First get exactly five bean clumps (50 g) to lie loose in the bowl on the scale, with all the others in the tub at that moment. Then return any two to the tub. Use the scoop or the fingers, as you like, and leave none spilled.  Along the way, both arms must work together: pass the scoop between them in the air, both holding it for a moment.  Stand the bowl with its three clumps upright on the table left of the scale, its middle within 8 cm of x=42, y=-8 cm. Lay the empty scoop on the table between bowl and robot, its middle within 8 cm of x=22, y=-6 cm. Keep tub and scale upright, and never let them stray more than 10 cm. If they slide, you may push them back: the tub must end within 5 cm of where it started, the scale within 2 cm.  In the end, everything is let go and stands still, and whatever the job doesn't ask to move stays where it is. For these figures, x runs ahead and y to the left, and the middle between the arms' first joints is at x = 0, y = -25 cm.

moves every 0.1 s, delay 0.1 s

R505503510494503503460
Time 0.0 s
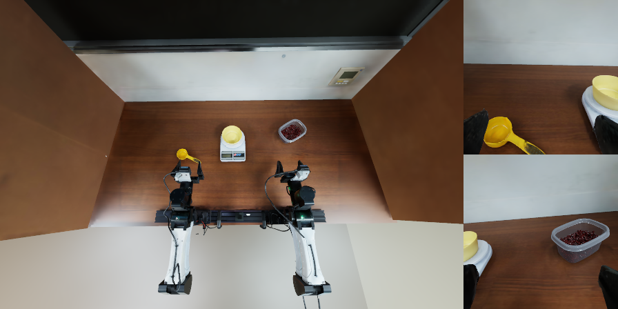C570 R567681306496514599600508503094 L447681305504510599600499496095

R509506520488507506460
R514509528482510508460
R517497531484513509478
R519487534487514509490
R520487535488515509500
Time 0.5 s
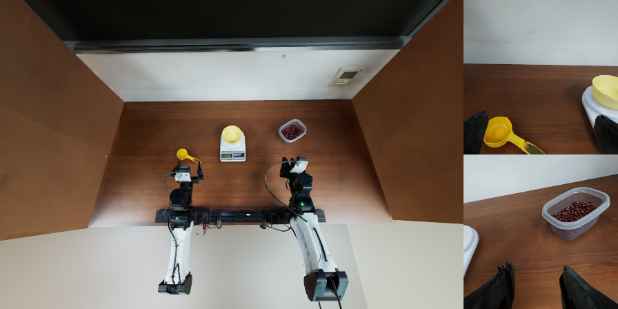C570 R569690313501539592599515492034 L447681305504510599600499496095

R520488536488515510500
R520491536486515510500
R519491537486515509500
R519489538488515509500
R519488539488515509500
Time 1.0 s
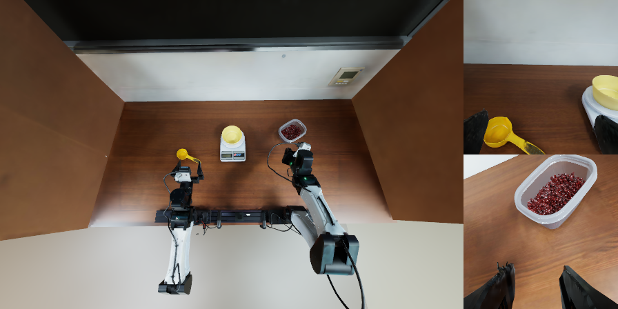C570 R575693325510565575593521470034 L447681305504510599600499496095

R519491539488515509500
R519492540488515508500
R519493540487514508500
R519493541487514508500
R519493542488514508500
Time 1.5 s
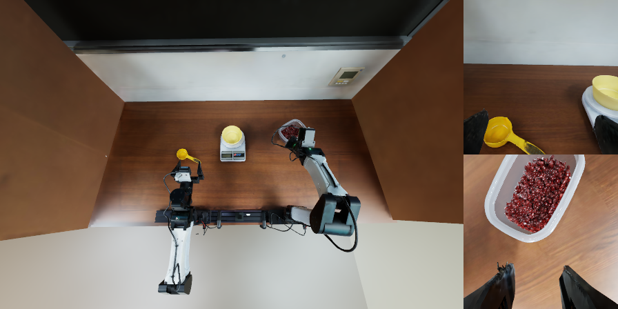C570 R581696337512585551584519449034 L447681305504510599600499496095

R517495543488514508500
R517498543487514508500
R515502542487514508500
R513504539489513508500
R509502530494510506500
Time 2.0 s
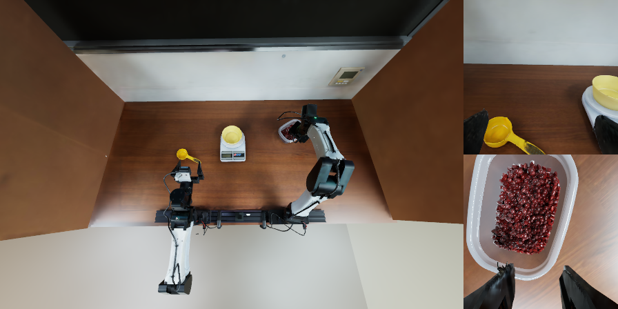C570 R587698350509597523571510431034 L447681305504510599600499496095

R506504525495509505500
R504504520495508505500
R504507520495507505500
R504507517496506504500
R504506515499506503500
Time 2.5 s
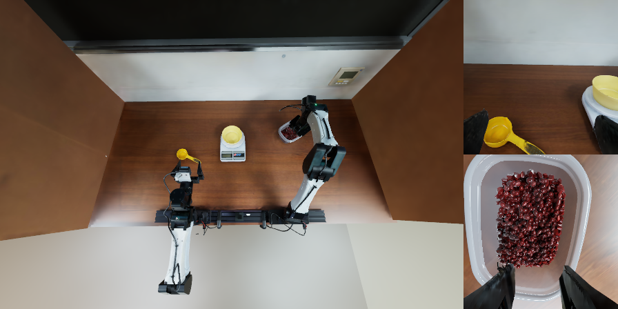C570 R588701357504599510563505423034 L447681305504510599600499496095

R503505514501505502500
R503504512502504501500
R503505511502504501500
R503506510502504501500
R503505509502503501500
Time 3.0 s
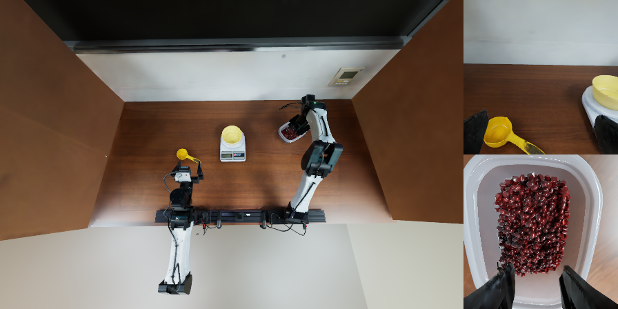C570 R588704359502600508559505420034 L447681305504510599600499496095

R503503509502502501500
R503502509
R504502508
R504501508
R504499508
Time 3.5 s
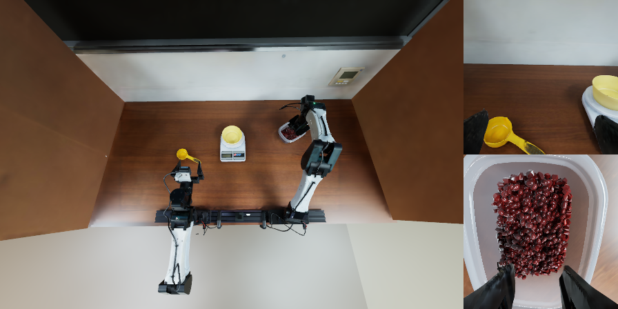C570 R588705359501600507558506419034 L447681305504510599600499496095

R504499508
R504499509
R504499509
R504499508
R504499508
R504500508
R503500508
R503499508
R504509511502502500500
R505516514
R505521515501503500500
R504519512
R503514511500502500500
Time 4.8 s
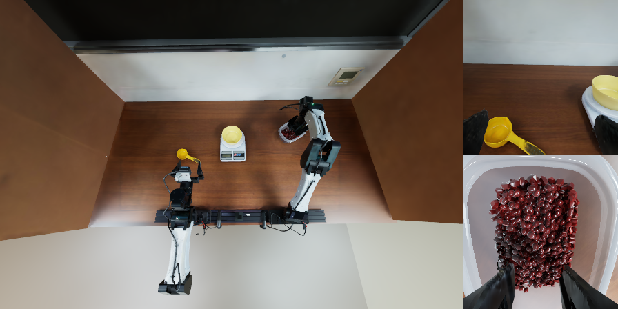C570 R589710361501600507557505418034 L447681305504510599600499496095

R503508511
R503507510501501500500
R502509509
R502512508500501500500
R502513506499501500500
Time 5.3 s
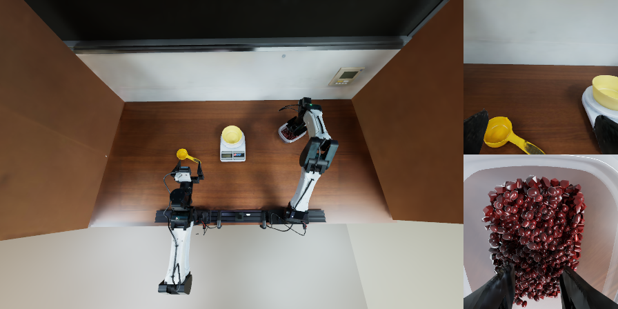C570 R589713362500600506556505417034 L447681305504510599600499496095

R502513505
R503510505
R503509505
R502510505
R503509505
R503509504
R503509505
R503509504
R503509504
R503509504
R502509504
R502509504
R503509504
R503509504
R503507504499501500495
R502506504499501500495
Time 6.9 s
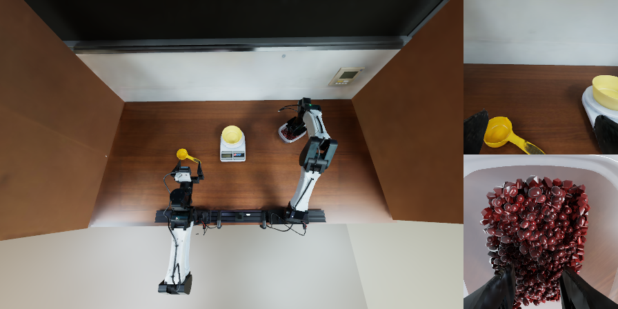C570 R588714362500600505556505417032 L447681305504510599600499496095

R502505505499501499492
R503503505500501499492
R503502506501501499492
R503501506501500499492
R503501505501500499492
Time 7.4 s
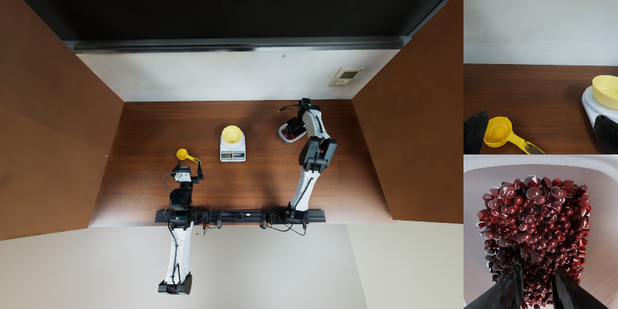C570 R588715362499600505555504417021 L447681305504510599600499496095

R503501506501500499495
R503501505501500499495
R503501505501500499506
R502501505
R503501504
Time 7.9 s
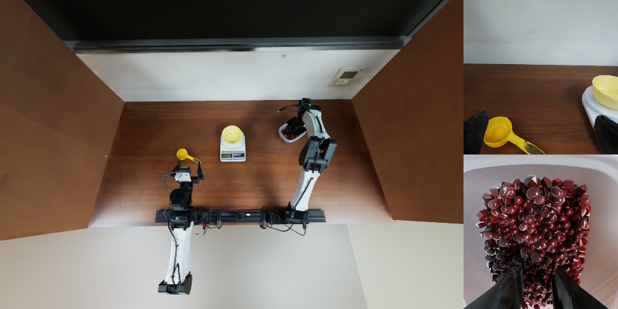C570 R588715362499600505555504417021 L447681305504510599600499496095

R502501505
R502501505
R503501505
R503488505504497499500
R503475506506494498500
R502453505510489497500
R502432505515485496500
R489421505516481496500
R477424502513478497500
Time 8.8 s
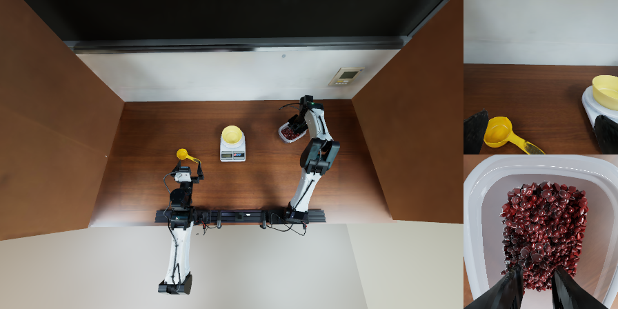C570 R588705363501599512562509422021 L447681305504510599600499496095

R466448499508479498500
R456464504506481499500
R451471503504483500500
R467474505505488500500
R470475506506489500500
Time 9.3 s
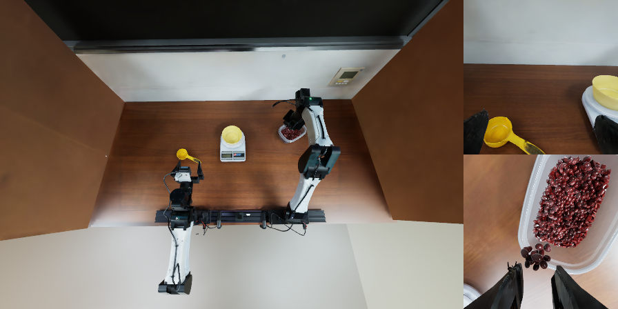C570 R575693361498599514578511438021 L447681305504510599600499496095

R467476503505489500500
R459475502505488501500
R451476502505486501500
R451478501505486501500
R453481501505487501500
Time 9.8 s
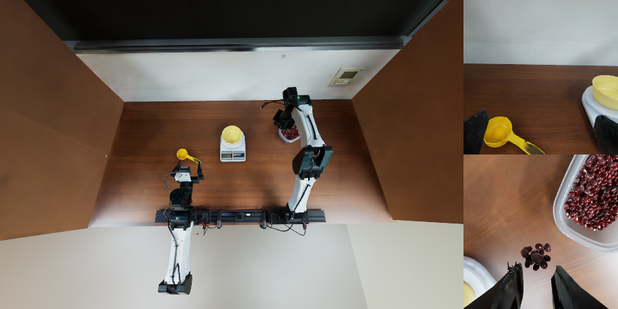C570 R561690360496599513585510449021 L447681305504510599600499496095

R469484503505491501500
R468486502505491501500
R465487501504490501500
R457488499504487501500
R466489502504490501500
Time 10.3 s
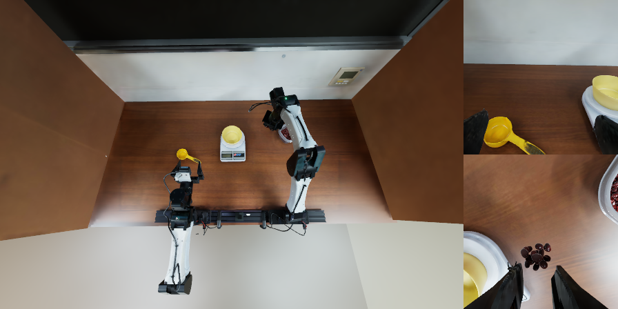C570 R546689358493599513591512460021 L447681305504510599600499496095

R466493501504490501500
R464495501504490501500
R457497499503488500500
R465497501503490500500
R465499501503490501500
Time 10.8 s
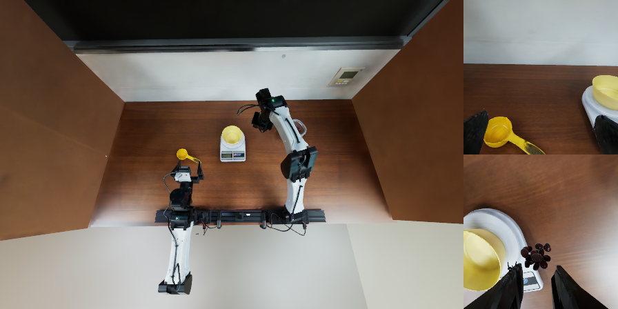C570 R532687356490599514595514472021 L447681305504510599600499496095

R464501501504490501500
R457501501505488501500
R465500502504490501500
R464500502505490501500
R462499503506490502500
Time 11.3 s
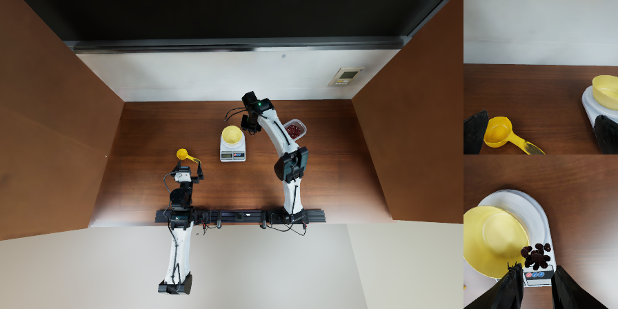C570 R519688353488598514598514484021 L447681305504510599600499496095

R456499503507488503500
R464499502505490502500
R468509501503488501500
R469518502503487500500
R469521501502486500500
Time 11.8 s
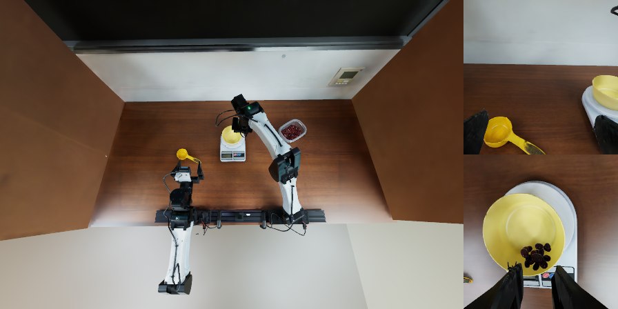C570 R507690353484597517598517495021 L447681305504510599600499496095

R476528497499486498500
R485531497497488497500
R492530499497490497500
R494522500498492498500
R494520499498494498500
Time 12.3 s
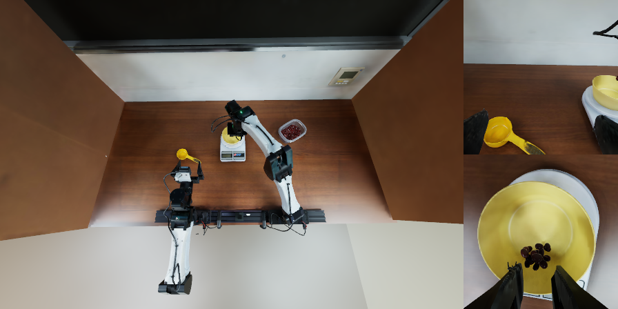C570 R501700352485598512599514507021 L447681305504510599600499496095

R494519498498495498500
R494521498497496498500
R494520498497496498500
R494518498498497499500
R494514498499497500500
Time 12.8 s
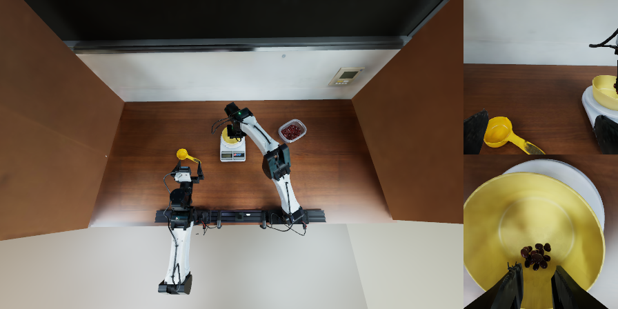C570 R501705351488599509599512509021 L447681305504510599600499496095

R494513498500497500500
R495514496499497500500
R494510497500497500500
R494506497500497500500
R494503498500497500500
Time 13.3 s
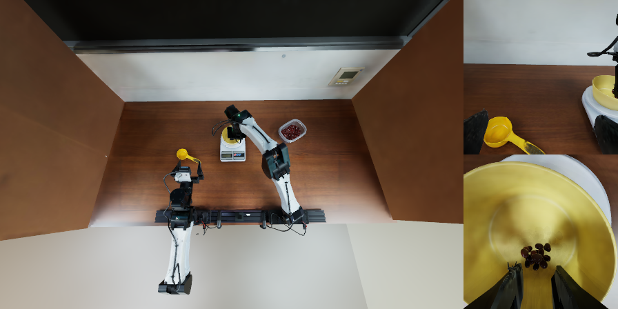C570 R501709351488599508599511509021 L447681305504510599600499496095

R494503499500497500500
R494503499501497501500
R494502499501497501500
R495502498
R494500499
R494499499501497501500
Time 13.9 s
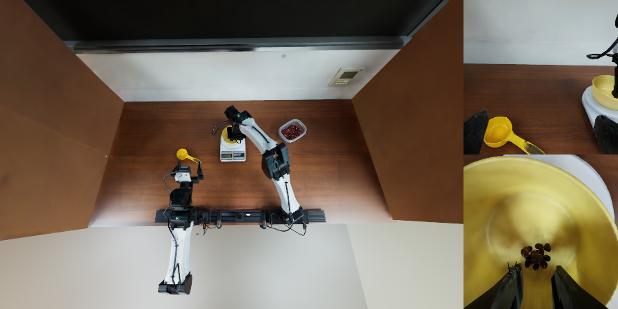C570 R501710350488599507599511509021 L447681305504510599600499496095

R494498500501497501500
R494498500501497501500
R494498500501497501500
R494498500501497501500
R494498500501497501500
R493485502503496501514
R493471505505495501509
R501453512510493502500
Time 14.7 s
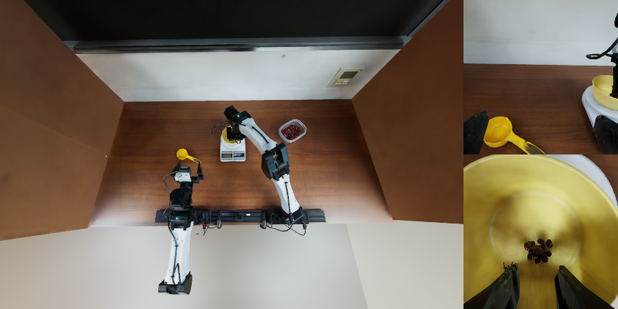C570 R500709350488599507599511512029 L447681305504510599600499496095

R510444517514492503500
R527452516511492501500
R538455516509493499500
R549464517507495497500
R536475514505496498500
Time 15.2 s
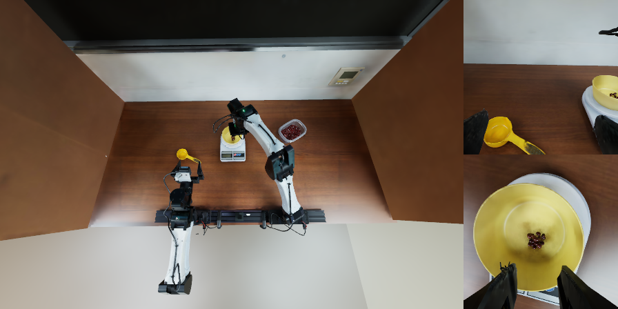C570 R506697353486598513597511523031 L447681305504510599600499496095

R535480511504495497500
R539481509504495496500
R544480510504494496500
R536480508504496497500
R539484507503496496500
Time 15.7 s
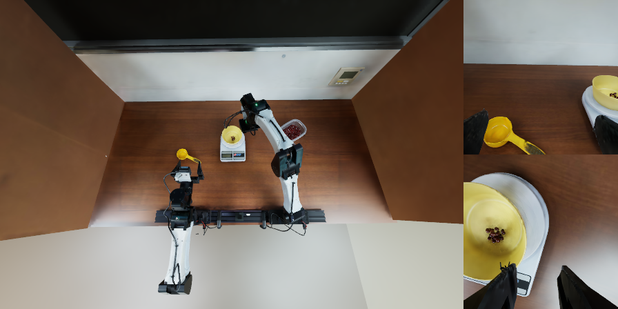C570 R520695357489599512596507528031 L447681305504510599600499496095

R542489504502495496500
R547491504502494495500
R538490502502496496500
R539490502502496496500
R542491501501495495500
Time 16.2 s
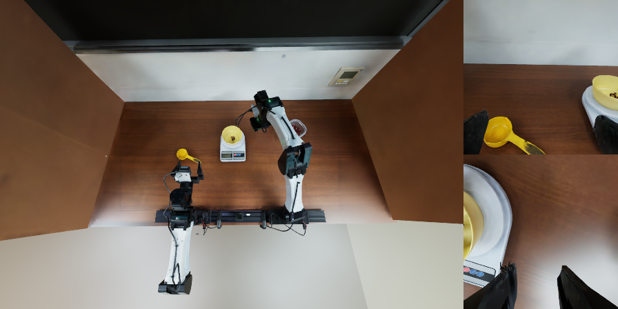C570 R535695359492599511594504533030 L447681305504510599600499496095

R547492501501494495500
R539491502502496496500
R540492501502496495500
R542491501502495495500
R547492501502494495500
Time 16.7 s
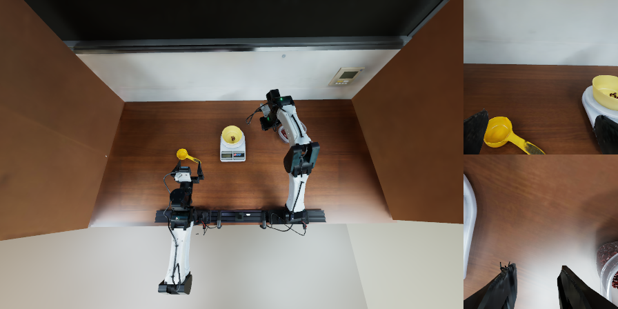C570 R548696360495599510592501538030 L447681305504510599600499496095

R538491500502496496500
R540492500503496495500
R541492500503495495500
R546492502504494495500
R538491502504496496500
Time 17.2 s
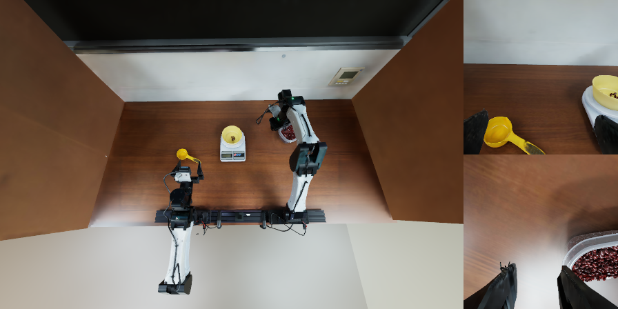C570 R562698361498600509590498544030 L447681305504510599600499496095

R540492502504496495500
R541493503504495495500
R542494503505495494500
R536494501504496495500
R531499499502496495500
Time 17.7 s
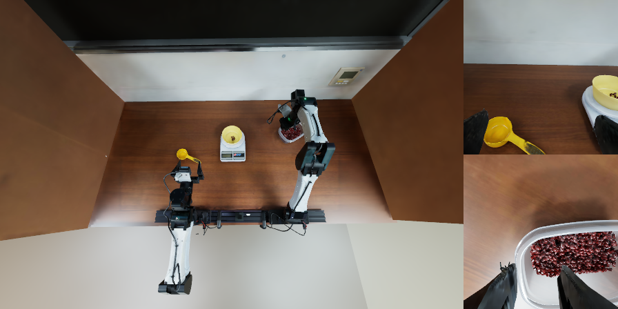C570 R577699363501599512587493548030 L447681305504510599600499496095

R525500500502496496500
R523502500501497496500
R522504498500498497500
R520505499500499497500
R517508498499499497500
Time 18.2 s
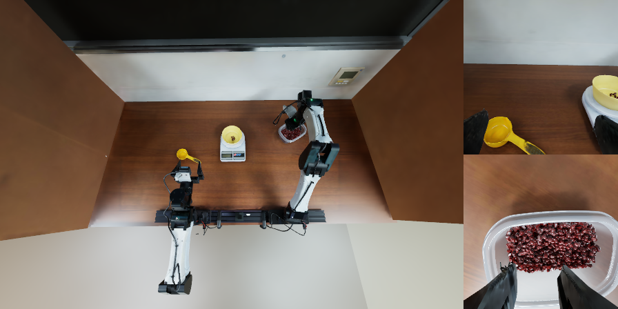C570 R584700363503599514585490552030 L447681305504510599600499496095

R515510498498499497500
R514512497498500498500
R514514498497500498500
R515516497497501498500
R513515497497501498500
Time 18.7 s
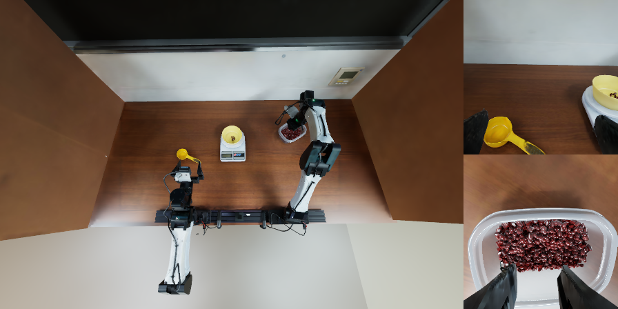C570 R587701364504599515583488554030 L447681305504510599600499496095

R511513497497501499500
R509512496497501499500
R509512496497502499500
R508511496497502499500
R508511496497502499500
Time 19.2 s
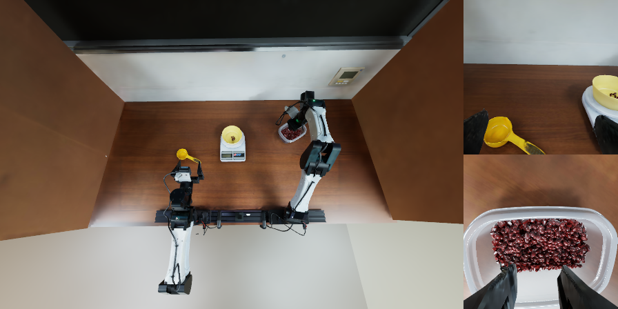C570 R588701364504599515583488555030 L447681305504510599600499496095

R508511496497502499500
R508511496497502499500
R508511496497502499500
R507510496497502499500
R505507498
R503503499
hold
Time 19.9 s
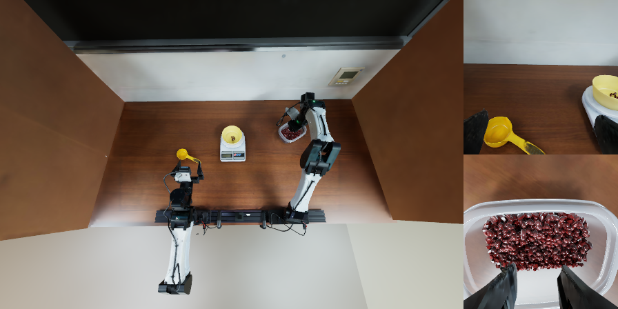C570 R589704363506599513583488554030 L447681305504510599600499496095

hold
hold
R501510499498500501532
R502518499497500501532
R502523499496500501515
R501519499496500501500
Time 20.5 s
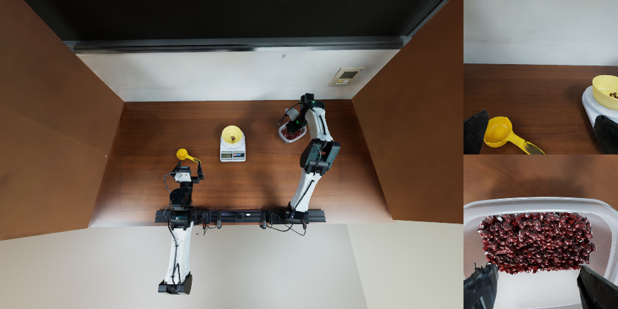C570 R590707363505599510583490554061 L447681305504510599600499496095

R500514499497500501500
R500510501
R500508501499500501500
R500508501
R500509501
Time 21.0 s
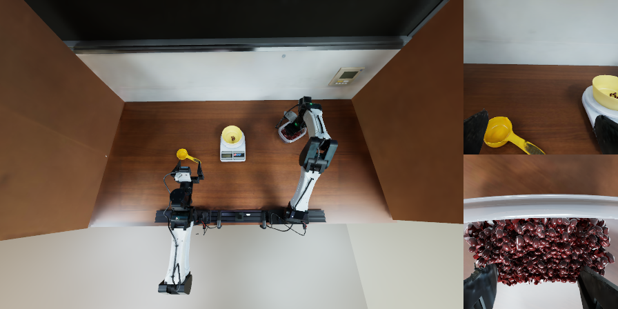C570 R590713362505600506584493554062 L447681305504510599600499496095

R499509501499500501500
R499510500
R499508500
R499507499
R499506498
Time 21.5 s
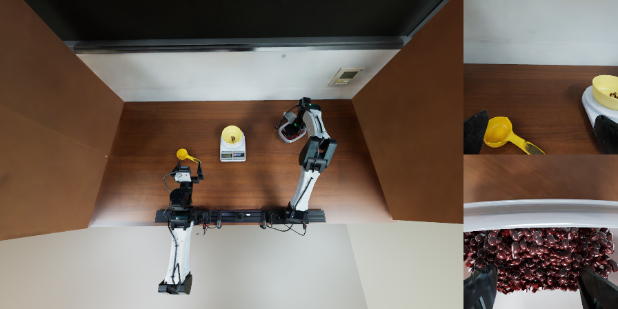C570 R591715363505600506584493554062 L447681305504510599600499496095

R499506499
R499506498
R499506499
R499506498
R499506499
R499506498
R499505499
R499506498
R498506499
R498506498
R498506498
R499506498498499501495
R498506498498499501495
R498505499498499501492
R497503500499499501492
R497502501500499501492
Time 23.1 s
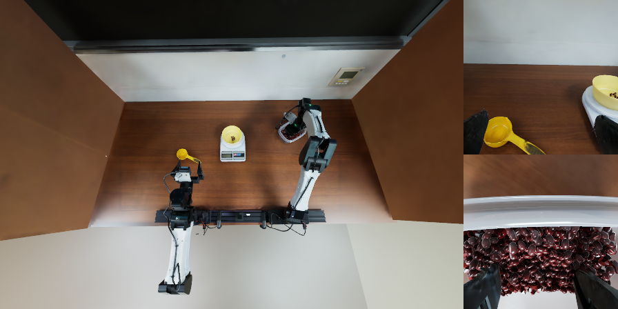C570 R591716363505600505584493554053 L447681305504510599600499496095

R497500502500499501492
R497500500499499501492
R497500501500499501492
R497499502500499501492
R497499502500499501492
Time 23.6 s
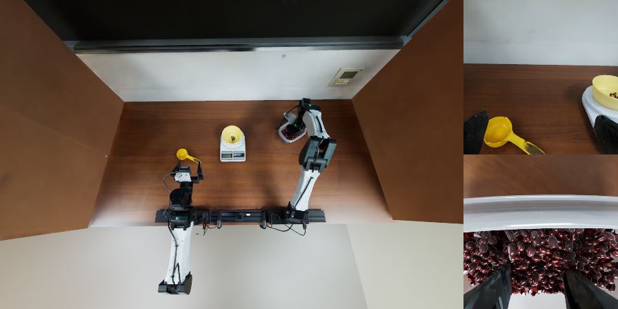C570 R591717362505600505584493554038 L447681305504510599600499496095

R497499502500499501492
R497499502501499501492
R497499502501499501492
R497499501500499501492
R497499500500499501492
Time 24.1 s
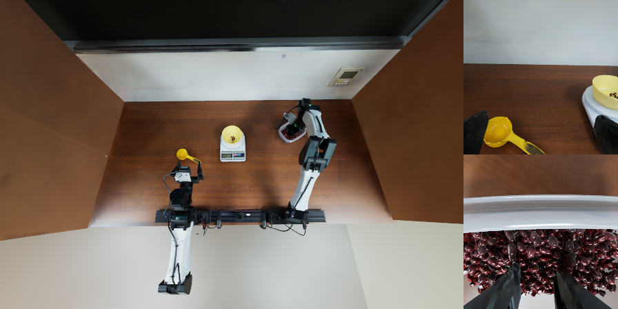C570 R591717362505600505584493554023 L447681305504510599600499496095

R497499501500499501492
R497499501500499501495
R497499501500499501495
R497499501500499501506
R497499501
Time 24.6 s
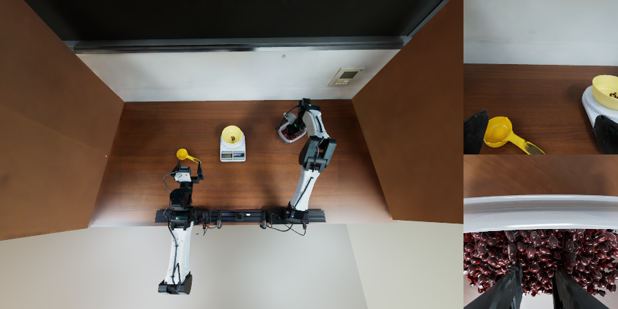C570 R591717362505600505584493554022 L447681305504510599600499496095

R497499502
R497499502
R497499502
R497499502
R497499502
R497499502
R498498502
R498498502
R498498502
R498499502
R498499502
R498485503503501501500
R499472503506503501500
R499450504510505500500
R499429505515506500500
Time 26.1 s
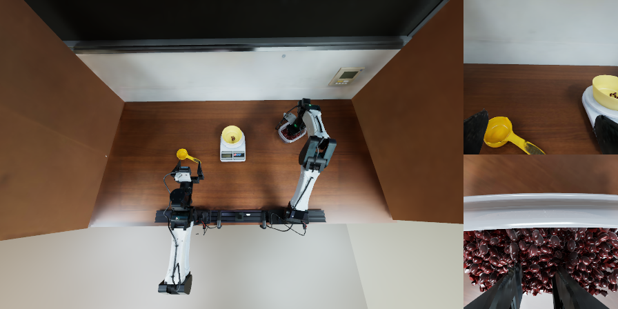C570 R591717362504600504584494554022 L447681305504510599600499496095

R488414506518508501500
R488429505515507501500
R481435502513508502500
R468453501508508503500
R456458501507507504500
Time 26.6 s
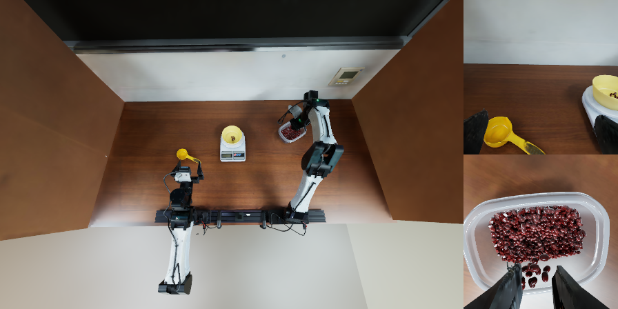C570 R589698362504599514588489547022 L447681305504510599600499496095

R451459503507507504500
R467462503508507503500
R469464502508508503500
R466466500507508502500
R459465500507508502500
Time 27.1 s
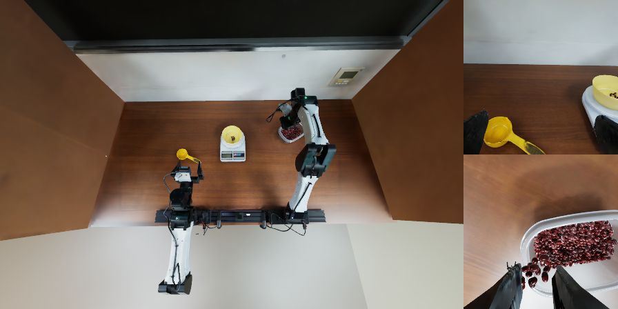C570 R573694361502599512590493542022 L447681305504510599600499496095

R467466502508506502500
R468469502508507502500
R467473500507508502500
R462473500507509502500
R469474500507507501500
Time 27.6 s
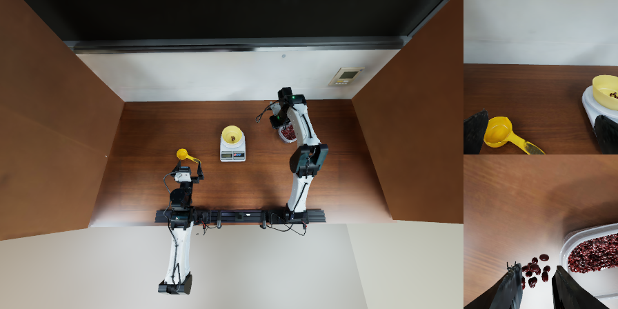C570 R559692360500599512592495538022 L447681305504510599600499496095

R468476501507507501500
R467478501507508501500
R462480501508509501500
R470483501507507500500
R470485500506507500500
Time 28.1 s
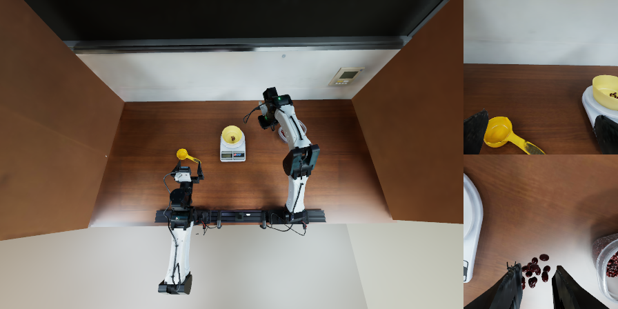C570 R543690359499599515594496534022 L447681305504510599600499496095

R469486502507508501500
R462488503507509501500
R470491503506507501500
R469492503507508501500
R468493503507509501500
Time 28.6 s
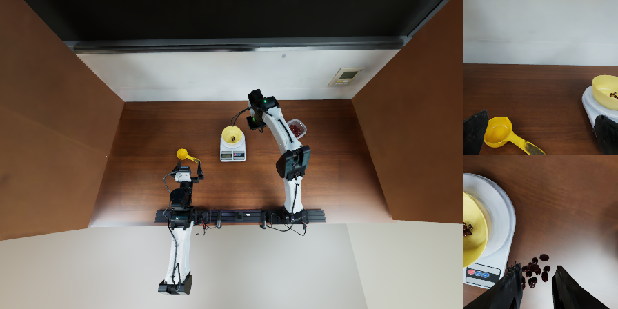C570 R529689358499598518595495529022 L447681305504510599600499496095

R462493504509509502500
R469493504507507502500
R469493503508507502500
R467493504509508503500
R461493504510509503500
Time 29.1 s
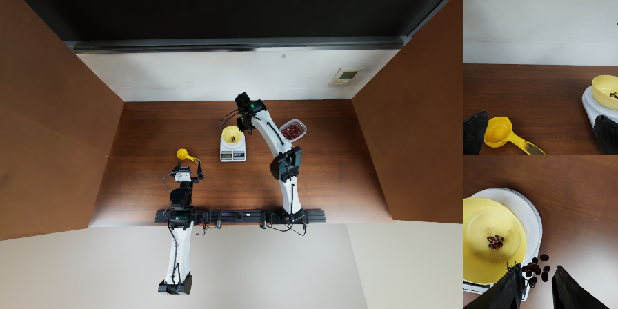C570 R516690358498597524597496524022 L447681305504510599600499496095

R470494502507507502500
R473503504507508502500
R475510507507510503500
R478514507506510502500
R485525501501509499500
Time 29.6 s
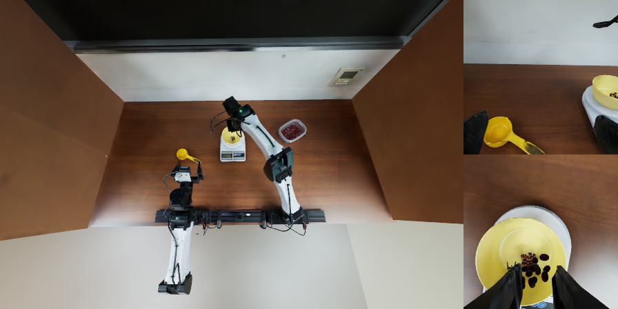C570 R503692359496595531598498518022 L447681305504510599600499496095

R494529502499508498500
R500527504499507497500
R502516504501506498500
R502512504502504499500
R503510504502503499500
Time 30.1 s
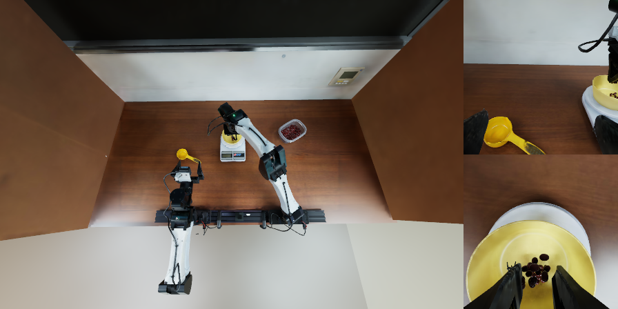C570 R499703359499596529599497512022 L447681305504510599600499496095

R504511503501503498500
R504511503501503498500
R504511503501503498500
R505511502501503498500
R505511503502503499500
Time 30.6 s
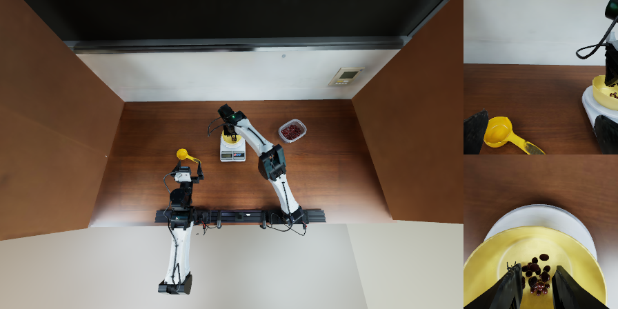C570 R499707360499596529599497512022 L447681305504510599600499496095

R505511503501503499500
R506507501501502498500
R504503501
R504502501
R504500502502502499500
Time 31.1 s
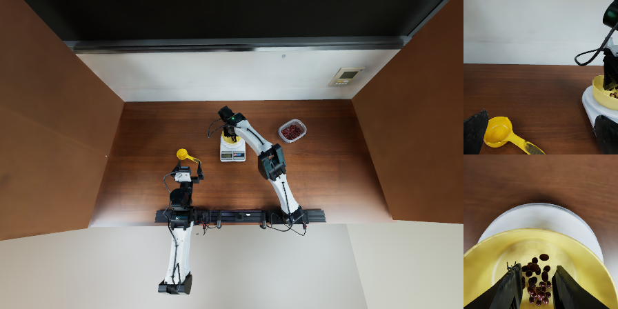C570 R499710360499596529599497512022 L447681305504510599600499496095

R503500502502502499500
R504500501502502499500
R504499501502502499500
R504499501
R503496502502502499500
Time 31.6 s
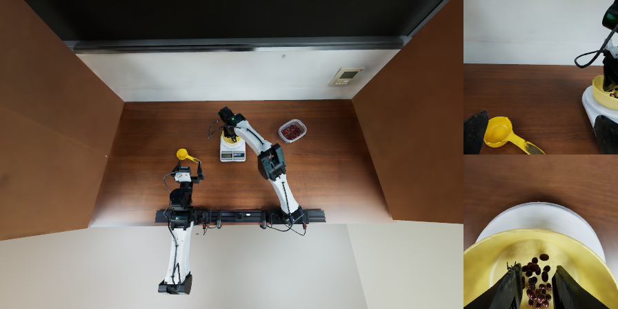C570 R499711360499596529599497512022 L447681305504510599600499496095

R503496502502502499500
R503496502502502499500
R503496502502502499500
R503496502502502499500
R503496502502502499500
R502482499502504500514
R500469496501504501506
R506449495502506504500
R510432499505508508500
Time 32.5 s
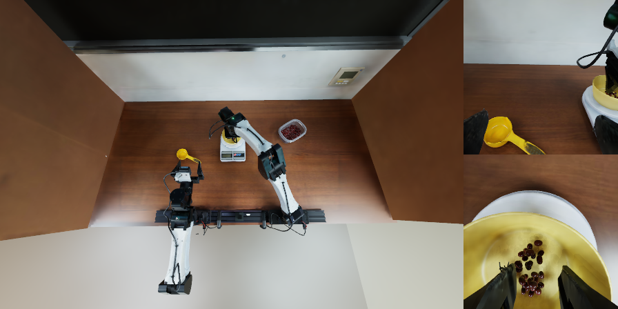C570 R501710358503597525599495510030 L447681305504510599600499496095

R522438500503507508500
R530443505503507508500
R539453508501507507500
R528466505501504505500
R525472503501502505500
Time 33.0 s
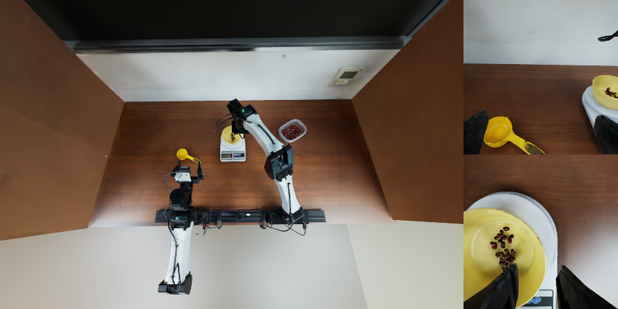C570 R513698357503598520600497500028 L447681305504510599600499496095

R529474502500501505500
R535474498498501504500
R529477499499501503500
R531482500499501503500
R533486499498501504500
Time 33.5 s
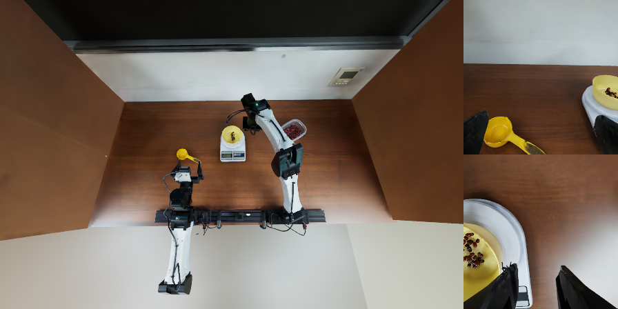C570 R526696359502599516600498494028 L447681305504510599600499496095

R537487497497501504500
R529484498499500503500
R529484498501500503500
R531484498501500504500
R536485498500500504500
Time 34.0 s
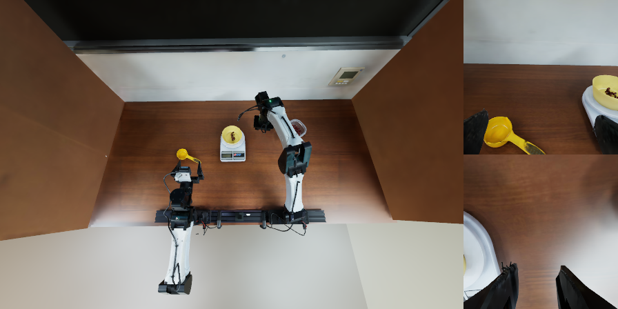C570 R540697359502600509600499490028 L447681305504510599600499496095

R528484500502500504500
R530486500502501503500
R531486499502500503500
R535486501503501504500
R527485501503500503500
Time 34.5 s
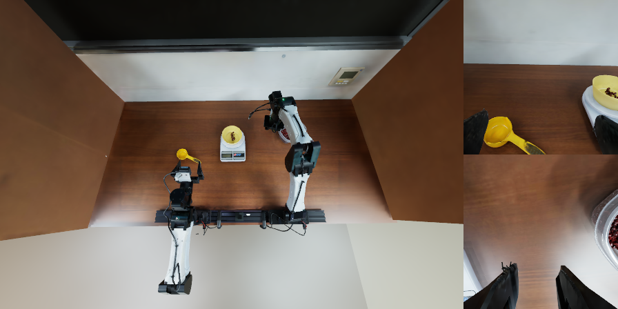C570 R554699359500600505599500486028 L447681305504510599600499496095

R529486502505500503500
R531487502505500503500
R533489501505500503500
R526487501505500502500
R521490501504500502500
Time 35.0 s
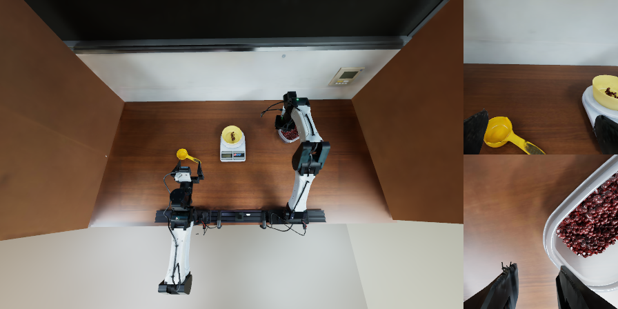C570 R569701359499600505598502482028 L447681305504510599600499496095

R515492502504499502500
R512495502503499502500
R511497501502499502500
R511499501
R508501501502500502500
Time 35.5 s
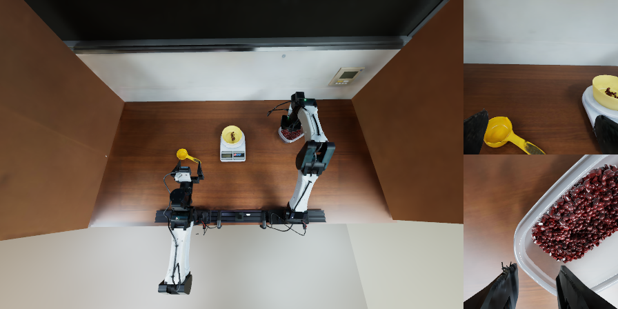C570 R576701360499600506598502481028 L447681305504510599600499496095

R505503500
R503505499500500502500
R504504500
R505506500
R503506500
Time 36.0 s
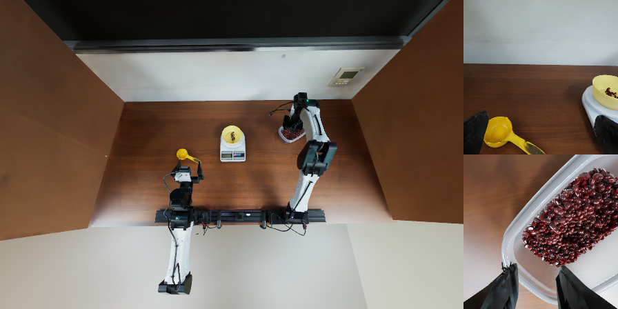C570 R579703360499600507598503480028 L447681305504510599600499496095

R501505498
R499504499
R499504499
R499504499
R499503499
R499503499
R499504499
R499504499
R499504499
R499503499
R499504499
R499504499
R499503499
R498515498496500502500
R498525498494500503500
R498525498494500503500
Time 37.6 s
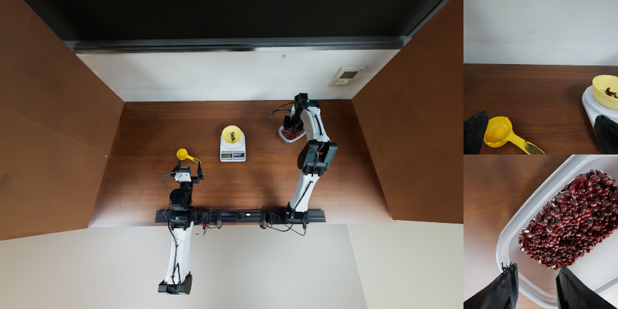C570 R580705360499600506598503480028 L447681305504510599600499496095

R499520500496499503500
R499512502498499502500
R499510503
R500510504499500502500
R499509503
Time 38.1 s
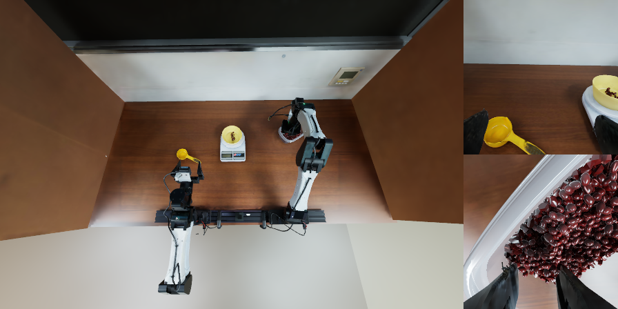C570 R580714359498600499598502479028 L447681305504510599600499496095

R498510503
R498510502
R498511502499499502500
R498512500498499502500
R498511500
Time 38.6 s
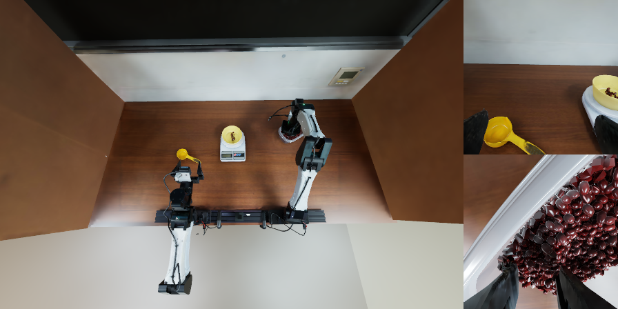C570 R581716360497600498598502479028 L447681305504510599600499496095

R497508500
R497507500
R497507500
R497507500
R497507500
R496507500
R496507500
R497507500
R497507500
R497507500
R497507500
R497507500
R497507500
R497507500
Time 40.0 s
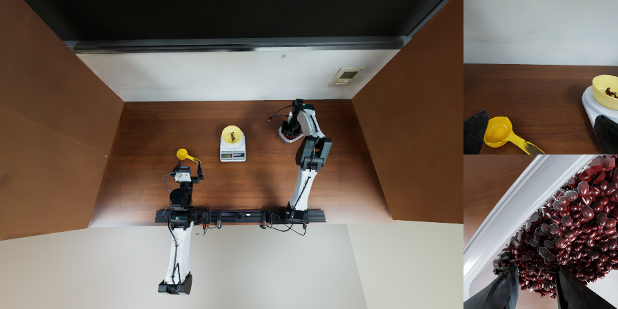C570 R581717360497600498598502479028 L447681305504510599600499496095

R497506499
R497506498499500502495
R497505498499500502495
R497505497498500502492
R498503497499500501492
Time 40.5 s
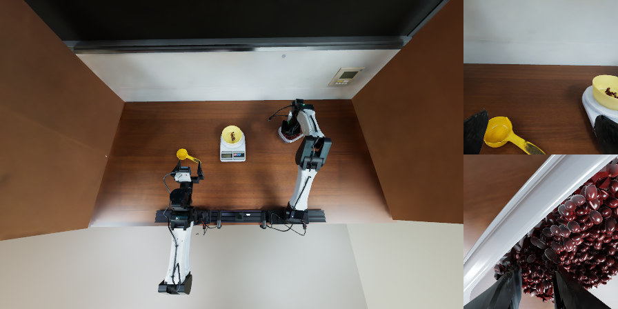C570 R581718361496600498598503479023 L447681305504510599600499496095

R499502497499500501492
R499502497499500501495
R498502497499500501495
R498502497499500501506
R498502497
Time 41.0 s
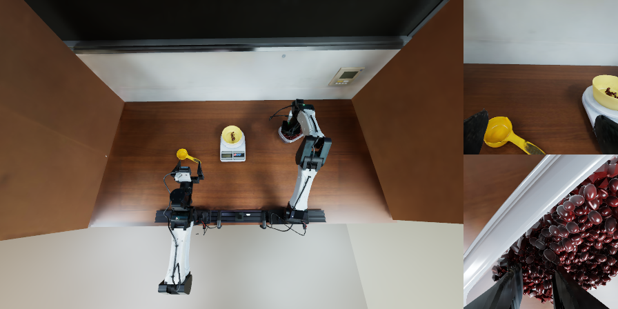C570 R581718360496600498598503479022 L447681305504510599600499496095

R499502497
R498502497
R498502497
R498502497
R499502497
R499502497
R500489497501499501500
R502476498504498501500
R504454500509496500500
R505433502515495500500
R501414505519495499500
R502423506517496499500
R498423505517496498500
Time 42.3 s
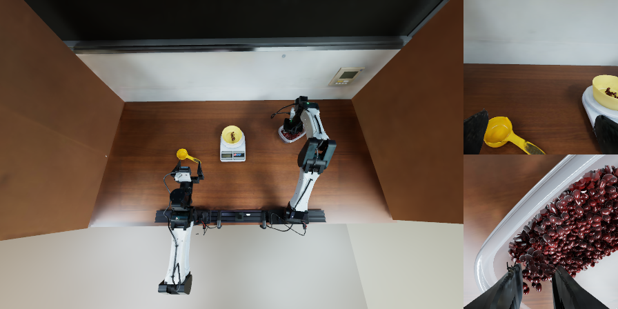C570 R581708361494600506599507485022 L447681305504510599600499496095

R484439503513496499500
R472443503511496500500
R463444504511496500500
R455448505511497501500
R454452504510498501500
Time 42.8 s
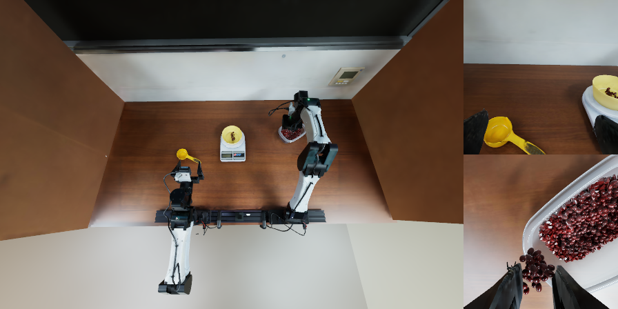C570 R573698360493599509599508491022 L447681305504510599600499496095

R456454503509500501500
R472457504510501501500
R472462503509501501500
R468466501508501501500
R460466501508501501500
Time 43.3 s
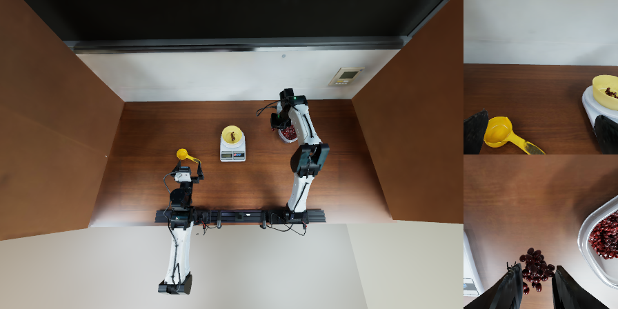C570 R557694360490599510599510496022 L447681305504510599600499496095

R469468502508501501500
R470470502508501500500
R468473502508501500500
R463474502508501500500
R471476501507501500500
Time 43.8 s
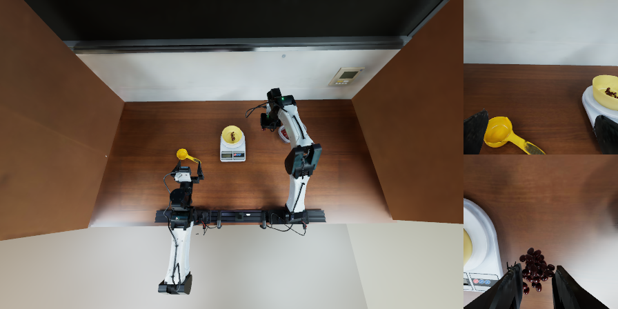C570 R543692359488599511599512500022 L447681305504510599600499496095

R471479502507501500500
R470482503507501500500
R464483505508501500500
R471483505508501500500
R470483505509501500500
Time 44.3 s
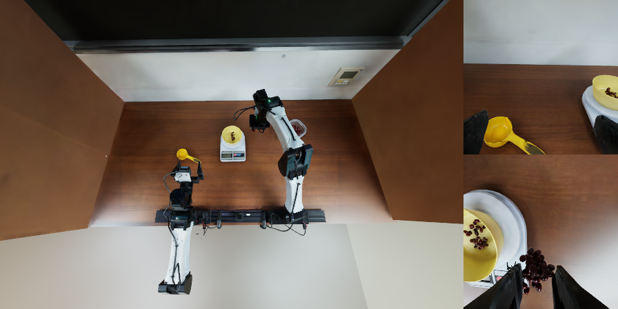C570 R528692357487598512599513504022 L447681305504510599600499496095

R469482506510502500500
R463483506510502501500
R471483505509502501500
R471483505510501501500
R469481506511502501500
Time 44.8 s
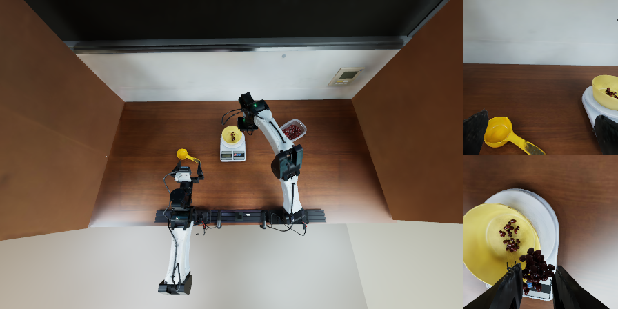C570 R514693357485597516599514508022 L447681305504510599600499496095

R463483505511501502500
R471483504509501501500
R474491505509501501500
R476498509509501501500
R478503508508501500500
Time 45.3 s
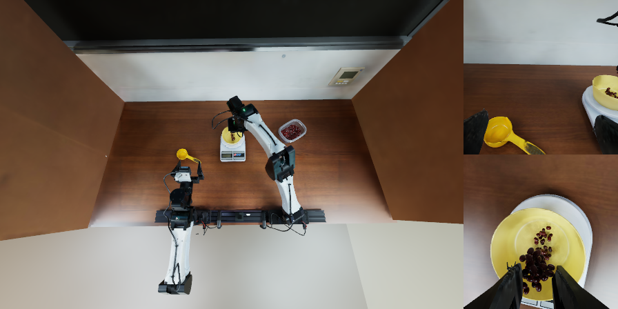C570 R501694358481596523598516512022 L447681305504510599600499496095

R484516503504501498500
R492519504502501497500
R499518504502501497500
R502509504502502497500
R502504504503502498500
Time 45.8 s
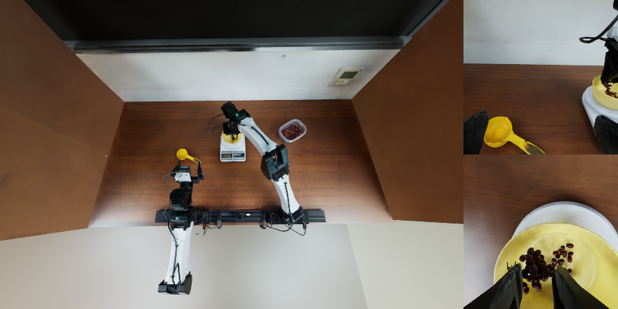C570 R494704359481595523598516515022 L447681305504510599600499496095

R501501505504502499500
R501502505504502499500
R502502503503502498500
R502500504503502498500
R501499504503502498500
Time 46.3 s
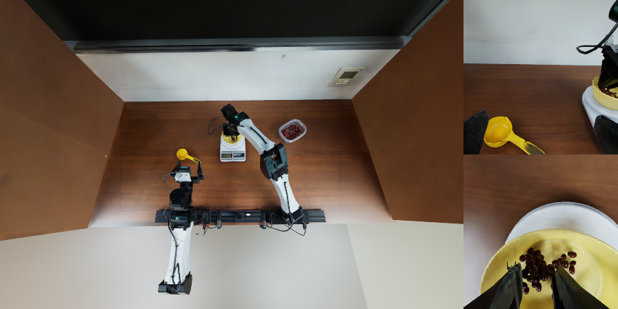C570 R494709359481595523598515515022 L447681305504510599600499496095

R501499504504502499500
R501499505504502499500
R502497503503502498500
R502493504503502498500
R502491504504502499500
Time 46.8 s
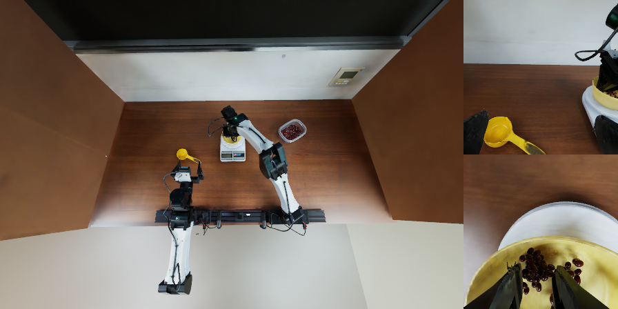C570 R494713360482596523598515514022 L447681305504510599600499496095

R501491504504502499500
R502491504504502499500
R502491503503502498500
R502491503503502498500
R502491503503502498500
R502491503503502498500
R502491503503502498500
R502491503503502498500
R502491503503502498500
R502491503503502499500
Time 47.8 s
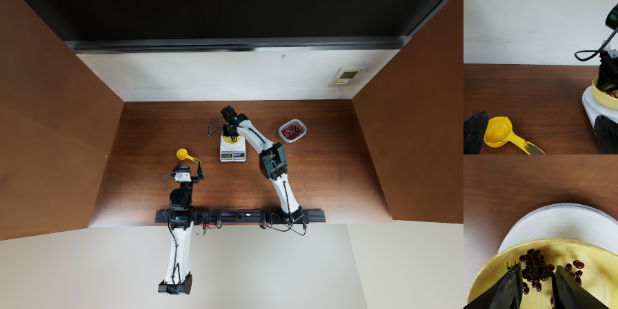C570 R494713360482595524598515515022 L447681305504510599600499496095

R502491504503502499500
R502491503
R502491503
R502491503
R502491503
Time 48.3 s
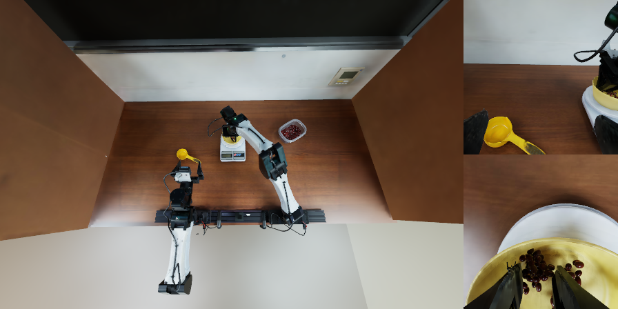C570 R494713360483595525598514514022 L447681305504510599600499496095

R501491503
R501491502
R501491503
R500491503
R500491502
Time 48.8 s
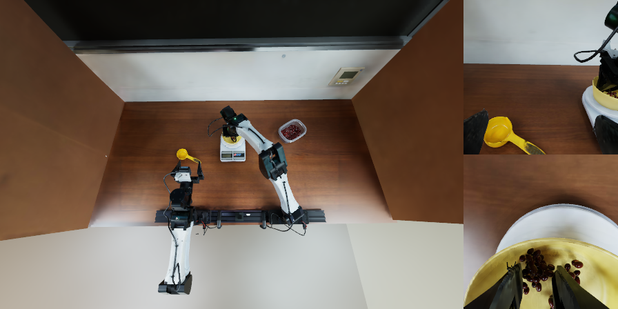C570 R494713360484595525598513514022 L447681305504510599600499496095

R500491503
R499491502
R499491502
R501478499501501501514
R503465497500502500506
R511446497502504501500
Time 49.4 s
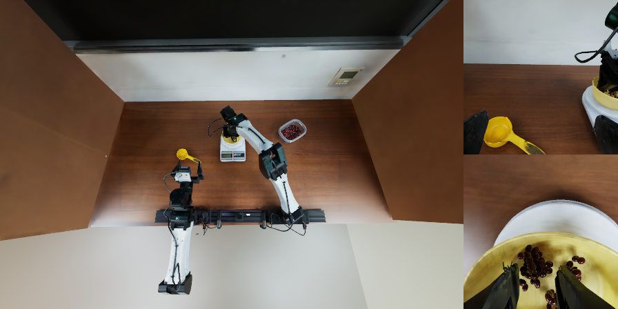C570 R496712359487597522599511513029 L447681305504510599600499496095

R516432500505506503500
R528440500504506502500
R534444506506505503500
R542452510505506503500
R534466506503504501500
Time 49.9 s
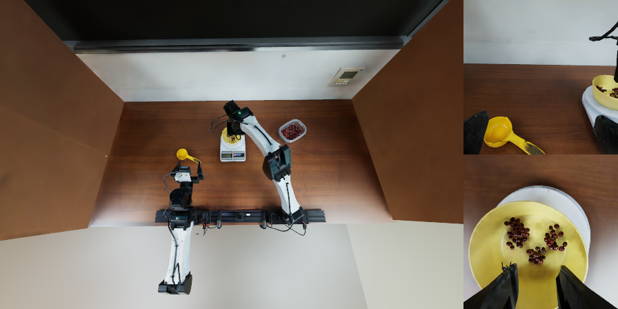C570 R504699356491598520599508507028 L447681305504510599600499496095

R534477501501502500500
R537482500501501500500
R542480498501501500500
R533477500503501501500
R534477502503501502500
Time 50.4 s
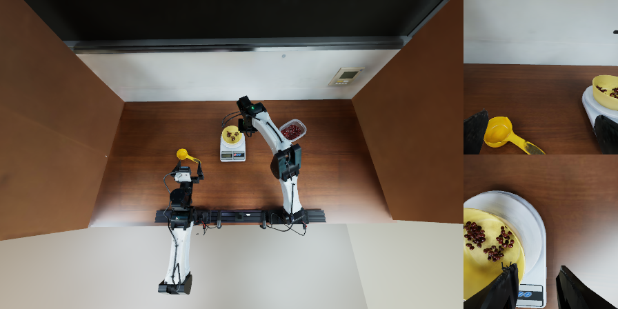C570 R519697357496598517600505500028 L447681305504510599600499496095

R536481502502500501500
R540484502502500501500
R531485501
R532484501502500502500
R533483503503500502500
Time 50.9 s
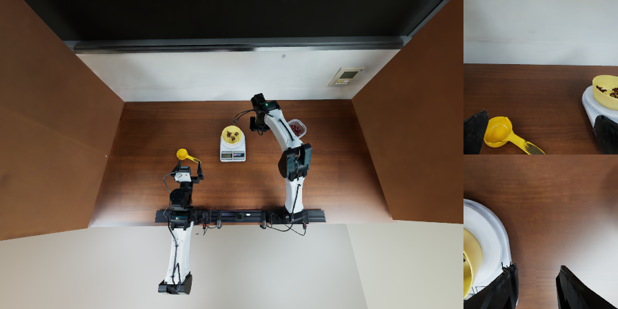C570 R535697358499599515600502495028 L447681305504510599600499496095

R537484502502500501500
R530484501
R531485501502500501500
R534486500502500501500
R539487500501500501500
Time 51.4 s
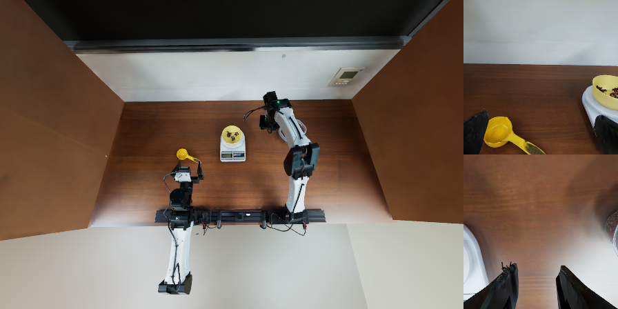C570 R548697360501599514600500492028 L447681305504510599600499496095

R532486499
R531486500502500501500
R532487501502500501500
R537488502501501500500
R530488503
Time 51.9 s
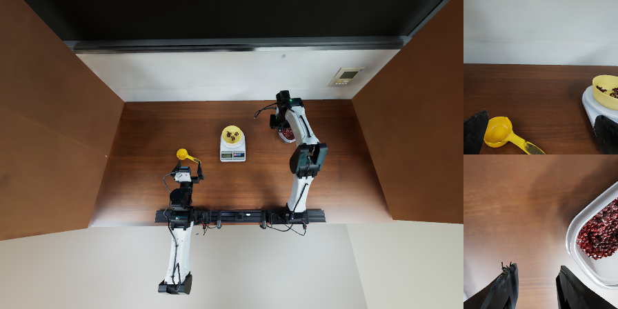C570 R562697360503599512599498488028 L447681305504510599600499496095

R532489507504500500500
R534494508504500499500
R540496507503500499500
R533496507503500499500
R534498508504501498500
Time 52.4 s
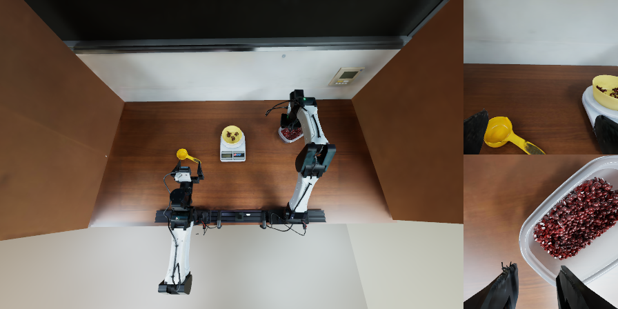C570 R577696360505599511599497484028 L447681305504510599600499496095

R535499509505501498500
R538500509506500497500
R531501506504500498500
R527507502502500498500
R520512502500500499500
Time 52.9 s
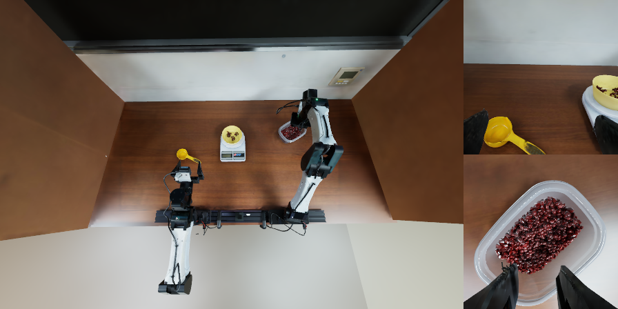C570 R591696363509598516598494480028 L447681305504510599600499496095

R517515501
R517516500499500499500
R516511501
R510507499
R508508498
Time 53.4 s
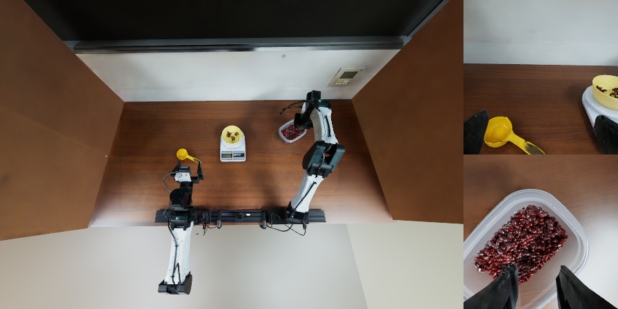C570 R596700364511598517598493479028 L447681305504510599600499496095

R507510498499500500500
R508512498
R509513498
R509513498498501500500
R508510498
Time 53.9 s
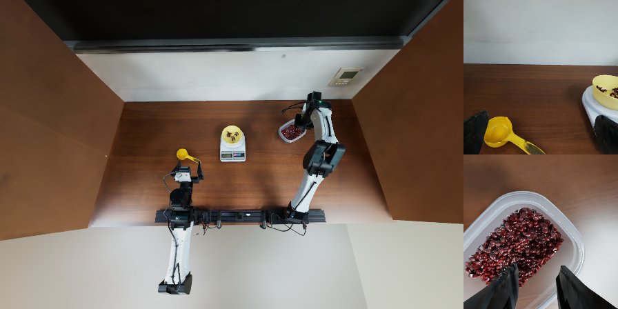C570 R598702364512598516597492479028 L447681305504510599600499496095

R506507498
R504502499
R504500499
R504500499
R504500499
R504500500
R504500499
R503500500
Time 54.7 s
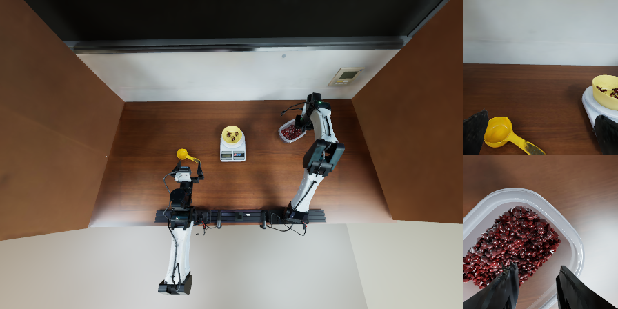C570 R599704364512598514597491478028 L447681305504510599600499496095

hold
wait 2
R501512500499499502500
R502521499497499502500
R500524497496499503500
R498526497495499503500
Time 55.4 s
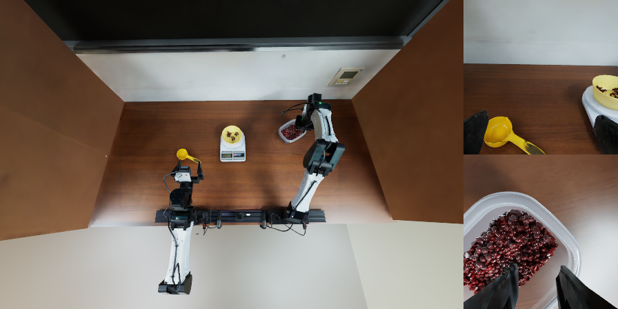C570 R600707364513598513597491478028 L447681305504510599600499496095

R497523498496499503500
R497520499496499503500
R497517500497499503500
R498513501
R498511501
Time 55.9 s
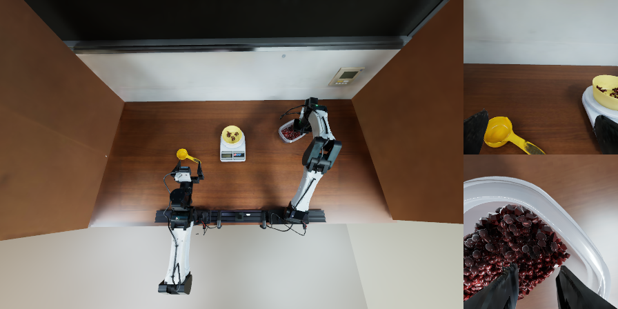C570 R600714363510599508598492479028 L446681305504510599600499496095

R498512501
R498514499
R497515498497500501500
R496513496497500501500
R497512496497500501500
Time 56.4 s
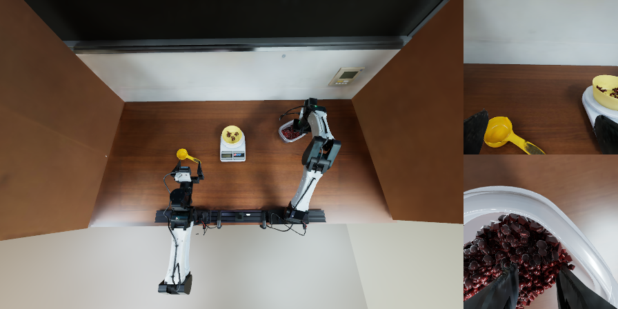C570 R600716365510599509598492479028 L446681305504510599600499496095

R497510496497500501500
R496510496497500501500
R497510496
R497510496
R497510496
R497509496
R497509496
R497509496
R497509497
R497509497
R497509497
R497509497
R497507497498500501495
R497506497498500501495
R497506496497500501492
R497505496498500501492
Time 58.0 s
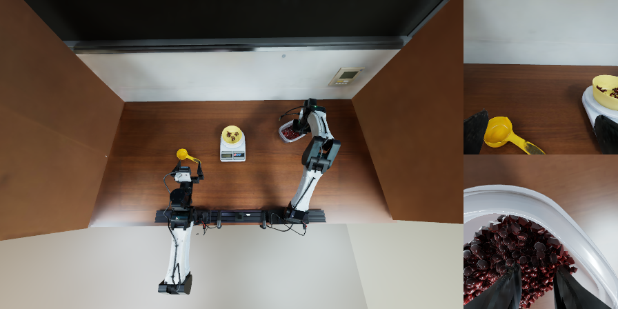C570 R600717364510599509598492479023 L446681305504510599600499497095

R498505498499500501492
R498504498498500501495
R497504497498500501495
R497504499499500501506
R497503499
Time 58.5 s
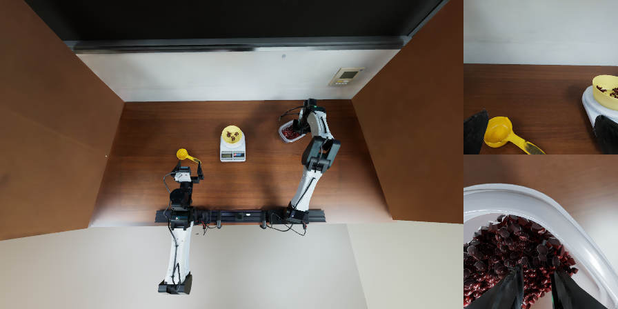C570 R600717364510599509598492479021 L446681305504510599600499497095

R497503498
R497504498
R497503498
R497504498
R497504498
R497504498
R495490498500499501500
R493477497502498502500
R491456499506496502500
R489434500511495502500
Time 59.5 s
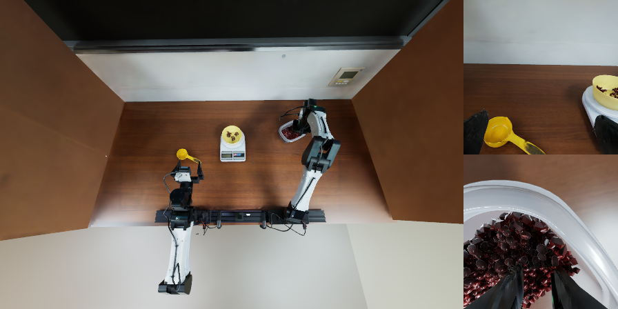C570 R600717363509599507598492480021 L446681305504510599600499497095

R481417503515494502500
R482429505514495502500
R476434502512494503500
R464452501508493504500
R453457502507493505500
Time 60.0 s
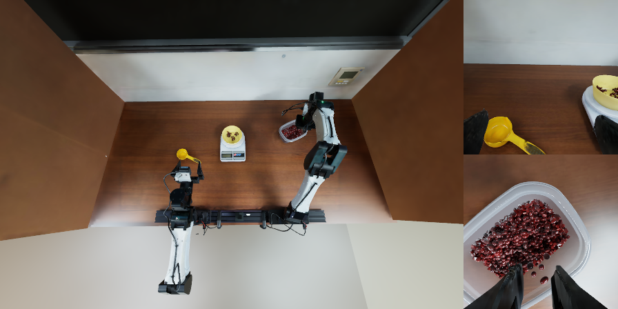C570 R596700362507599514598495483021 L446681305504510599600499497095

R448456504507494506500
R462459505508497505500
R465461505508498505500
R462462502507499505500
R454461501507498505500
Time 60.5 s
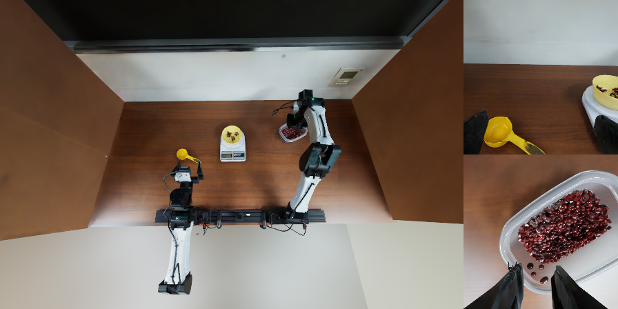C570 R582696361502599512600499491021 L446681305504510599600499497095

R461463503508498505500
R461464502508498505500
R460465501507499505500
R454465500506499506500
R462466502507499506500
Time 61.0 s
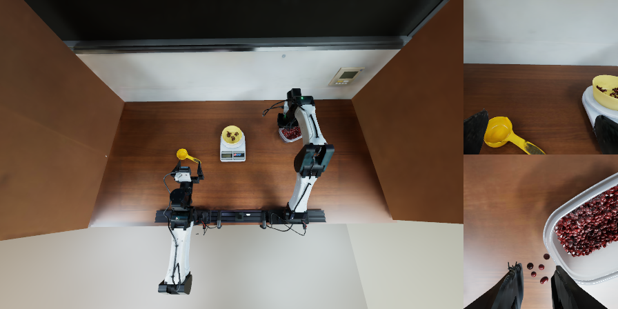C570 R567694360498599511600502495021 L446681305504510599600499497095

R461471501507499506500
R460476499505499506500
R454477497504499506500
R462476499505499506500
R461479499505499506500
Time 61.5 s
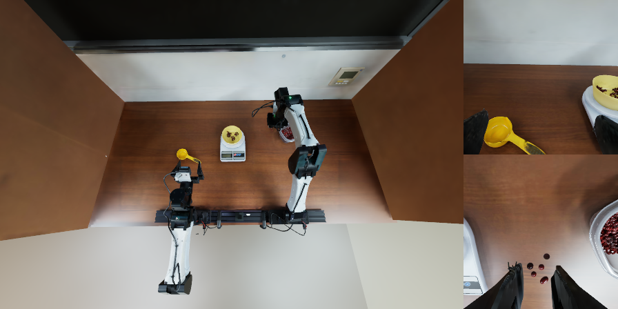C570 R552691359494599511600506499021 L446681305504510599600499497095

R459482498504499506500
R453482497504499506500
R461482498504499505500
R462486498503499506500
R461488498503499506500
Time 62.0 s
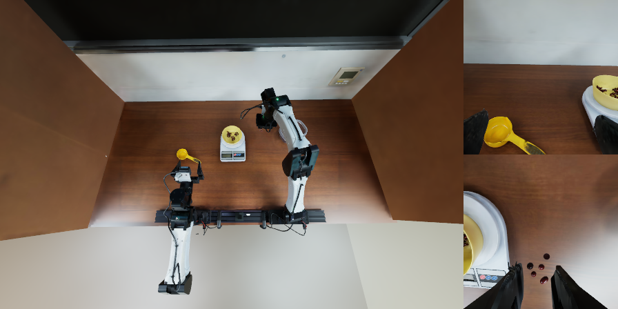C570 R538690358491599512600509502021 L446681305504510599600499497095

R454491498503498506500
R461492498503498506500
R460492499503499506500
R459491500504499507500
R453492500504499507500
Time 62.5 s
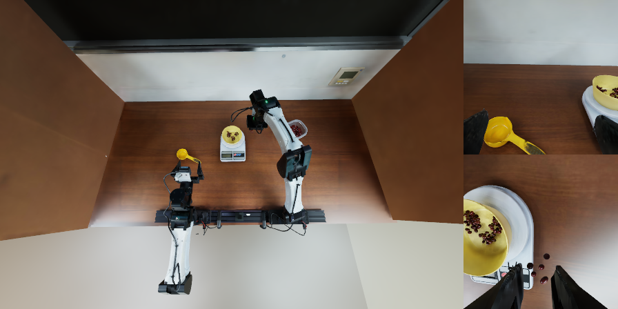C570 R525690356487598513599512506021 L446681305504510599600499497095

R461491499503499506500
R459491498504499507500
R458490500505499508500
R452491498505498508500
R462493496503498507500
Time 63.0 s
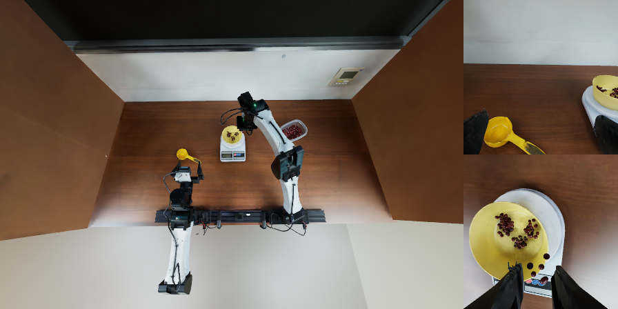C570 R511690356482597517598517509021 L446681305504510599600499497095

R464501497502498507500
R465508498501498506500
R466514496499497505500
R471524493496497503500
R478522496496497503500
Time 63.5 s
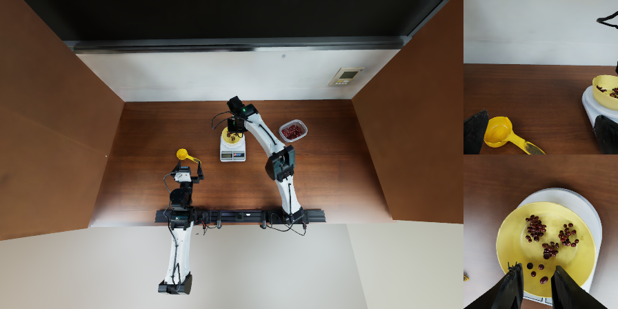C570 R499696355478596516597520513021 L446681305504510599600499497095

R485518498497498503500
R488508500499499503500
R489505499500499503500
R489506498500499503500
R490510496
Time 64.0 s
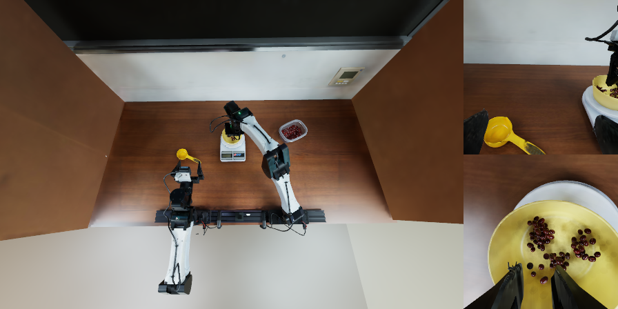C570 R496704355477596514597521514021 L446681305504510599600499497095

R491513493497499502500
R491511493497499501500
R491509493
R490508494
R491508494
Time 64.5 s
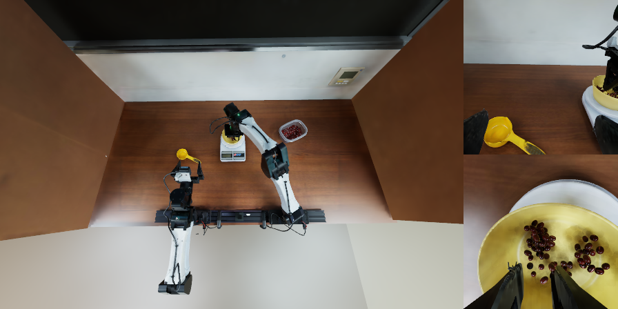C570 R495708355478597513597521514021 L446681305504510599600499497095

R492507494
R493505494
R492502494
R492501495
R492501495
R493501495
R493500495
R493500495
R492500495
R492500495
R493500495
R493500495
R493500495
R492500495
R495487495500496501514 L495505505493497497500
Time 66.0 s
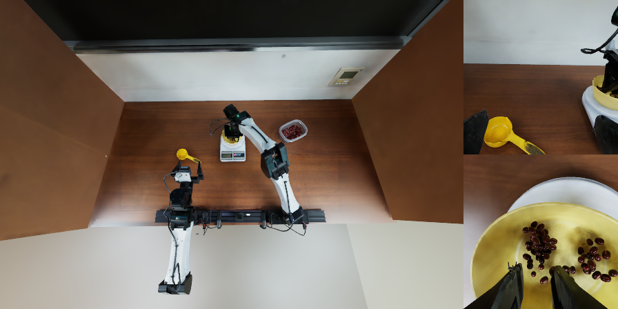C570 R495710355477597513597521514021 L446681305504510599600499497095

R498473497502492500508 L491509509486494495500
R505460501506488500500 L489509512484493493500
R508450508512485501500 L487501511487492493500
R513448507513484500500 L487498510490492493500
R524446509512484499500 L489498510490492493500
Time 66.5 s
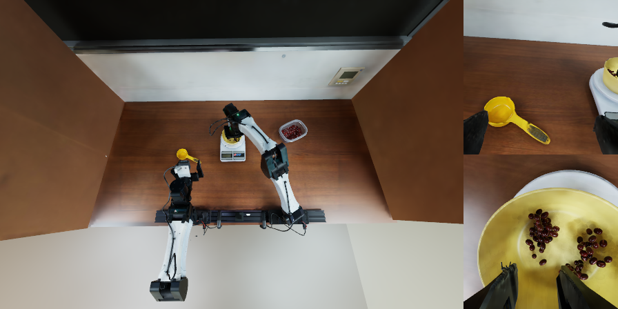C570 R496707353479597509595518525029 L444686308499530595600494502095

R536447511511484498500 L489501510489492493500
R543453514511484497500 L488502510489492493500
R545459514511483496500 L487502510489492494500
R544462511510483495500 L488502510489492494500
R544466508509482495500 L489501511489492494500
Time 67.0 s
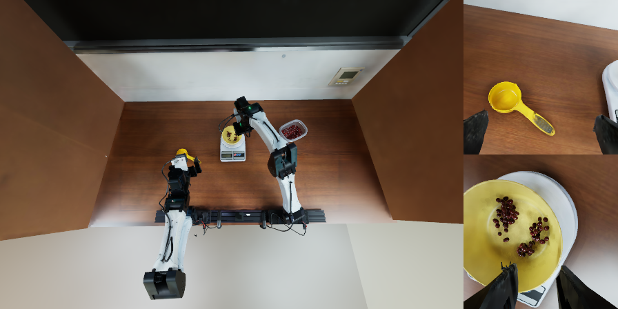C570 R511699356483598510590511542029 L441689312495548588599489512095

R531471505507486496500 L491498508494494495500
R532475505507487496500 L491497508494493495500
R536478506507486495500 L491499509492493495500
R542478506507484495500 L489501511490492494500
R534478504506488496500 L490499509493493496500
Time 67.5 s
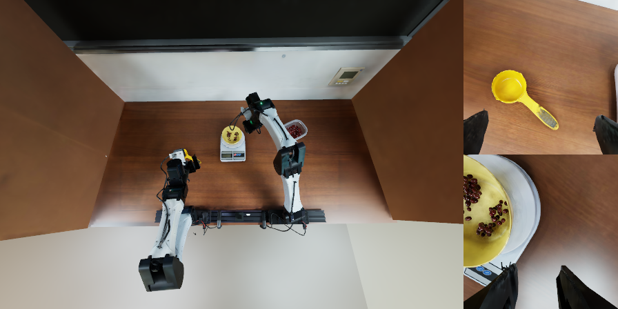C570 R525697358487599510583505556029 L438692314492562578597486521095

R535478504506488495500 L491498509494494496500
R537479504506486495500 L490500509492493495500
R542481505507484494500 L489500511490492495500
R533480504506488496500 L492498509494494496500
R535480504506488495500 L492498510494494496500
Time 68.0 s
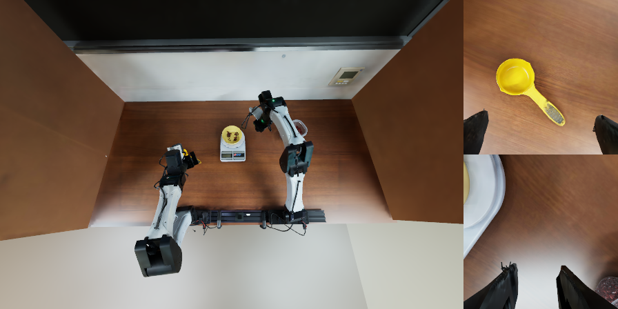C570 R540698361492599511574499567029 L435696317491574566594485530095

R536480505507487495500 L490500510492493495500
R540481506507484494500 L489502512490492495500
R532480505507488496500 L492499509494494496500
R534480507508488495500 L492499509494494496500
R536481507508486495500 L491500510492493495500
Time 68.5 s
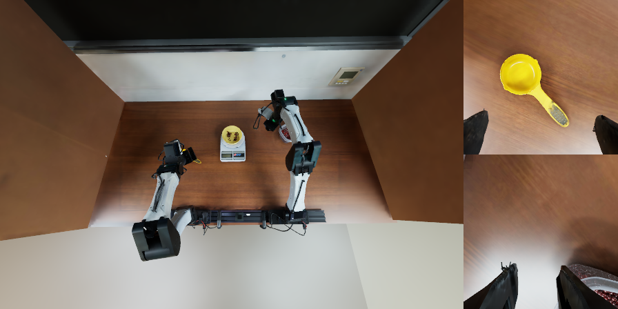C570 R555699363497599512565493576029 L433698320491583555592486538095

R540480508508484494500 L490503512490492494500
R532479506508488495500 L492501510494494496500
R533480507508488494500 L492501510494494496500
R535481507508487493500 L492502510491494495500
R540481508509485492500 L491504512489493494500
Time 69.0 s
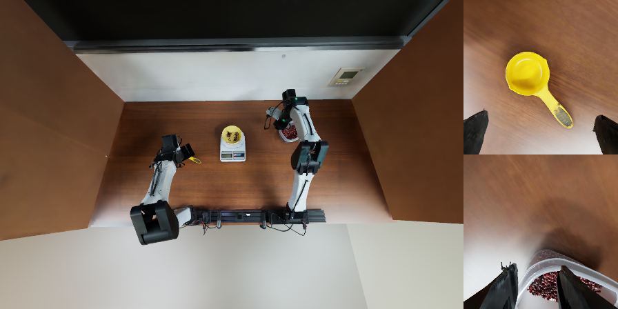C570 R568700366501599516553486584029 L430700322491591541588488545095

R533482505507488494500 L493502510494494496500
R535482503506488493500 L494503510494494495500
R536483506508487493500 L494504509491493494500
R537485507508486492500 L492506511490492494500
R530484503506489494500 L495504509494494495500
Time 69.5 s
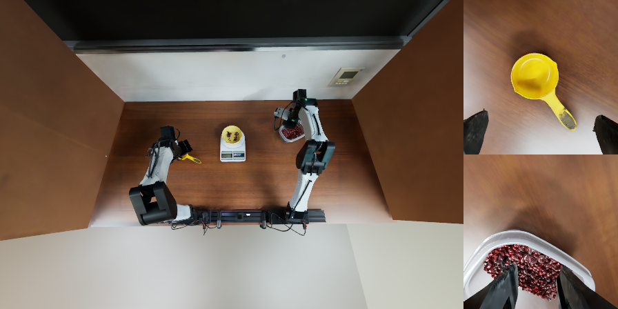C570 R582702369505598522540478589029 L427702325493596526584492553095

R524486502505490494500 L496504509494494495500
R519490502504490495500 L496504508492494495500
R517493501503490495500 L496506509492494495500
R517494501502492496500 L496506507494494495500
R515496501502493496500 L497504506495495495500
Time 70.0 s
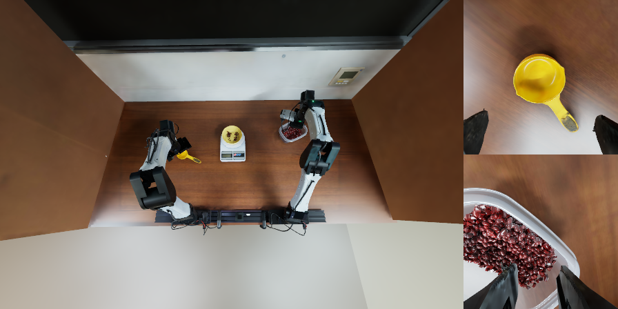C570 R591703371508597525528474592029 L425704327496599513581495558095

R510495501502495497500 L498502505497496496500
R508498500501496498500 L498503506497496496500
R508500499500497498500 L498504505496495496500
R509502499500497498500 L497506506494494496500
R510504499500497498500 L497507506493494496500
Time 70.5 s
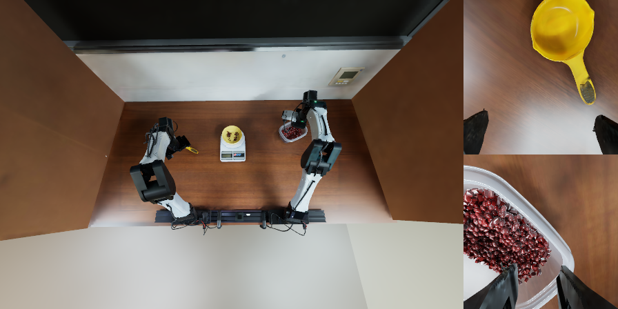C570 R594703371509596527522472593029 L424706329499600507579497561095

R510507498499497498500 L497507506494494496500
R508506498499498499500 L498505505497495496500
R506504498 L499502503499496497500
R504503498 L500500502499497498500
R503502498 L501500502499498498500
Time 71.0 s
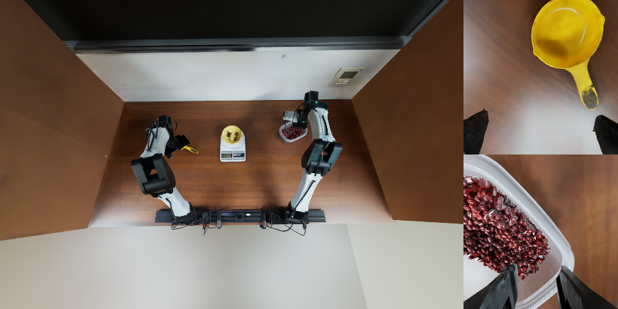C570 R595704371509596527519472594029 L423707330501600501577499564095

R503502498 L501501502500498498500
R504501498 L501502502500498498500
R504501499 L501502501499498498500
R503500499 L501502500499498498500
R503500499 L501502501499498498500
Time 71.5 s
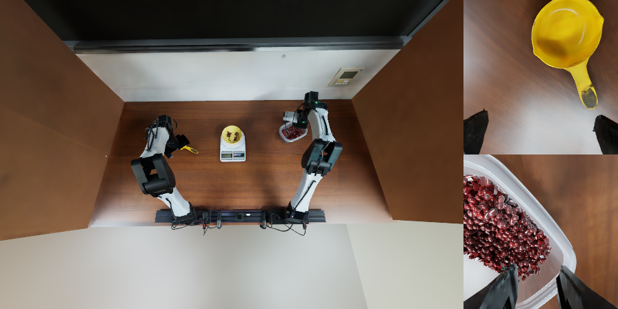C570 R596704371509596527519472594029 L423707331501600501577499564095

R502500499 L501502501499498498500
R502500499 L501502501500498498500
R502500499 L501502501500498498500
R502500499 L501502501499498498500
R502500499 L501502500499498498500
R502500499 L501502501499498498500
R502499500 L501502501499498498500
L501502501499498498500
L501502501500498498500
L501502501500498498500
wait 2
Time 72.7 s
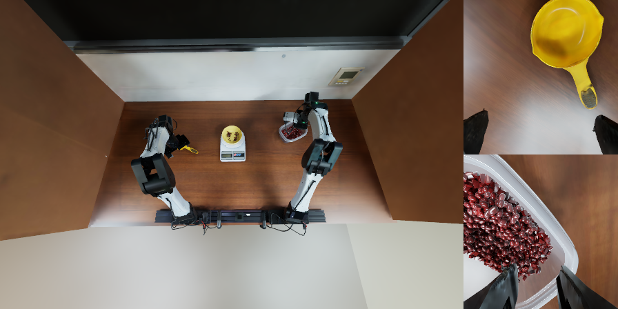C570 R596705371509596526519472594029 L423707331501600501577499564095

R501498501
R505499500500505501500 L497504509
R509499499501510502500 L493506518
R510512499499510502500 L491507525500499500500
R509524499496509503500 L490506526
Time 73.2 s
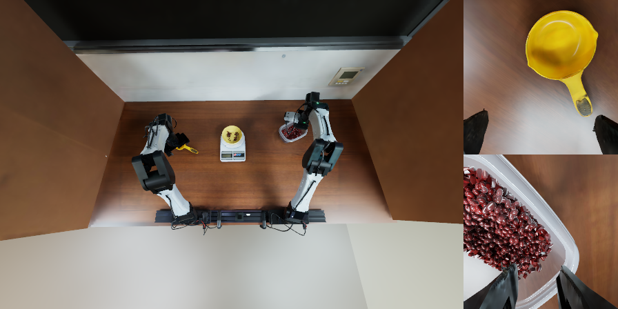C570 R598705371510596526523472593029 L422709335502600501576498565095

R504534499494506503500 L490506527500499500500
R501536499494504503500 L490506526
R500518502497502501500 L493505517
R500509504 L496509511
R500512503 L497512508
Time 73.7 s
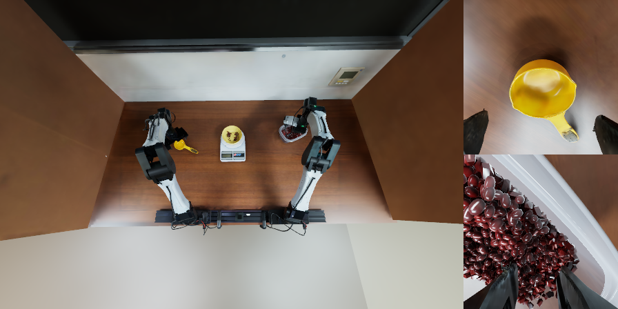C570 R599716369508598518528481594029 L418712344502600501575498566095

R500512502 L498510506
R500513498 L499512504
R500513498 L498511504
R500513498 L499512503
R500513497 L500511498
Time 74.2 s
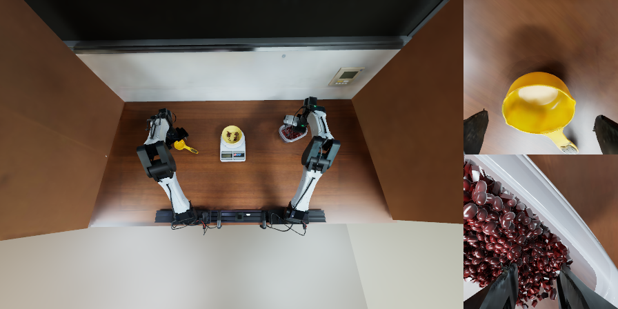C570 R599716370508598520528479594029 L418716347502600501575498566095

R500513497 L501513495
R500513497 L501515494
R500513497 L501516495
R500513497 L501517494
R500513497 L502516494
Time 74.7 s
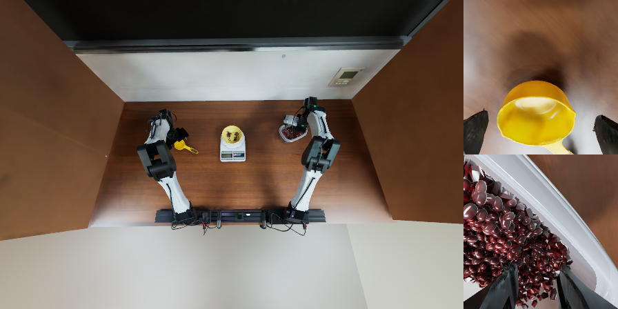C570 R599716370508598520528479594029 L417718347502600502575497566095

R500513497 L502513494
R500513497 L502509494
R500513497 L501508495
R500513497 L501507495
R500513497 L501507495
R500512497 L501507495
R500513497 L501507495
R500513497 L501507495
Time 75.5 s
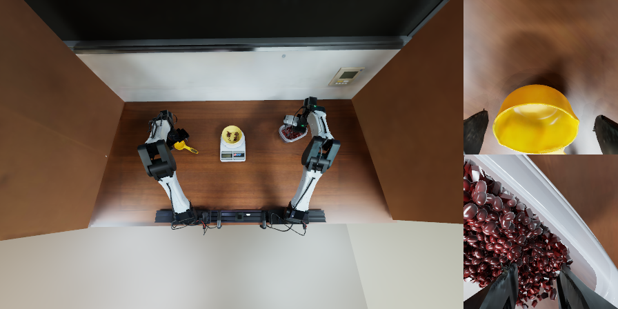C570 R599716370508598520528479594029 L418720347502600501575498566095

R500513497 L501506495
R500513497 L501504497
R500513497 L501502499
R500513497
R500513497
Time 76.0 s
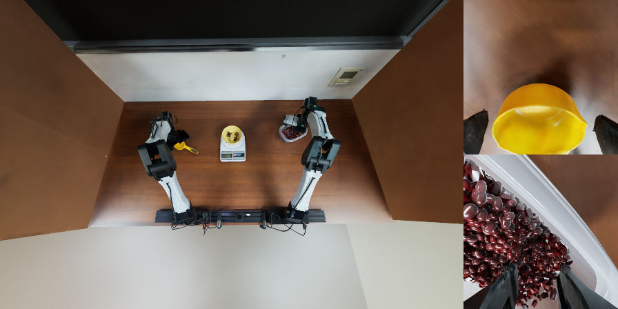C570 R599716370508598520528479594029 L418722346502600500575498566095

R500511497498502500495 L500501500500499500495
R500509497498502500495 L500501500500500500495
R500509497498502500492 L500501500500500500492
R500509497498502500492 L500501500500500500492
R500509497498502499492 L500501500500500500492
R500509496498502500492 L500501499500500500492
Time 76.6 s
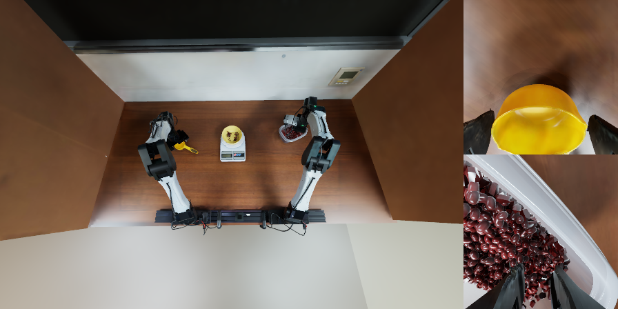C570 R599716370508598521528478594019 L418722346502600500575498566083

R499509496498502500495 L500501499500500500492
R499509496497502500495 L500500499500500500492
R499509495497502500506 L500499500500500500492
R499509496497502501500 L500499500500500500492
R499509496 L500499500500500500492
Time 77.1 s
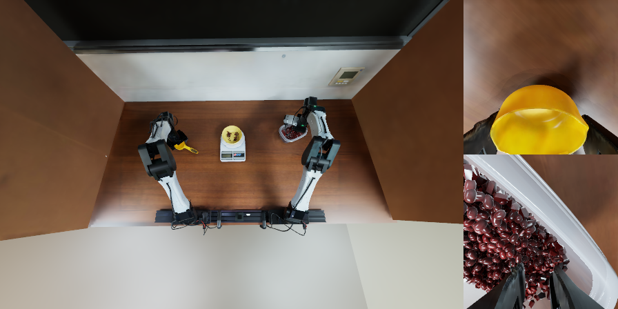C570 R599716371509597521528478593018 L418722346502600500575498566067

R499509496 L500499500500500500492
R499508497 L500499500500500500492
R499508496 L500499500500500500495
R499508497 L500499500500500500495
R499508497 L500499500500500500506
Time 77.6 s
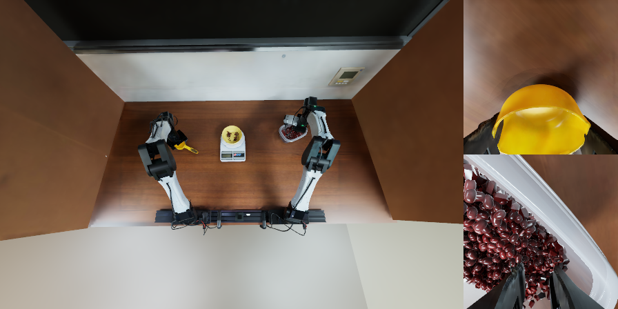C570 R599716371509597521528478593018 L418722346502600500575498566063

R499508497
R499508497
R499496497499502500514
R499484497500502500510
R499468498504501499500
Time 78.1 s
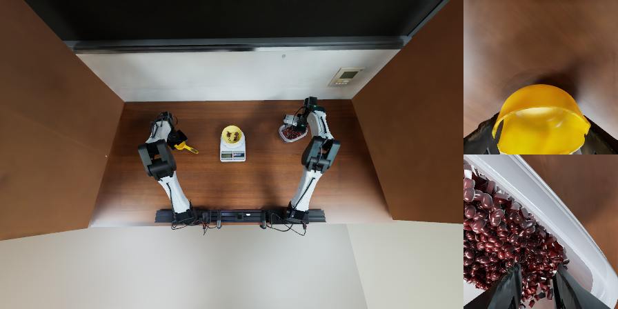C570 R599716370508598520528479594026 L418722346502600500575498566063

R500452503508501498500
R497438500510501498500
R494427499511501498500
R486432492507501499500
R480445485502501501500
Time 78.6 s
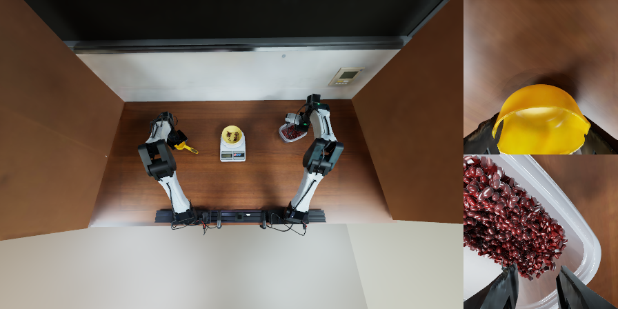C570 R599706367509598520529478593029 L418722346502600500575498566063

R475459483499500502500
R470465484498500502500
R476467492
R480472495503500501500
R483477493502501502500
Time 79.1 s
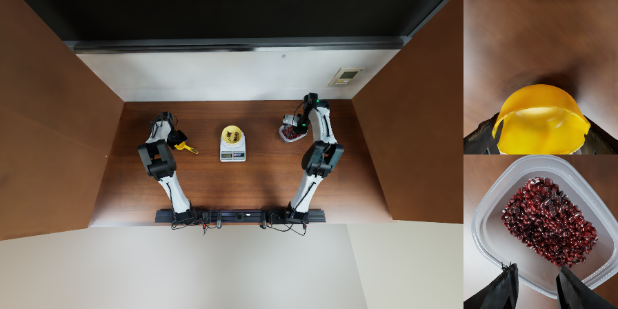C570 R591701358506599508530490595029 L418722346502600500575498566063

R484481492501500502500
R486486495501500502500
R487491496501500502500
R489493497500500502500
R489494497
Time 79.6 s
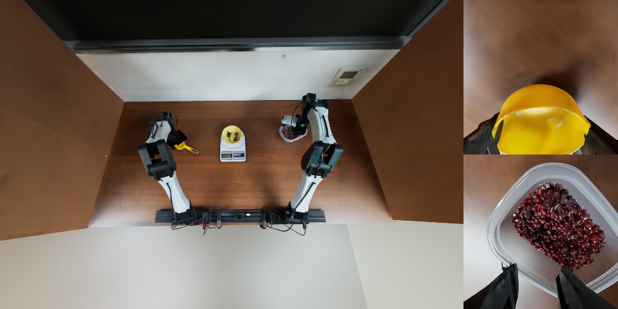C570 R590700356505600505531494595029 L418722346502600500575498566063

R489496499
R489499500500499502500
R489501499
R490503500499499502500
R490503500
R490503500
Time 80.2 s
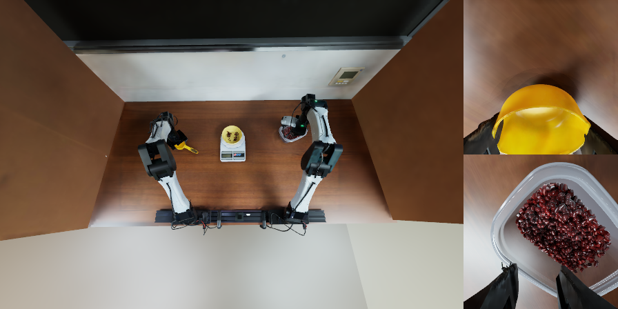C570 R589701355505600503531495595029 L418722346502600500575498566063

R490500501
R490499501
R490499501
R490499501
R490499501
R490499501
R490499501
R492499501
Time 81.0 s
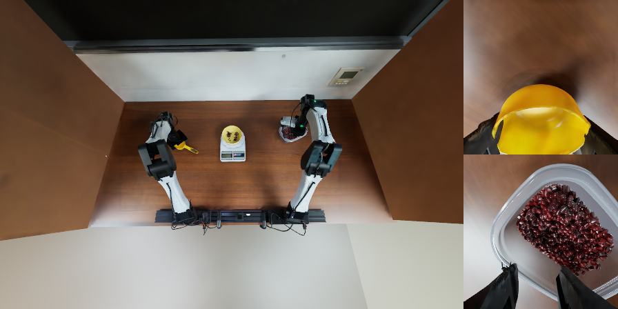C570 R588702355505600503530496595029 L418722346502600500575498566063

R495499500
hold
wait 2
R499511499498500501500
R498523498495500502500
R498524497494500501500
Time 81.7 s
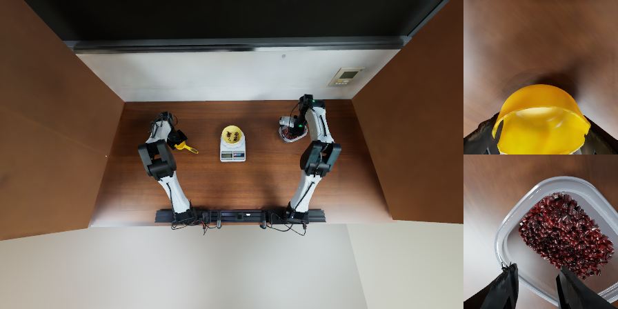C570 R587703355503600502530497595029 L418722346502600500575498566063

R498526498494500501500
R499522499496500501500
R499520500497500501500
R499518500497500501500
R499516499497500501500
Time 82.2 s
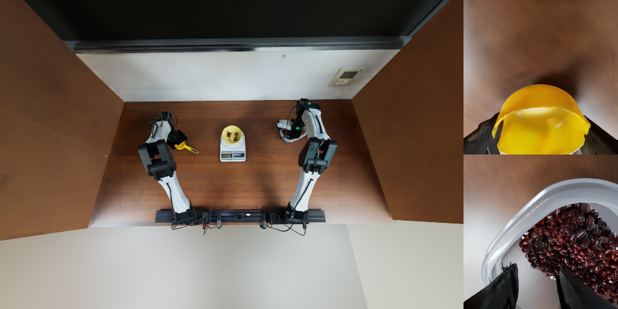C570 R586712354502600495530504595029 L418722346502600500575498566063

R499512500
R501511500
R502512500
R502514500
R502516499
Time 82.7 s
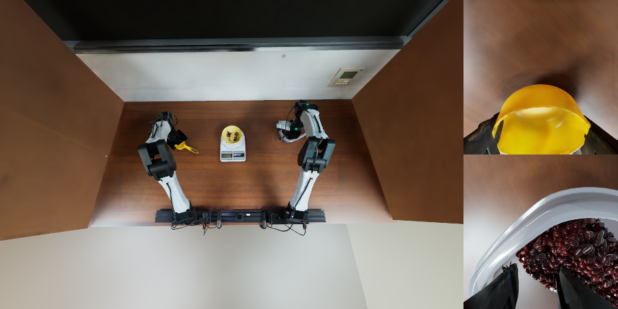C570 R586715355500600495530505595029 L418722346502600500575498566063

R502516499
R502516498
R502511496497500499500
R502509495497500499500
R502509495497500499500
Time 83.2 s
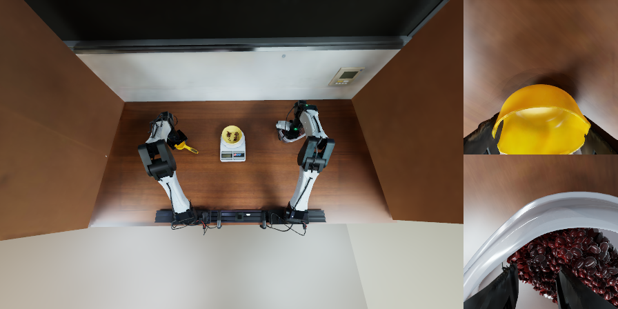C570 R586716356501600497530503595028 L418722346502600500575498566063

R502509495497500499500
R502509495497500499500
R502509495497500499500
R502509495497500499500
R502508495497500500500
R501508495497500500500
R501507495497500500500
R501507495497500500500
R501507495497500500500
R501507495497500500500
R501507495497500500500
R501506495497500500500
R500506495497500500500
R500506495497500500500
R500506495497500501500
R500506495497500501500
R500506495497500500495
R500506495497500500495
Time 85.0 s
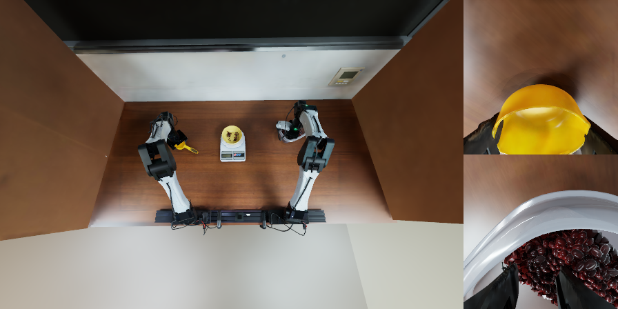C570 R586717356502600497530503595027 L418722346502600500575498566063

R499505496497500501492
R498504496498500502492
R498504497498500502492
R498504497498500502495
R498504497498500502495
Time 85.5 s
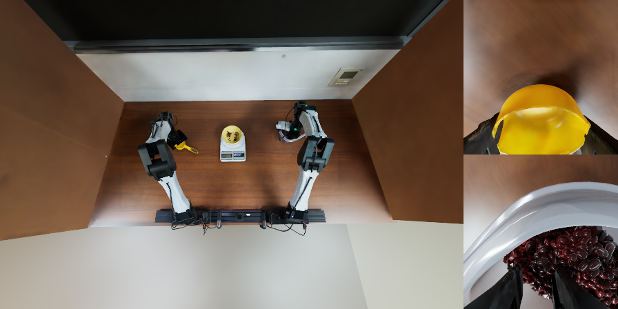C570 R587718356503600496530503595022 L418722346502600500575498566063

R498504497498500502506
R498504497
R498503497
R497504497
R498504497
R498503497
R497504497
R498504497
R498504497
R498504497
R498504497
R498504497
R498503497
R499490499500503502500
R500477500503507502500
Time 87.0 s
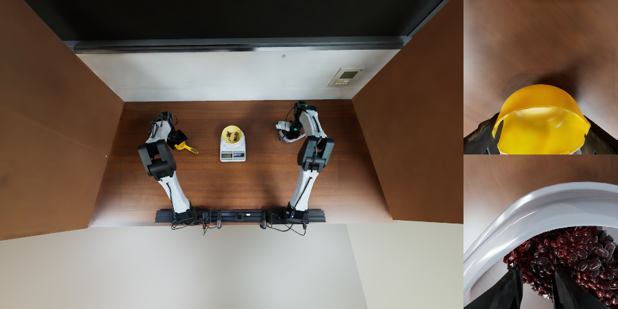C570 R587718356503600496530503595022 L418722346502600500575498566063

R502456504509511502500
R504435510516515502500
R497415514521518503500
R498421517521515503500
R494416519523516503500
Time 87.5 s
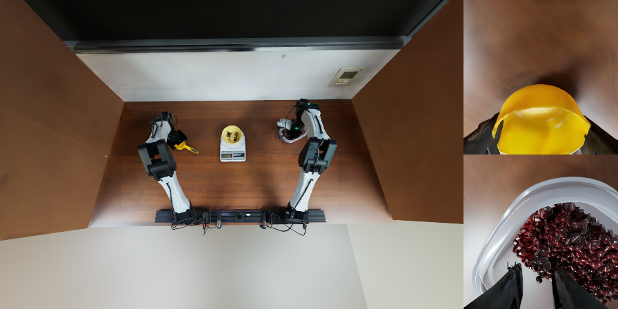C570 R586709355502600499542500591022 L418722346502600500575498566063

R481430518519515505500
R469434519518516506500
R459436520518515507500
R466442518516511506500
R466445515515511506500
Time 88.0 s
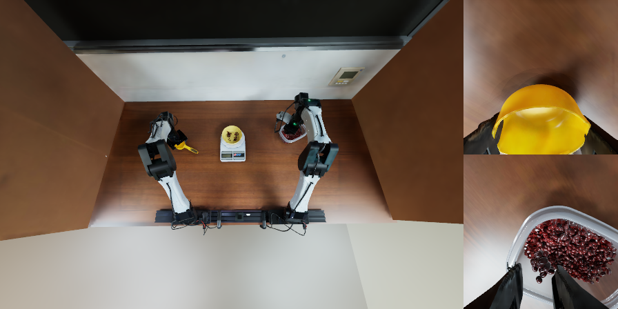C570 R578700357499600506558496582022 L418722346502600500575498566063

R464447514514512507500
R458448513513513508500
R465448513514510507500
R464452511513510507500
R463456508511512507500
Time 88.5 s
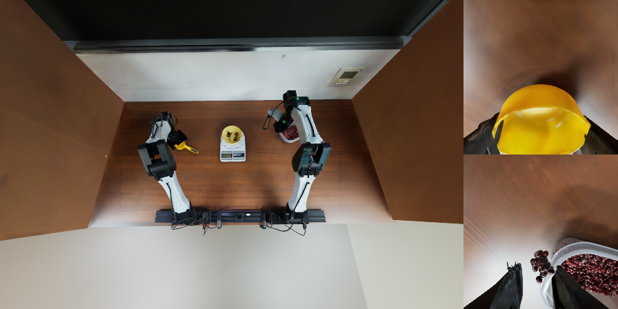C570 R564697358496600507567498574022 L418722346502600500575498566063

R456456506510513508500
R465456507510510507500
R465457508510511507500
R463460508510512508500
R456464506509513508500
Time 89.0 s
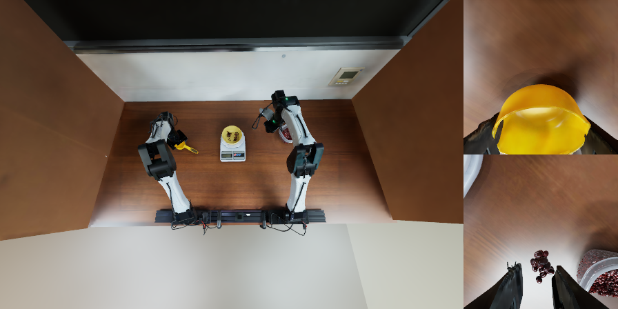C570 R551695356493600506576501565022 L418722346502600500575498566063

R464465506509510507500
R463466506509511508500
R461467507509512508500
R455468506508514508500
R463468508509510508500
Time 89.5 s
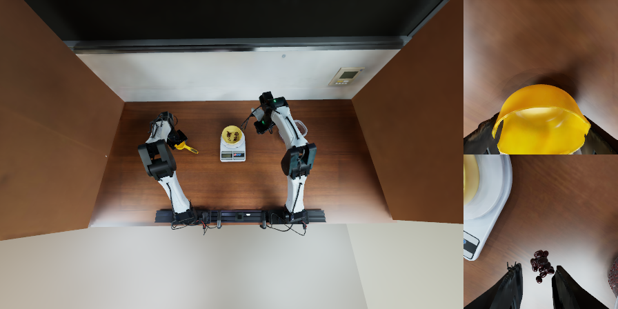C570 R537695354491599505583504555022 L418722346502600500575498566063

R463471508508511508500
R461474508508512508500
R456474508508514509500
R463473507508510508500
R463472508509511509500
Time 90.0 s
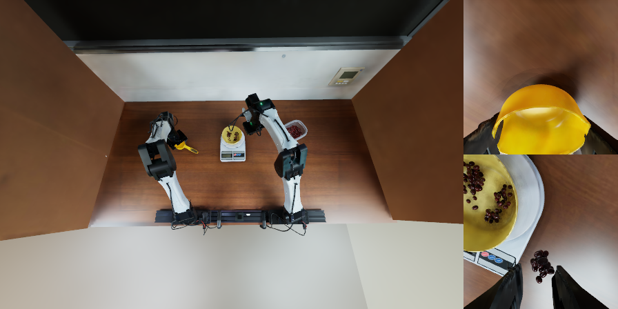C570 R522695352489599506589507545022 L418722346502600500575498566063

R460472509510512509500
R454472508510513510500
R463473507509510508500
R466481507507512508500
R468489508506515508500
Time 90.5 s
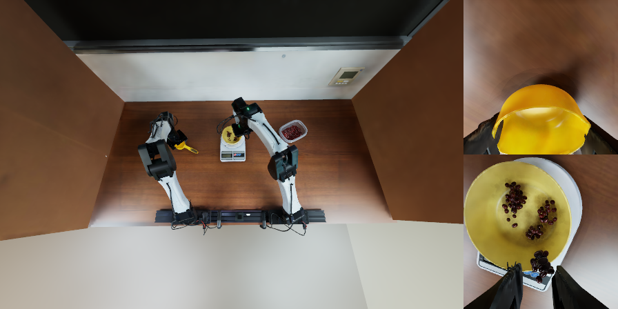C570 R508696350486599508593511535022 L418722346502600500575498566063

R469492508505515507500
R477500504502514504500
R485504505501512502500
R492502508501511502500
R495493510504508503500
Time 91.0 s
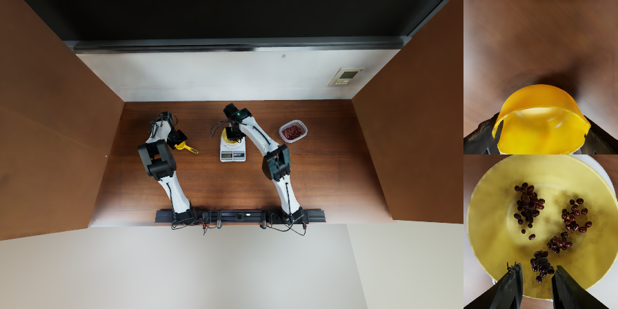C570 R500705348487599505597512519022 L418722346502600500575498566063

R494489510505505503500
R494488509505503503500
R494491508504502502500
R494492507504501502500
R494491508504501502500
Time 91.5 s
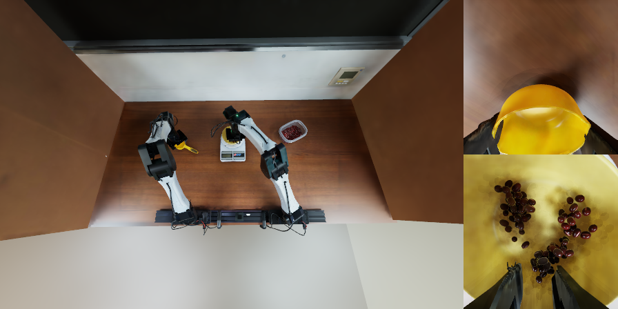C570 R500710348488599503599511513022 L418722346502600500575498566063

R495491508505501502500
R495490508506500502500
R495489508506500503500
R495487507506500503500
R495487506506500503500
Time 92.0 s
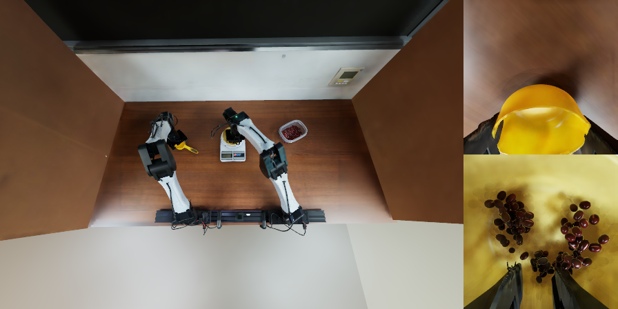C570 R500713348489599502599511512022 L418722346502600500575498566063

R495487506505500502500
R496487506505500502500
R496487506505500502500
R496487506505500502500
R496487506505500502500
R496487506505500502500
R496487506505500502500
R496487506505500502500
R496487506505500502500
R496487506505500502500
R496487506505500502500
R496487506505500502500
R495474508506500503514 L500491500
R495462510507500503509 L500481500500502500500
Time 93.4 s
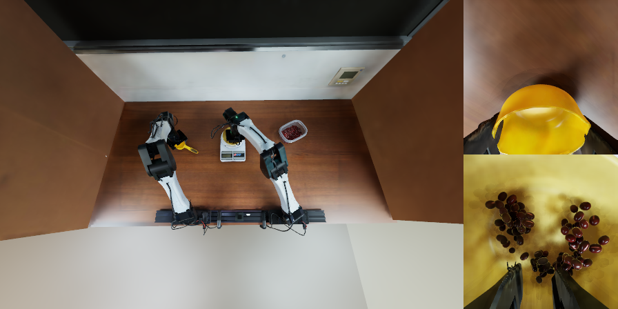C570 R500713348489599503599511512024 L418722346503600500575498566063

R494447509510500505500 L500475502
R491434511514500508500 L499473504502503501500
R490428510515500509500 L499473504503503501500
R491429510515500508500 L499480504503503501500
R490427499515495508500 L500477503503504501500
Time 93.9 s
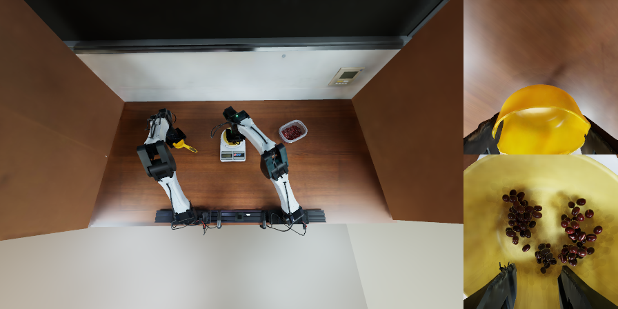C570 R500709347489599502599510512031 L418715345503600498575499566063

R490428489516490507500 L500472502502505500500
R491433475519486508500 L503469500503505501500
R491440469522484509500 L505468500504505501500
R494448474519486508500 L507474499503505501500
R494454473519487508500 L512480495503506501500
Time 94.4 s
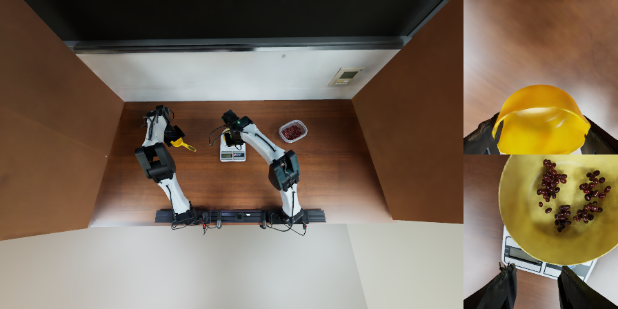C570 R498698336484598512596513525031 L418707344503600498577499564063

R492459472520487509500 L516484490502506500500
R493460474518488508500 L519487487501506500500
R490459473519487509500 L523493484500506500500
R488461473521487510500 L525499480499506500500
R490464475518489508500 L522501483499505500500
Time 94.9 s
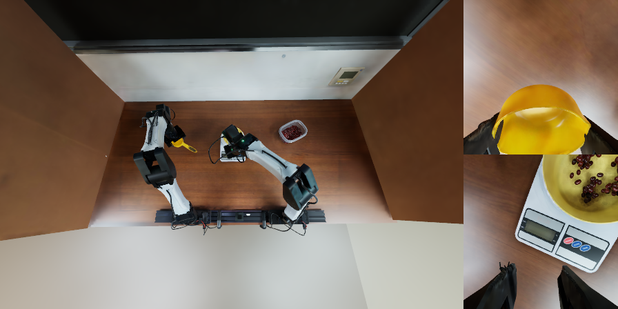C570 R496696323475594523590513542031 L423701340502600500579498561063

R488465473518488509500 L522500484499505500500
R486467473520488510500 L523500483500504500500
R488468475518489509500 L521501484500504500500
R487467474518489509500 L522500483500503500500
R486468474519489510500 L522500482500503500500
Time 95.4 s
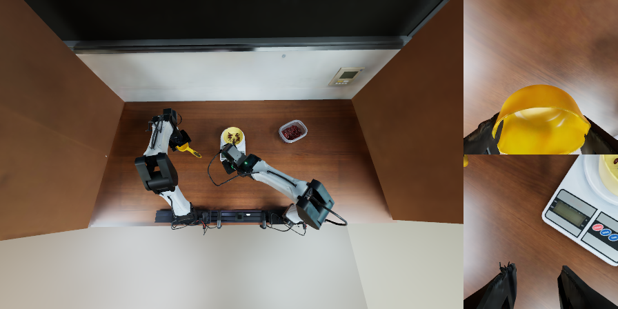C570 R492697308466589531581511558031 L430701334503600500583498556063

R487469475517490509500 L521501483
R486471475518489510500 L522501483500502500500
R484474475519489511500 L523502481500502500500
R487475478517491510500 L520502483
R487484489518490510500 L522501482500502500500
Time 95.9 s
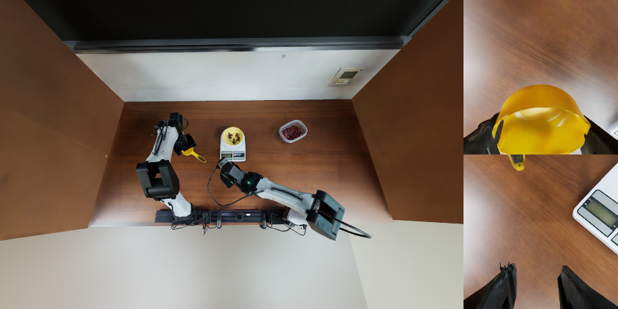C570 R488698294455581538570505572031 L438700327503600500585498553063

R485490500520488512500 L525502479500503500500
R490489502515491508500 L529502475499504500500
R495485502510494504500 L527502476499503500500
R493478503507496504500 L519503483
R491474505507498506500 L516504485500501500500
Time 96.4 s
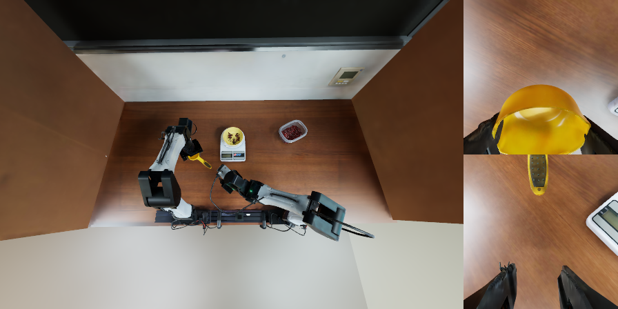C570 R486703292447573542561499579031 L447699320502600500587498549063

R491474505506498506500 L515504486
R491474505505499506500 L516503485
R491474505505499507500 L514503487499501500500
R491474505505499507500 L511504489
R491474505505499507500 L509505489
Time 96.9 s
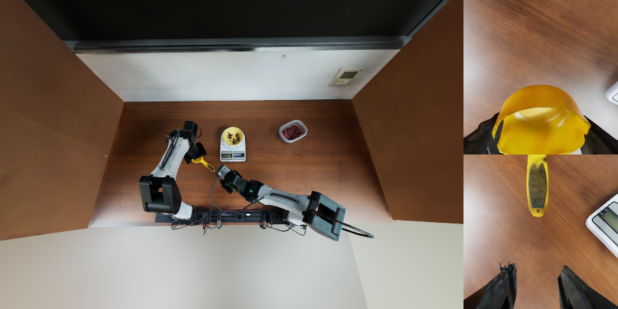C570 R486703292447573543561498579031 L451699316502600500588498547063

R491474505505499507500 L509505489
R491474505505499507500 L510504489499501500500
R491474505505499507500 L510504489
R492475504505499506500 L509504490
R493478504504500506500 L506504492
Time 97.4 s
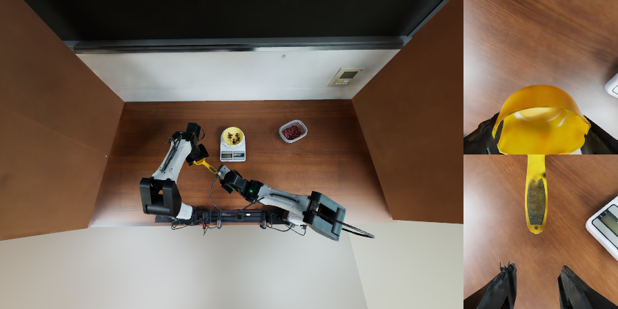C570 R486702292445572543560498580031 L454699314502600500588498547063

R493482503503500505500 L504504494
R494485503502500504500 L504505494
R495486503502500503500 L503505494
R495486503502500503500 L503505494
R495486503502500503500 L503504494
R495486503502500504500 L503504495
R495485503502500504500 L503504495
R495487503502500503500 L503505495
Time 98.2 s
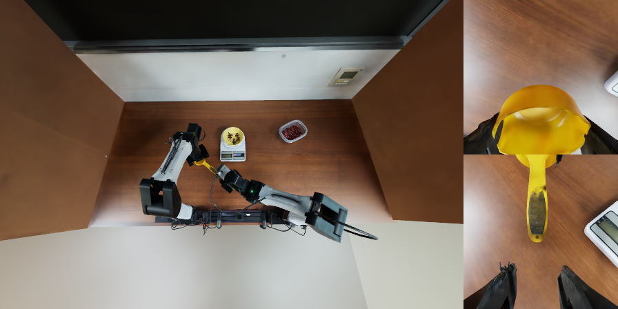C570 R485700292444570544560498580031 L455699313502600500588498547063

R495488503502500503500 L503505495
R495488503502500503500 L503505495
R495488503502500503500 L503504495
R495488502502500503500 L503504495
R495488503502500503500 L503504495
R495488503501500503500 L503503496
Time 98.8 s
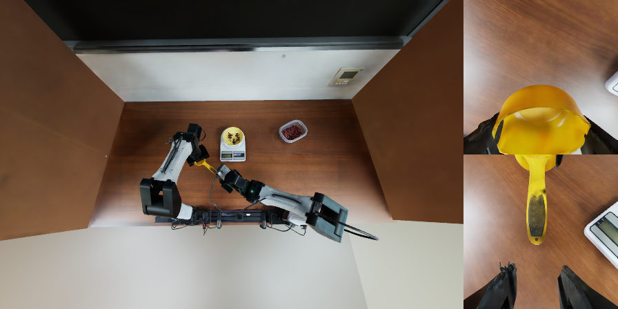C570 R485700292444570544560497580031 L455699313502600500588498547063

R495488502501500503500 L503503496
R495488502501501503500 L503502497
R495488503502501503500 L502502497
R495488503501501503500 L502503497
R495489502501500503500 L502502497
R495488502501500503500 L502502497
R495488502501500503500 L502502497
R495488502501500503500 L502502497
R495488502501500503500 L502502497
R495488502501500503500 L502502497
R495490502501500503500 L502502498
R497495501
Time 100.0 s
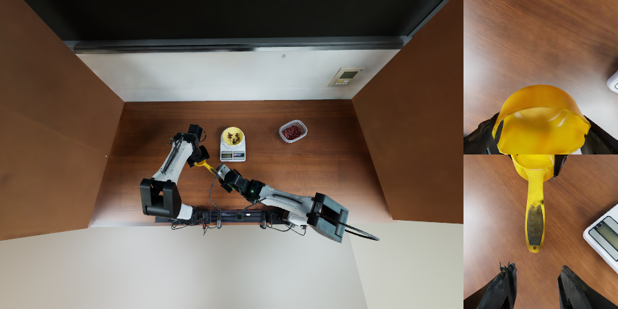C570 R484698293443569545560498580031 L455699312502600499588498547063

R499498500
hold
hold
R493503503500500500517
R488507507500500500517
R484512510500500500508
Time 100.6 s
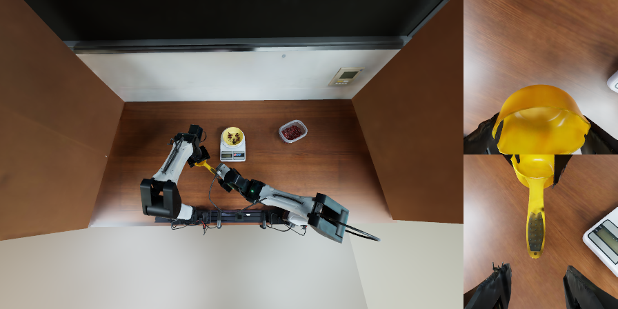C570 R483696293442567545560498580043 L455700312502600499588498547063

R484519510
R490517507
R491514507
R491512507
R490513508
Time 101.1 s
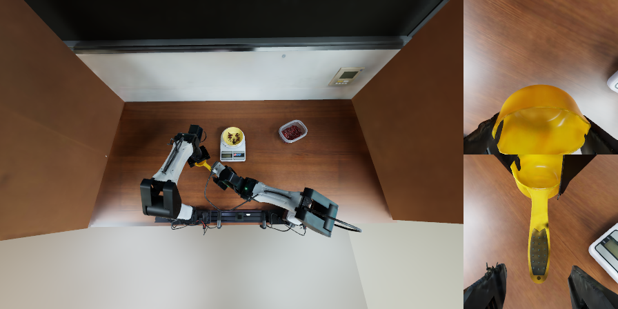C570 R478699296441567546560498580047 L455700312502600499588498547063

R494514505
R495513505
R494512505
R493512506
R493513505
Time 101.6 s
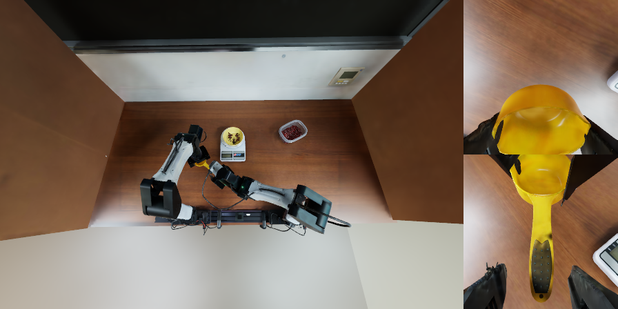C570 R475701298441567546560498580047 L455700312502600499588498547063

R493514505
R495512504
R498511503
R499509502
R500509502
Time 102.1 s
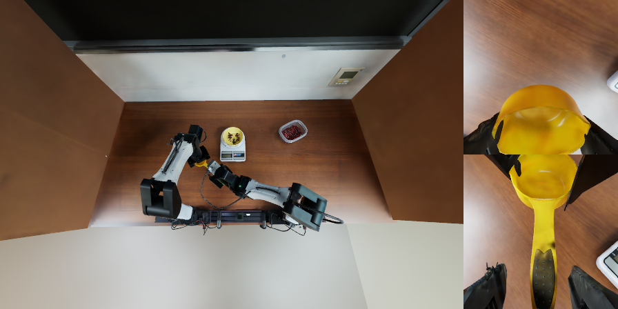C570 R473702299441567546560498580047 L455700312502600499588498547063

R499509502
R499509501
R499509501
R500510502
R500510502
R500510502
R500510501
R500510501
R500508501
R500507501
R500507501
R500506501
R500506501
R500506501
R500506501
R500506501
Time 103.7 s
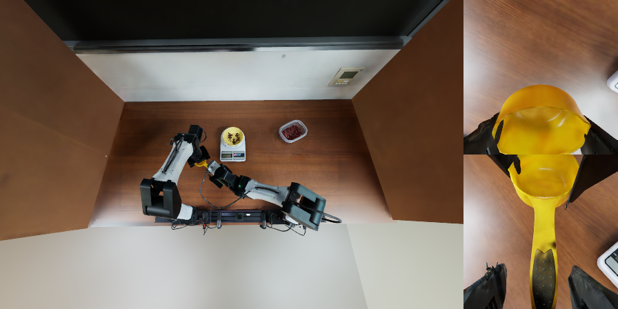C570 R473703299442567546560498580047 L455700312502600499588498547063

R500505501
R500503501
R501501501
R501500502
hold
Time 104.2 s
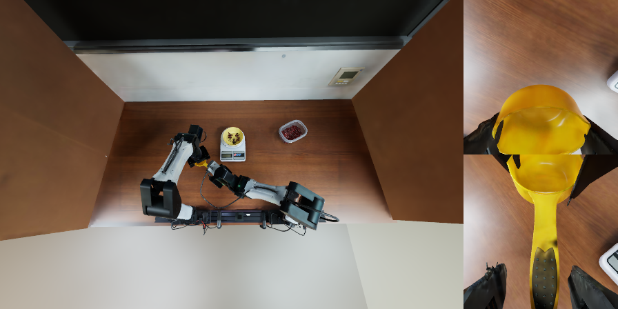C570 R472705299442568545559497580047 L455700312502600499588498547063

R501500501500501500493
R500500500500501500493
R500500500500500500486
R500500500500500500486
R500500500500500500486
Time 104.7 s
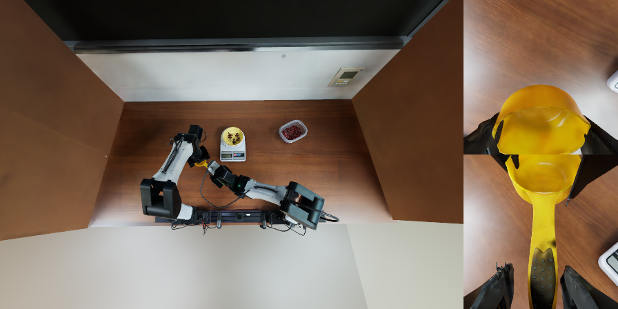C570 R473705299442568545559497580032 L455700312502600499588498547063

R500500500500500500486
R500500499500500500486
R499500499500500500489
R500500499500500500489
R500500499500500500493
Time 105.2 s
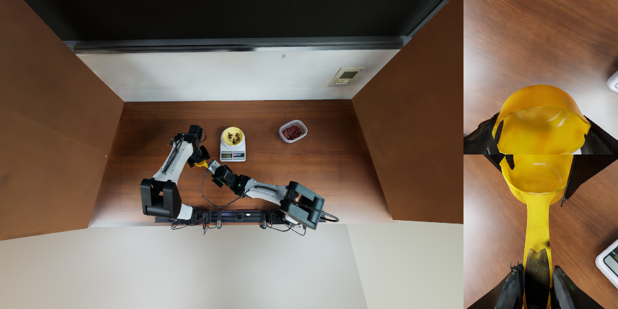C570 R473705300442568546560497580018 L455700312502600499588498547063

R499500499499500500493
R499500499499500500493
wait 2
R499500498
hold
L498489500500501500532
L496478500500501500532
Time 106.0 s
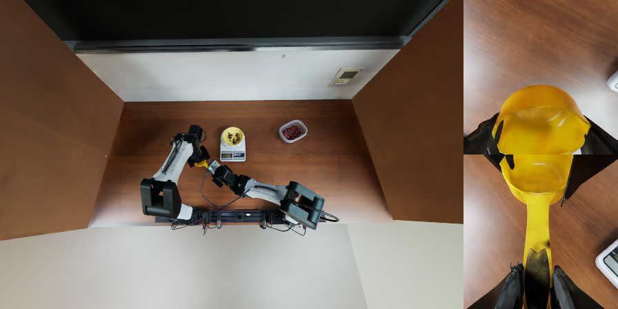C570 R473704300442568546560497580018 L455700312502600499588498547071

R502507498 L493468503501501500516
R504514498 L490462508504501500500
R504520495 L478467508510501500500
R507527490498500497490 L466472507516501500500
R510527489497500495490 L471480503513502501500
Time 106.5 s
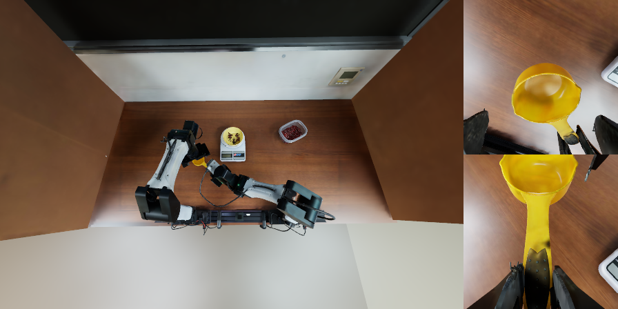C570 R471705301441566546560498580018 L452689312503600503588496548094

R506527482496500494490 L470488499512503501500
R502525478496500494490 L465496499512504502500
R502524478496501494490 L466497498510503502500
R503522481496502494490 L468495497511505501500
R502518485497503494490 L471496498511505501500
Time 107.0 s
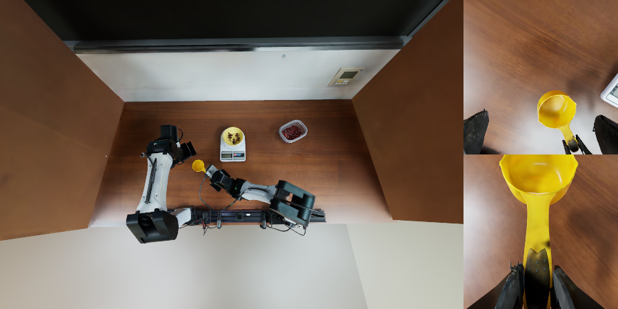C570 R470713295443571542558499581018 L438683313501597525587487548094

R500515487498503495490 L473497497509505501500
R498511490499502497490 L479497498508505500500
R498509493500502498490 L488500499504505500500
R499511494500502498490 L496502499501505500500
R500511495500502498490 L500503500500504500500
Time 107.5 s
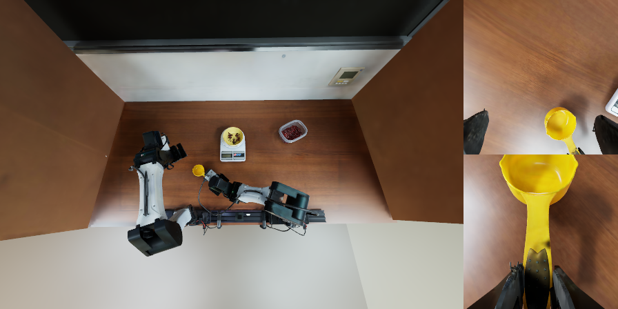C570 R469718290447575539558499581018 L429681312501593537588481544094

R500509496 L499503500
R500507498 L498503499
R499507499 L498502499
R501509499 L498502499
R502509499 L498502500
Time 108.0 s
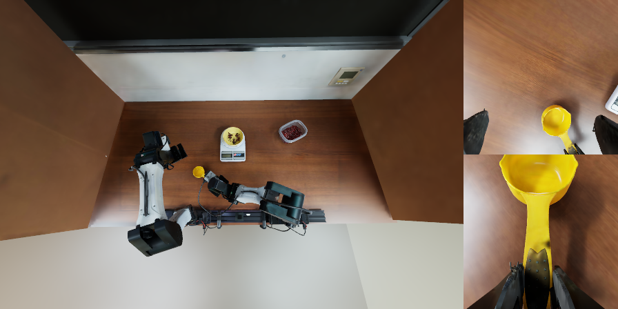C570 R469722289448576539559499581018 L429681312502593537588481543094

R503507498 L498503500
R504505498 L498503500
R504503498 L498503499
R504503498 L498503499
R504503498 L498502499
R504503498 L498502500
R504503498 L498502500
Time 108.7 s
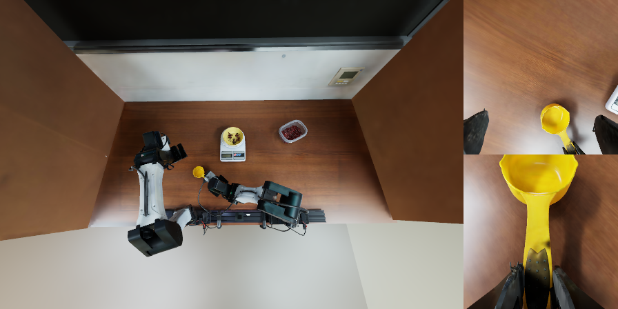C570 R468723289448576539559499581018 L429681312502593537588481543094

R504504498 L498502500
R505504499 L498502500
R505505499 L498502500
R505505498 L498502500
R505505498 L498502500
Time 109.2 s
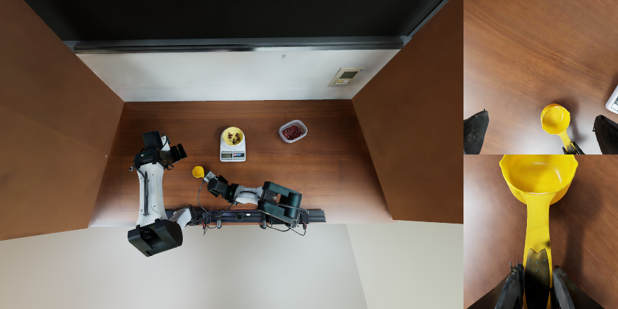C570 R468723289448575540559498580018 L429681312502593537589481542094

R505505498 L499502500
R505505498 L499502500
R505505498 L499502500
R505505498499500498520 L499502500
R504504499499500499520 L500502500
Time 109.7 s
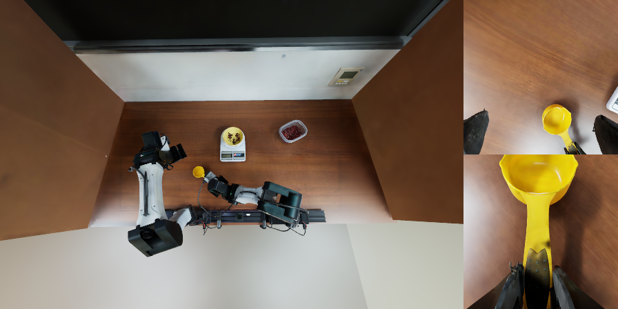C570 R468723289448576540560498580021 L429681312502593538589481542094

R502502499500500499513 L500502500
R502503499 L500502500
R502502499 L500502500
R502502499 L500502500
R505492497 L500502500
R508482494 L500502500
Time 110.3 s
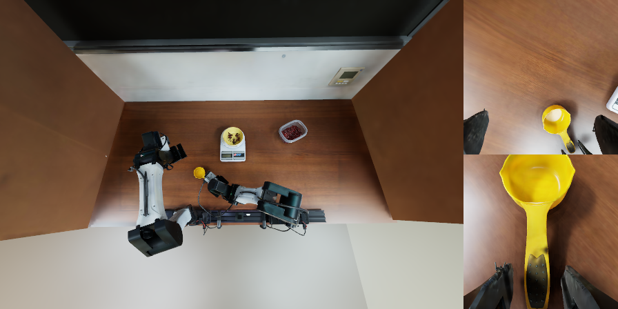C570 R469723289449576540560497580036 L429681312502593538589481542094

R511469496
R507454501500501503500
R509443515498504502500
R510437527496507501500
R504428542495509503500
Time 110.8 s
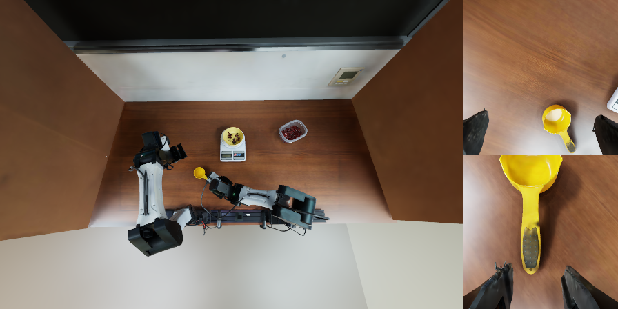C570 R477716287458582537560495580036 L429681312502593537589481542094

R500423549495510505500
R501436547495508505500
R502450543495506505500
R505461540495505503500
R501474527497502503500
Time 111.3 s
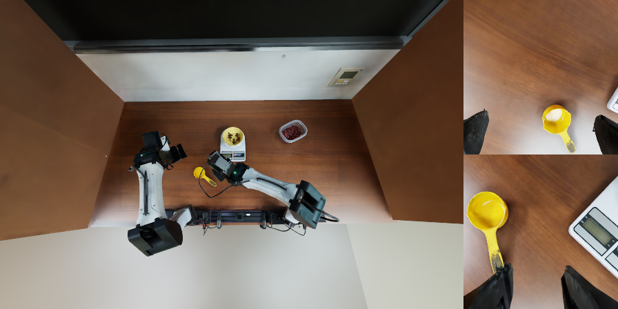C570 R482695304466587536572499569036 L429681312502593537589481542094

R502484528497501502500
R507488532495502499500
R509487541495503499500
R505486533497502501500
R505486531497501501500
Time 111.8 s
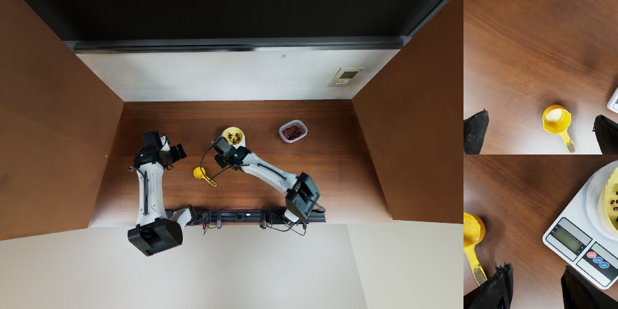C570 R486692318472590533578501563036 L429681312502593537589481542094

R507486534496501500500
R508486541496502500500
R507487533
R507488532498501501500
R508487534496502500500
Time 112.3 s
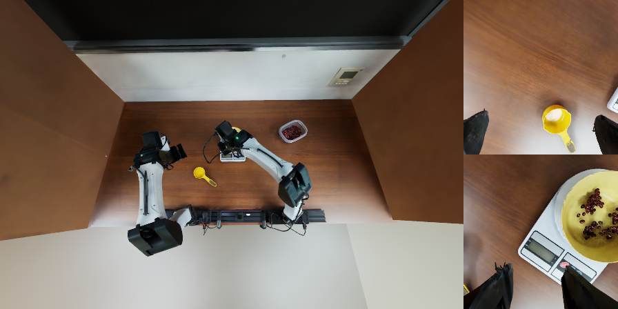C570 R491690331477593530582502558036 L429681312502593537589481542094

R508487541496503500500
R508489533498502501500
R508495532498502501500
R509500531496503500500
R508503533496503500500
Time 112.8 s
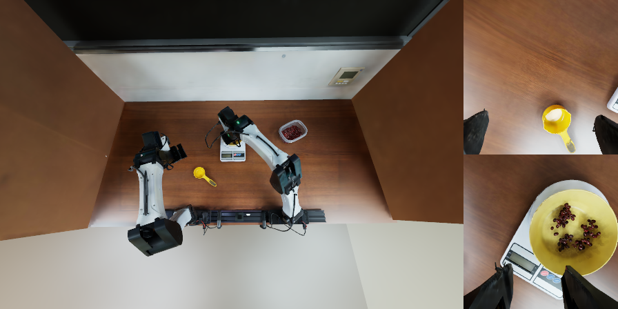C570 R494689343482595525585502553037 L429681312502593537589481542094

R508503525497502500500
R505505517498502501500
R502504512498501501500
R502507510
R502508509498502501500
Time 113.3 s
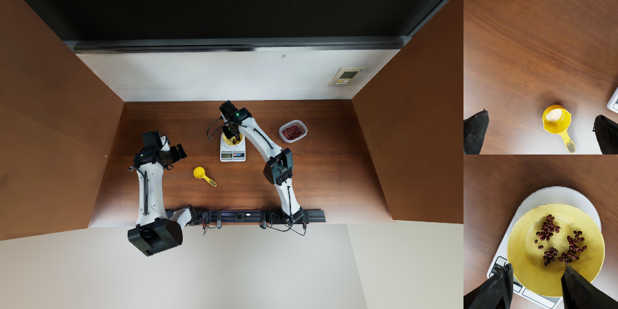C570 R497694350486597521587501549037 L429681312502593537589481542094

R503506509
R503504509
R503502509500502502500
R503503508499502502500
R503506507499502501500
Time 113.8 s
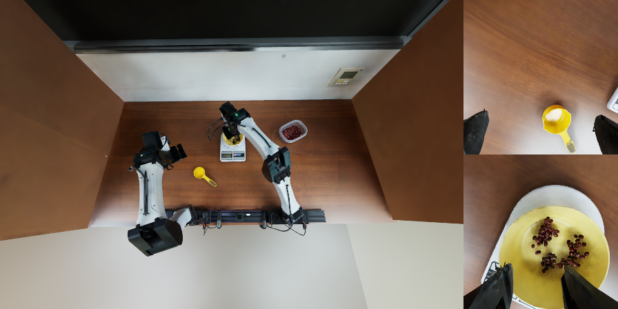C570 R497698352488597520588501548037 L429681312502593537589481542094

R503504507499502502500
R502499507500502502500
R502497506500502502500
R502497506
R502496506
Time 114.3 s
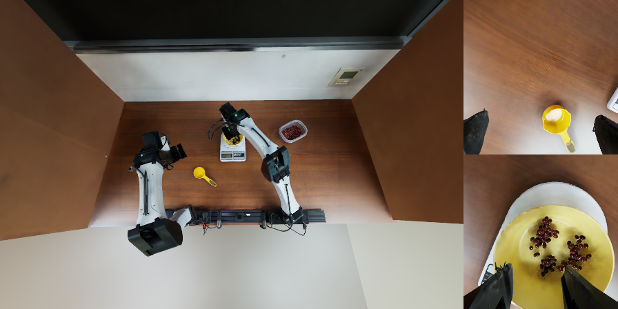C570 R497700352489598518588501547037 L429681312502593537589481542094

R502495506
R502495506
R502495506
R502496505
R501497504
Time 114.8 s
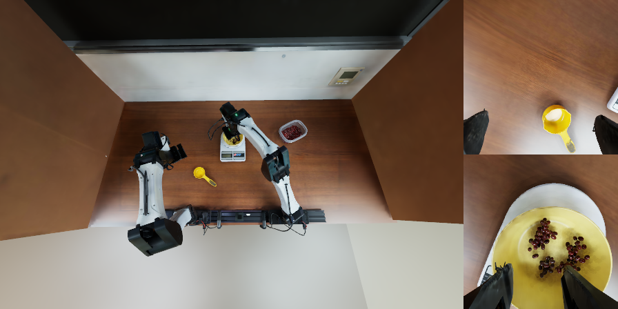C570 R497700353488598519589502546037 L429681312502593537589481542094

R501497504
R501497503
R501497503
R501497503
R501497503
R501497503
R501497503
R501498502
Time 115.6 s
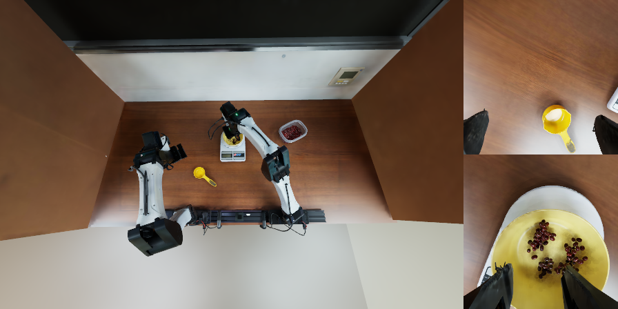C570 R497700353488597519589502546037 L429681312502593537589481542094

R501498501
R501499501
R501499501
R501499501
R501499501
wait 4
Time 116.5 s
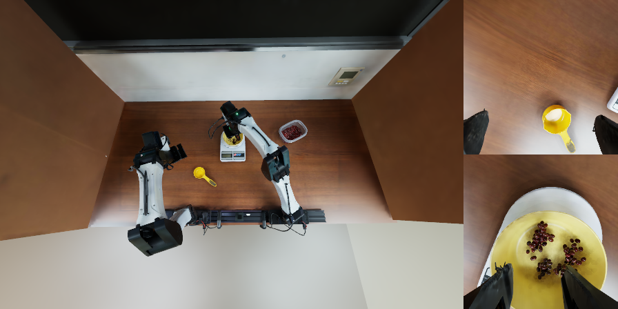C570 R498700354488597519589502546037 L429681312502593537589481542094

hold
hold
R500508501
R501517503
R501525504500501499500
R504532500498501497500
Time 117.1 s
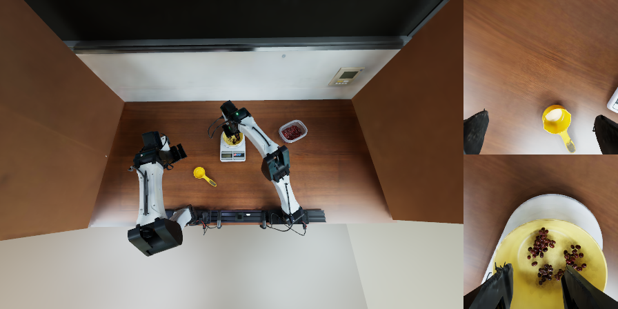C570 R497700355486597522589503546037 L429681312502593537589481542094

R504527498497500497500
R503524498498500497500
R502521499
R502521499
R503519497498500497500
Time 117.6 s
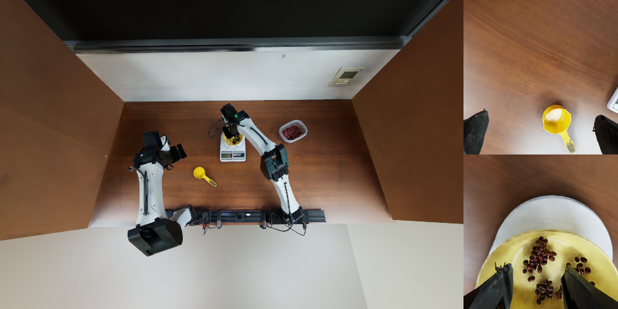C570 R496707357486597521589503545037 L429681312502593537589481542094

R503518497498500497500
R503517498498500498500
R502517499
R502518499
R502517499
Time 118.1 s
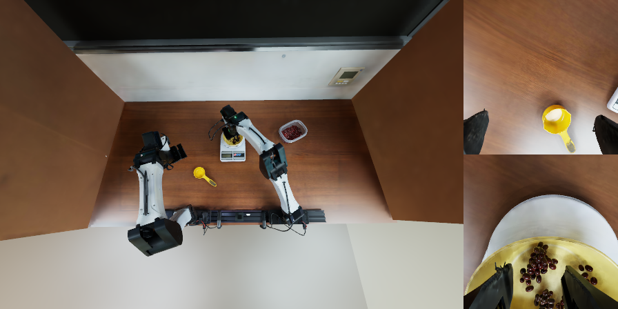C570 R496711357487597520589503545037 L429681312502593537589481542094

R503514498
R504512497
R504510497
R504509496
R504509496
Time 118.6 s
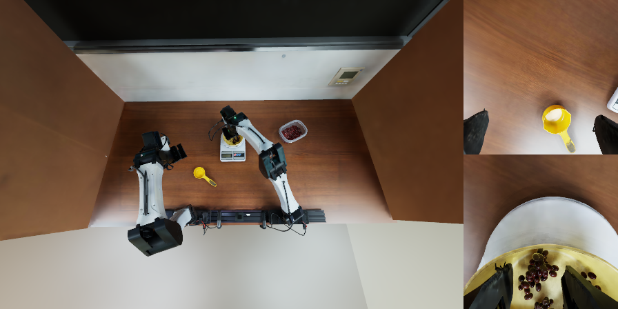C570 R496712358487597520589503545037 L429681312502593537589481542094

R504509496
R504509496
R504509496
R504509496
R504509496
R504509496
R503506497
R502504498
R502504498
R502504498
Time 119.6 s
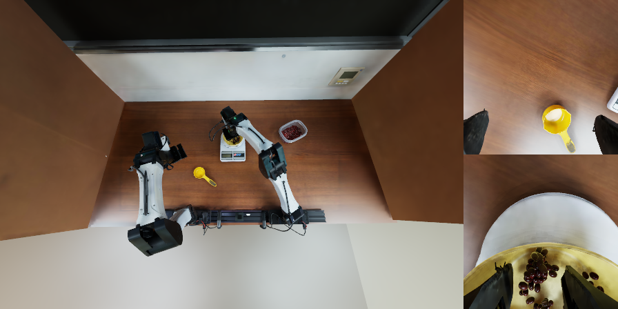C570 R496713357487597519589503545037 L429681312502593537589481542094

R502504498
R502503499
hold
hold
R500500501501500499495
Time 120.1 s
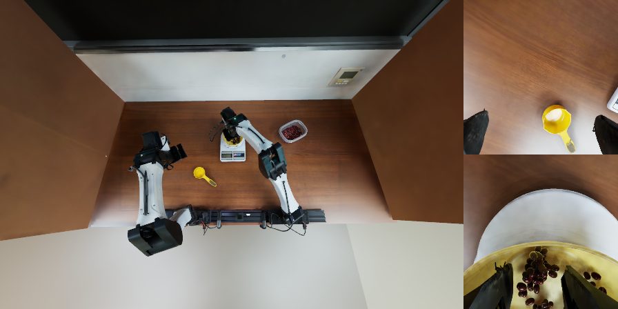C570 R496714357488597519589503545037 L429681312502593537589481542094

R500500501501500499495
R500500501500500499492
R500500501500500499492
R500499501501500499492
R500499501501500500492
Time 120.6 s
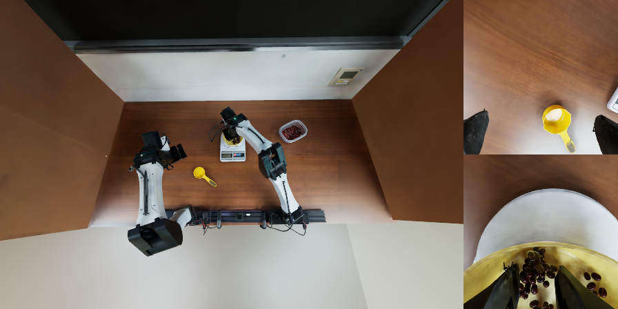C570 R496715357488597519589503545025 L429681312502593537589481542094

R500499501501500499492
R500499501500500499492
R500499501500500499495
R500498501501500499495
R500498501501500499506
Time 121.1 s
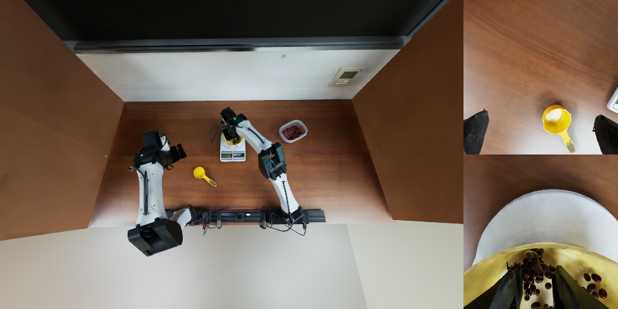C570 R496715357488597519589502545022 L429681312502593537589481542094

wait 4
R502484499
R503470497500500499500
R505448498503500501500
R505430501508500504500
R518435502507499504500
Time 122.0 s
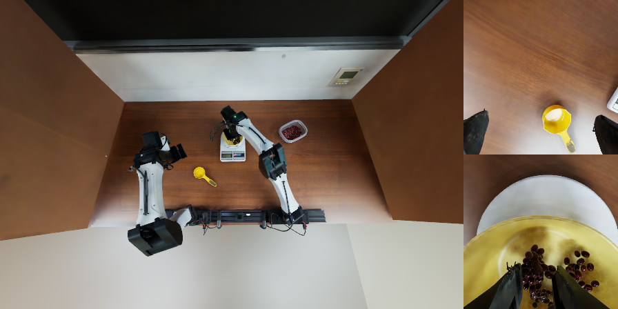C570 R499710354493599515589500545022 L429681312502593537589481542094

R528438506507499504500
R537447509505499502500
R528463505503499502500
R526472504502497501500
R529473503502496501500
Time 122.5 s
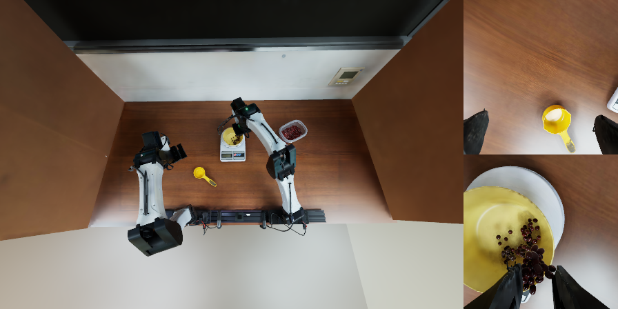C570 R512698355495599515591498542022 L429681312502593537589481542094

R535471502501496501500
R529472502502497502500
R531476503502497502500
R532480501501496502500
R536483500500496502500
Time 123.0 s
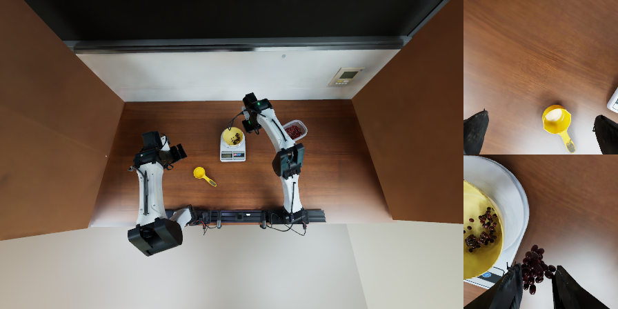C570 R526695357498599513590497542022 L429681312502593537589481542094

R529483499501496502500
R530483500501496502500
R531483499502496502500
R534484500502496502500
R527483499502496502500
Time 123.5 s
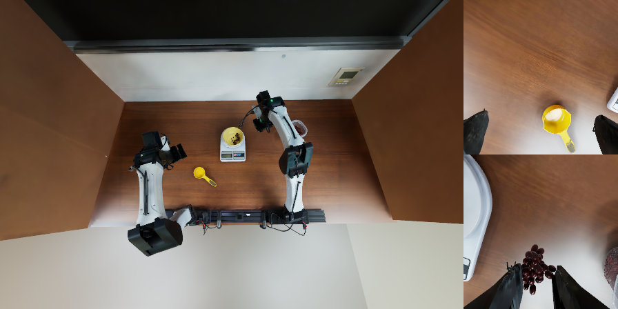C570 R541696358500600509590496543022 L429681312502593537589481542094

R529483501503496502500
R530484501503496502500
R535485501503496502500
R528484501504496502500
R528484502505496502500
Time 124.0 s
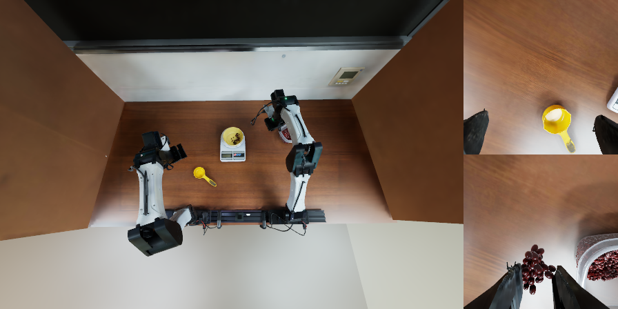C570 R557697360502600508590495543022 L429681312502593537589481542094

R529483504506496502500
R533483505507496501500
R527484503506496501500
R528484503506496501500
R530484504507496500500
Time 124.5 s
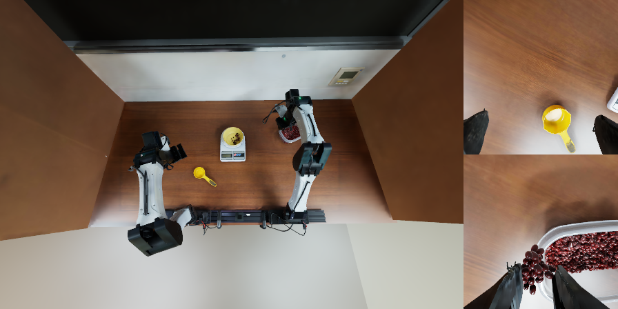C570 R571697361503599510590493543022 L429681312502593537589481542094

R535485505508496499500
R528485503507496499500
R528488503506496499500
R530491504506496498500
R534495505506496497500
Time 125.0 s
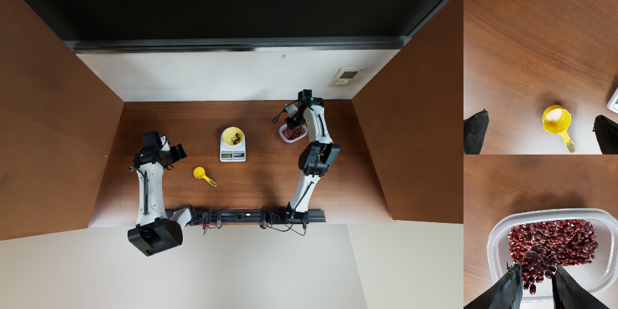C570 R585698363505599514590489543022 L429681312502593537589481542094

R528509501502497498500
R517519499499497499500
R506526498496497501500
R501523499496497501500
R498523499496497502500
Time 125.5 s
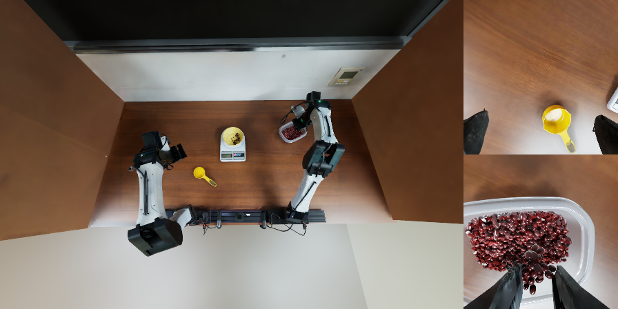C570 R595702364508598516589486543022 L429681312502593537589481542094

R497519500497497502500
R498518500497498502500
R498518500498498502500
R498515501
R498509501
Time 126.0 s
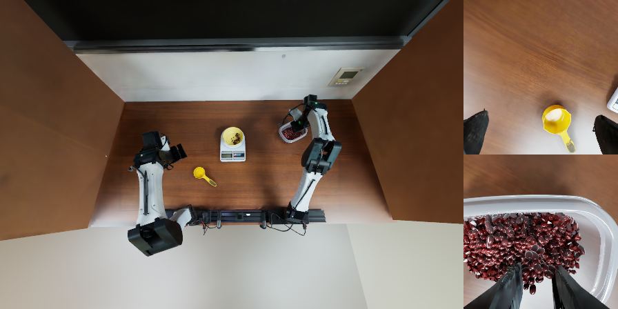C570 R595709364507599512589488545022 L429681312502593537589481542094

R498510499498498502500
R498512499497498502500
R498514499497499502500
R499509501
R499502503
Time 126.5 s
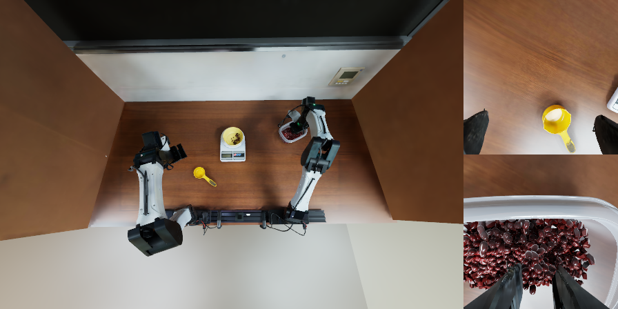C570 R595714363506599509589490545022 L429681312502593537589481542094

R499499502
R499499502
R499499502
R499499502
R499499502
R499499502
R499499502
R499499502
R500499502
R499499502
R499499502
R499499501
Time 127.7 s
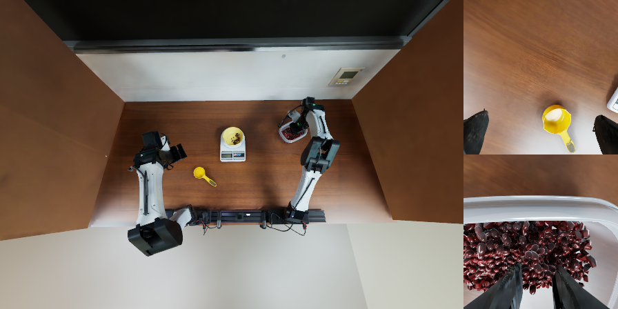C570 R595714364506599509588490546022 L429681312502593537589481542094

R499499501
R498484501503499501514
R498470501506498501511
R495447502510498500505
R493424502515497499500
R475418500514497501500
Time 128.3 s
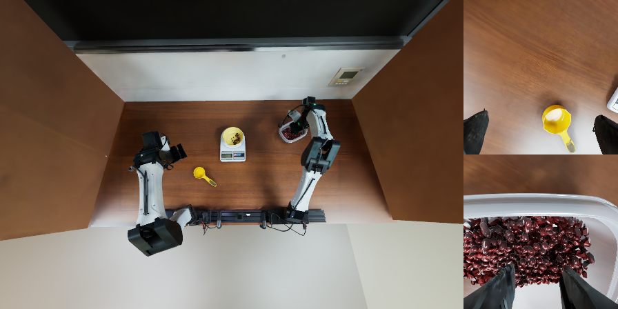C570 R595710363506599510588490547034 L429681312502593537589481542094

R456424497511496502500
R447448496506496504500
R442466498504497504500
R447474496502499505500
R463475497503501504500
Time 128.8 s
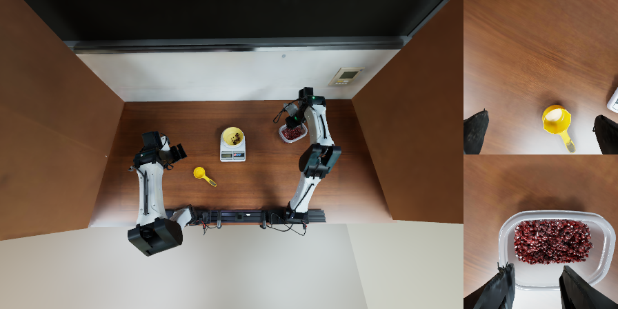C570 R580693362503599515585489552033 L429681312502593537589481542094

R464476498504502503500
R460478496503501503500
R452478494503500504500
R461478496504500503500
R462480495503501503500
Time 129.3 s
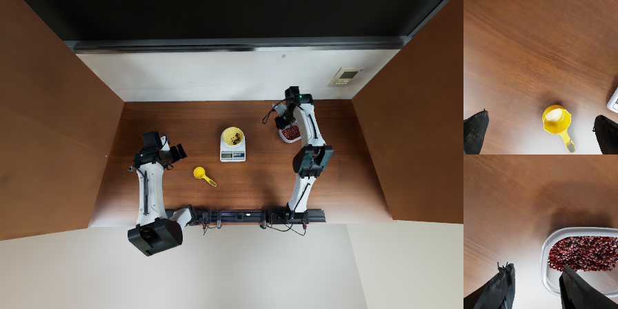C570 R565691360501599513584492554033 L429681312502593537589481542094

R460481494503502503500
R454483494503501504500
R461485494503501503500
R462486494503501504500
R461487494503502504500
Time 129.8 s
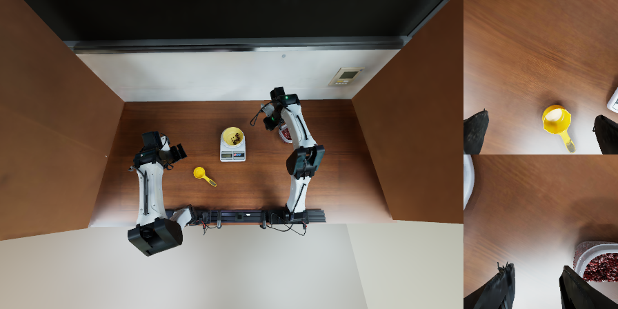C570 R551690358498599512583494555033 L429681312502593537589481542094

R454488493502501504500
R461488494502501503500
R461491494502501504500
R461497493501501504500
R454499492501501504500
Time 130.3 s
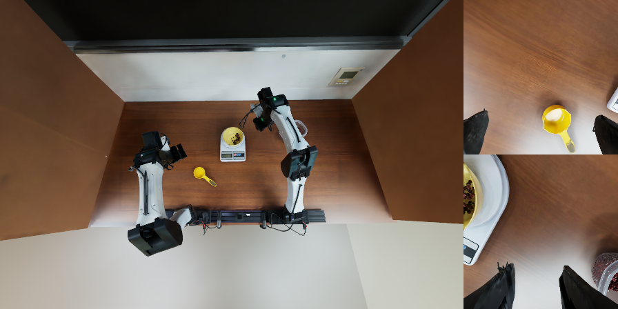C570 R537687357496599515583495556033 L429681312502593537589481542094

R461500493500500503500
R460500494501501504500
R460500494502501504500
R454499494503501505500
R461499495502501504500
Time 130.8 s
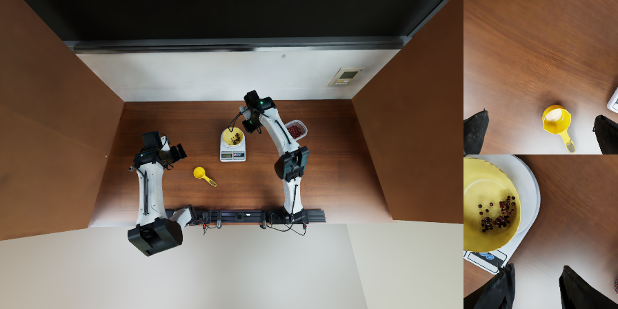C570 R522688354493599515582497558033 L429681312502593537589481542094

R461502495502501504500
R461505495502501504500
R459507494502500504500
R467504494501500504500
R478509495499501502500
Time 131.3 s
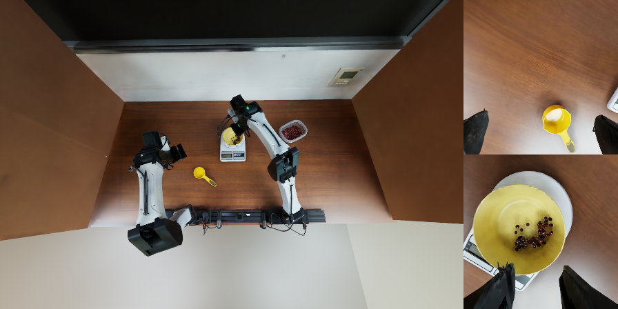C570 R507691352489598517580498560033 L429681312502593537589481542094

R486512497498501502500
R488514497498501501500
R488514495
R488513494497500501500
R491515492496500500500
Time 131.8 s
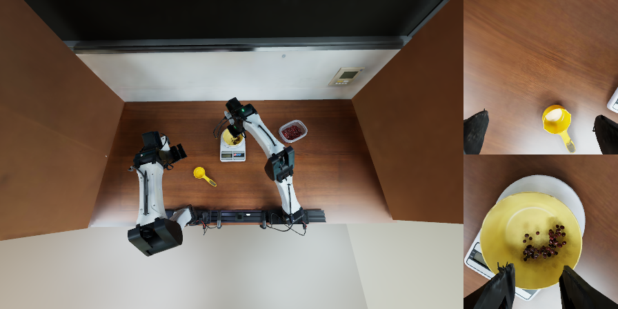C570 R504695352489598516580499559033 L429681312502593537589481542094

R492516491495500499500
R493514492496500499500
R493511492497500500500
R493508492497500500500
R494507492
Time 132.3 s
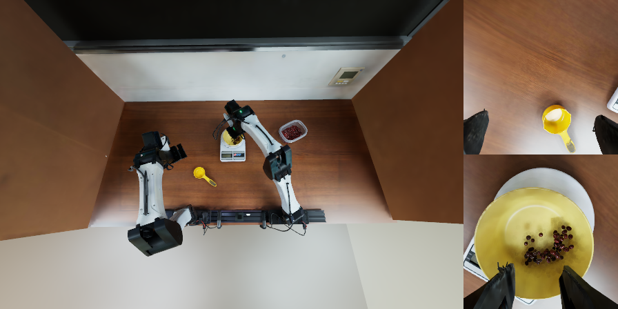C570 R503699351490599513580500560033 L429681312502593537589481542094

R494506493
R494505493
R494505493
R494504493
R494503493
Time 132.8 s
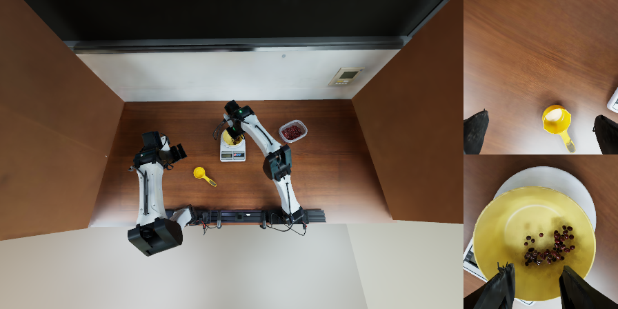C570 R503700351490599512580501560033 L429681312502593537589481542094

R494504493
R494503493
R494504493
R494504493
R494503493
R494504493
R494503493
R492511491497500499500
R489518489496500498500
R489524489496500498500
R490525491497500498500
R493519493
R496519493497501498500
R496519494
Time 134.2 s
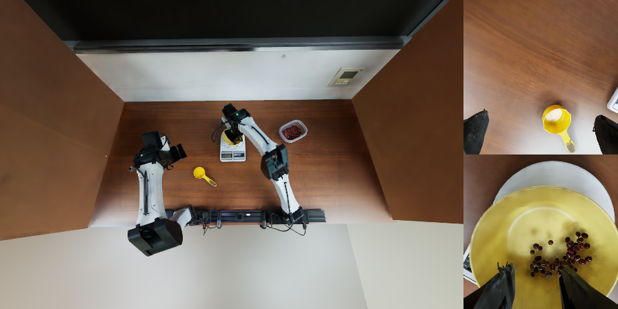C570 R501706350491599510580501560033 L429681312502593537589481542094

R496520494
R496516494
R497515493
R496515493
R496517493
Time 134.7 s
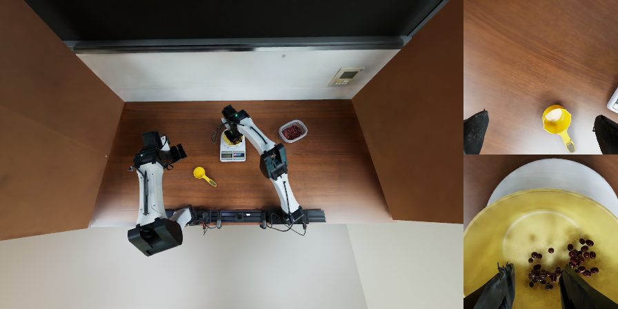C570 R500709351491599509580501560033 L429681312502593537589481542094

R497518493
R497516493
R497513492
R497510492
R497508492
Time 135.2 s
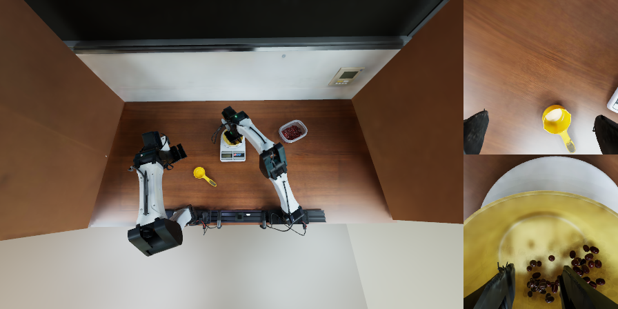C570 R500712351492599509580501560033 L429681312502593537589481542094

R497508492
R497508492
R497508492
R497508492
R497508492
R497508492
R497506494
R498502497
hold
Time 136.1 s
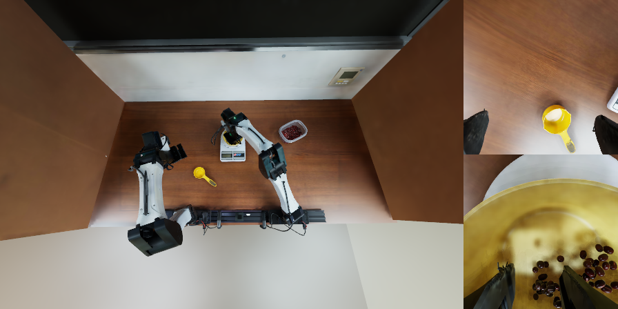C570 R499714349492599508580502560033 L429681312502593537589481542094

hold
R502501502500500500495
R503501503500500500495
R503501503500500500492
R502501503501500500492
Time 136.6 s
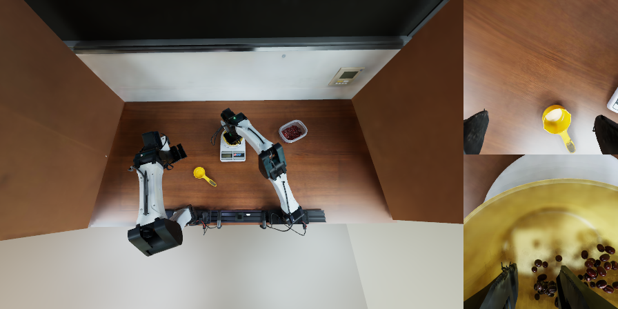C570 R499714349492599508580502560027 L429681312502593537589481542094

R503501503500500500492
R503501502500500500492
R503501502500500500492
R503501502500500500495
R504501502500500500506
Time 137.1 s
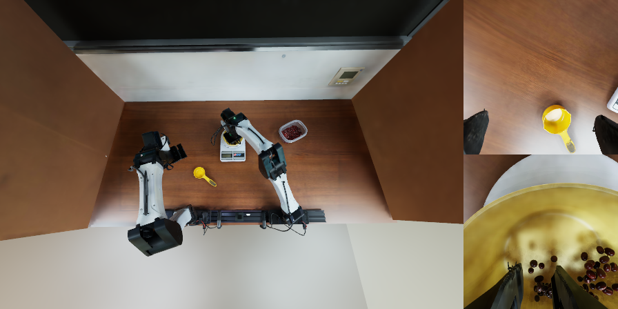C570 R499714350492599508580502560021 L429681312502593537589481542094

R504501502
R504501502
R503501502
R503501502
R502501501
R502501501
R503501501
R503487502501501500500 L510501508499504499495
R503474503 L519503516498507499495
R504459505505502502500 L527503524498510498492
R502448512510502505500 L531499529499511498492
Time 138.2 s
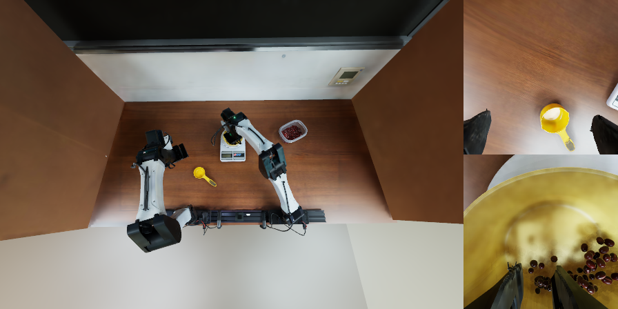C570 R500712348493600506580502560021 L432683314505594534591482538089

R504441512512502506500 L531496531500510498492
R517437514512503505500 L533496532501510498492
R531440515510504503500 L534497532500510497492
R542449514507504500500 L534498532500511497492
R548463512504503498500 L534498532500511497492
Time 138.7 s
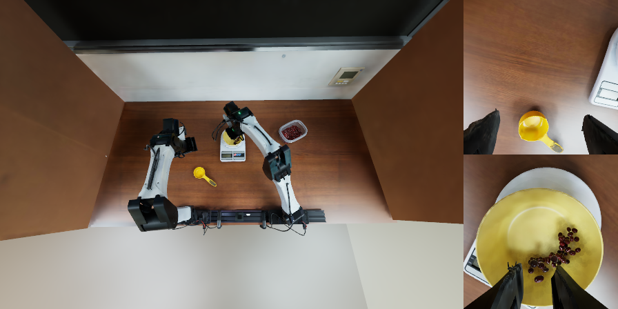C570 R504700351490599513582501557021 L444685325511595529596482523073

R547470511503501498500 L536499530499511496492
R547471509503500498500 L537498529499512496492
R534473506504499499500 L527498519499509497492
R534475504503499499500 L527498519499509497492
R538477503502499498500 L530498522499511497492
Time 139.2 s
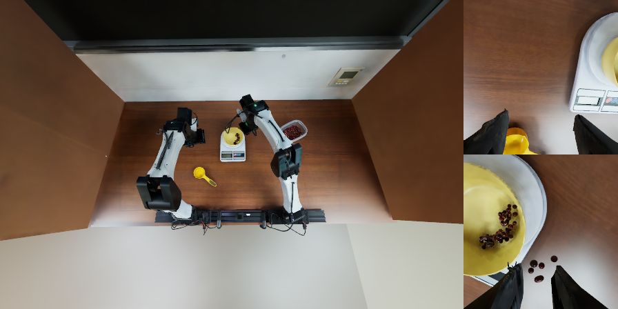C570 R521697355494599511585499553021 L455686336517595524597480511057

R543478503502499498500 L537499528499513496492
R535478503503499499500 L529500518499511497492
R536478503503499499500 L528502517499511497492
R538479502503499498500 L531503518499512497492
R543480501502499498500 L538506523498514496492
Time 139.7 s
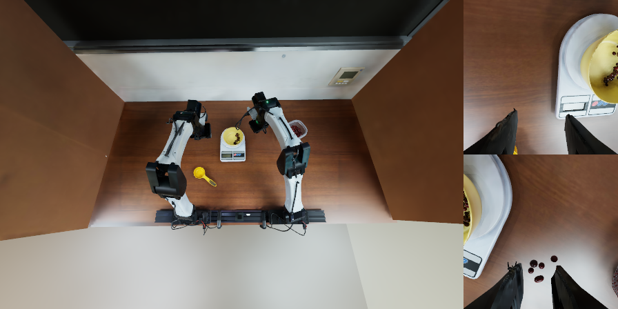C570 R535697357497600509586498552021 L465688345522596520598478500042

R535480501503499499500 L530506515498511496492
R537479502504499499500 L529511512499511496494
R538480502504499498500 L530515510499513496500
R542480502504499498500 L536521511498515496500
R534480502504499498500 L529517508498512497500
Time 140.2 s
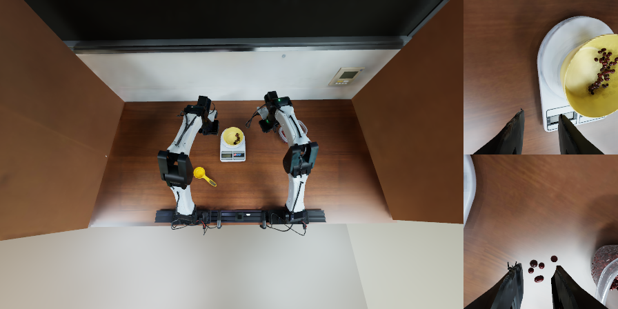C570 R549697358498600506586498550021 L475693351526596513596475488031

R536480502505499498500 L519507504500508497500
R538480502505499498500 L510497503501505497500
R543480503506499498500 L508494503502503497500
R535479504506499498500 L508494503502503498500
R536480504506499498500 L507496502501502498500
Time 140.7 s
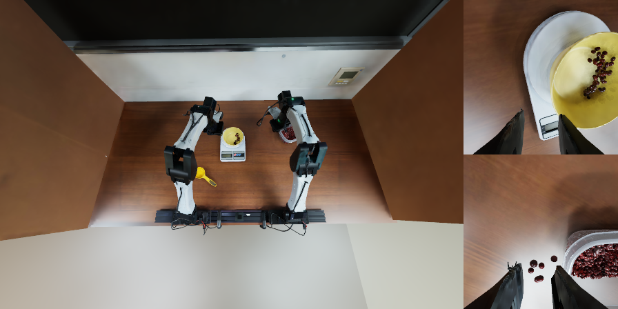C570 R564698358500600506588497548021 L480697352528595509595474482031

R537480505507499497500 L507496502501502498500
R542481505508499497500 L507496502501502498500
R534481503506499497500 L507496502501502498500
R535486502505499497500 L507496502501502498500
R535492504505499497500 L506497501
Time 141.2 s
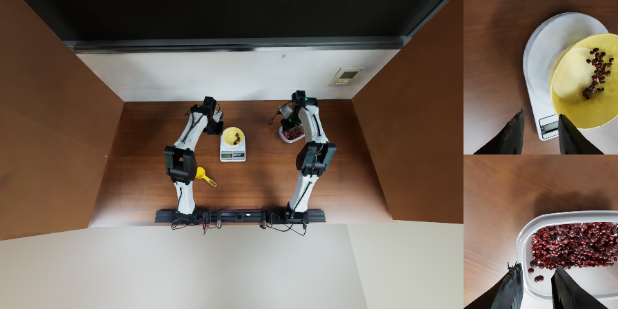C570 R578699360502600509589494546021 L480697352529595510595473482031

R535497505505499497500 L505499500
R528509501501499498500 L503501499
R519517499498499498500 L502502499
R510522499496499499500 L501502499
R507519498496499499500 L501502499
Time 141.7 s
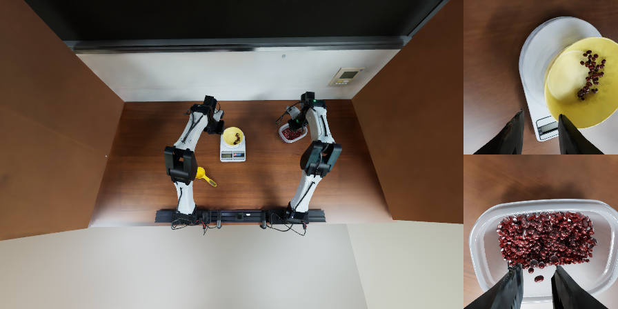C570 R588702361504599511589491545021 L481696353530595511594472481031

R505518498496499500500 L501502499
R504513499497499500500 L501502499
R504513499497499500500 L501503499
R504512500 L501502499
R504509501498499500500
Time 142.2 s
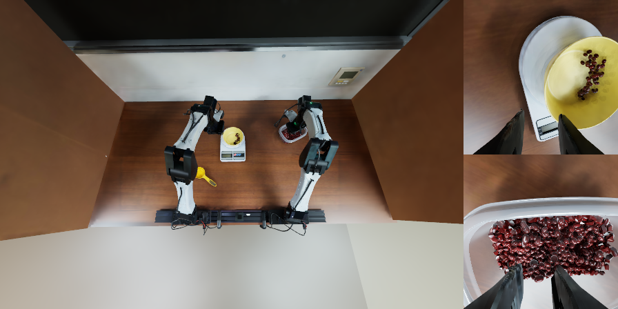C570 R588710361503600506589494546021 L481696353530595510594472481031

R504507500
R504508500
R503506500
R503505500
R503504498
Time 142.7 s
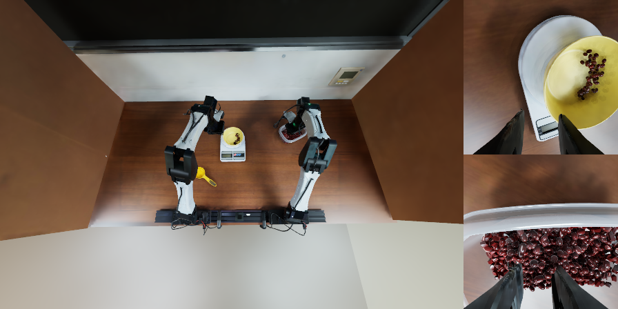C570 R588713361503600505589495546021 L481696353530595510594472480031

R503501499
R503500499
R503500499
R503500500
R503499500
R503499500
R503499500
R503499500
R503499500
R503499500
R503499500
R503499500
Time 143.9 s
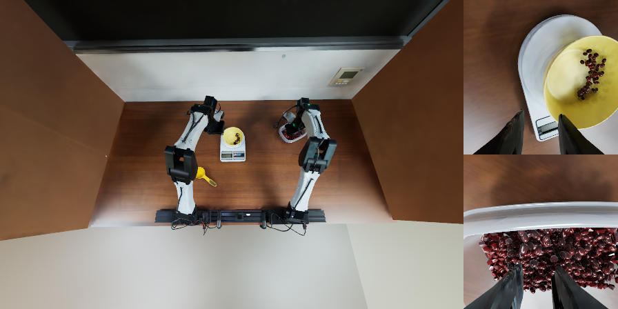C570 R588714361503600504588495547021 L481696353530595510594472480031

R502499500
hold
hold
hold
R500499500500500500514 L505507501
R500499500500500500513 L509514502501500500500
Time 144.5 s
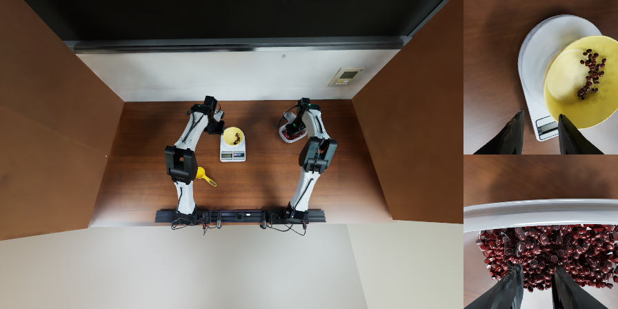C570 R588714361503600504588495547024 L481696353530595510594472480031

R500499501500500500507 L511519502
L508523498
L503521496497498501500
L500520497497498501500
L500518498498497501500
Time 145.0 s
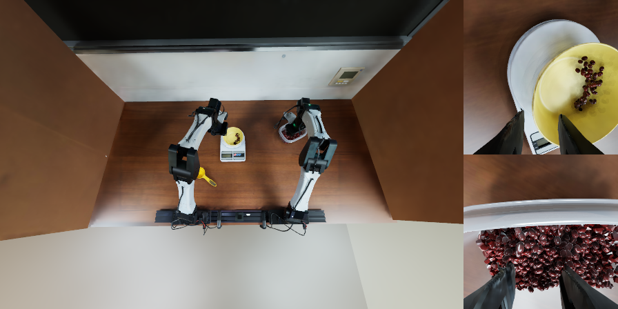C570 R588714360503600504588495547033 L485701354531594511593472477031

R501499502 L500518498498497501500
R501499502 L500515497498497501500
R501498502 L499514497498497501500
R501498502 L499514497498497501500
R500498502 L499516497498497501500
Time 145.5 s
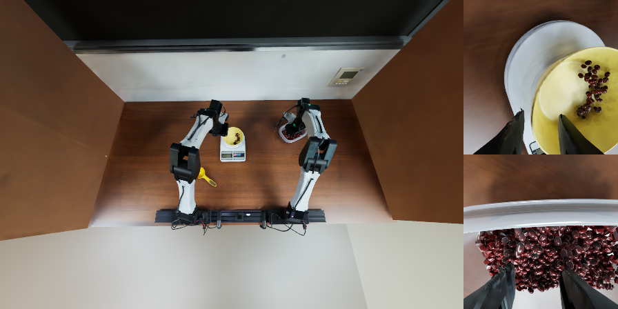C570 R588714360503600504588495547033 L486704355531594512593472477031

R500498502 L500518497497497501500
R501498502 L499515496497497501500
R500498502 L498512496498497501500
R501498502 L498508497498497501500
R501498502 L497507497498498501500
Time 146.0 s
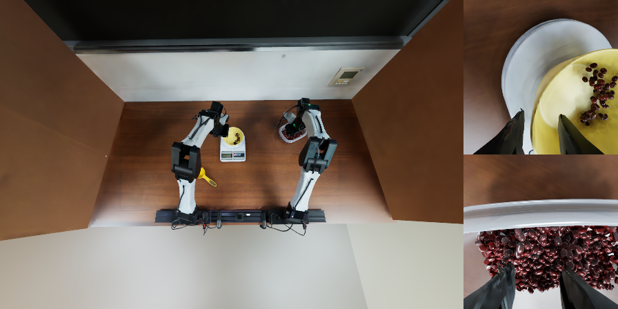C570 R588714360503600504588495547033 L487707355531594511593472477031

R501498502 L498506497498498501500
R501498502 L498506497499498501500
R500498502 L498505497
R500498502 L497505497
R501498502 L497505497499498501500
R500498502 L497505497499498501500
R500498502 L498505497499498501500
R501498502 L497505497499498501500
R501498501 L497505497499498501500
R501498502 L497505497499498501500
R500498501 L497504497499497501492
R500498501 L497502497499498501492
R500498501 L498501498499498501484
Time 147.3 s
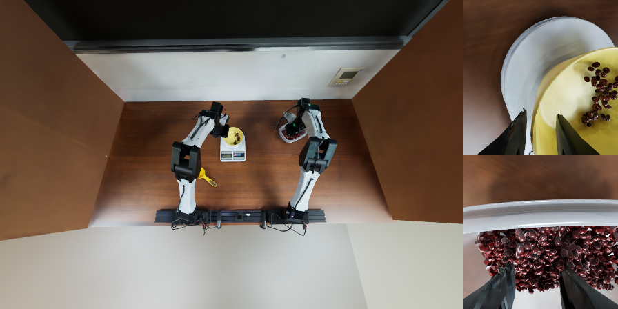C570 R588714361503600504588495547033 L487708355531594511593472477026

R500498501 L498500499499498501485
R501498501 L498500499499498501489
R501498501 L498500499500498501493
R500498501 L498500499
R500498501 L498500499
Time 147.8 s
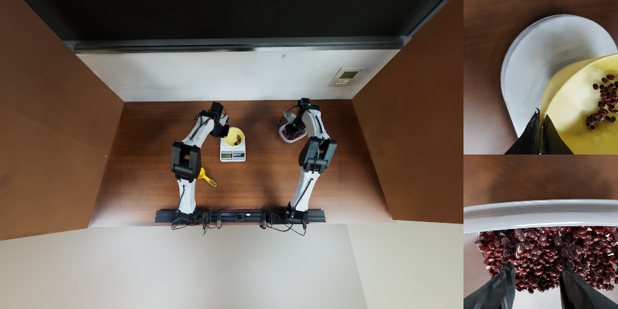C570 R588714361503600504588495547033 L487708354531594510593472478004

R501498501 L498500499
R500498501 L498500499
R500498501 L498500499
R500498501 L498500499
R500498501 L498500499
R500498501 L498500499
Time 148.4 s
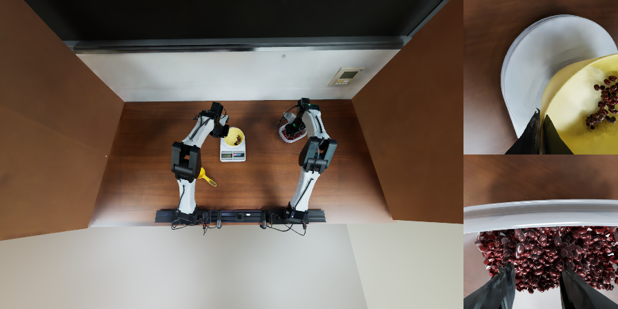C570 R588714361503600504588495547033 L487708354531594511593472479004

R500498501 L498500499
R501498501
R501498501 L498486499
R500498501 L497471499
R500498501 L484467500
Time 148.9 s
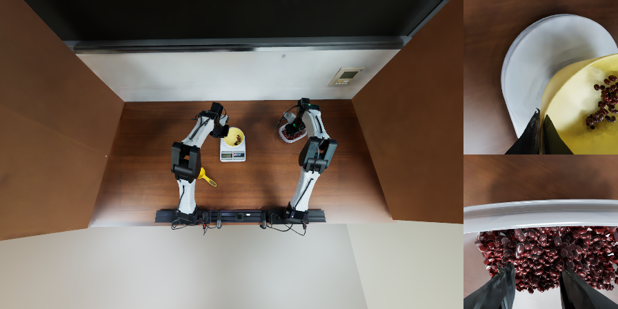C570 R588714361503600504588495547033 L486708353530595509594472480004

R500498501 L473465506505500498497
R501498501 L466465506506501497497
R501498501 L457469505507501497497
R500498501 L456476501506502497497
R500498501 L458484497504504497497
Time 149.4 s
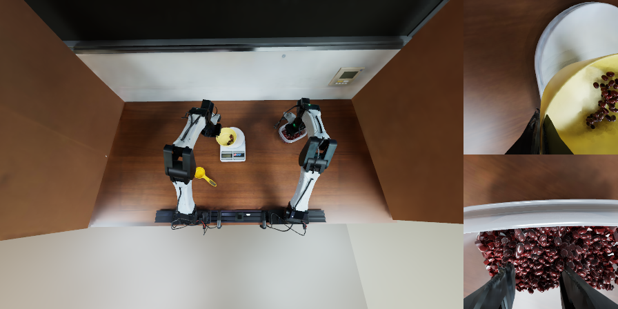C570 R588714361503600504588495547033 L474702351527596508595474483004

R500498501 L472487498504505496497
R501498501 L472487497504505496497
R501498501 L470485497504505495497
R500498501 L464484497505504495497
R500498501 L471484499505504495497
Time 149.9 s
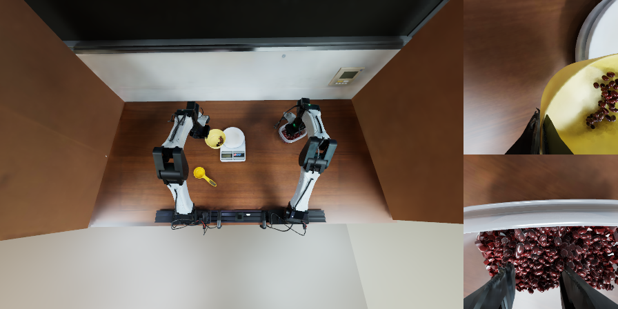C570 R588714361503600504588495547033 L458703349526596507595475483004

R500498501 L474492498505504496497
R500498501 L474499497504505495497
R500498501 L473504497504505495497
R500498501 L480509502505504495497
R500498501 L492514504505504496497
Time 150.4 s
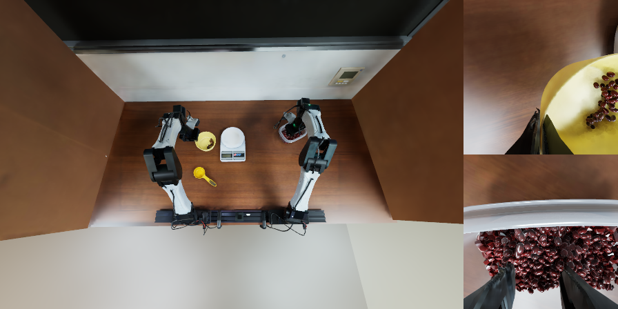C570 R588714361503600504588495547033 L445706347527596507595475483004

R500498501 L501515503504504495497
R500498501 L504514502502503495497
R500498501 L504512503502502495497
R500498501 L504511504502502495497
R500498501 L504508502501502495497
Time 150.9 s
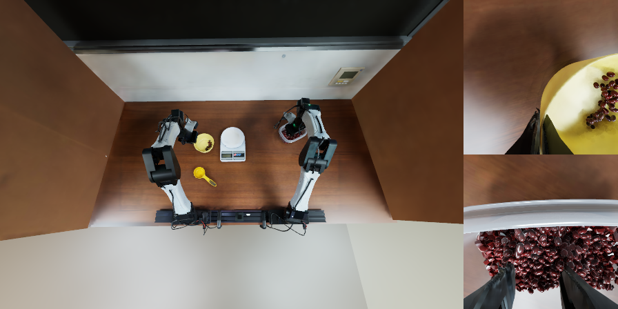C570 R588714361503600504588495547033 L442712347526596511595476481004

R501498501 L504508502500502495497
R500498501 L504509503500502495497
R500498501 L504510504501502495497
R500498501 L503511503501502495497
R501498501 L503509503501502495497
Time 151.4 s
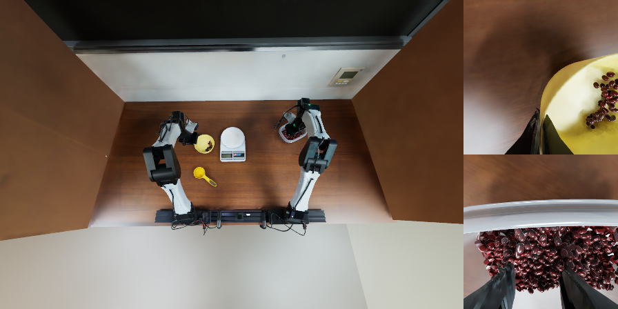C570 R588714361503600504588495547033 L442715347526596511595476482004

R500498501 L504506502500502495497
R500498501 L504504503500502495497
R500498501 L504502503501502495497
R500498501 L503502503501502495497
R500498501 L503502503501502495497
R500498501 L503502503501502495497
R500498501 L504502503501502495497
R500498501 L504502503501502495497
R501498501 L504502503501502496497
R500498501 L503502503501502496497
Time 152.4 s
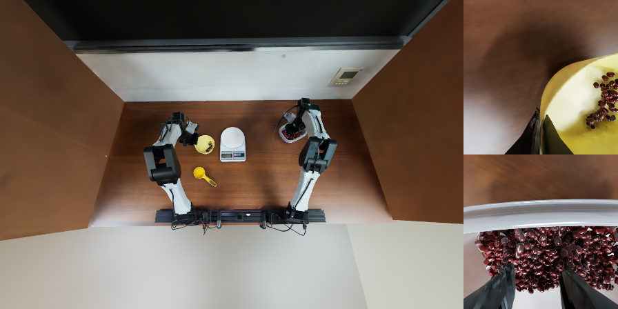C570 R588714361503600504588495547033 L443717347527596511595475481004

R500498501 L503501503501502496497
R500498501 L502501503501502496497
R500498501 L502501503501502496497
L502501503501502496497
L502501503501502496497
R500489499 L499490501501502496527
R500479498501500499500 L496478500501502496527
R500470498503500499500 L492465500501501497517
R500463498506500499500 L487454505504501499500
R499455498508500498500 L485447508507501500500
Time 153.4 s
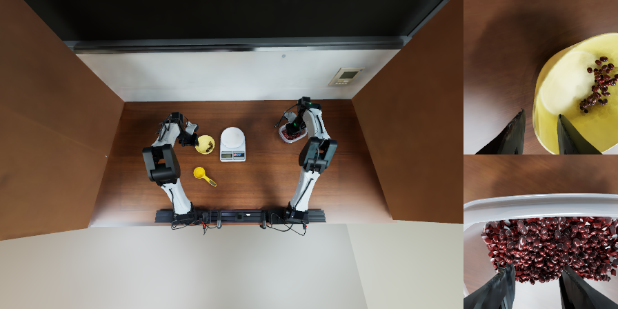C570 R588712360503600503588496547033 L442714343530595505594471481030

R499448498509500498500 L485442507508501500500
R499448496509500498500 L479447507509501500500
R498452497509500498500 L474454507509501500500
R498456497508500498500 L470470506507501500500
R498460497507500498500 L472482506506501500500
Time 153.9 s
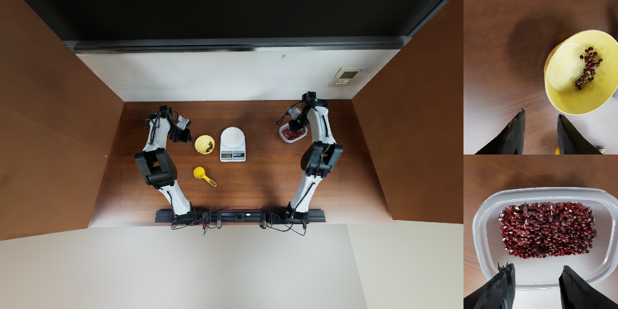C570 R588698359505599510588491547033 L435700343531595506594471481030

R499464498507501499500 L476491506505502500500
R499468498507501499500 L482496504504502500500
R498478497506500499500 L486498504503502500500
R497485497505500499500 L489499503
R497493494 L490500503
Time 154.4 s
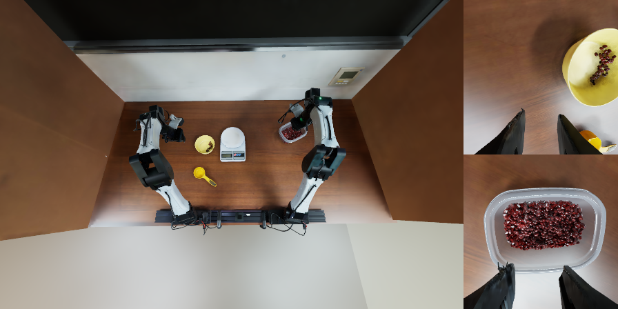C570 R588691358506599514588488546033 L427698343530595510594472480030

R497500492 L491500504
R497502491 L491499504
R497501491 L490498505
R498497493 L491497505
R498494494 L493496505
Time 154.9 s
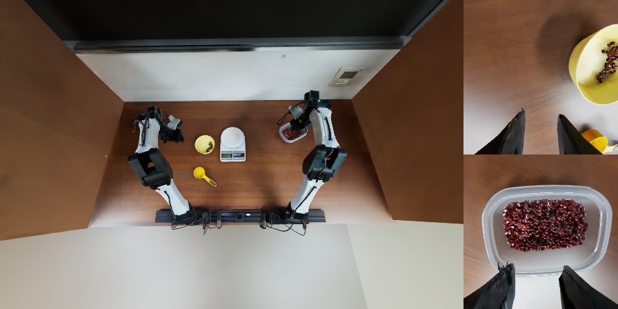C570 R588694357506599514588488546033 L425700343530595509594472479030

R498492494 L495496505
R497491495 L496495505
R497491495 L496495505
R498491495 L496495505
R498491495 L496496505
R498491495 L496496505
R498491495 L496496504
R498491495 L496496504
R498491495 L496496504
R498491495 L497496504
R497491495 L497496504
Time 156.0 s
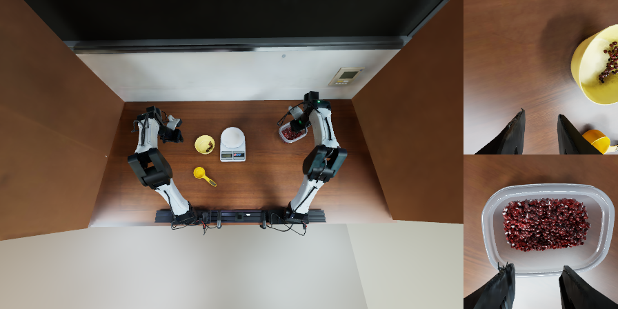C570 R588694357506599514588488546033 L424700343530595509594472479030

R498492497 L497496504
R499495498 L497496504
L497496504
L497496504
L498497502
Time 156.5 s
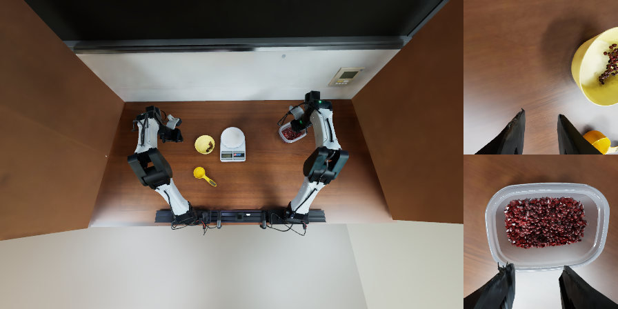C570 R588692356506598516588487546033 L423699344530595511594472479030

hold
hold
hold
hold
hold
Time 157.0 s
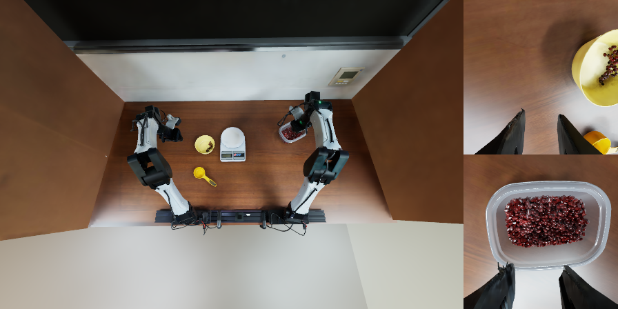C570 R588692356507598516588487545033 L423699345531595511594472479030

hold
hold
hold
hold
hold
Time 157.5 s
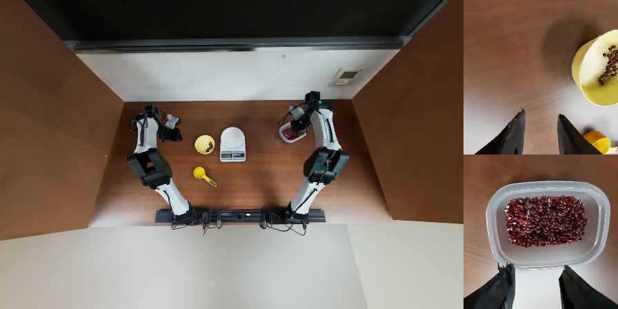C570 R588692356507598516588487545033 L423699345531595511594472478030

hold
hold
hold
hold
hold
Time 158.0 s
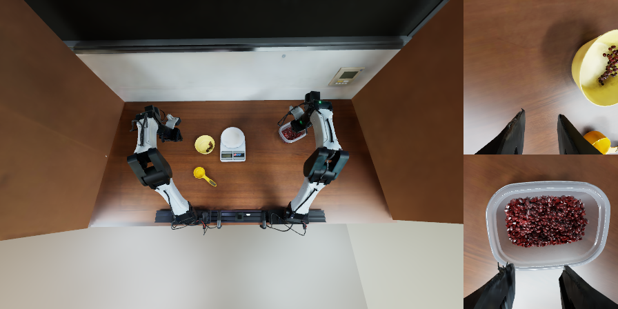C570 R588692356507598516588487545033 L423699345531595511594472478030

hold
hold
hold
hold
hold
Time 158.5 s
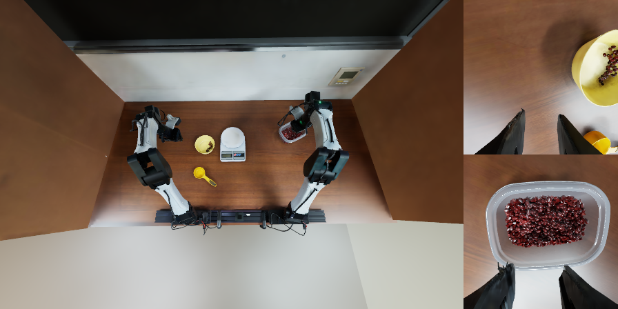C570 R588692356507598516588487545033 L423699345531595511594472478030

done
